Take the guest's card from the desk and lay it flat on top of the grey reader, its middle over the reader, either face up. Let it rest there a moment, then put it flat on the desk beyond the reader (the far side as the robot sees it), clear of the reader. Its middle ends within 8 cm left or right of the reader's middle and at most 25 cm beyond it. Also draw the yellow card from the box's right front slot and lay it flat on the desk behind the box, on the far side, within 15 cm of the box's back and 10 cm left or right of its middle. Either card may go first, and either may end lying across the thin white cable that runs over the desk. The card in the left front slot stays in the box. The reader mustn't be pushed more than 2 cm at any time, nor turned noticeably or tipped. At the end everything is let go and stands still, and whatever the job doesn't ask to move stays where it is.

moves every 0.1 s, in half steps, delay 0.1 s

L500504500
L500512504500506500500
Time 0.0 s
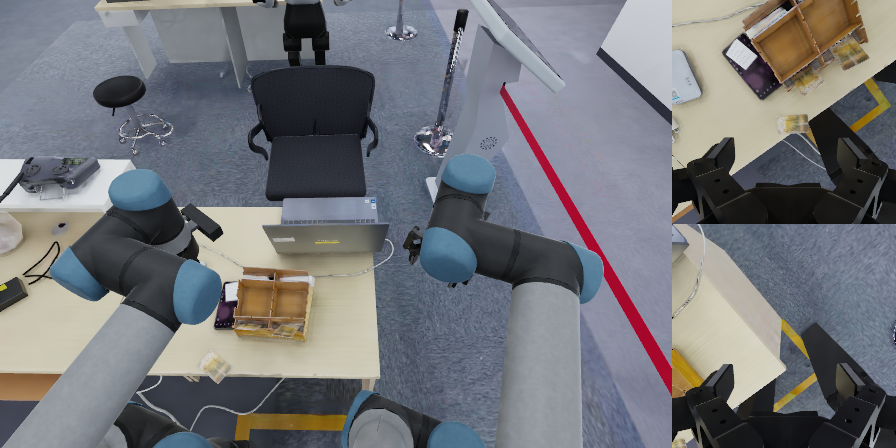C551 R547667350500600499577499436085 L420668347498600501577502437085

L499526508500514500500
L499542510498522500500
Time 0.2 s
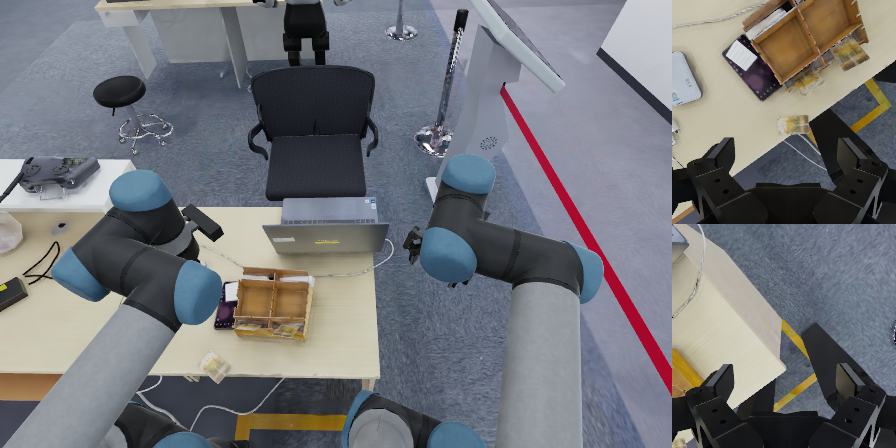C551 R547667350500600499577499436085 L420669347498600501576502435085

L497556512498528500500
L495568512498532500500
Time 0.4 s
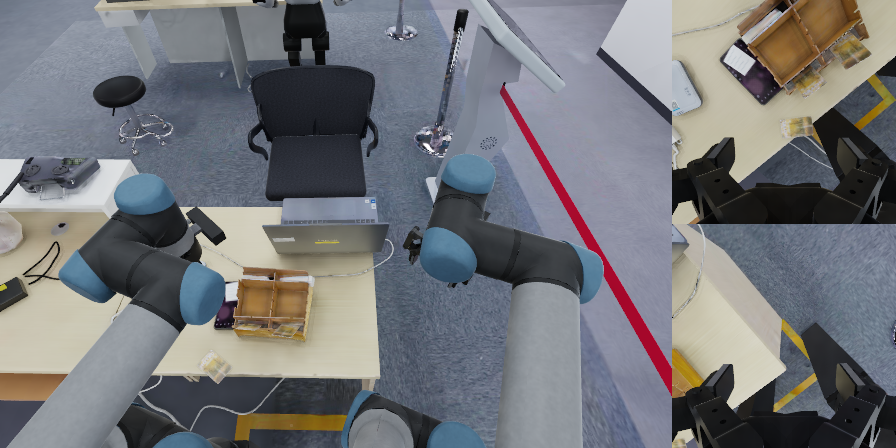C551 R547667350500600499577499436085 L420674349499600501569502428085

L493580511498538500500
L491588509498542502500
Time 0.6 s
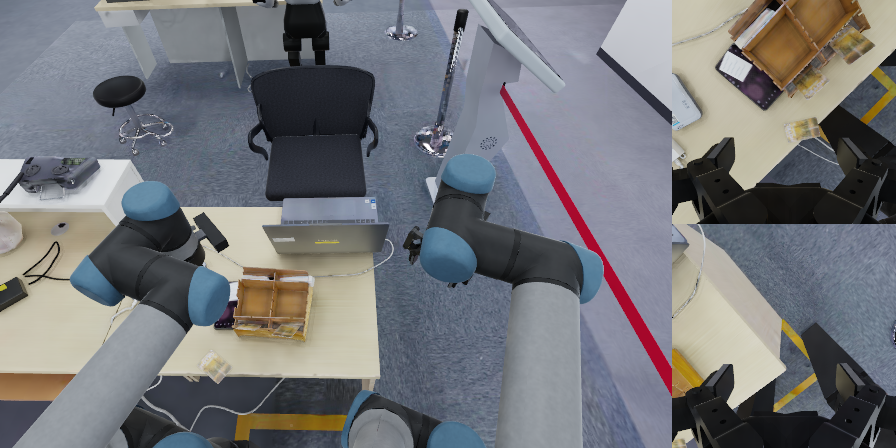C551 R547667350500600499577499436085 L419678350499600501563502422085

L488596505498548502500
L486600499498550500500
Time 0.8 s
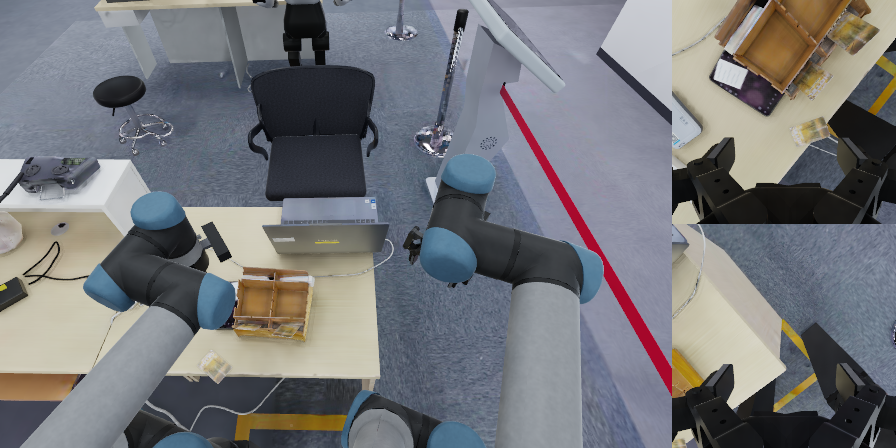C551 R547667350500600499577499436085 L419686351499600501552502414085

L482604495498554500500
L481604488498554500500
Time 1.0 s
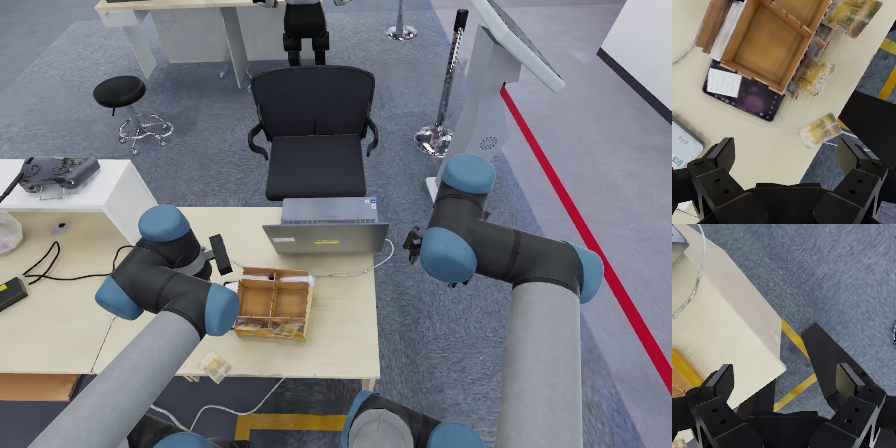C551 R547667350500600499577499436085 L417698351499600501533501406085

L477606482498556500500
L476602474498554500500
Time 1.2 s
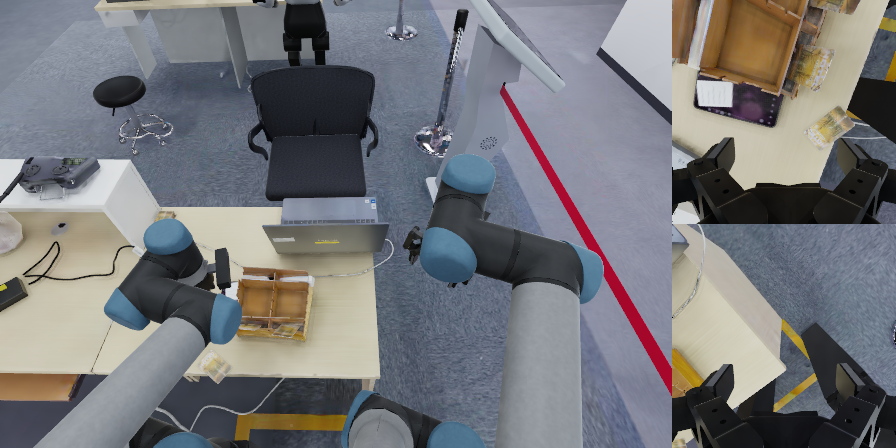C551 R547667350500600499577499436085 L416705350499600501520501402085

L474600468498556500500
L475594464498554500500
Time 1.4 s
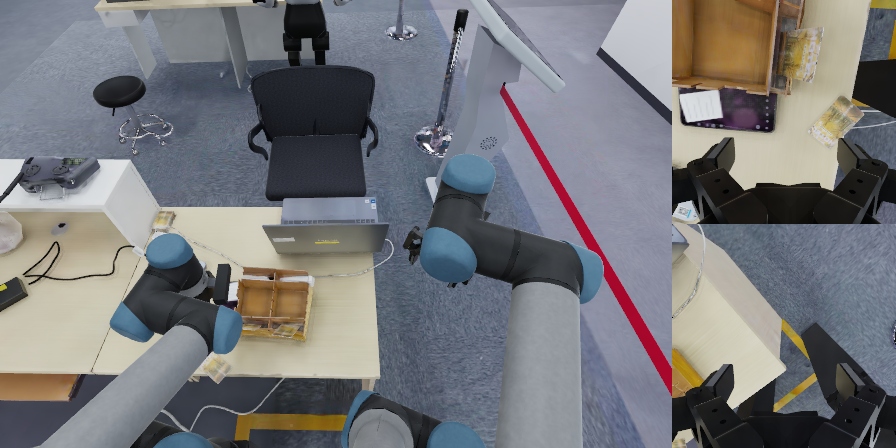C551 R547667350500600499577499436085 L413716347500600501498501400085

L475588460498552500500
L475580456498548500500
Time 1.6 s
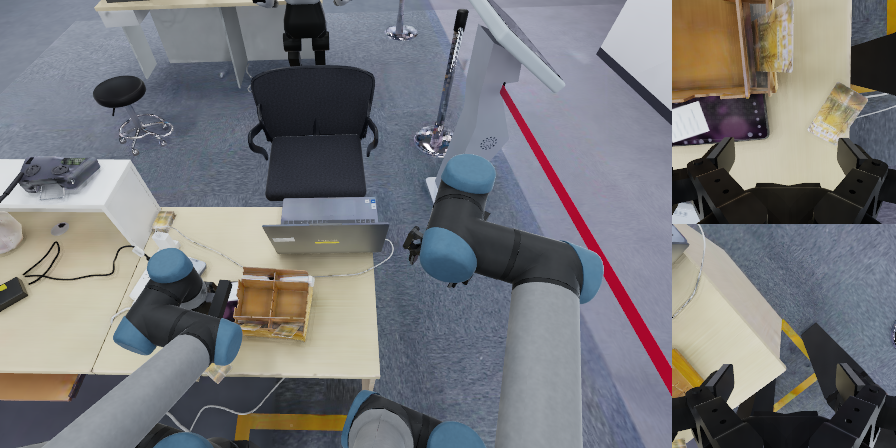C551 R547667350500600499577499436085 L411722345500600501485501401085

L476570454498546502500
L477562454498542500500
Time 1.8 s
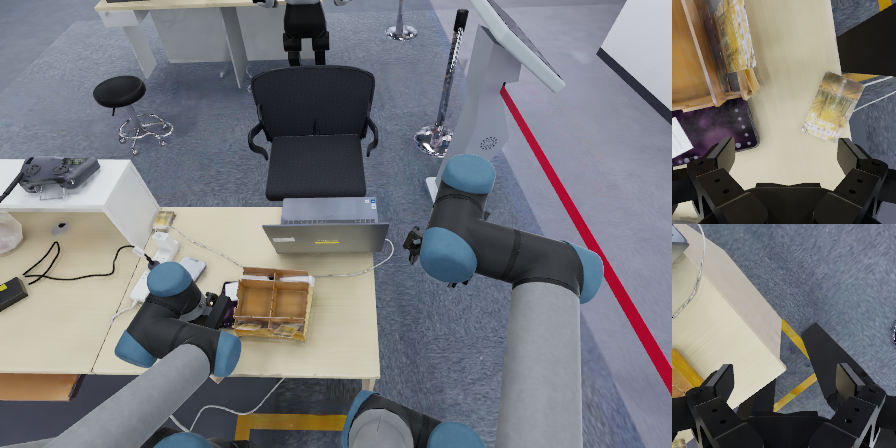C551 R547667350500600499577499436085 L409729342500600501470501404085

L479554456498538500500
L483546461498532500500
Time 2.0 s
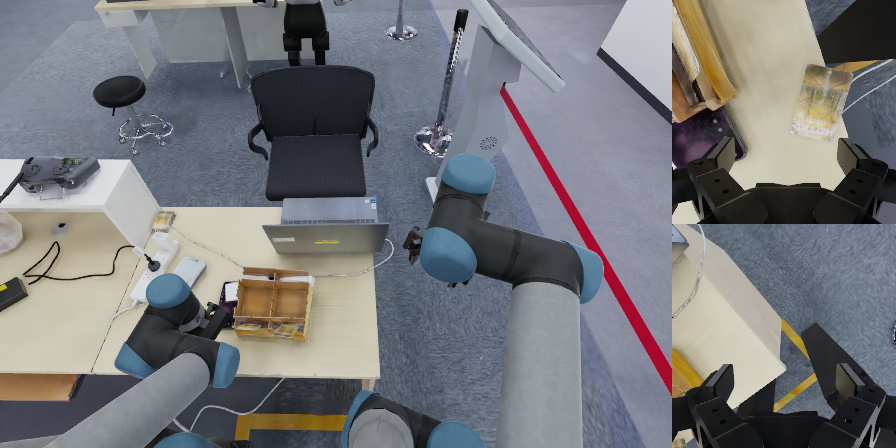C551 R547667350500600499577499436085 L407734338500600501458501409085

L487536467498526500500
L490526473498520500500
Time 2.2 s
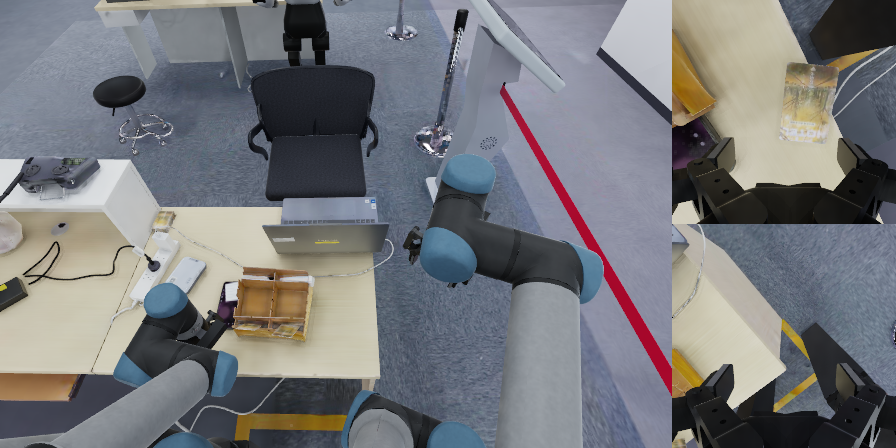C551 R547667350500600499577499436085 L406738335500600501449501414085

L491516481498512500500
L495508488
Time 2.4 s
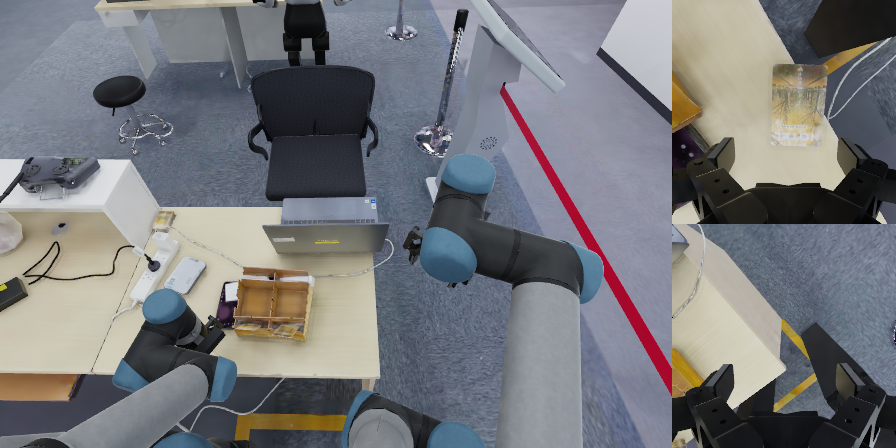C551 R547667350500600499577499436085 L405740333500600500444500417085

L496504494
L498504494
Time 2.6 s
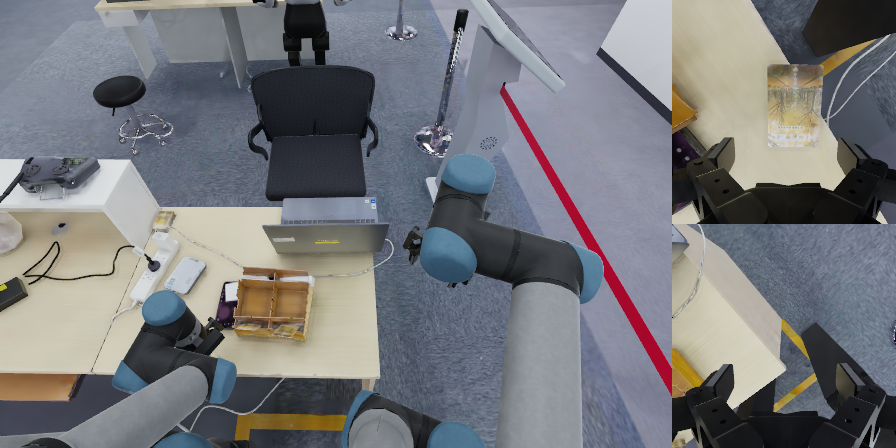C551 R547667350500600499577499436085 L405740332500600500443500418085

L498504496
L500502496
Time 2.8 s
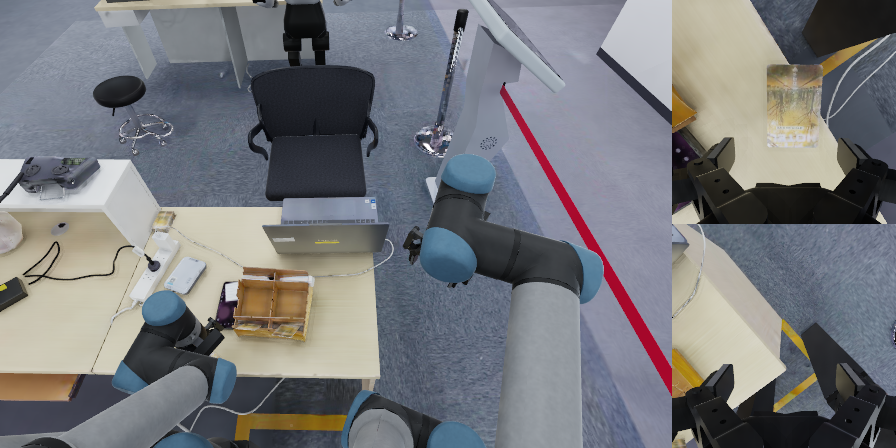C551 R547667350500600499577499436085 L405740332500600500443500418085

L500502498
hold
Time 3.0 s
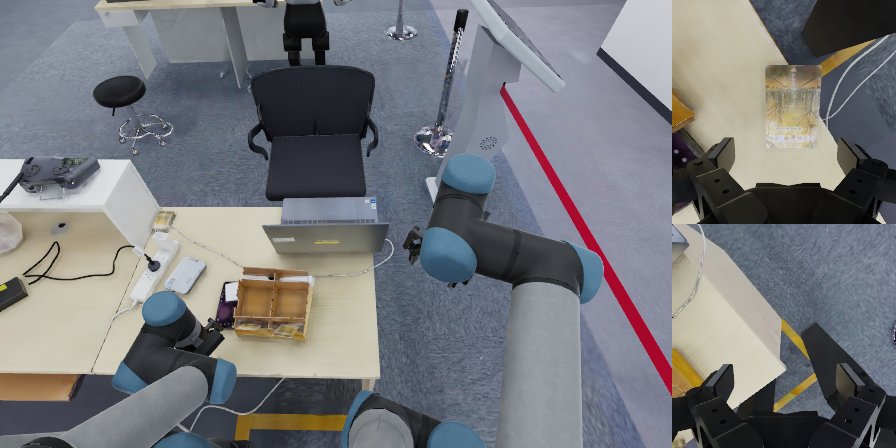C551 R547667350500600499577499436085 L405740332500600500443500418085

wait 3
L498512496
L499530488500502500500
L497538486
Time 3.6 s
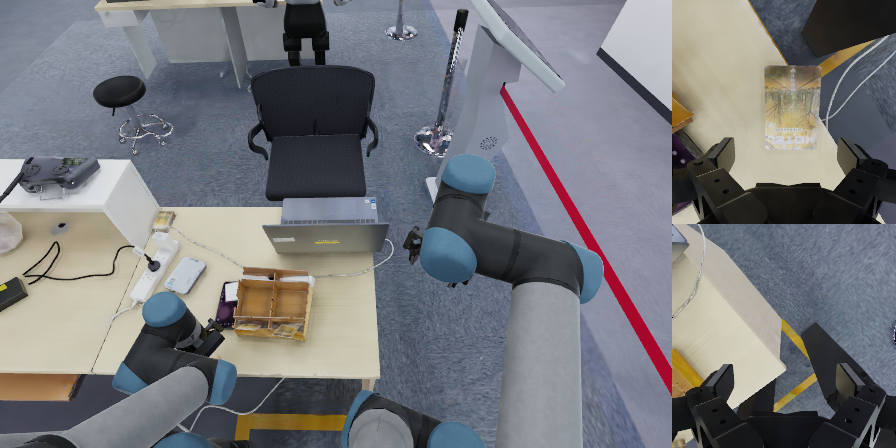C551 R547667350500600499577499436085 L405742331500600500443500418085

L499524490
L500508498
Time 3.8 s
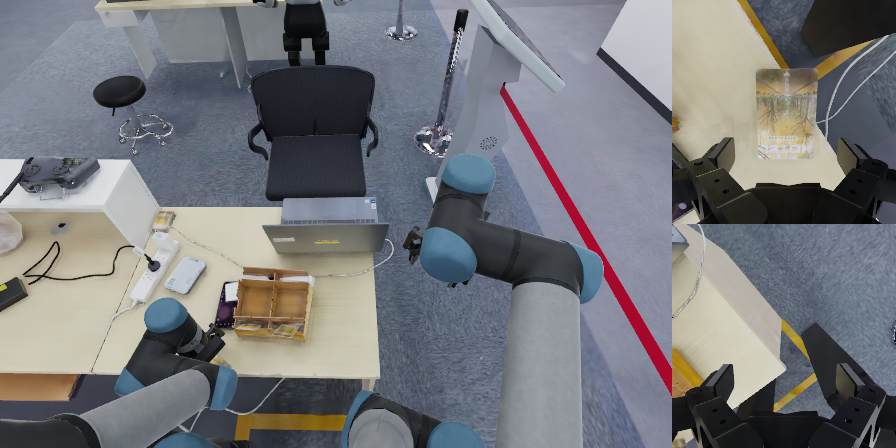C551 R547667350500600499577499436085 L405746330500600500442500418085

hold
hold
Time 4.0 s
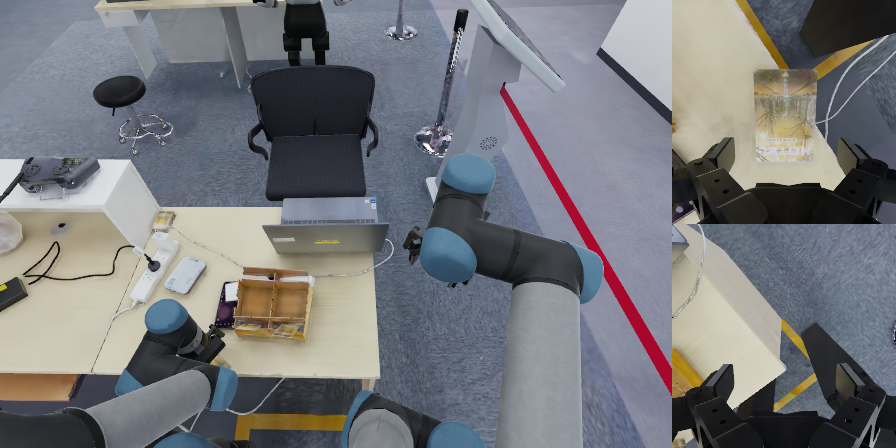C551 R547667350500600499577499436085 L405746330500600500442500418085

hold
L500502500500500500479
L500504500500500500479
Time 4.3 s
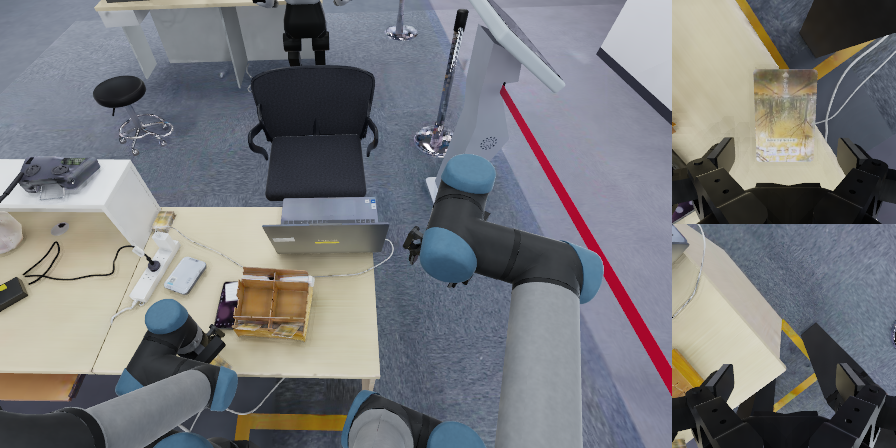C551 R547667350500600499577499436085 L405746330500600500442500418084

L500506500500500500479
L500506500500500500494
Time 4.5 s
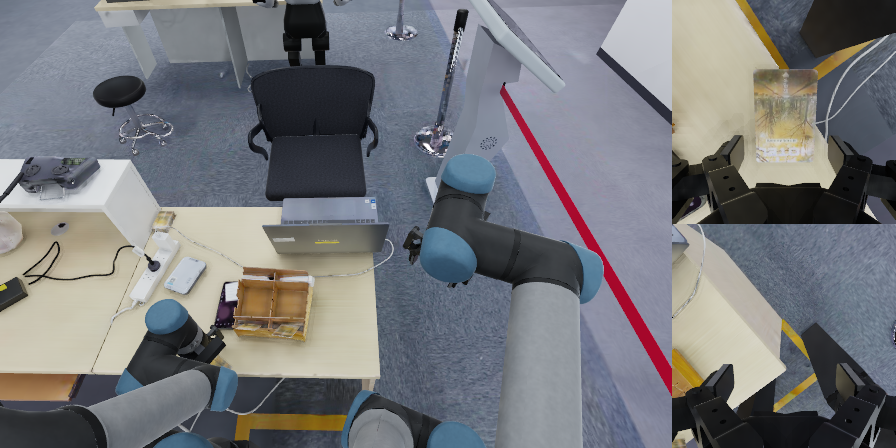C551 R547667350500600499577499436085 L405746330500600500442500418067

L500506500
L500506500
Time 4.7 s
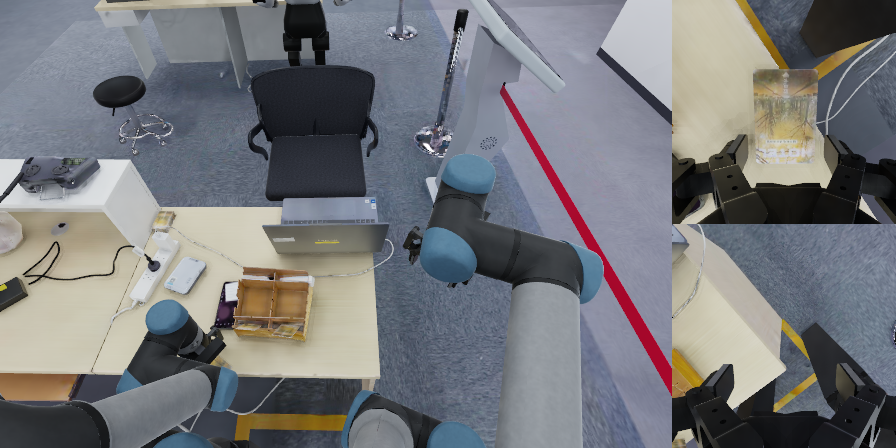C551 R547667350500600499577499436085 L405747330500600500442500418064

L500506500
hold
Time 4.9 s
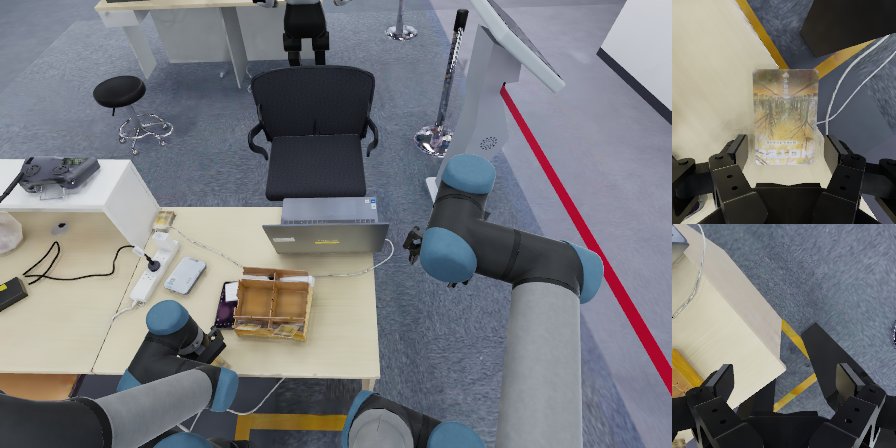C551 R547667350500600499577499436085 L405747330500600500442500418064

L500504500
L500504500
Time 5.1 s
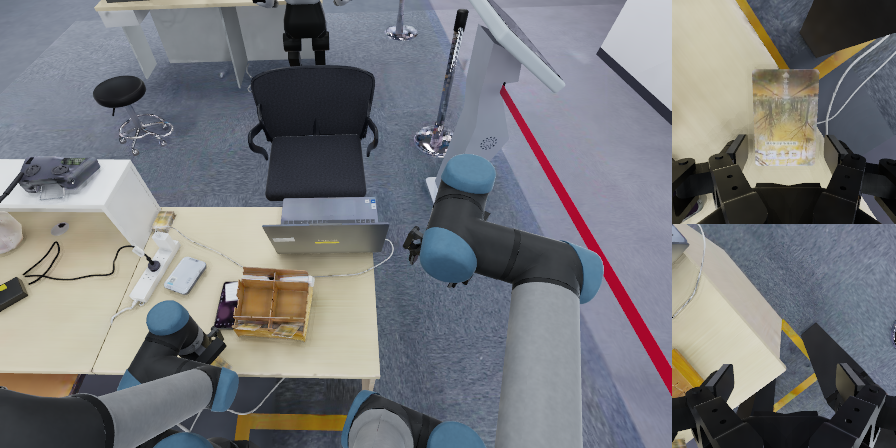C551 R547667350500600499577499436085 L405747330500600500442500418064

L500506500
L500506500
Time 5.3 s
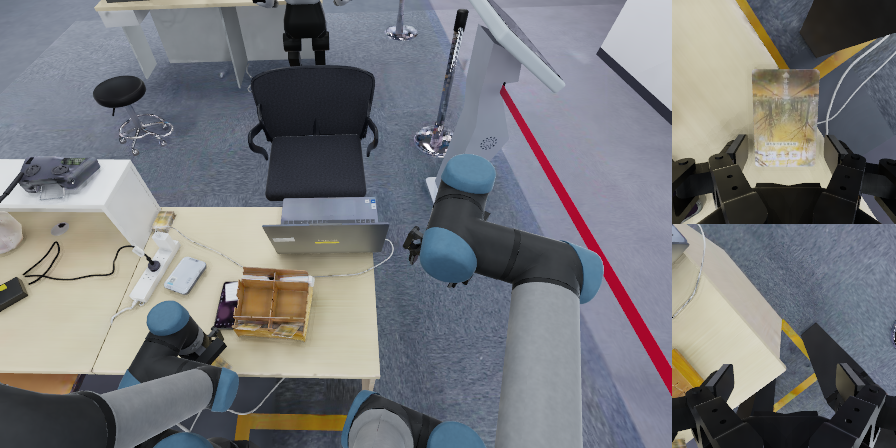C551 R547667350500600499577499436085 L405748330500600500442500418064

L500506500
L500504500
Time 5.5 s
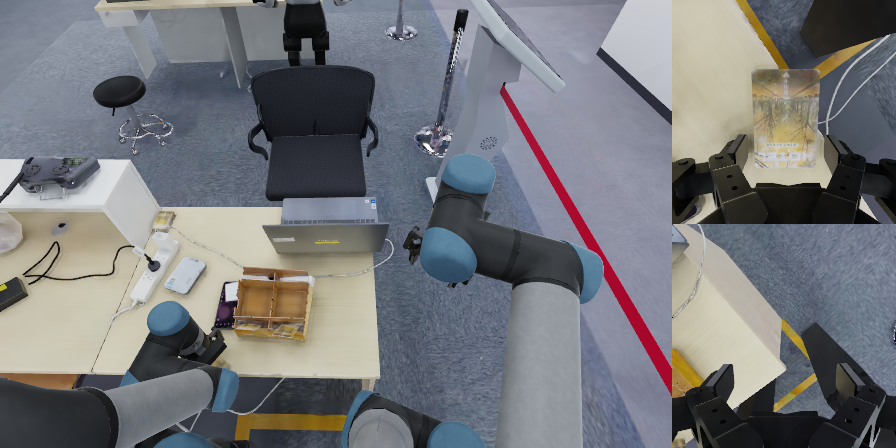C551 R547667350500600499577499436085 L405748330500600500442500418064

L500500500
hold
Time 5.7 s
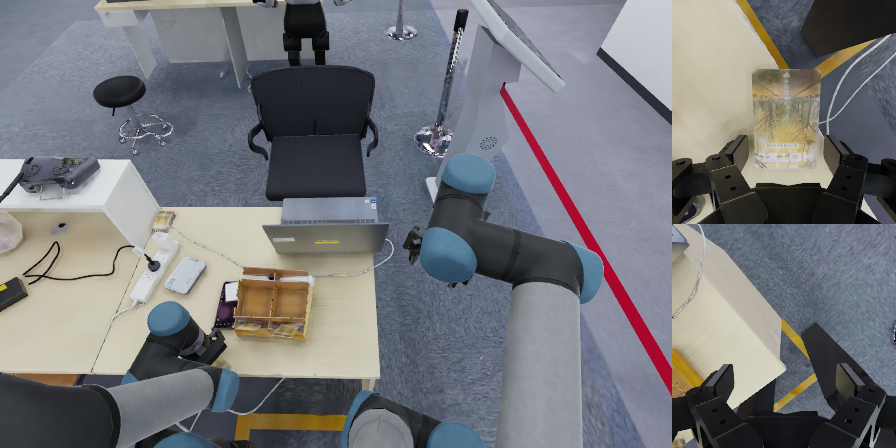C551 R547667350500600499577499436085 L405749330500600500442500418064

hold
hold
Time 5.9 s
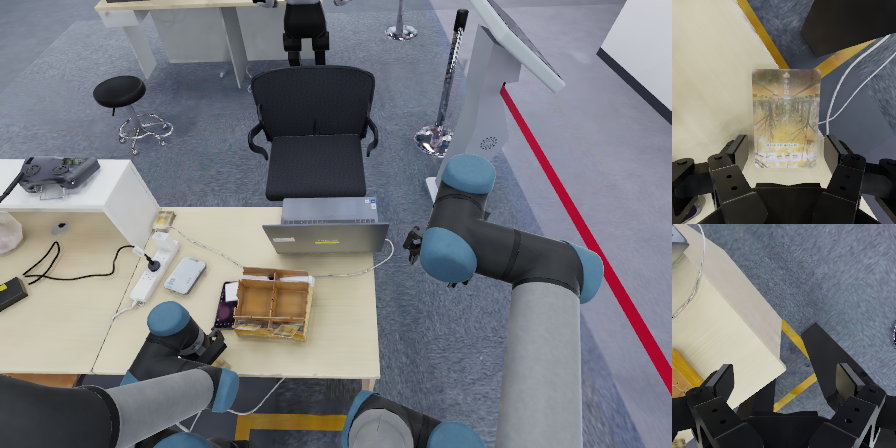C551 R547667350500600499577499436085 L405748330500600500442500418064

hold
L500498500
L500496500
L500494498
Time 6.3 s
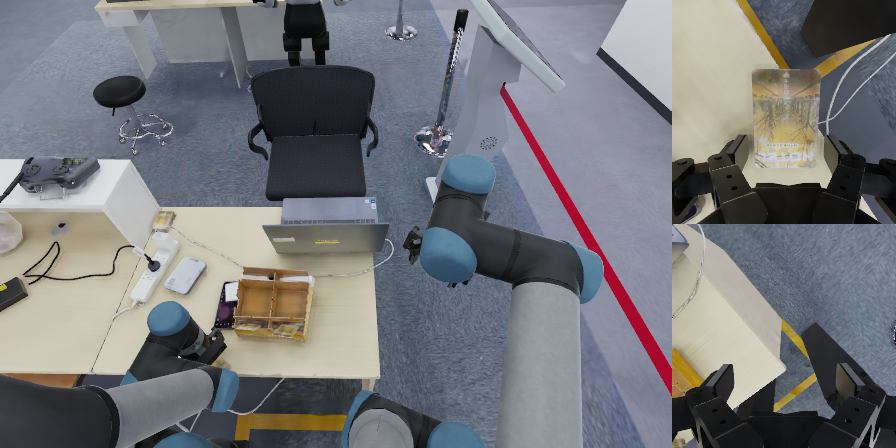C551 R547667350500600499577499436085 L405748330500600500442500418064

L500496500
hold
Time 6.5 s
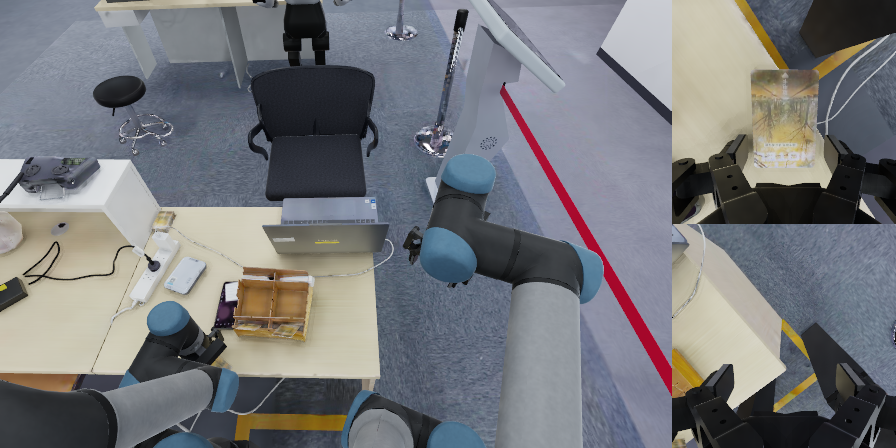C551 R547667350500600499577499436085 L405748330500600500442500418064

hold
hold
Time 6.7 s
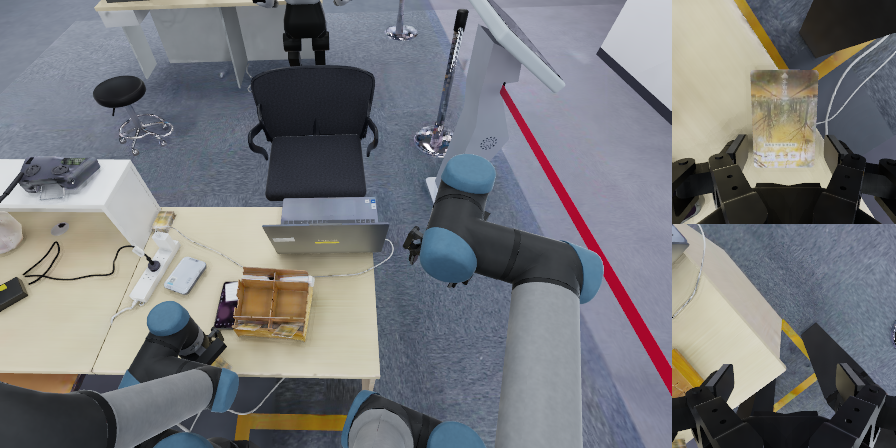C551 R547667350500600499577499436085 L405748330500600500442500418064

hold
L500498502502500500485
L500498500500500500485
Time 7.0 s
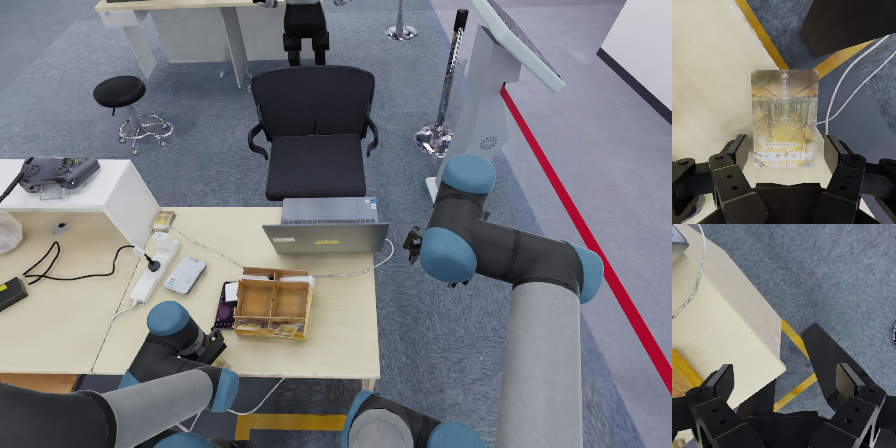C551 R547667350500600499577499436085 L405748330500600500442500418063

L500498500500500500485
hold
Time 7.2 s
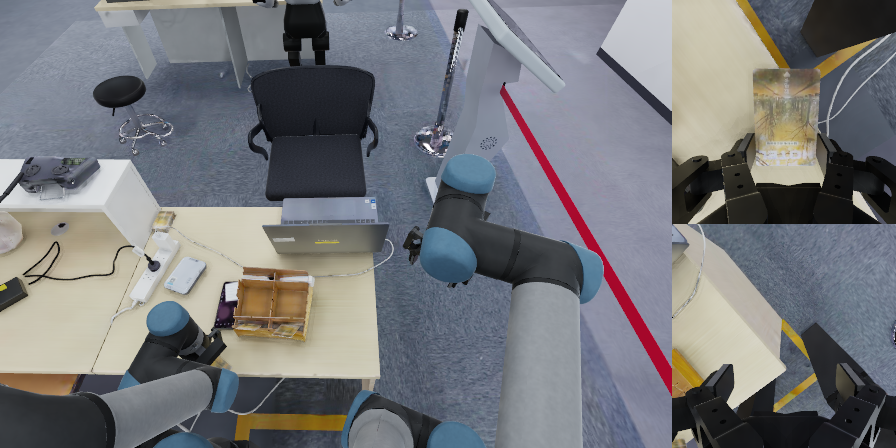C551 R547667350500600499577499436085 L405748330500600500442500418050

hold
hold
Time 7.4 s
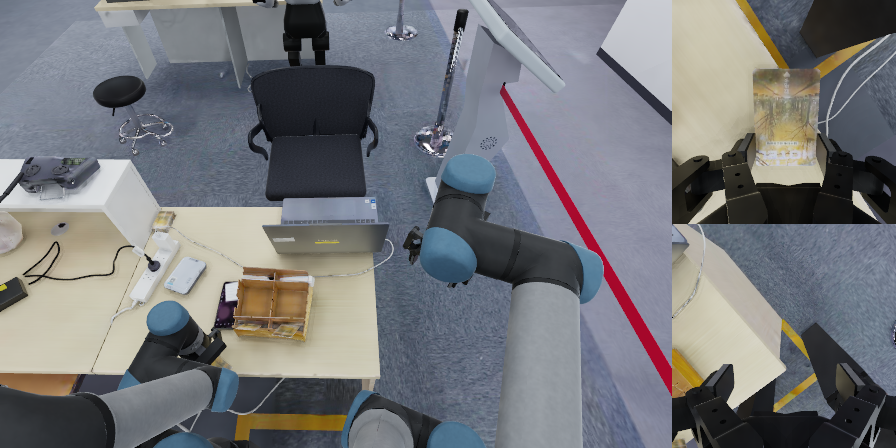C551 R547667350500600499577499436085 L405748330500600500442500418050

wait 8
L500492502
L498482504
L486464523
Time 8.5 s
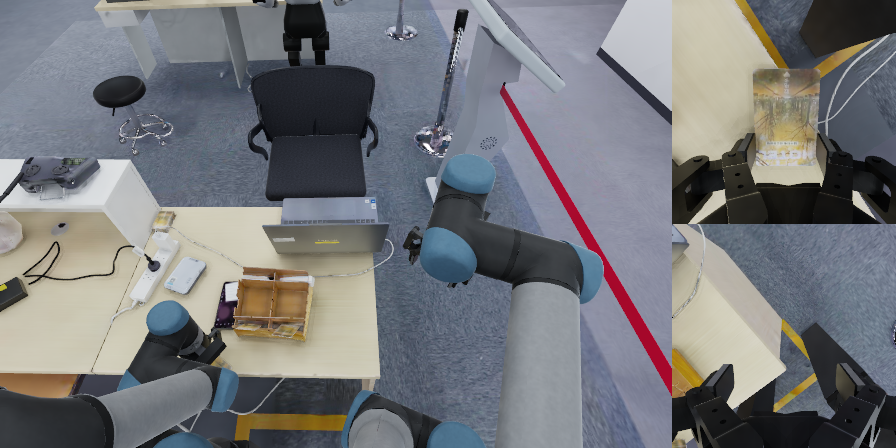C551 R547667350500600499577499436085 L404746330500600499442500418050

L475454542
L463442567502484500500
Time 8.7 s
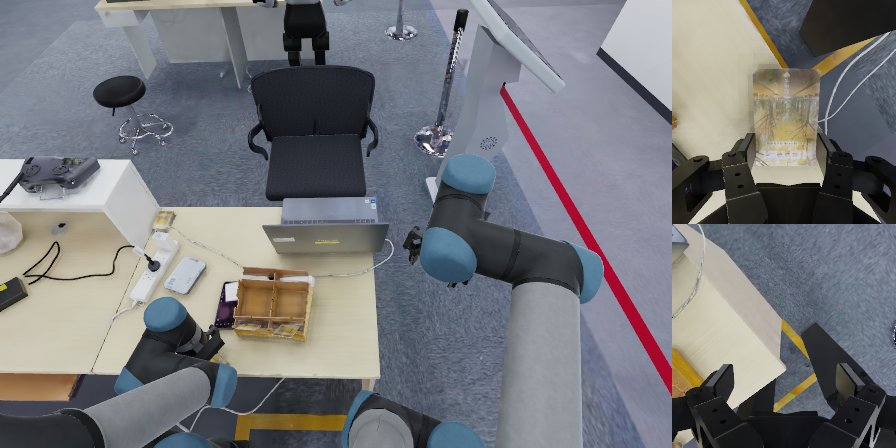C551 R547667350500600499577499436085 L403744332500600499442499418050

L458438581502468500500
L455436591502456500500
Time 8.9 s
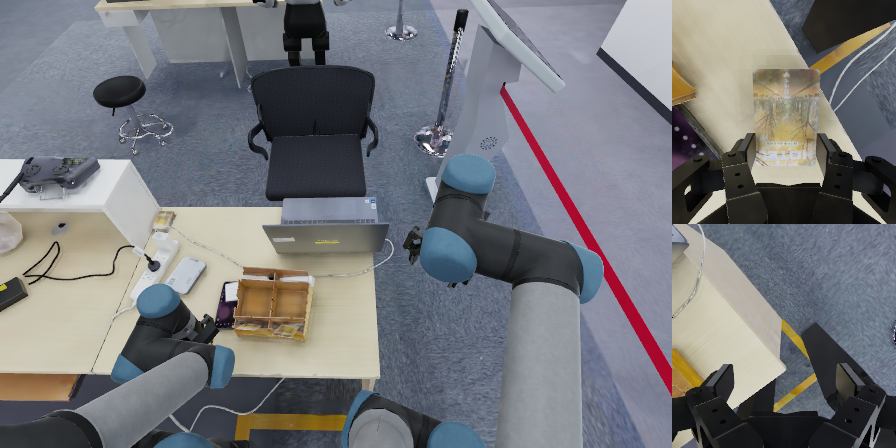C551 R547667350500600499577499436085 L400738338500600500447500415050

L455438591500456500500
L471460558500472500500
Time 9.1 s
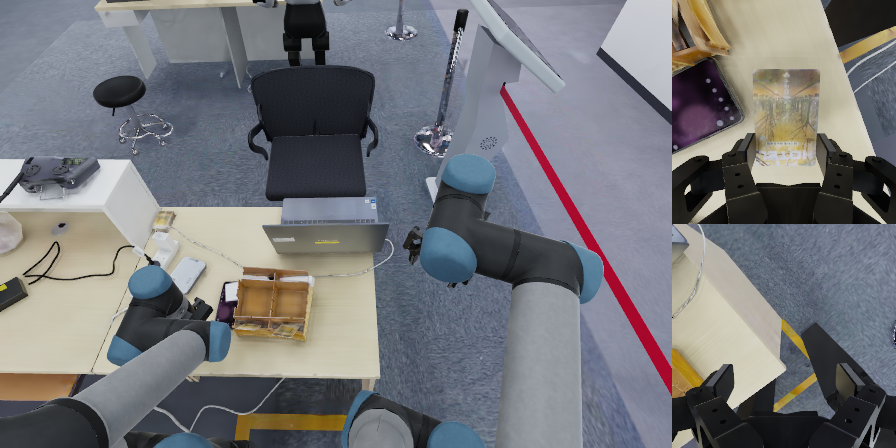C551 R547667350500600499577499436085 L395731348500600500462500407050

L488484525500488500500
hold
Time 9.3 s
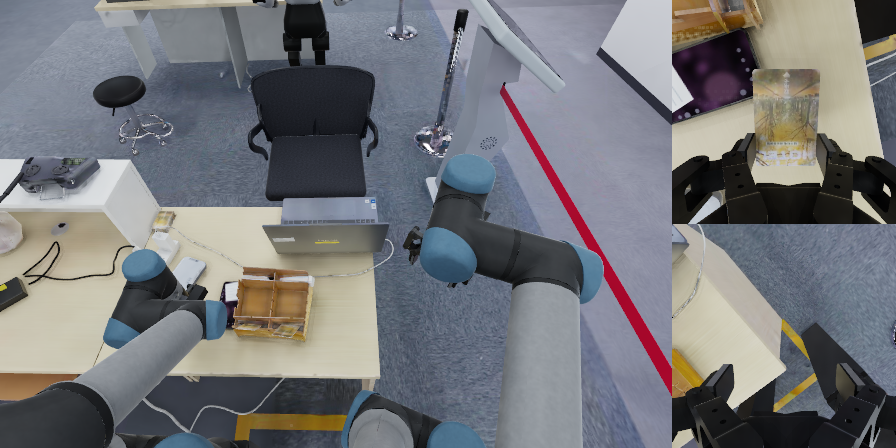C551 R547667350500600499577499436085 L393729351500600500467500406050

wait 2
L495500516500498500500
L484498553500492500500
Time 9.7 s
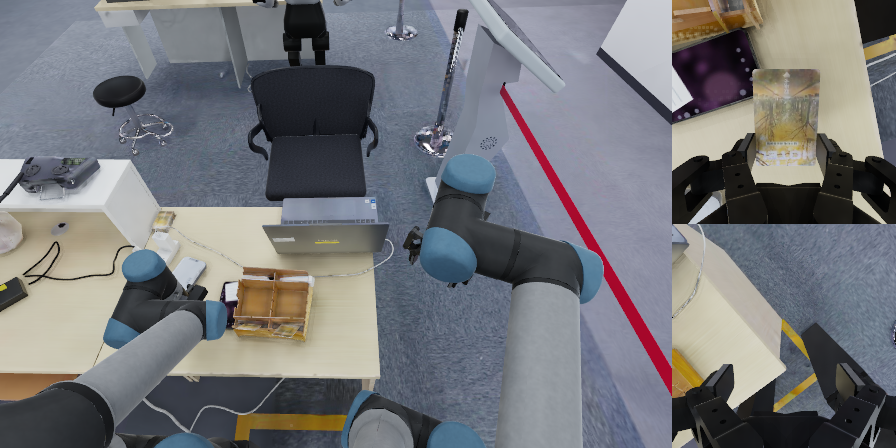C551 R547667350500600499577499436085 L393729351500600500467500405050

L466500604500486500500
L445508644500480500500
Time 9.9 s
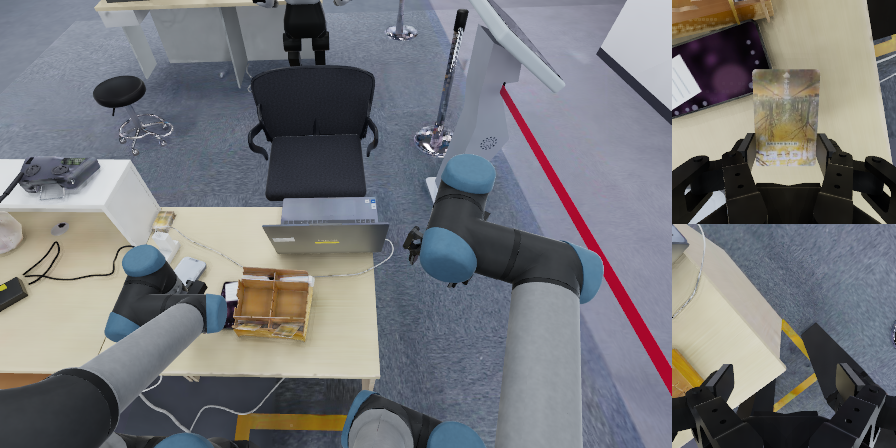C551 R547667350500600499577499436085 L391729357500600500470500405050

L425524667500476500500
L411542666500476500500
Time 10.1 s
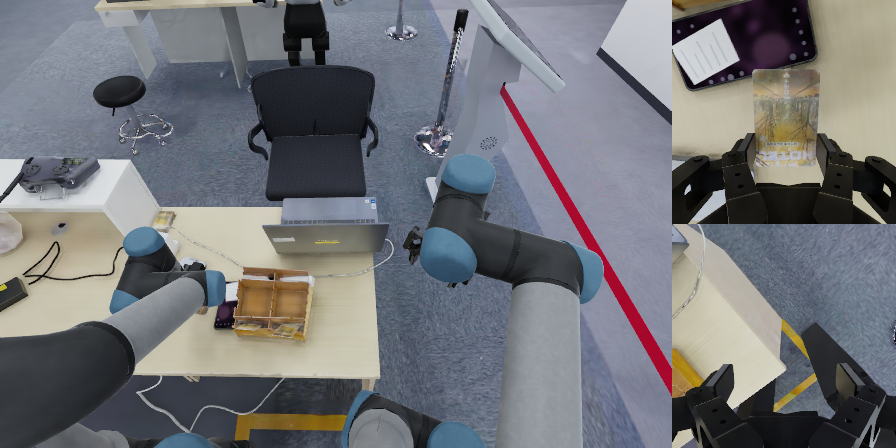C551 R547667350500600499577499436085 L386730371500600500476500403050

L408554649500478500500
L417554618500482500500
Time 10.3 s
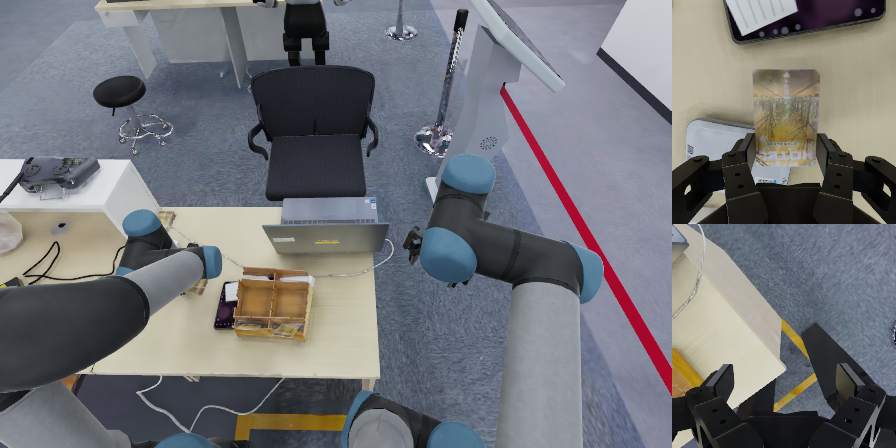C551 R547667350500600499577499436085 L376735389500600500485500401050

L442540576500486500500
L471520532500494500500
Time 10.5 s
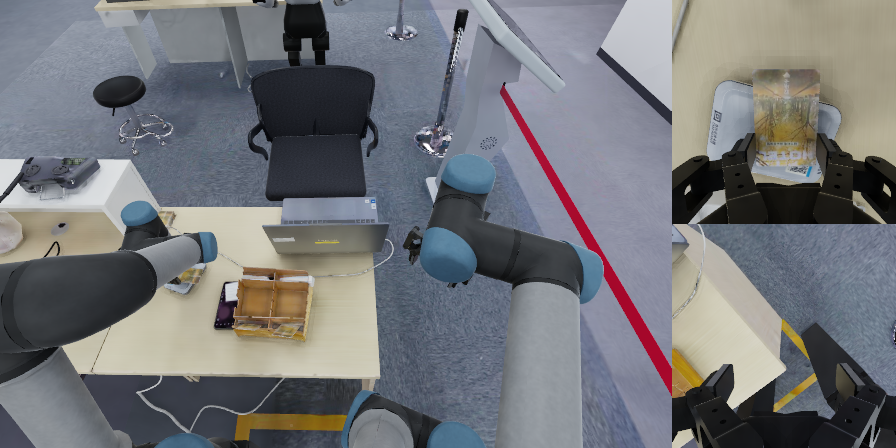C551 R547667350500600499577499436085 L369739398500600500490500400050

L493506508
hold
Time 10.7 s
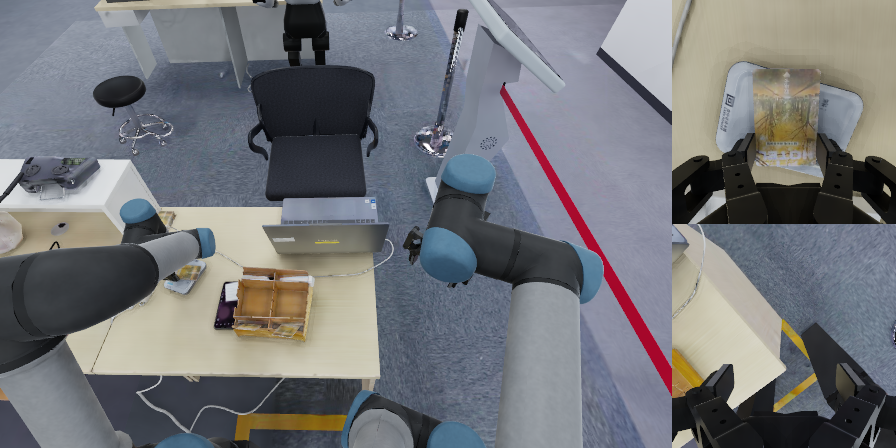C551 R547667350500600499577499436085 L368740398500600500491500400050

hold
hold
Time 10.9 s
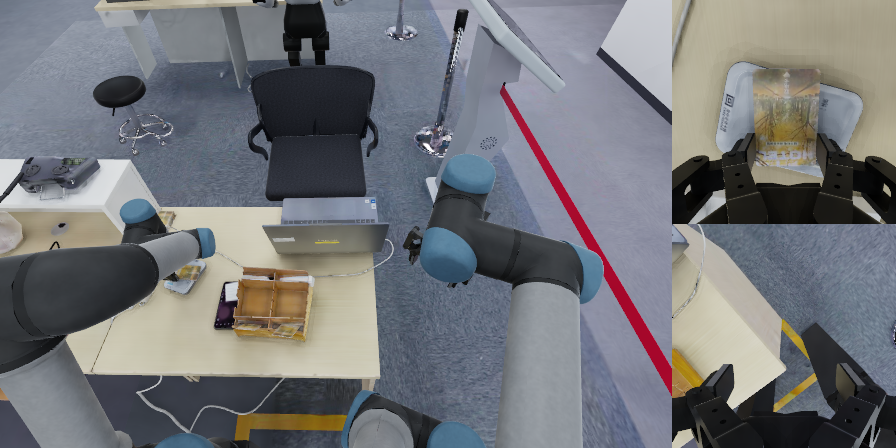C551 R547667350500600499577499436085 L368740398500600500491500400050

hold
L500502500500500500514
L500504500500500500514
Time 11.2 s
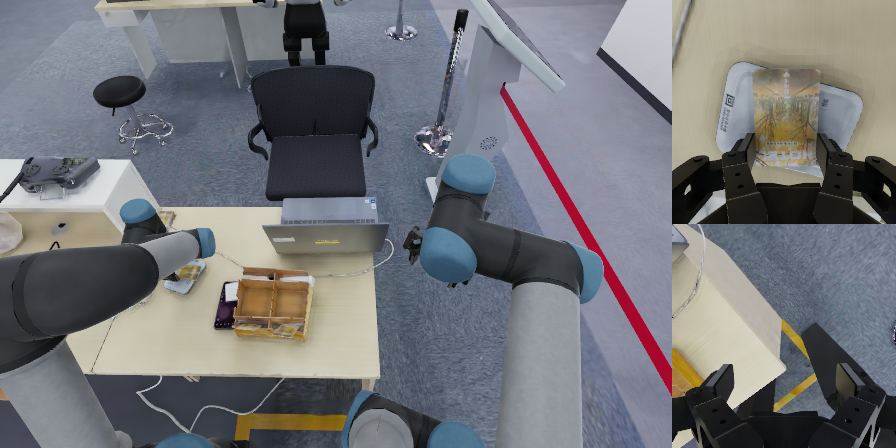C551 R547667350500600499577499436085 L368740398500600500491500400050

L500504500500500500514
hold
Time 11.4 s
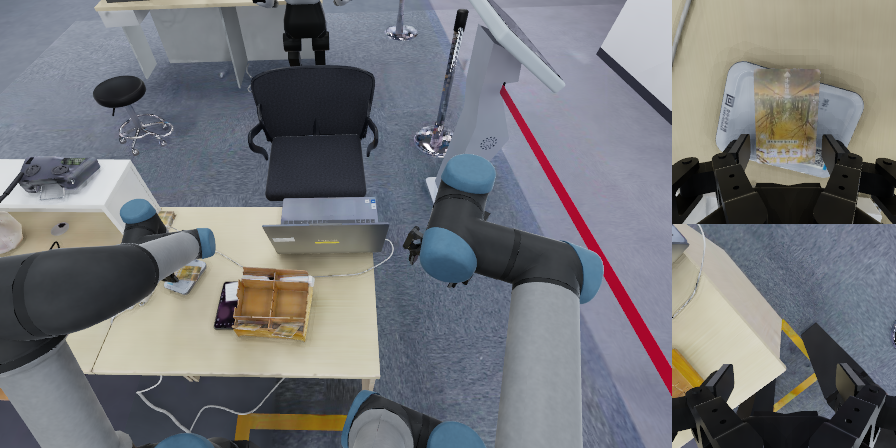C551 R547667350500600499577499436085 L368740398500600500491500400062

L500504500
L500506500
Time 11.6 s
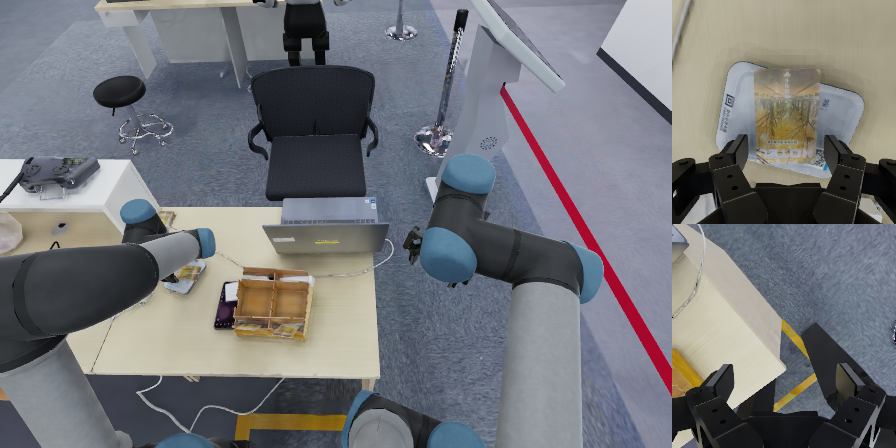C551 R547667350500600499577499436085 L368740398500600500491500400063

L500506500
hold
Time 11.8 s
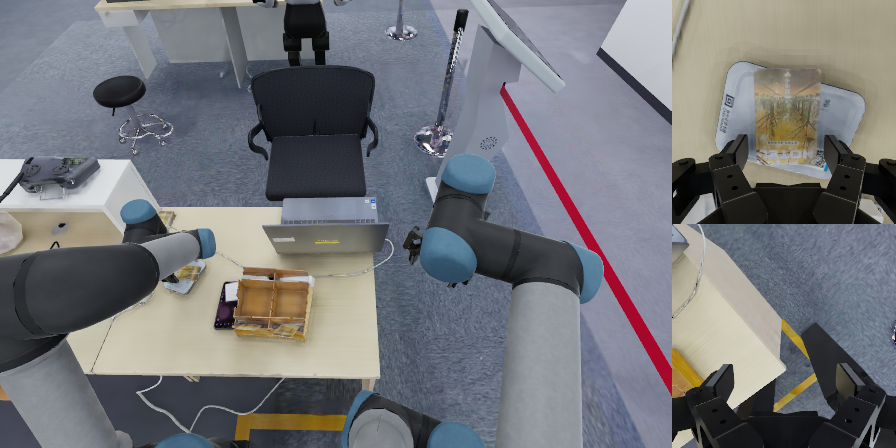C551 R547667350500600499577499436085 L368741399500600500491500400063

hold
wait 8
L500500500500500500485
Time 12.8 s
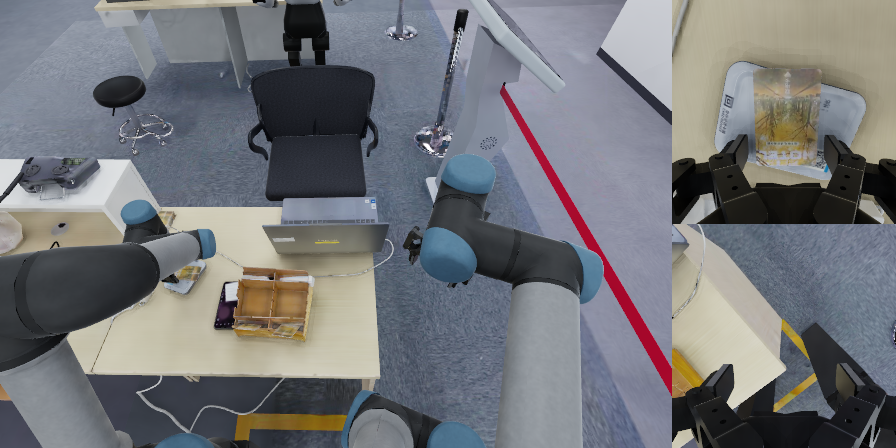C551 R547667350500600499577499436085 L368741398500600500491500400063

L500500500500500500485
L500500500500500500485
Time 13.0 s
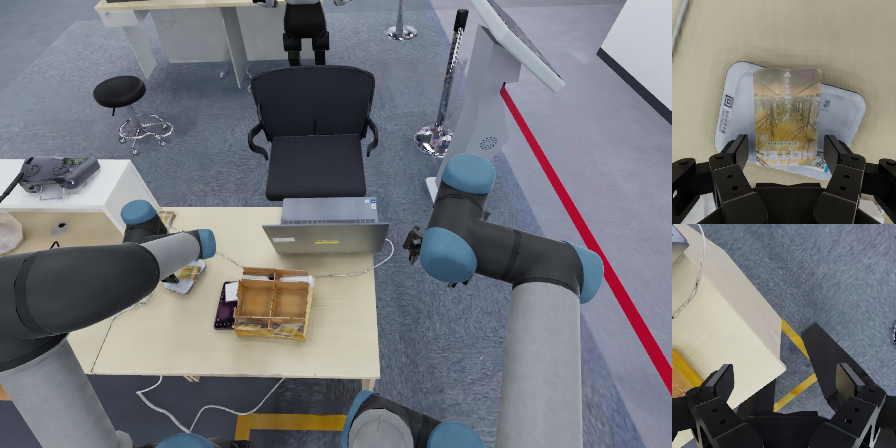C551 R547667350500600499577499436085 L368741399500600500491500400057

L500498498
L500500500
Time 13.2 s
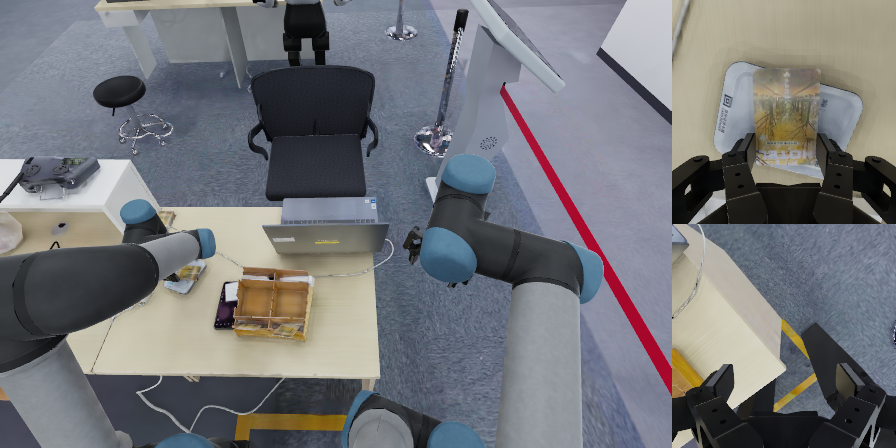C551 R547667350500600499577499436085 L368740398500600500491500400050

hold
hold
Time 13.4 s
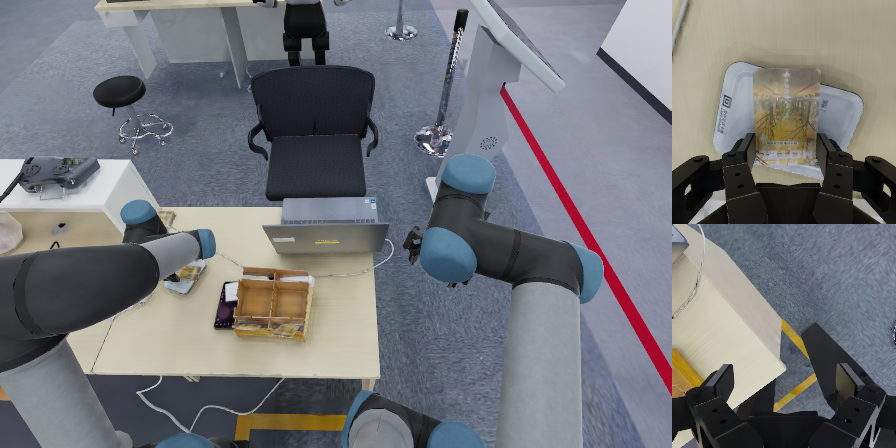C551 R547667350500600499577499436085 L368741398500600500491500400050

hold
L500476504
L499456510
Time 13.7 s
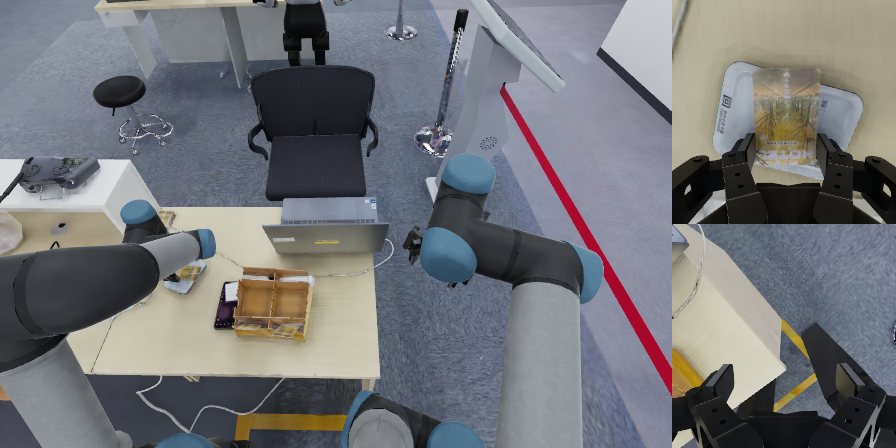C551 R547667350500600499577499436085 L368740398500600500491500400050

L501438542500492500500
L500434572500486500500
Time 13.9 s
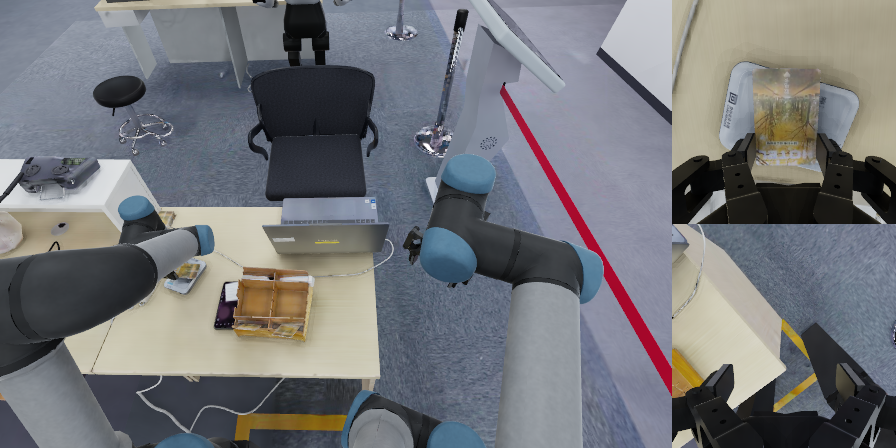C551 R547667350500600499577499436085 L368736399500600500491500400050

L503434594502482500500
L501438594502482500500
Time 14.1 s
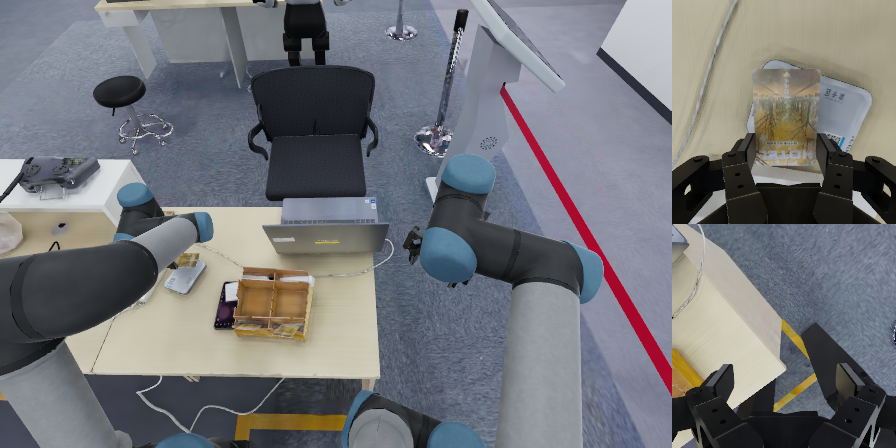C551 R547667350500600499577499436085 L368729409500600500498500400050

L503442594500482500500
L503442596500482500500
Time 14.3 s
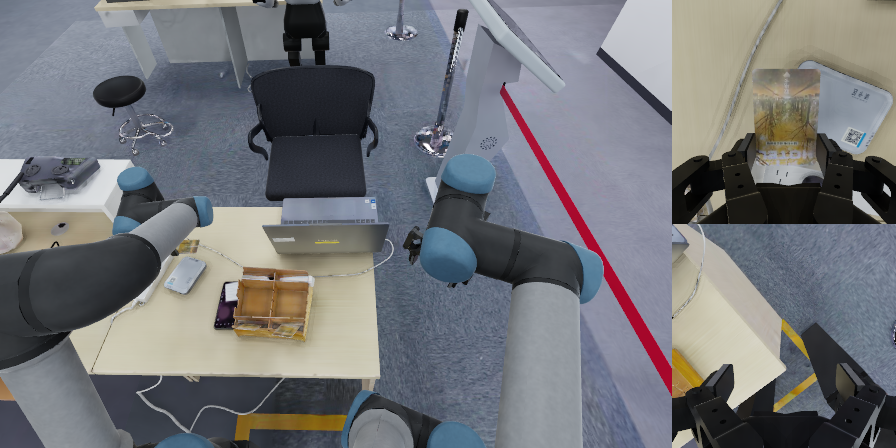C551 R547667350500600499577499436085 L368723417500600501504501400050

L503466560500490500500
L502486526
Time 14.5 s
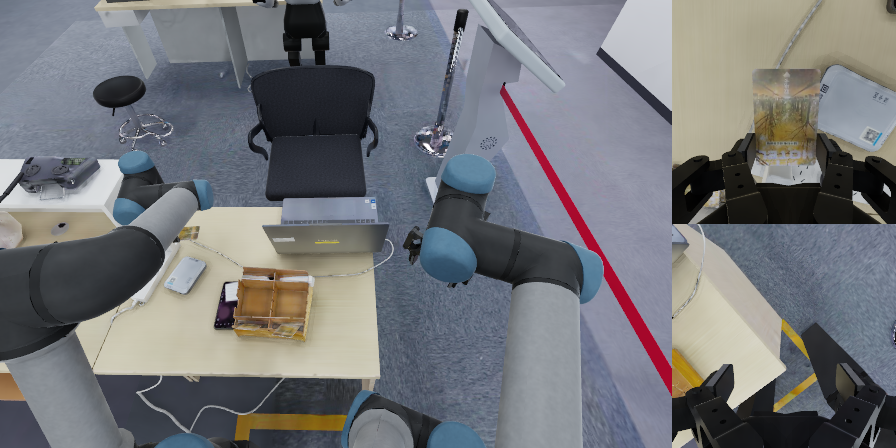C551 R547667350500600499577499436085 L368719423500600501507501400050

hold
hold
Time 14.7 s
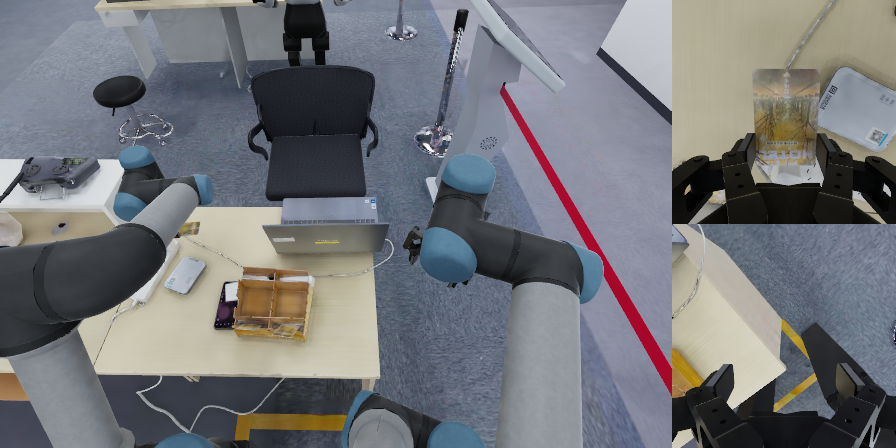C551 R547667350500600499577499436085 L369719425500600501508501400050

hold
L501516516
L500554548
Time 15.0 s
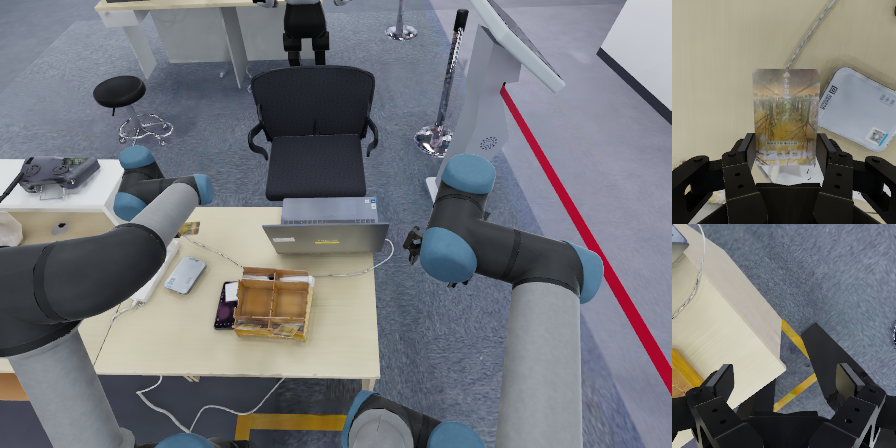C551 R547667350500600499577499436085 L369719425500600501508501400050

L499602586
L500636604
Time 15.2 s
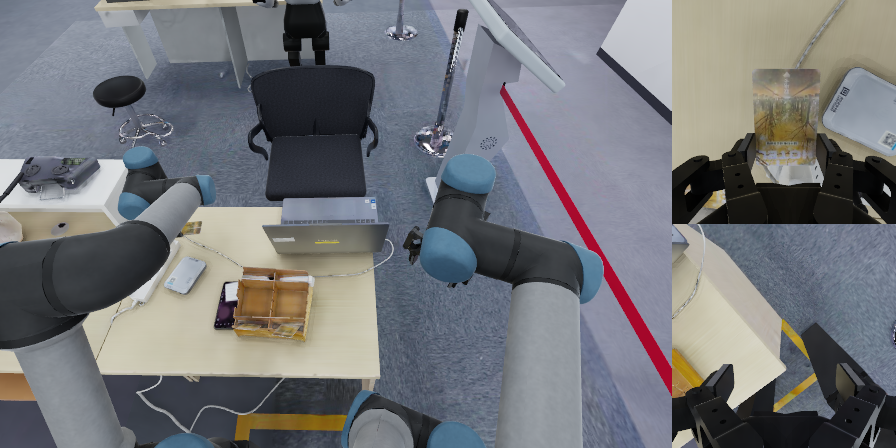C551 R547667350500600499577499436085 L368727432500600501508501400050

L501638596
L503604566498500500500
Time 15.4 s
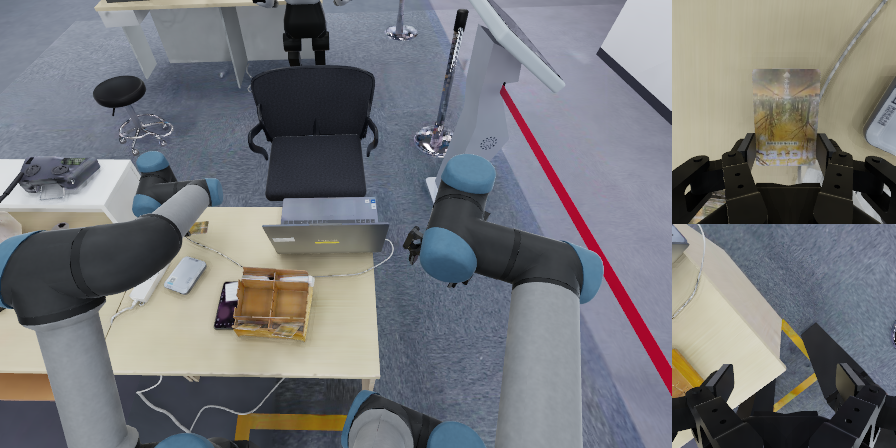C551 R547667350500600499577499436085 L368737439500600501508501400050

L502552530
L501516508
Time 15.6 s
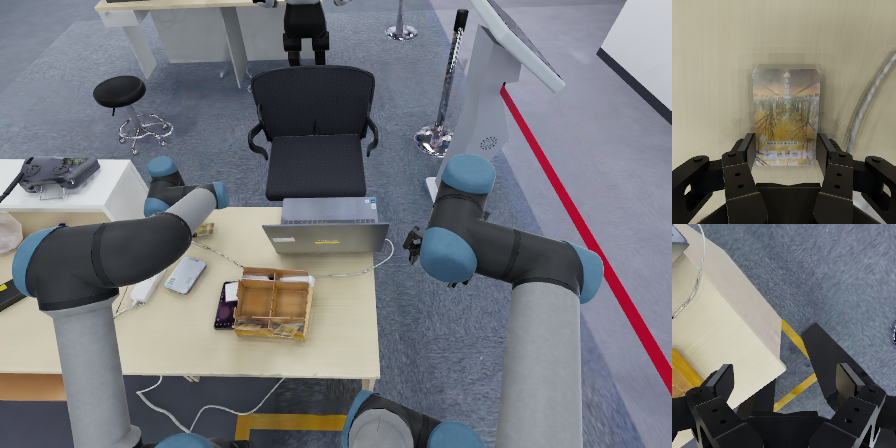C551 R547667350500600499577499436085 L369746445500600500508500400050

hold
hold
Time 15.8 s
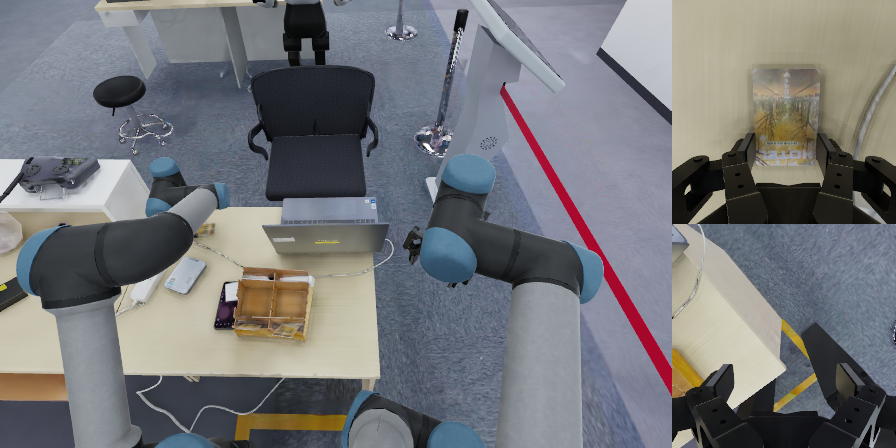C551 R547667350500600499577499436085 L369746445500600500508500400050

hold
L500500500500500500516
L500500500500500500516
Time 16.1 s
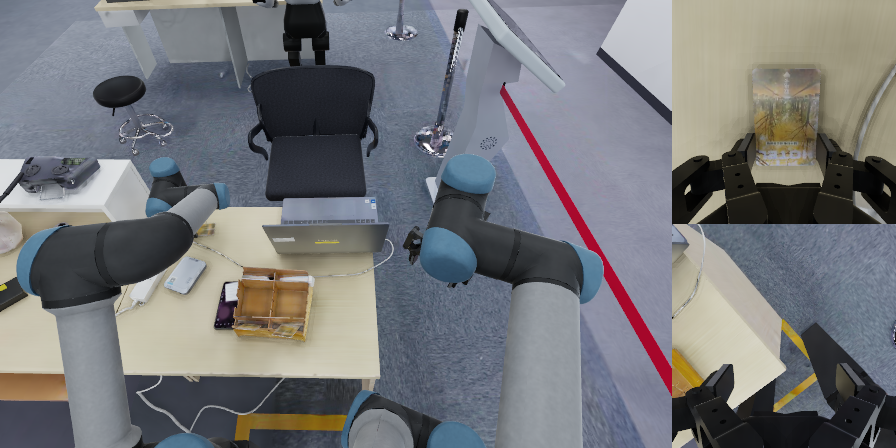C551 R547667350500600499577499436085 L369746445500600500508500400050

L500498500500500500516
L500498500500500500505
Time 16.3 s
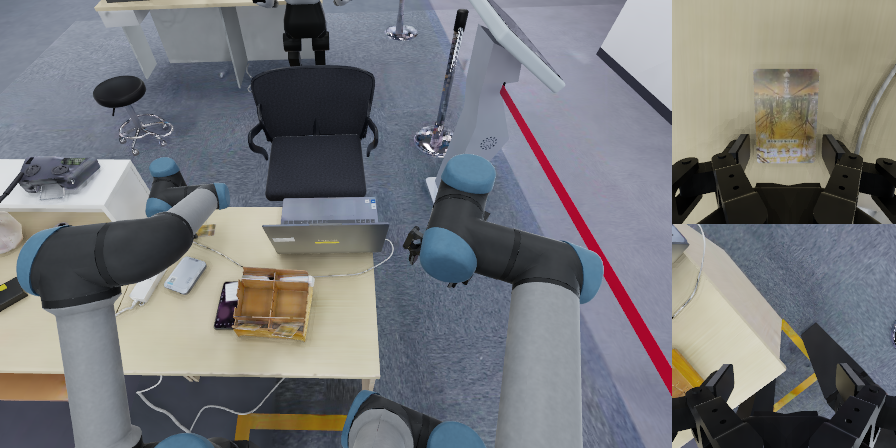C551 R547667350500600499577499436085 L369746445500600500508500400065

L504472496500498500500
L509446493500496500500
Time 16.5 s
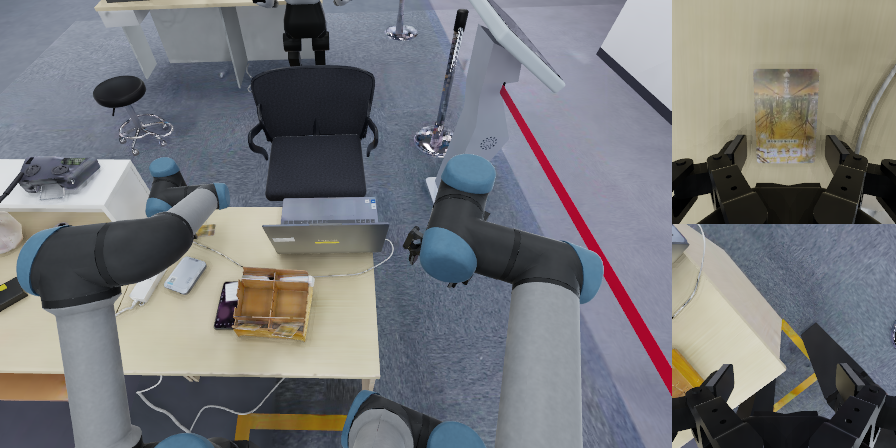C551 R547667350500600499577499436085 L369746445500600500508500400065

L533426462500480500500
L553424436500466500500
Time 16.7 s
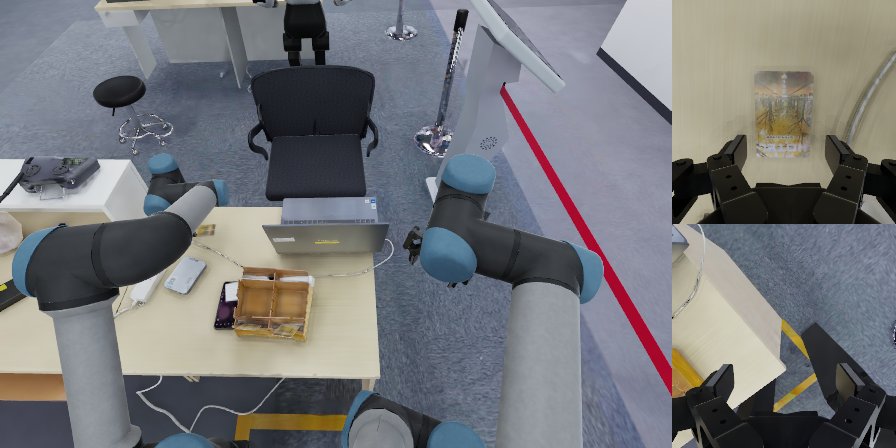C551 R547667350500600499577499436085 L370741444500600499510500401065

L571422415500456500500
L571422417502456500500
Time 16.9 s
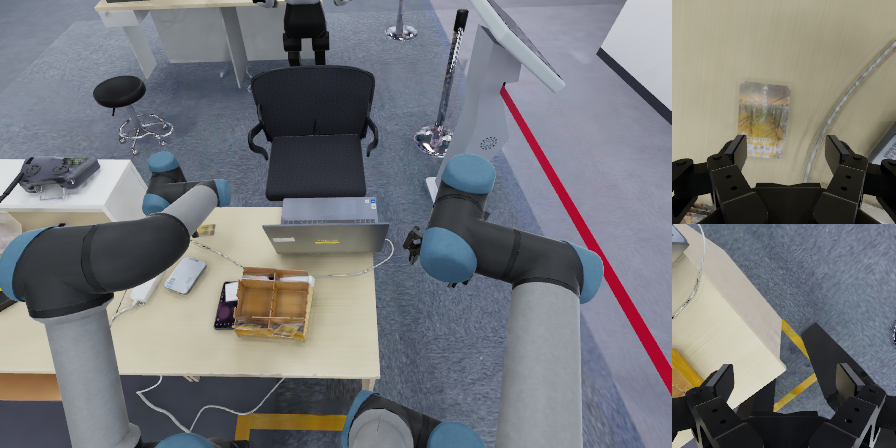C551 R547667350500600499577499436085 L375735438500600499522499402065

L571424415502456498500
L571424417502456498500
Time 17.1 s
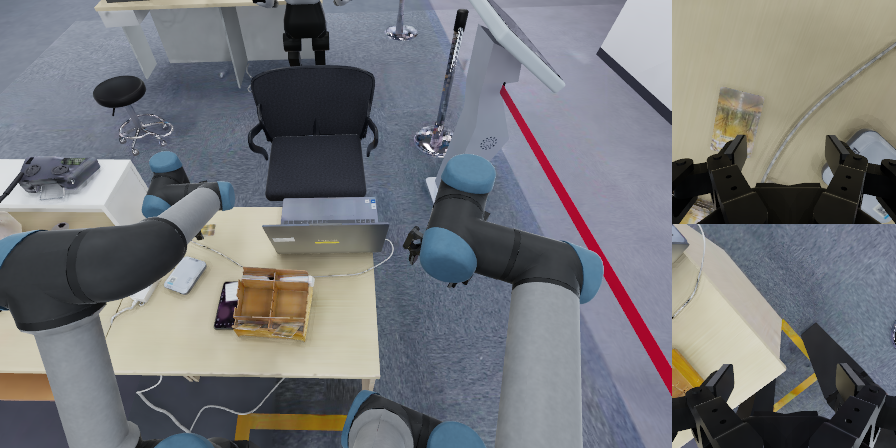C551 R547667350500600499577499436085 L381729430500600499536499407065

L573424415500456498506
L573424415500456500506
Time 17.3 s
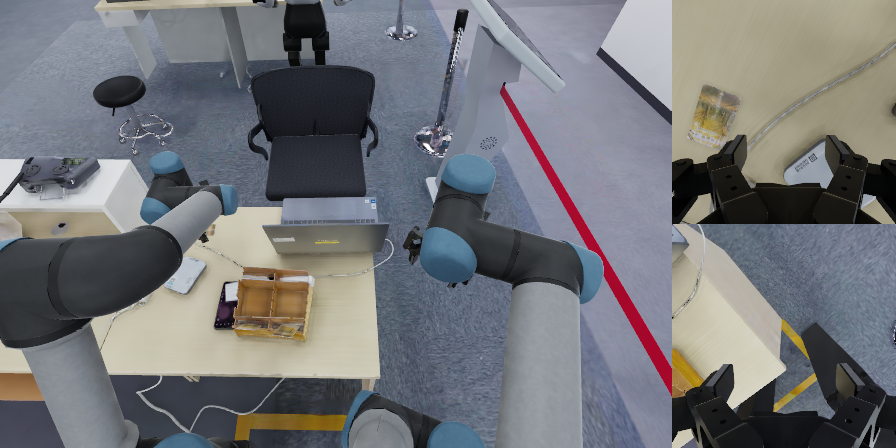C551 R547667350500600499577499436085 L390721420501600499551499414066

L571426413500456500506
L571426413500456500500
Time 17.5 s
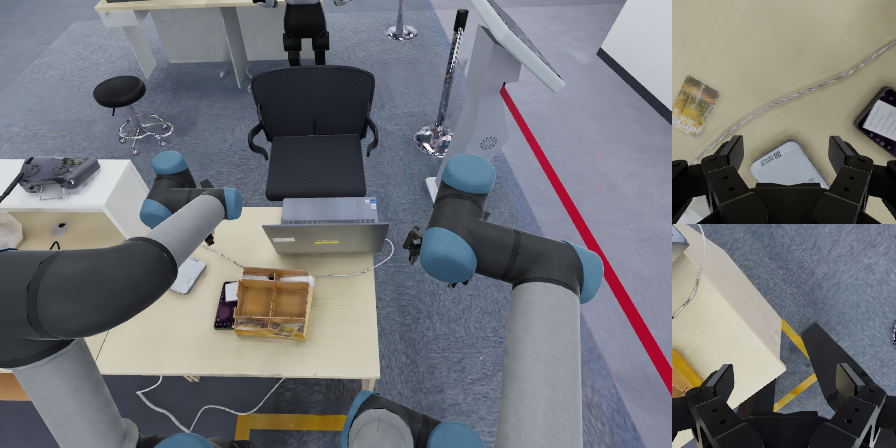C551 R547667350500600499577499436085 L396714413500600499563499422071

L571426413500456500500
L573426413500456500500
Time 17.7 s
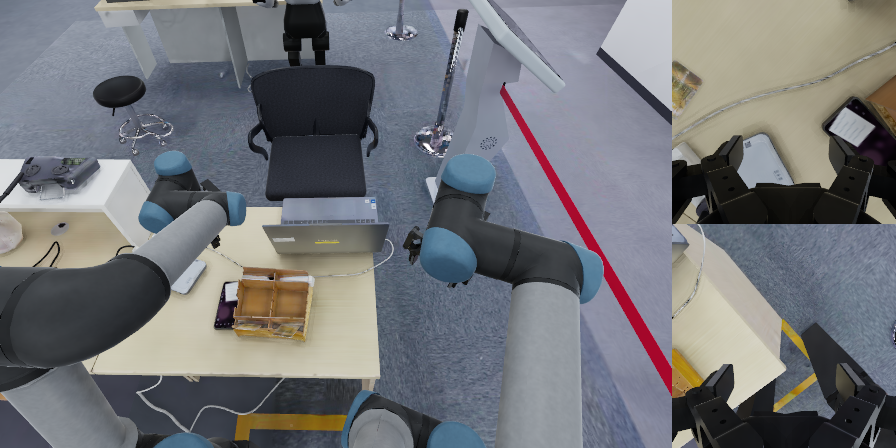C551 R547667350500600499577499436085 L401709407501600499571499430071

L571428413500456500500
L571428413500456498500
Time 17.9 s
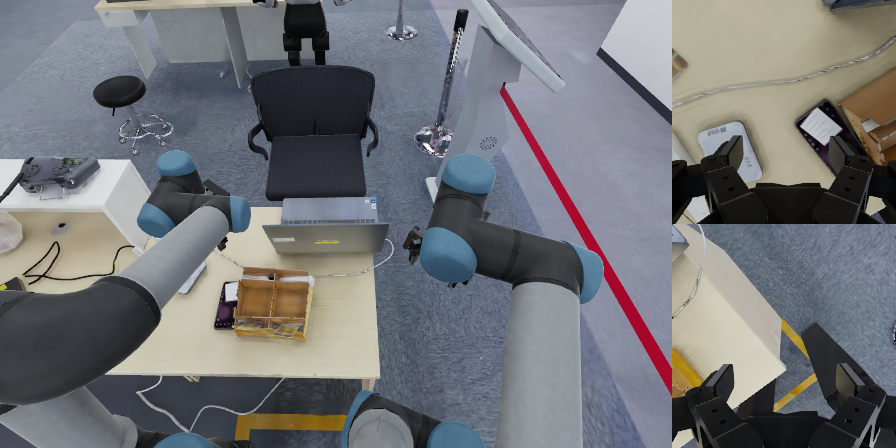C551 R547667350500600499577499436085 L409701397500600499582499443071

L571428413500456498500
L571428411500456500500
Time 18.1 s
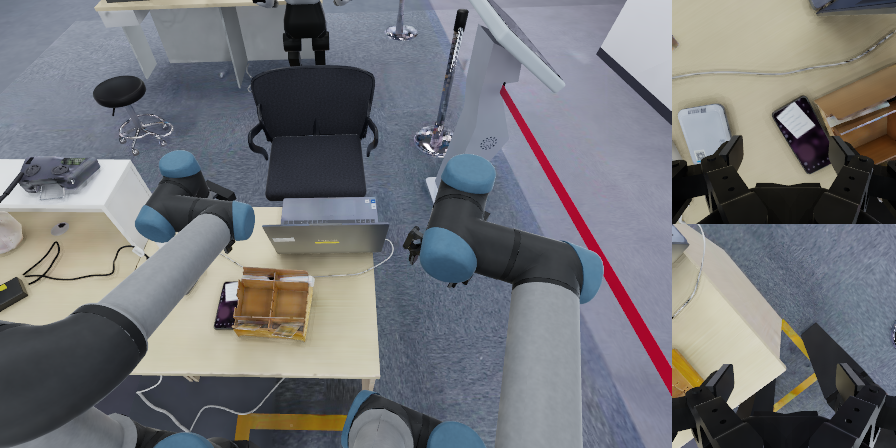C551 R547667350500600499577499436085 L416695390501600499589499455071

L545454443500472500500
L518480473500488500500
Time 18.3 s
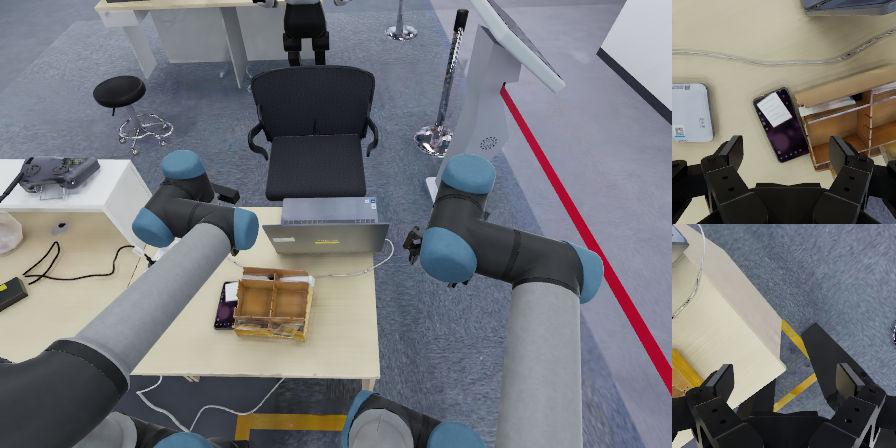C551 R547667350500600499577499436085 L420690384501600500593499464071

hold
hold
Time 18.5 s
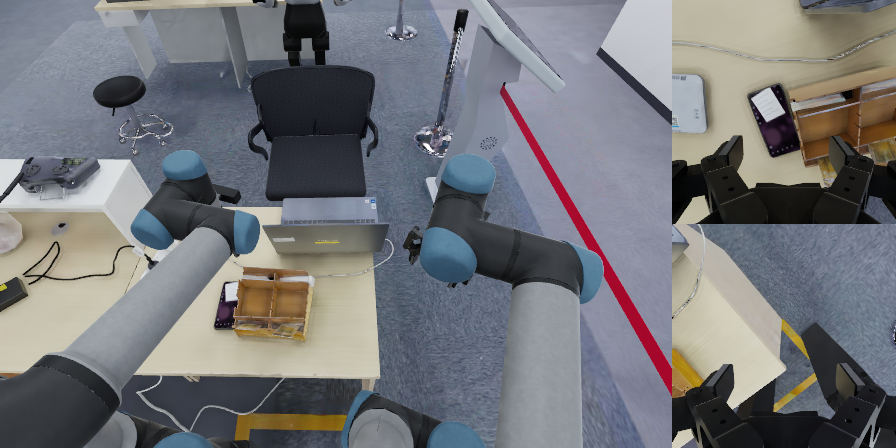C551 R547667350500600499577499436085 L421689383501600500594499467071

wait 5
L510502495
L536512479
L570526455500496500500
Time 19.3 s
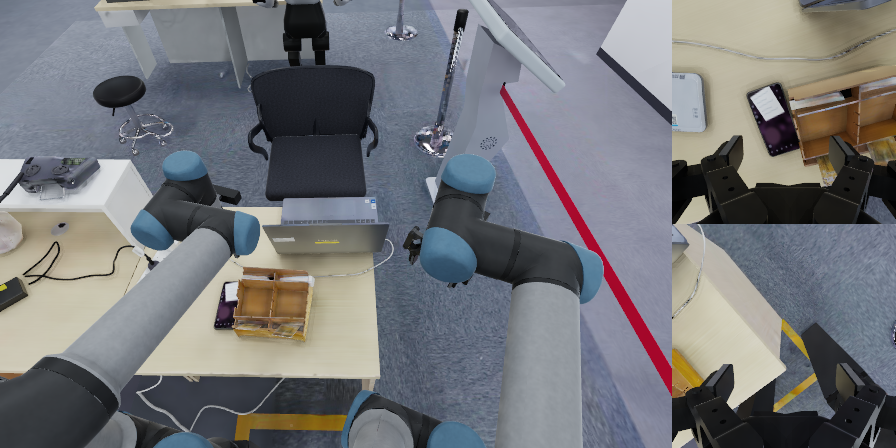C551 R547667350500600499577499436085 L422690382501600499594499467071

L598538429500492500500
L611550408500490500500
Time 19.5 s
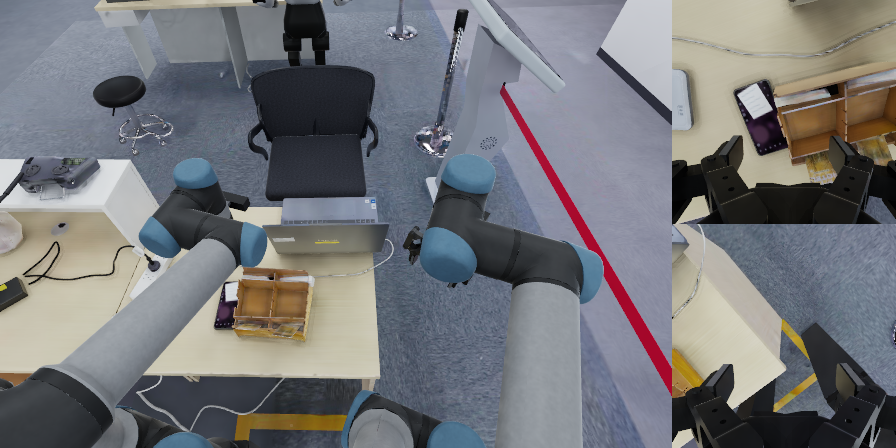C551 R547667350500600499577499436085 L431693375501600499595499469071

L613558390500490500500
L603564382502490500500
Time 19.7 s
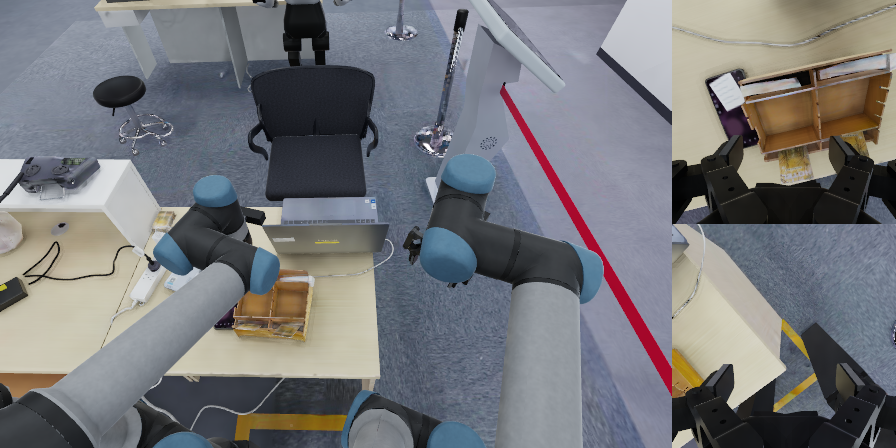C551 R547667350500600499577499436085 L439697368501600499596499471071

L590564379502490500500
L571562385502490498500
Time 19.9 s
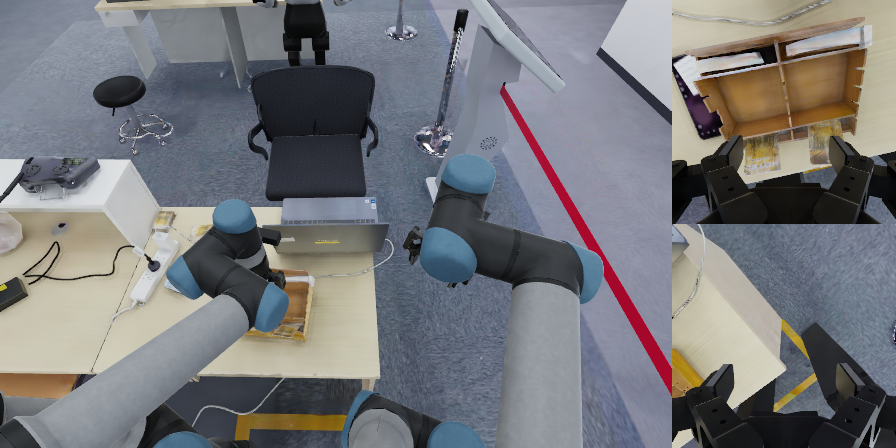C551 R547667350500600499577499436085 L450705354501600500597499475071

L552556400500490498500
L534544422500492498500
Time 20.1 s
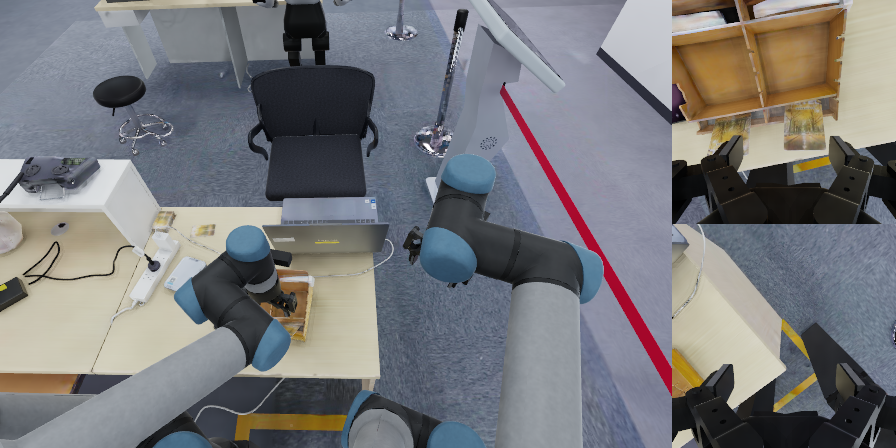C551 R547667350500600499577499436085 L456710344501600500597499478071

L520528451
L510512479
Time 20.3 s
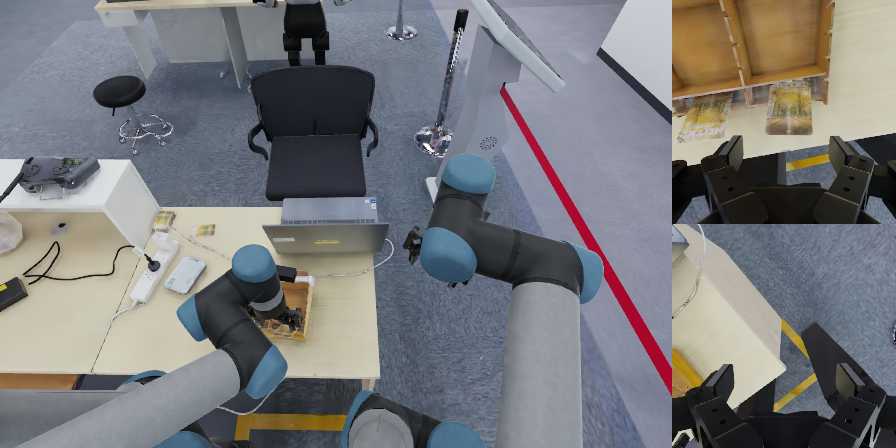C551 R547667350500600499577499436085 L457713340501600499598499479071

L504502496
hold
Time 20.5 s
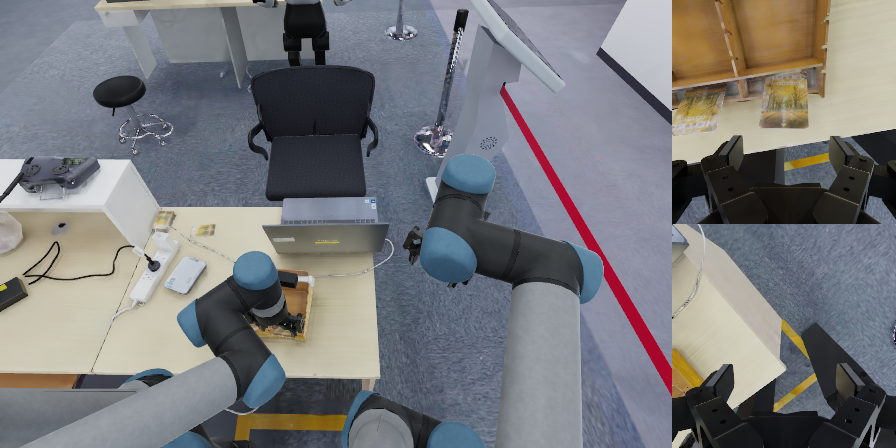C551 R547667350500600499577499436085 L458714338501600499598499479071

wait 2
L504514506
L505548514
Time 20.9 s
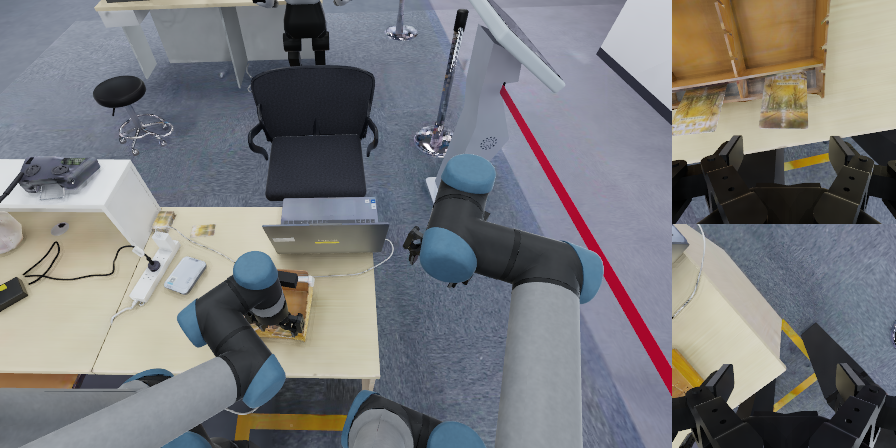C551 R547667350500600499577499436085 L458714338502600500598498479071

L502580520
L499576518
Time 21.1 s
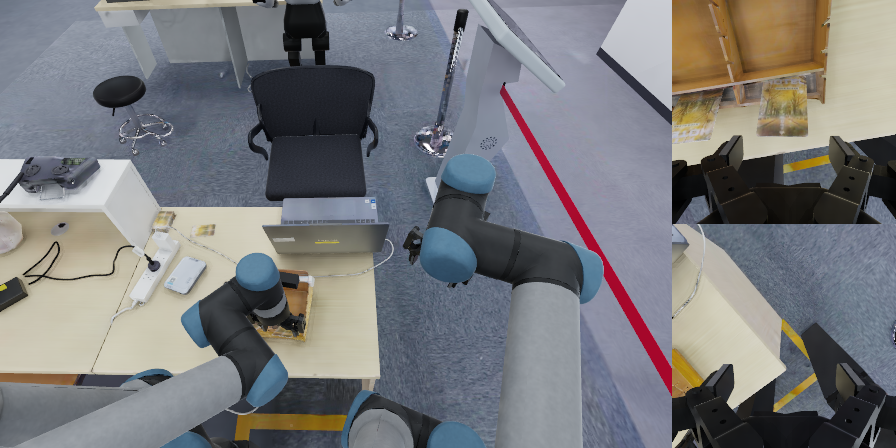C551 R547667350500600499577499436085 L459719339502600500598498479071

L497542510
L500512502
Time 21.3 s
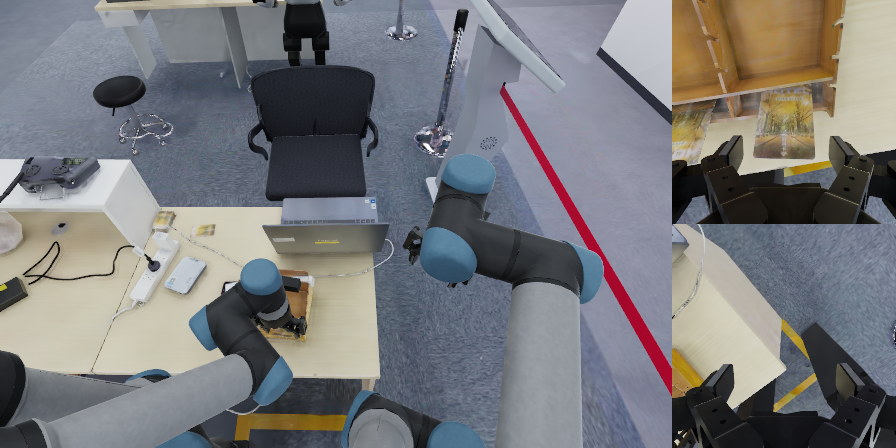C551 R547667350500600499577499436085 L458726341502600500598498480071

hold
hold
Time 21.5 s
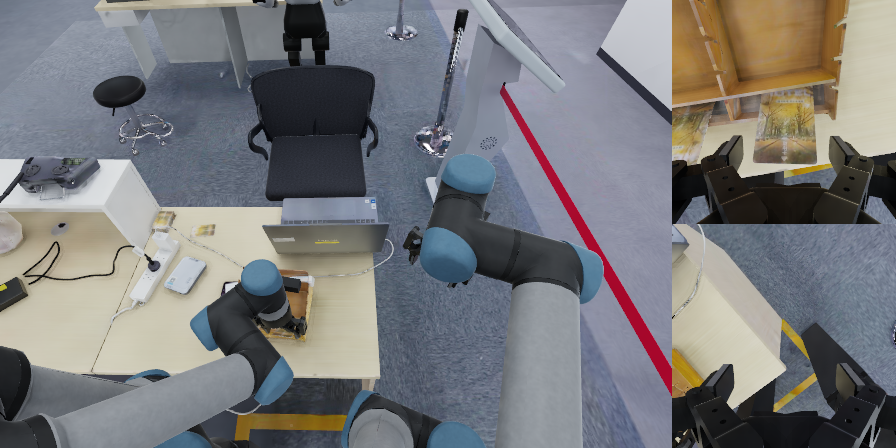C551 R547667350500600499577499436085 L459726341502600500598498480071

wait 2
L498500500500502500474
L498500500500502500474
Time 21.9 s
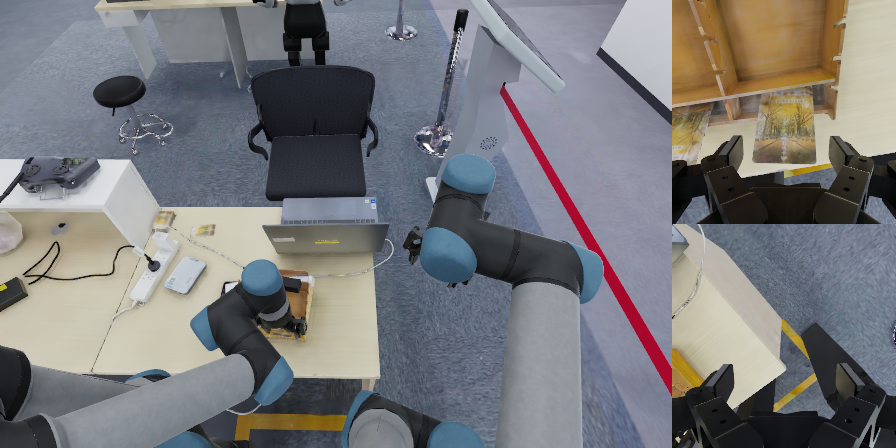C551 R547667350500600499577499436085 L459726341502600500598498479071

L498500500500500500475
L500500500500500500489
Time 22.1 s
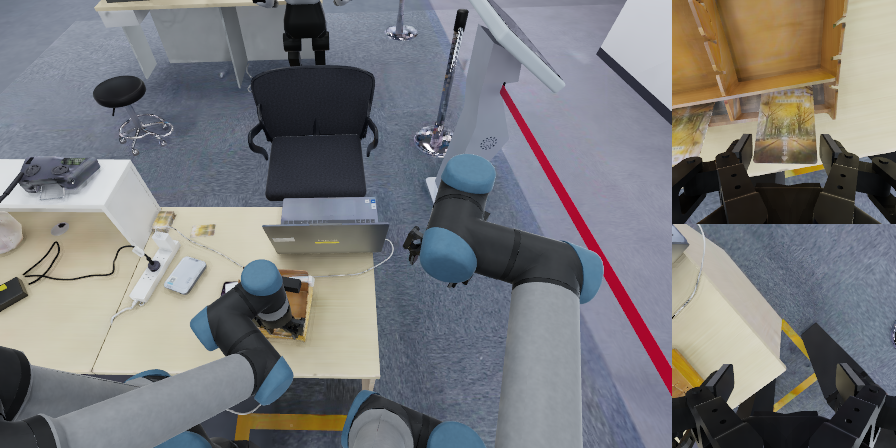C551 R547667350500600499577499436085 L459726341502600500598498479050

L500498498
L500498500
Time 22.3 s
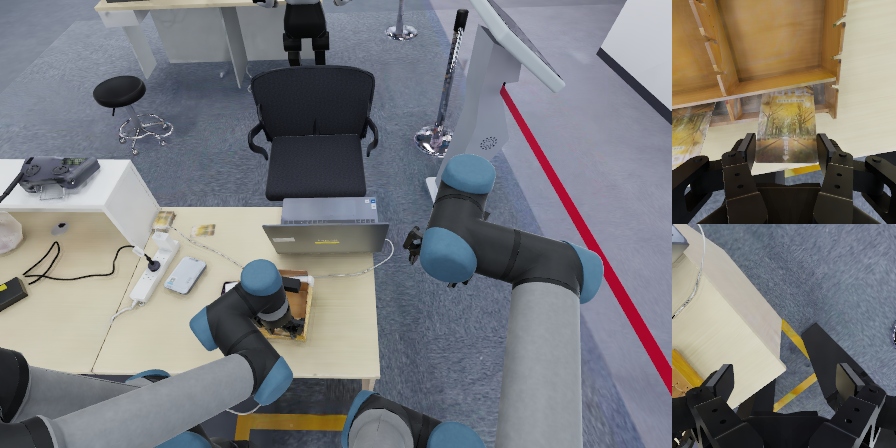C551 R547667350500600499577499436085 L458726341502600500598498479050

hold
hold
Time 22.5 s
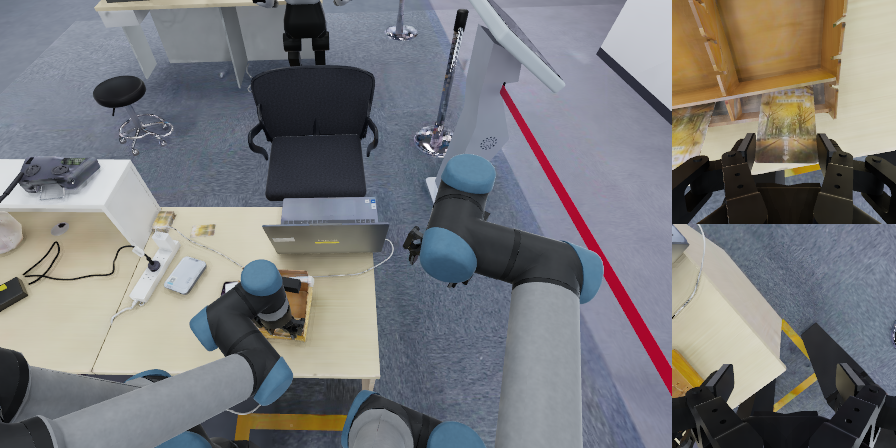C551 R547667350500600499577499436085 L458726341502600500598498479050

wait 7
L500496496
L498492494
L497490490
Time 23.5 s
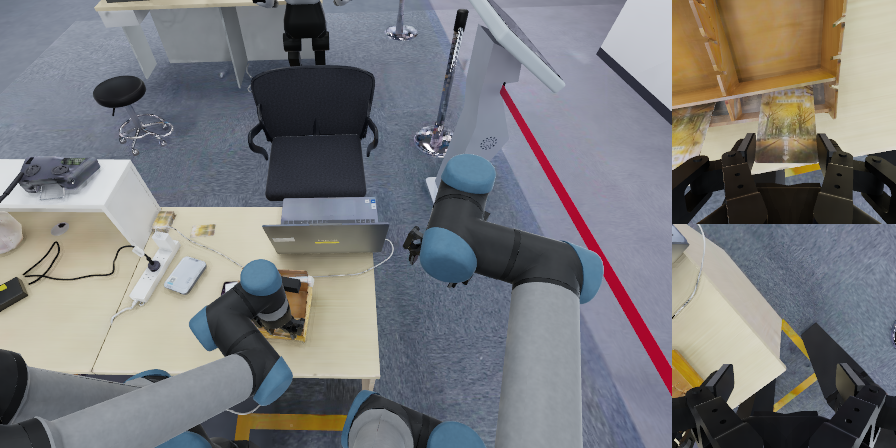C551 R547667350500600499577499436085 L458725341502600500598498479050

L497490490
L497490488
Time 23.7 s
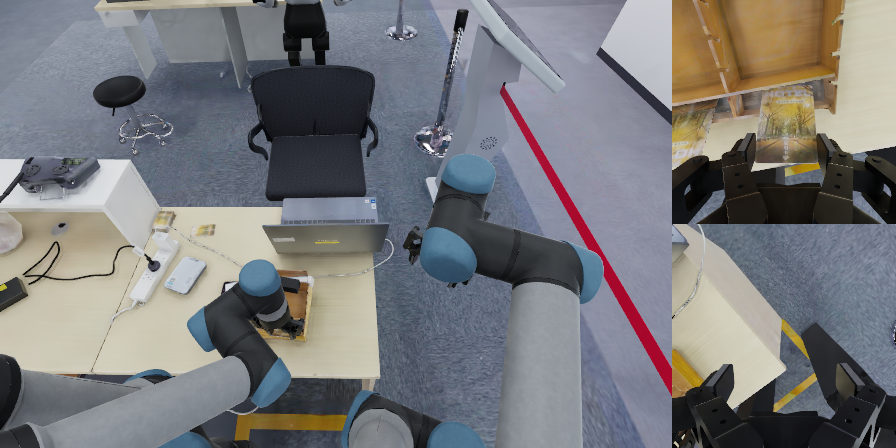C551 R547667350500600499577499436085 L458724340502600500598498479050

L497492488
L497492488
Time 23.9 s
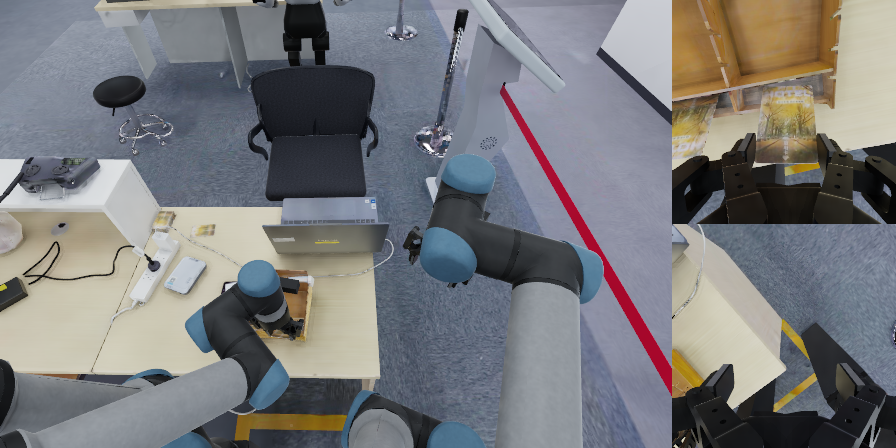C551 R547667350500600499577499436085 L458723339502600500598498479050

L497492488
L490472473
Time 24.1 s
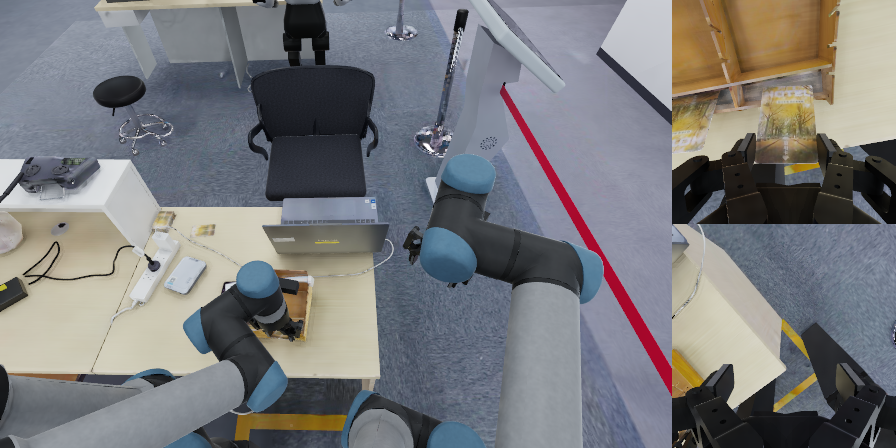C551 R547667350500600499577499436085 L458722338502600500598498479050

L483452459
L478434494504516494490
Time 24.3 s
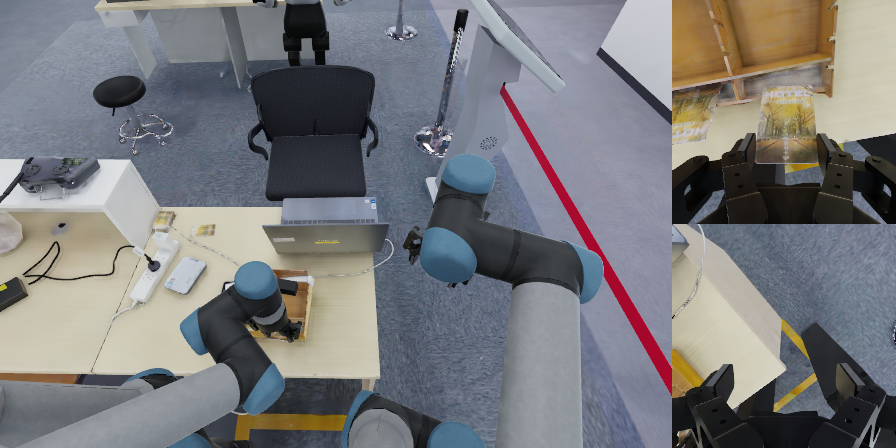C551 R547667350500600499577499436085 L456718334502600500598498479050

L477430540509530487490
L476430576513540483490
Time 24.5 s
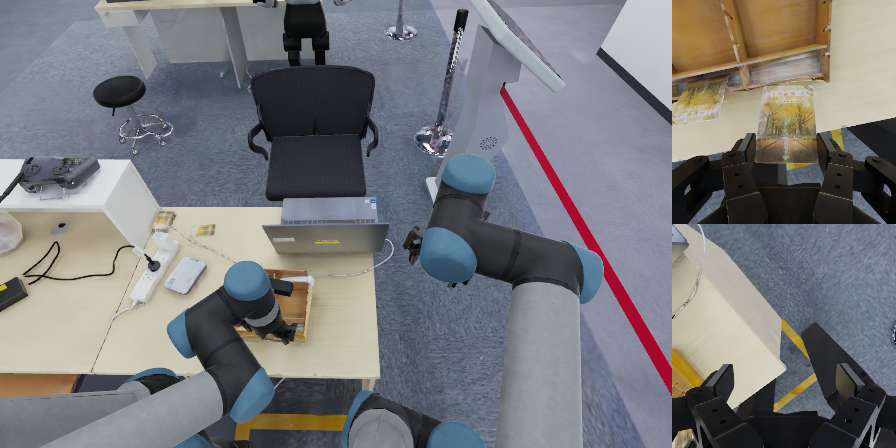C551 R547667350500600499577499436085 L455713335504600501596496473050

L476430578511538483490
L478430583511538483490
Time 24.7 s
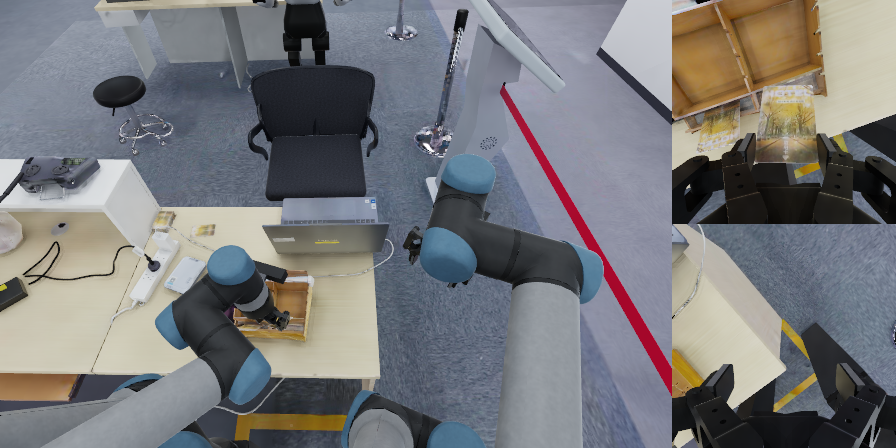C551 R547667350500600499577499436085 L452705344512599505590492458050

L478430583511538483490
L478430583513538483490
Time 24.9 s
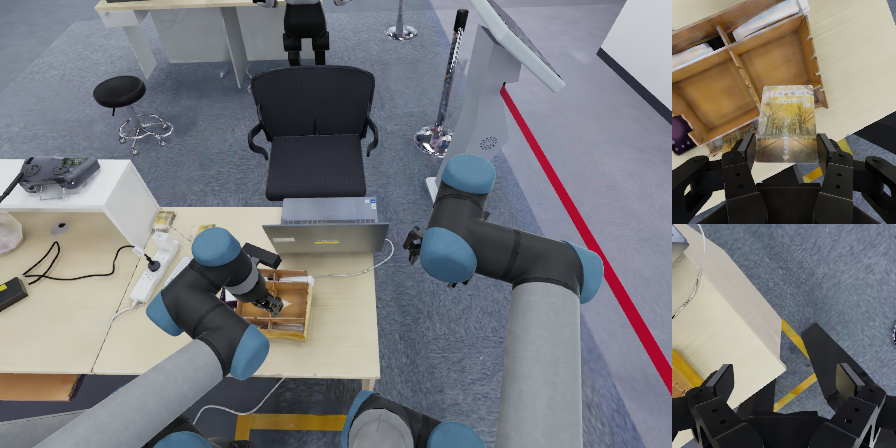C551 R547667350500600499577499436085 L450698352518598507584488447050

L476430580513538483490
L476430582511538483490
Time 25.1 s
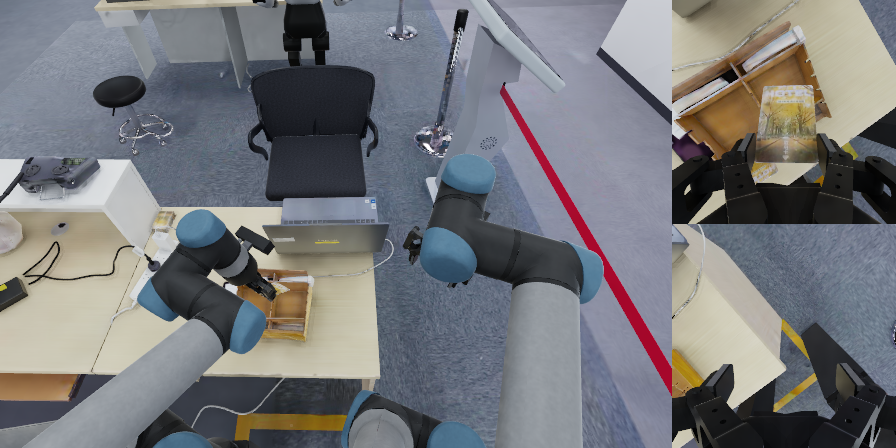C551 R547667350500600499577499436085 L449693357523597508578487439050

L476432580511538483490
L476432582511538483490
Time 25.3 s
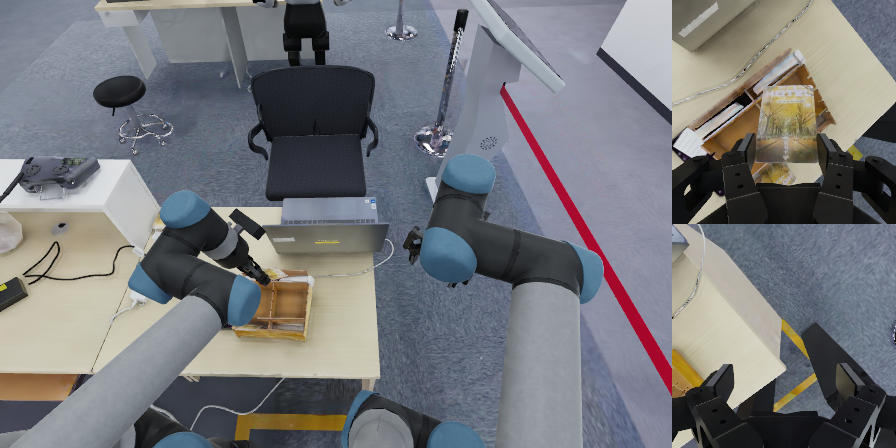C551 R547667350500600499577499436085 L446686365529595509570485430050

L476432580511540483490
L484458551507524490490
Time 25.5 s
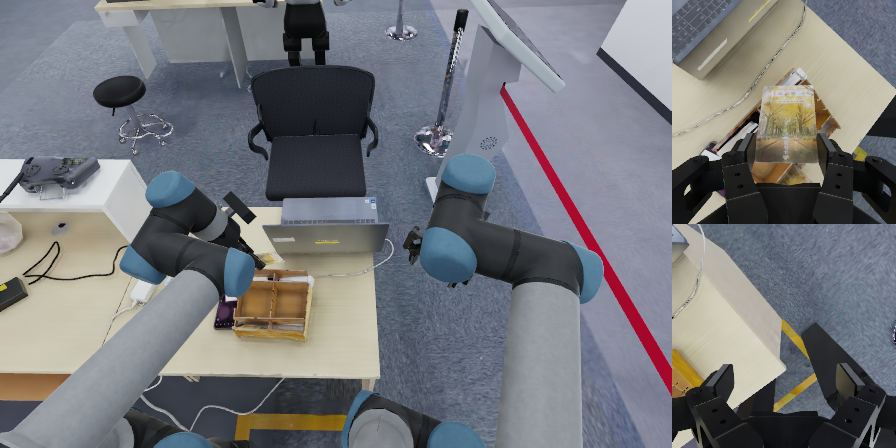C551 R547667350500600499577499436085 L444679372535593509559485421050

L494486522502510496490
L500506500
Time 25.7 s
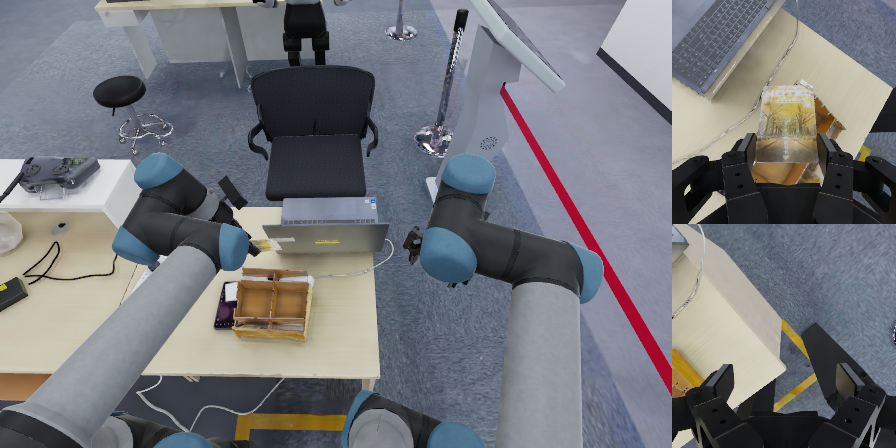C551 R547667350500600499577499436085 L443675377539592508553485416050

L500504500
hold
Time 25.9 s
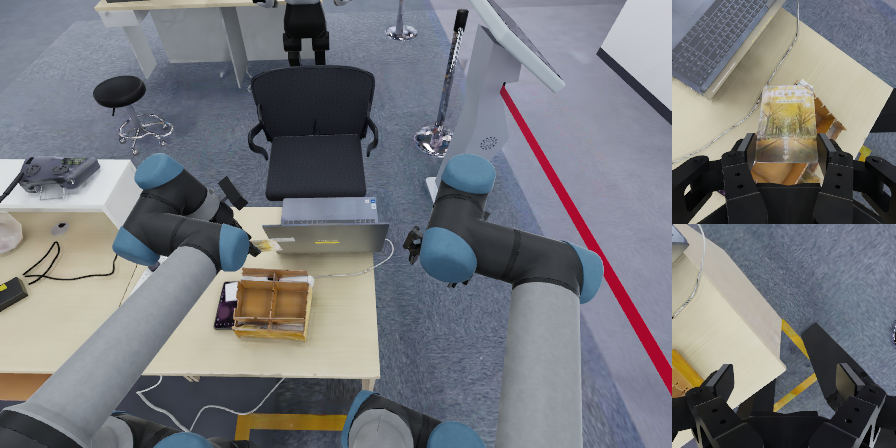C551 R547667350500600499577499436085 L443676377539592508553485416050

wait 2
L500506502
L497512510500506500490
L492524519500514498490
L486536531500520496490
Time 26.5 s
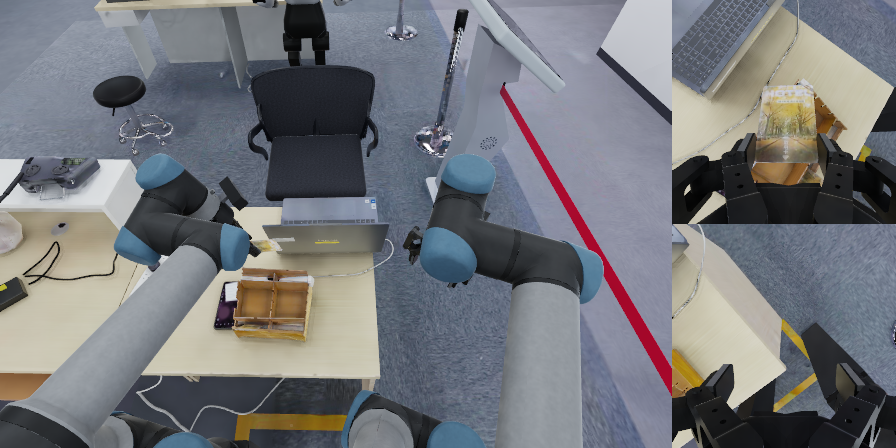C551 R547667350500600499577499436085 L442677378539592507550485415050

L481548539500524494490
L476556546503528492490
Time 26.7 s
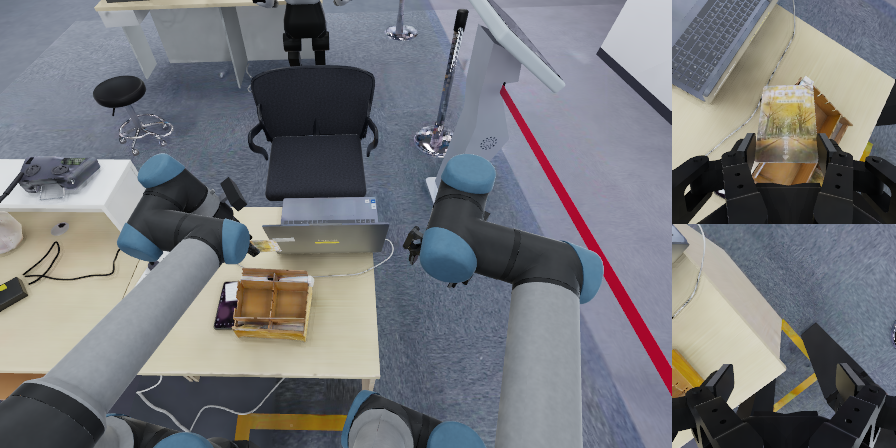C551 R547667350500600499577499436085 L441682382541591504543484411050

L470566550503532488490
L464572553505534486490
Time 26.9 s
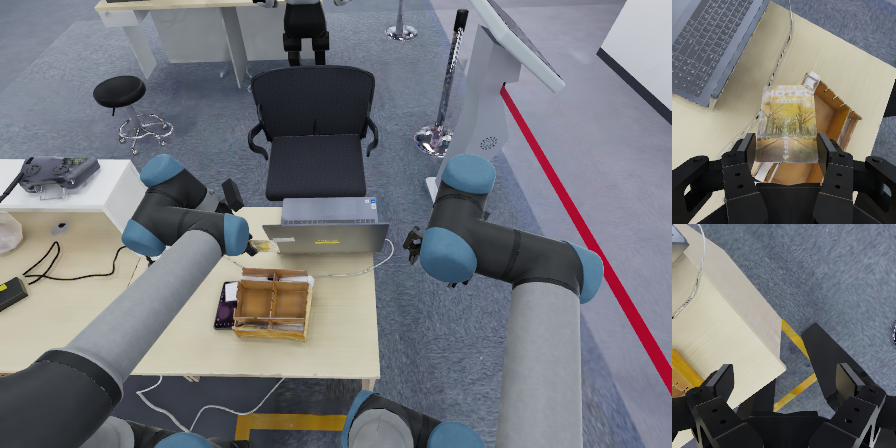C551 R547667350500600499577499436085 L438687386544590500534483407050

L458580553507536485490
L454584553509534483490
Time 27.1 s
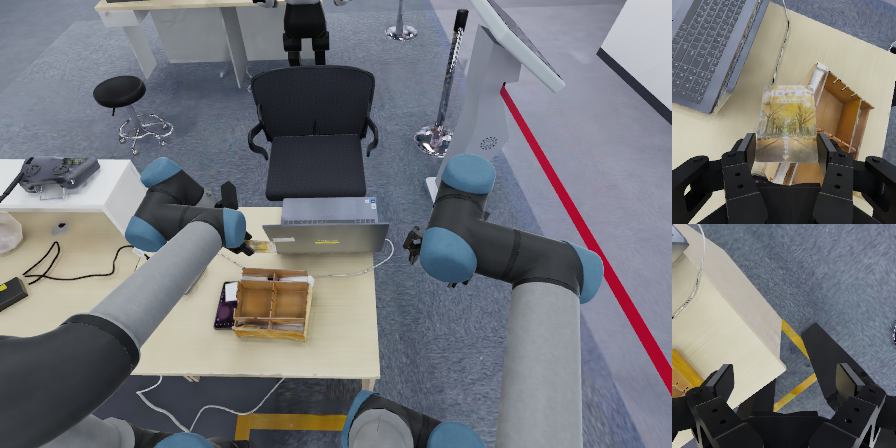C551 R547667350500600499577499436085 L436693389548588497525483405050

L450588548510532481490
L448590544512530479490
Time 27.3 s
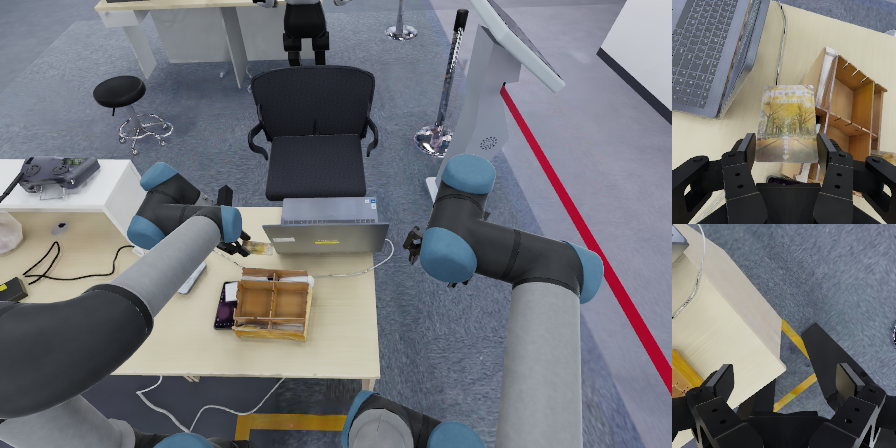C551 R547667350500600499577499436085 L430703395553584494511486402050

L449586540514528479490
L451582534514524481490
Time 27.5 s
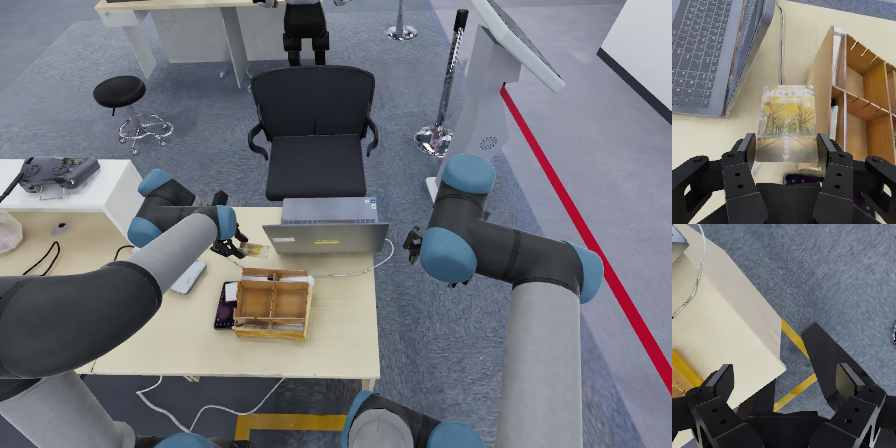C551 R547667350500600499577499436085 L427709398557582492503488401050

L456572527513520483490
L462562519511516487490
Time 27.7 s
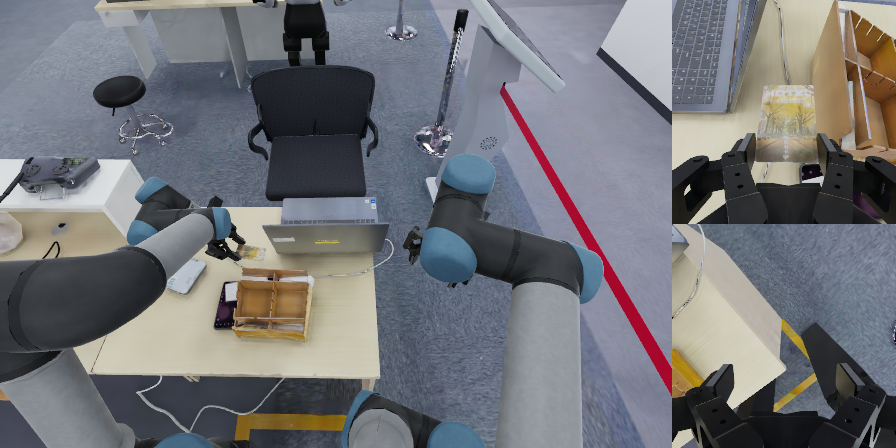C551 R547667350500600499577499436085 L422716401561579491495492400050

L469546514509512489490
L481530511506506494490
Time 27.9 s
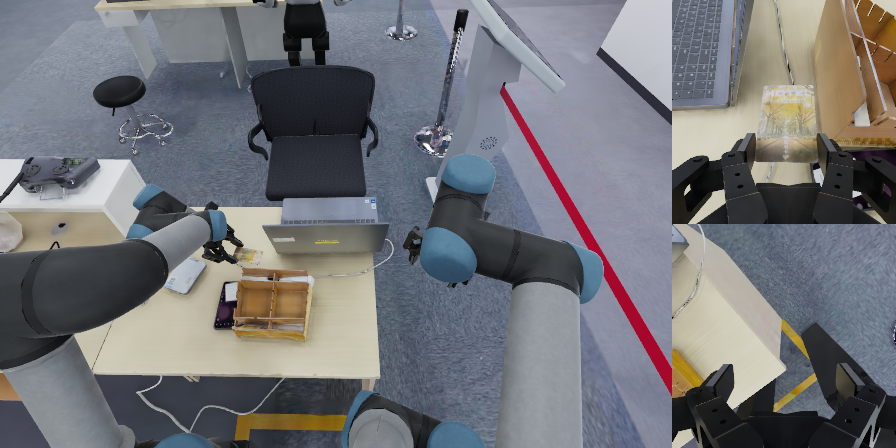C551 R547667350500600499577499436085 L418723402565576491489497401050

L492514505
L498504502
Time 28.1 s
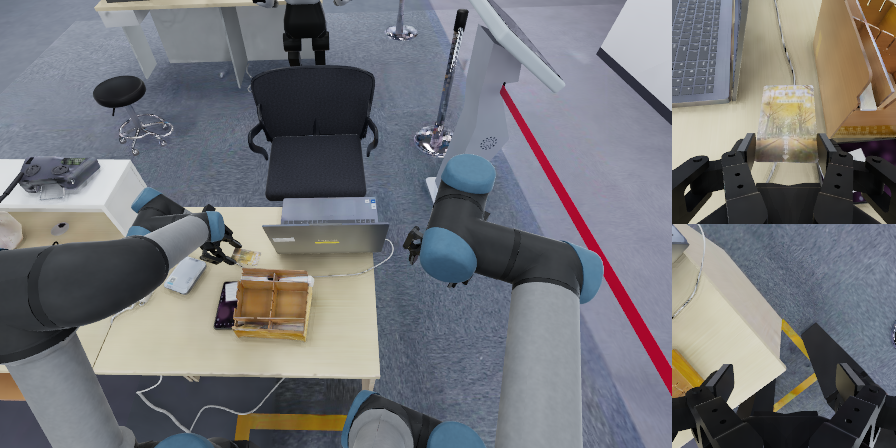C551 R547667350500600499577499436085 L418724403565575491488498401050

hold
hold
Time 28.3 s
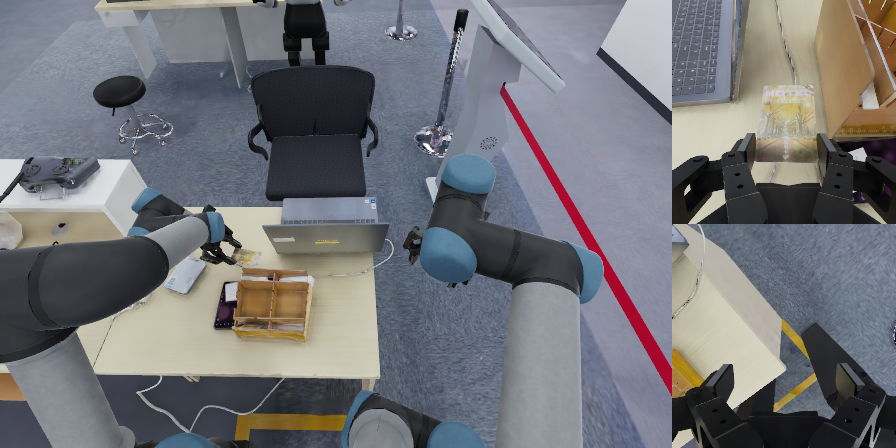C551 R547667350500600499577499436085 L417724403565575491489499401050

hold
L510514505
L535546513
L567584521
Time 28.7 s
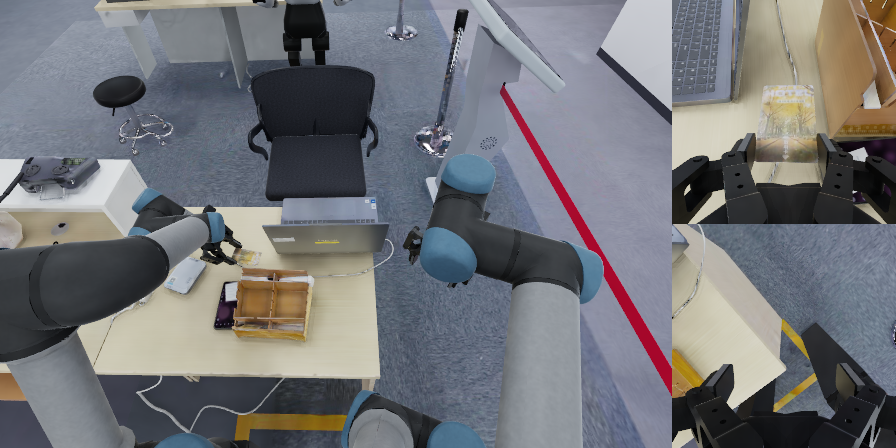C551 R547667350500600499577499436085 L418725404565575491489499401050

L587606521
L585602513
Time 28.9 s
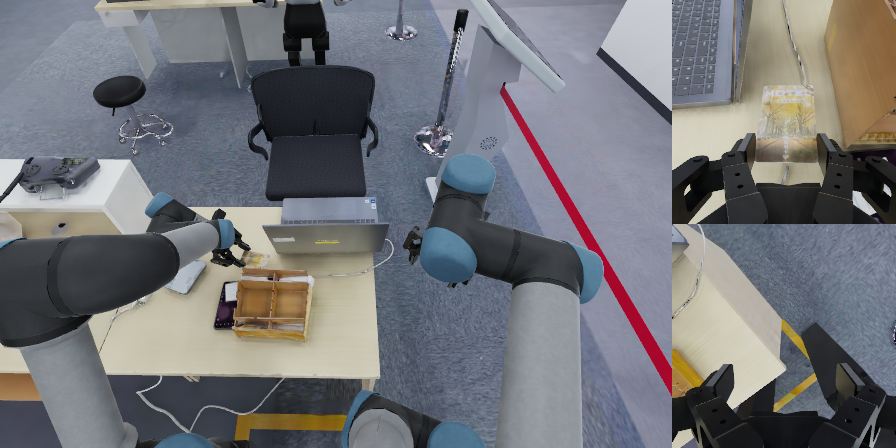C551 R547667350500600499577499436085 L427736406565575492489499401050

L564572505
L532534500
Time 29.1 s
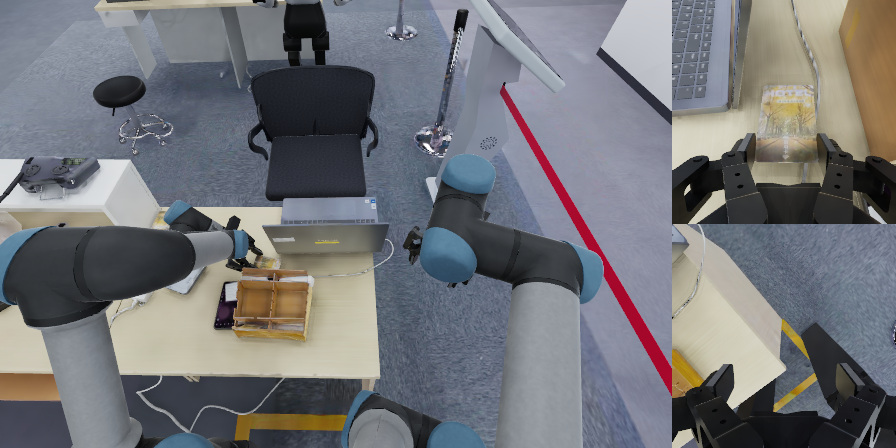C551 R547667350500600499577499436085 L432742407565575492489499401050

L510510499
hold
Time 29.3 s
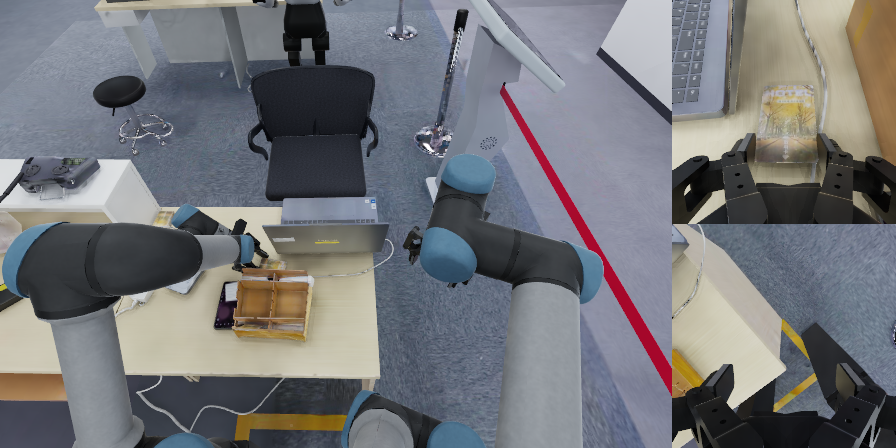C551 R547667350500600499577499436085 L434745407565575491489499401050

hold
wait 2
L502500500500500500514
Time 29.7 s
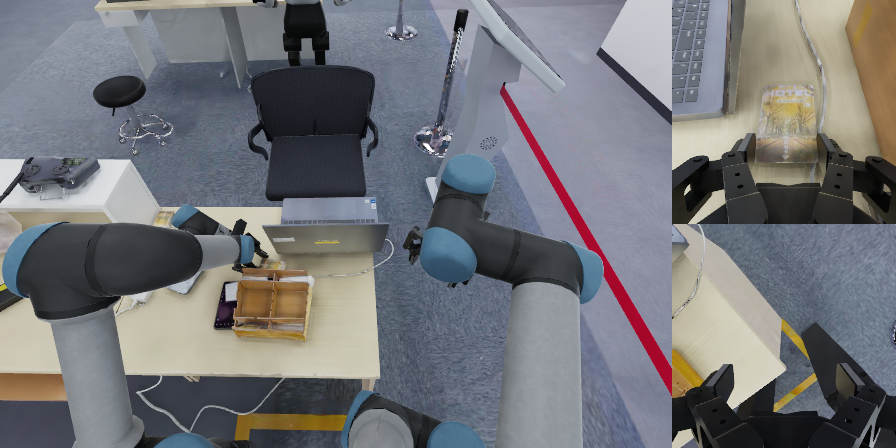C551 R547667350500600499577499436085 L434745407565575491489499401050

L502500500500500500511
L500500500500500500511
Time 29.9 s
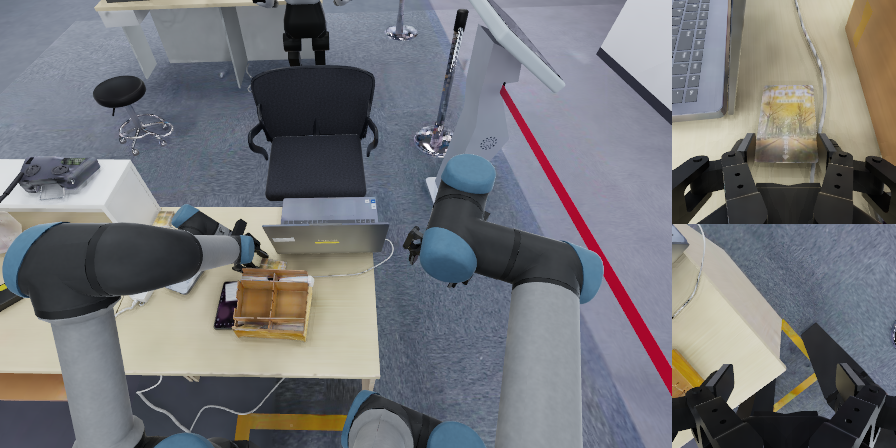C551 R547667350500600499577499436085 L435745407565575491489499401054

L500498500
L486484501
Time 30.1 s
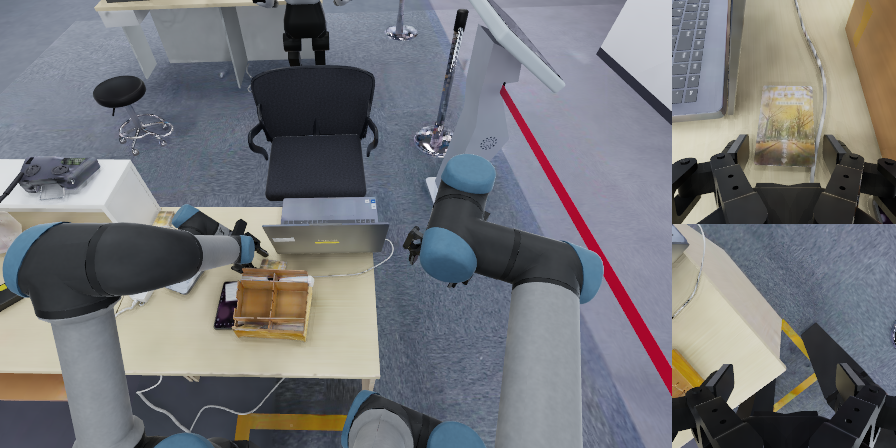C551 R547667350500600499577499436085 L435745407565575491489499401061

L474470504
L453446508
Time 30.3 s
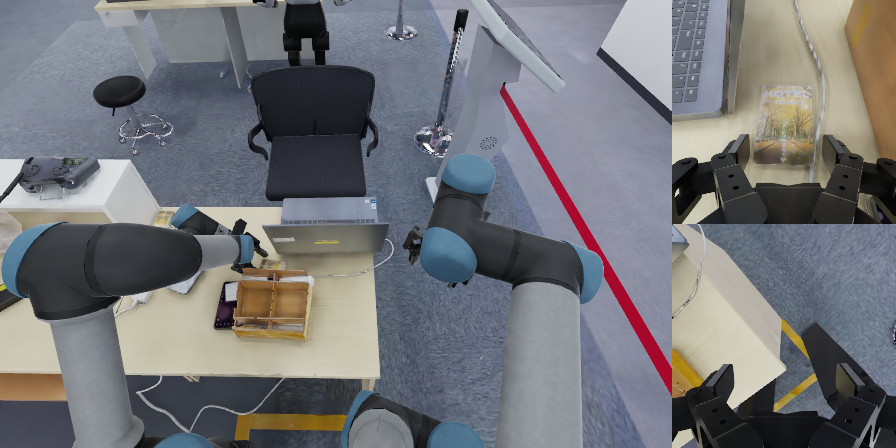C551 R547667350500600499577499436085 L434744407565575491489498401061

L443432512
L433420511
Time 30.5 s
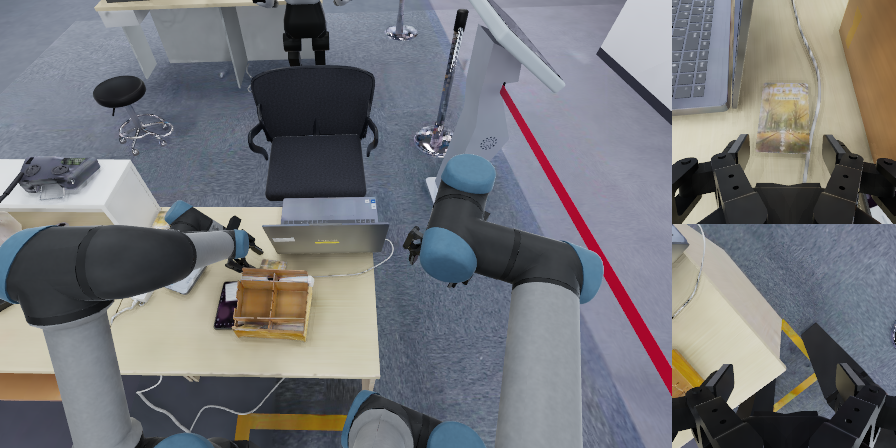C551 R547667350500600499577499436085 L429740407565575491488498401061

L433418513
L431414513
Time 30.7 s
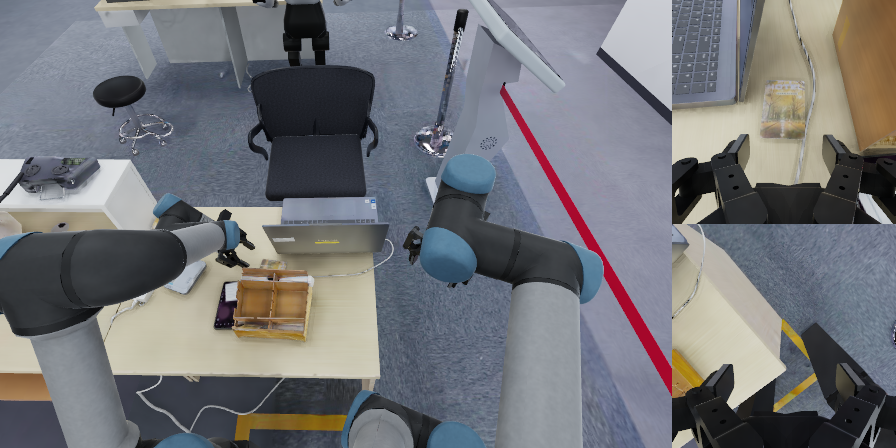C551 R547667350500600499577499436085 L424733408565575491488498401061

L431414513
L453442508
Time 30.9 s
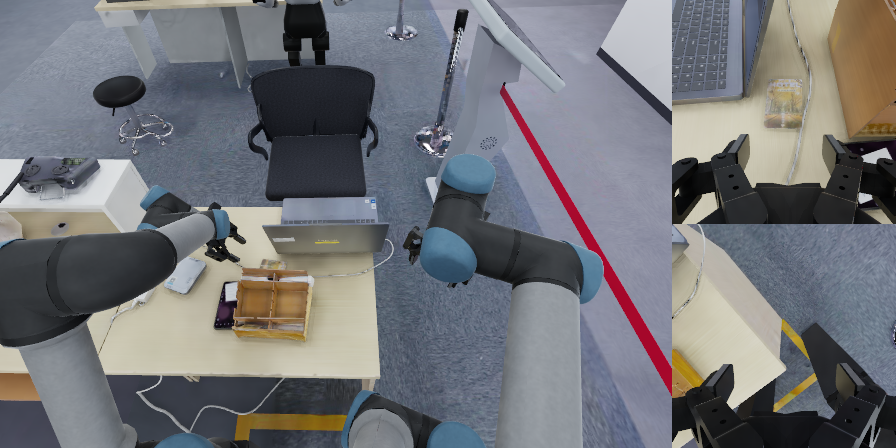C551 R547667350500600499577499436085 L416724409565575491488498401061

L477472506
L496492504
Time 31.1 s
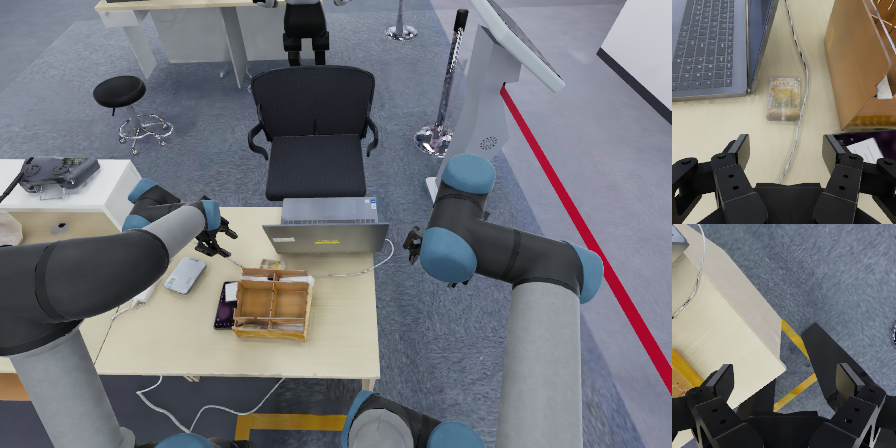C551 R547667350500600499577499436085 L414722409565575491489498401061

L498492502
L498492502
L498492502
L498494502
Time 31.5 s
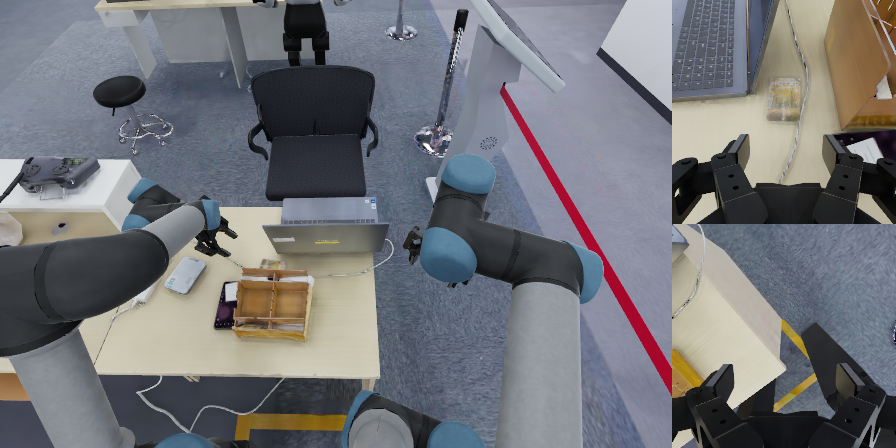C551 R547667350500600499577499436085 L414721410565575491489498401061

hold
hold
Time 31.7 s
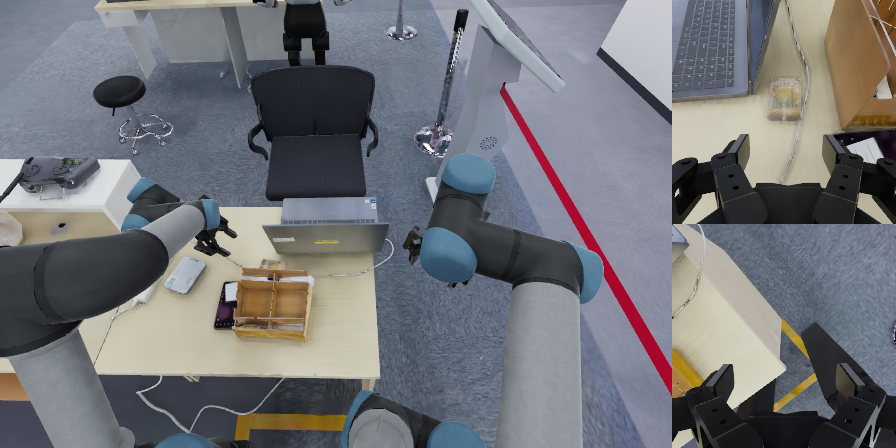C551 R547667350500600499577499436085 L413721410565575491489498401061

hold
hold
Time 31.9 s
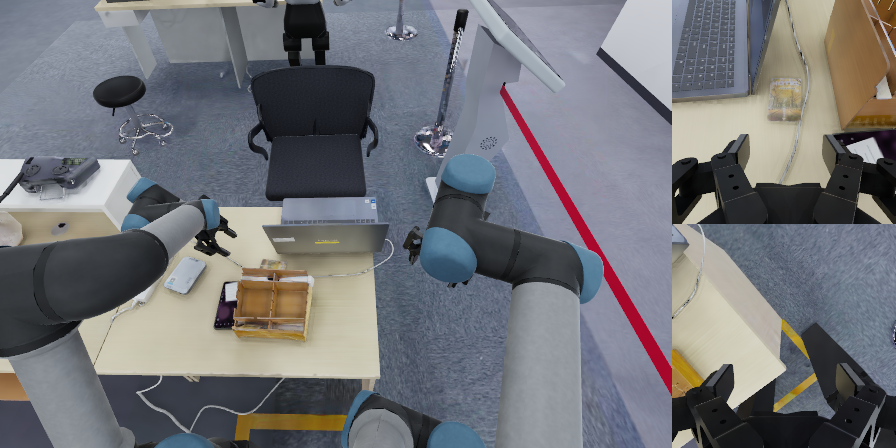C551 R547667350500600499577499436085 L413721410565575491489498401061

hold
hold
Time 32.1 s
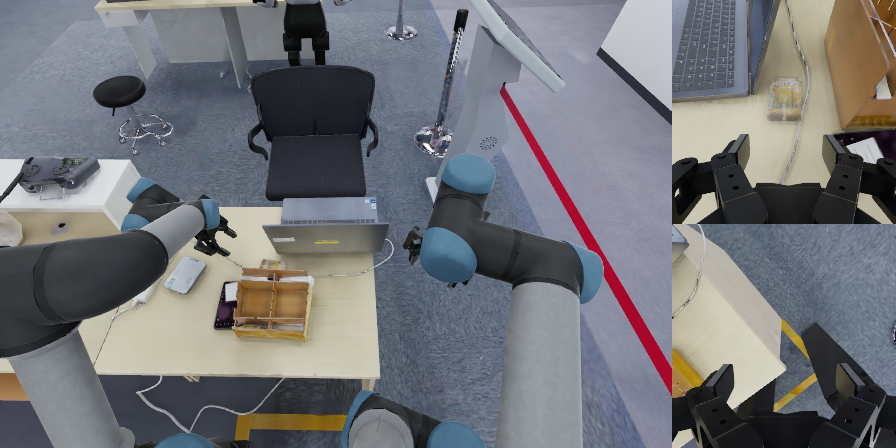C551 R547667350500600499577499436085 L413721410565575491489498401061

hold
hold
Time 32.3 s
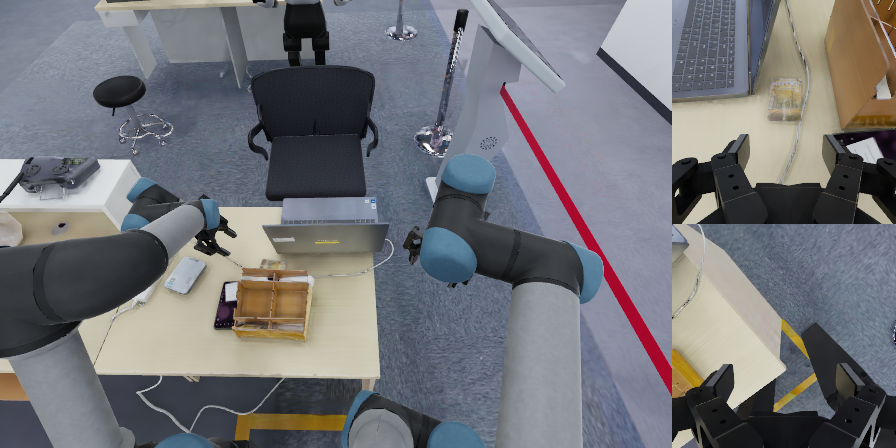C551 R547667350500600499577499436085 L413721410565575491489499401061

hold
hold
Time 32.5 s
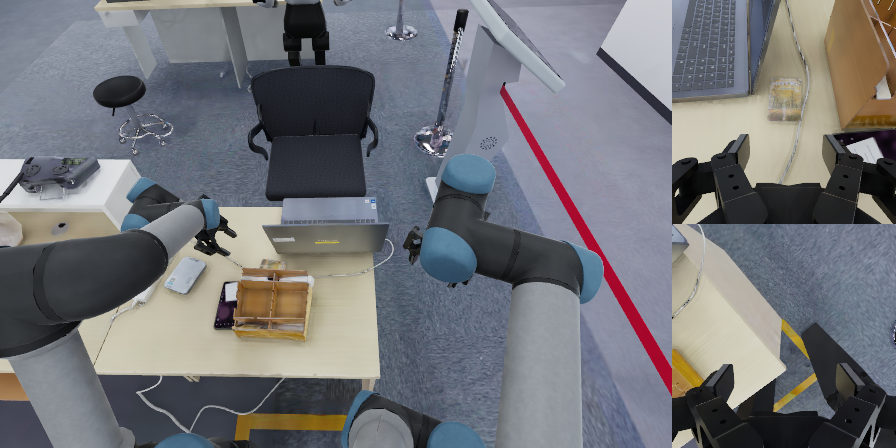C551 R547667350500600499577499436085 L413721410565575491489499401061

hold
hold
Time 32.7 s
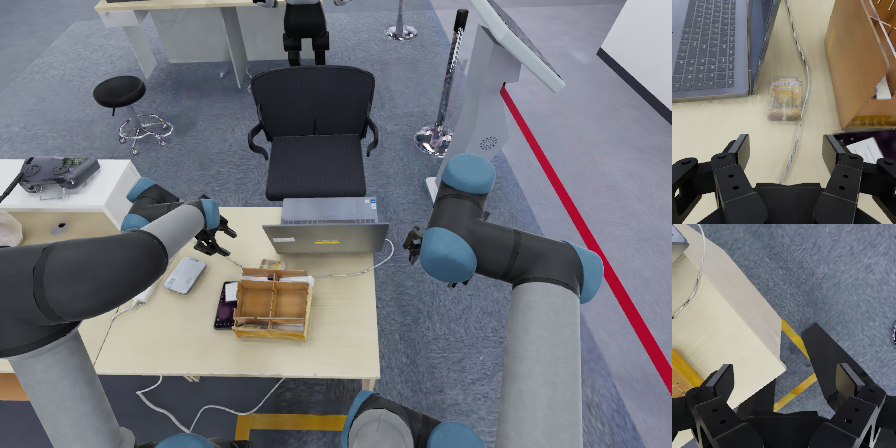C551 R547667350500600499577499436085 L413721410565575491489499401061

done
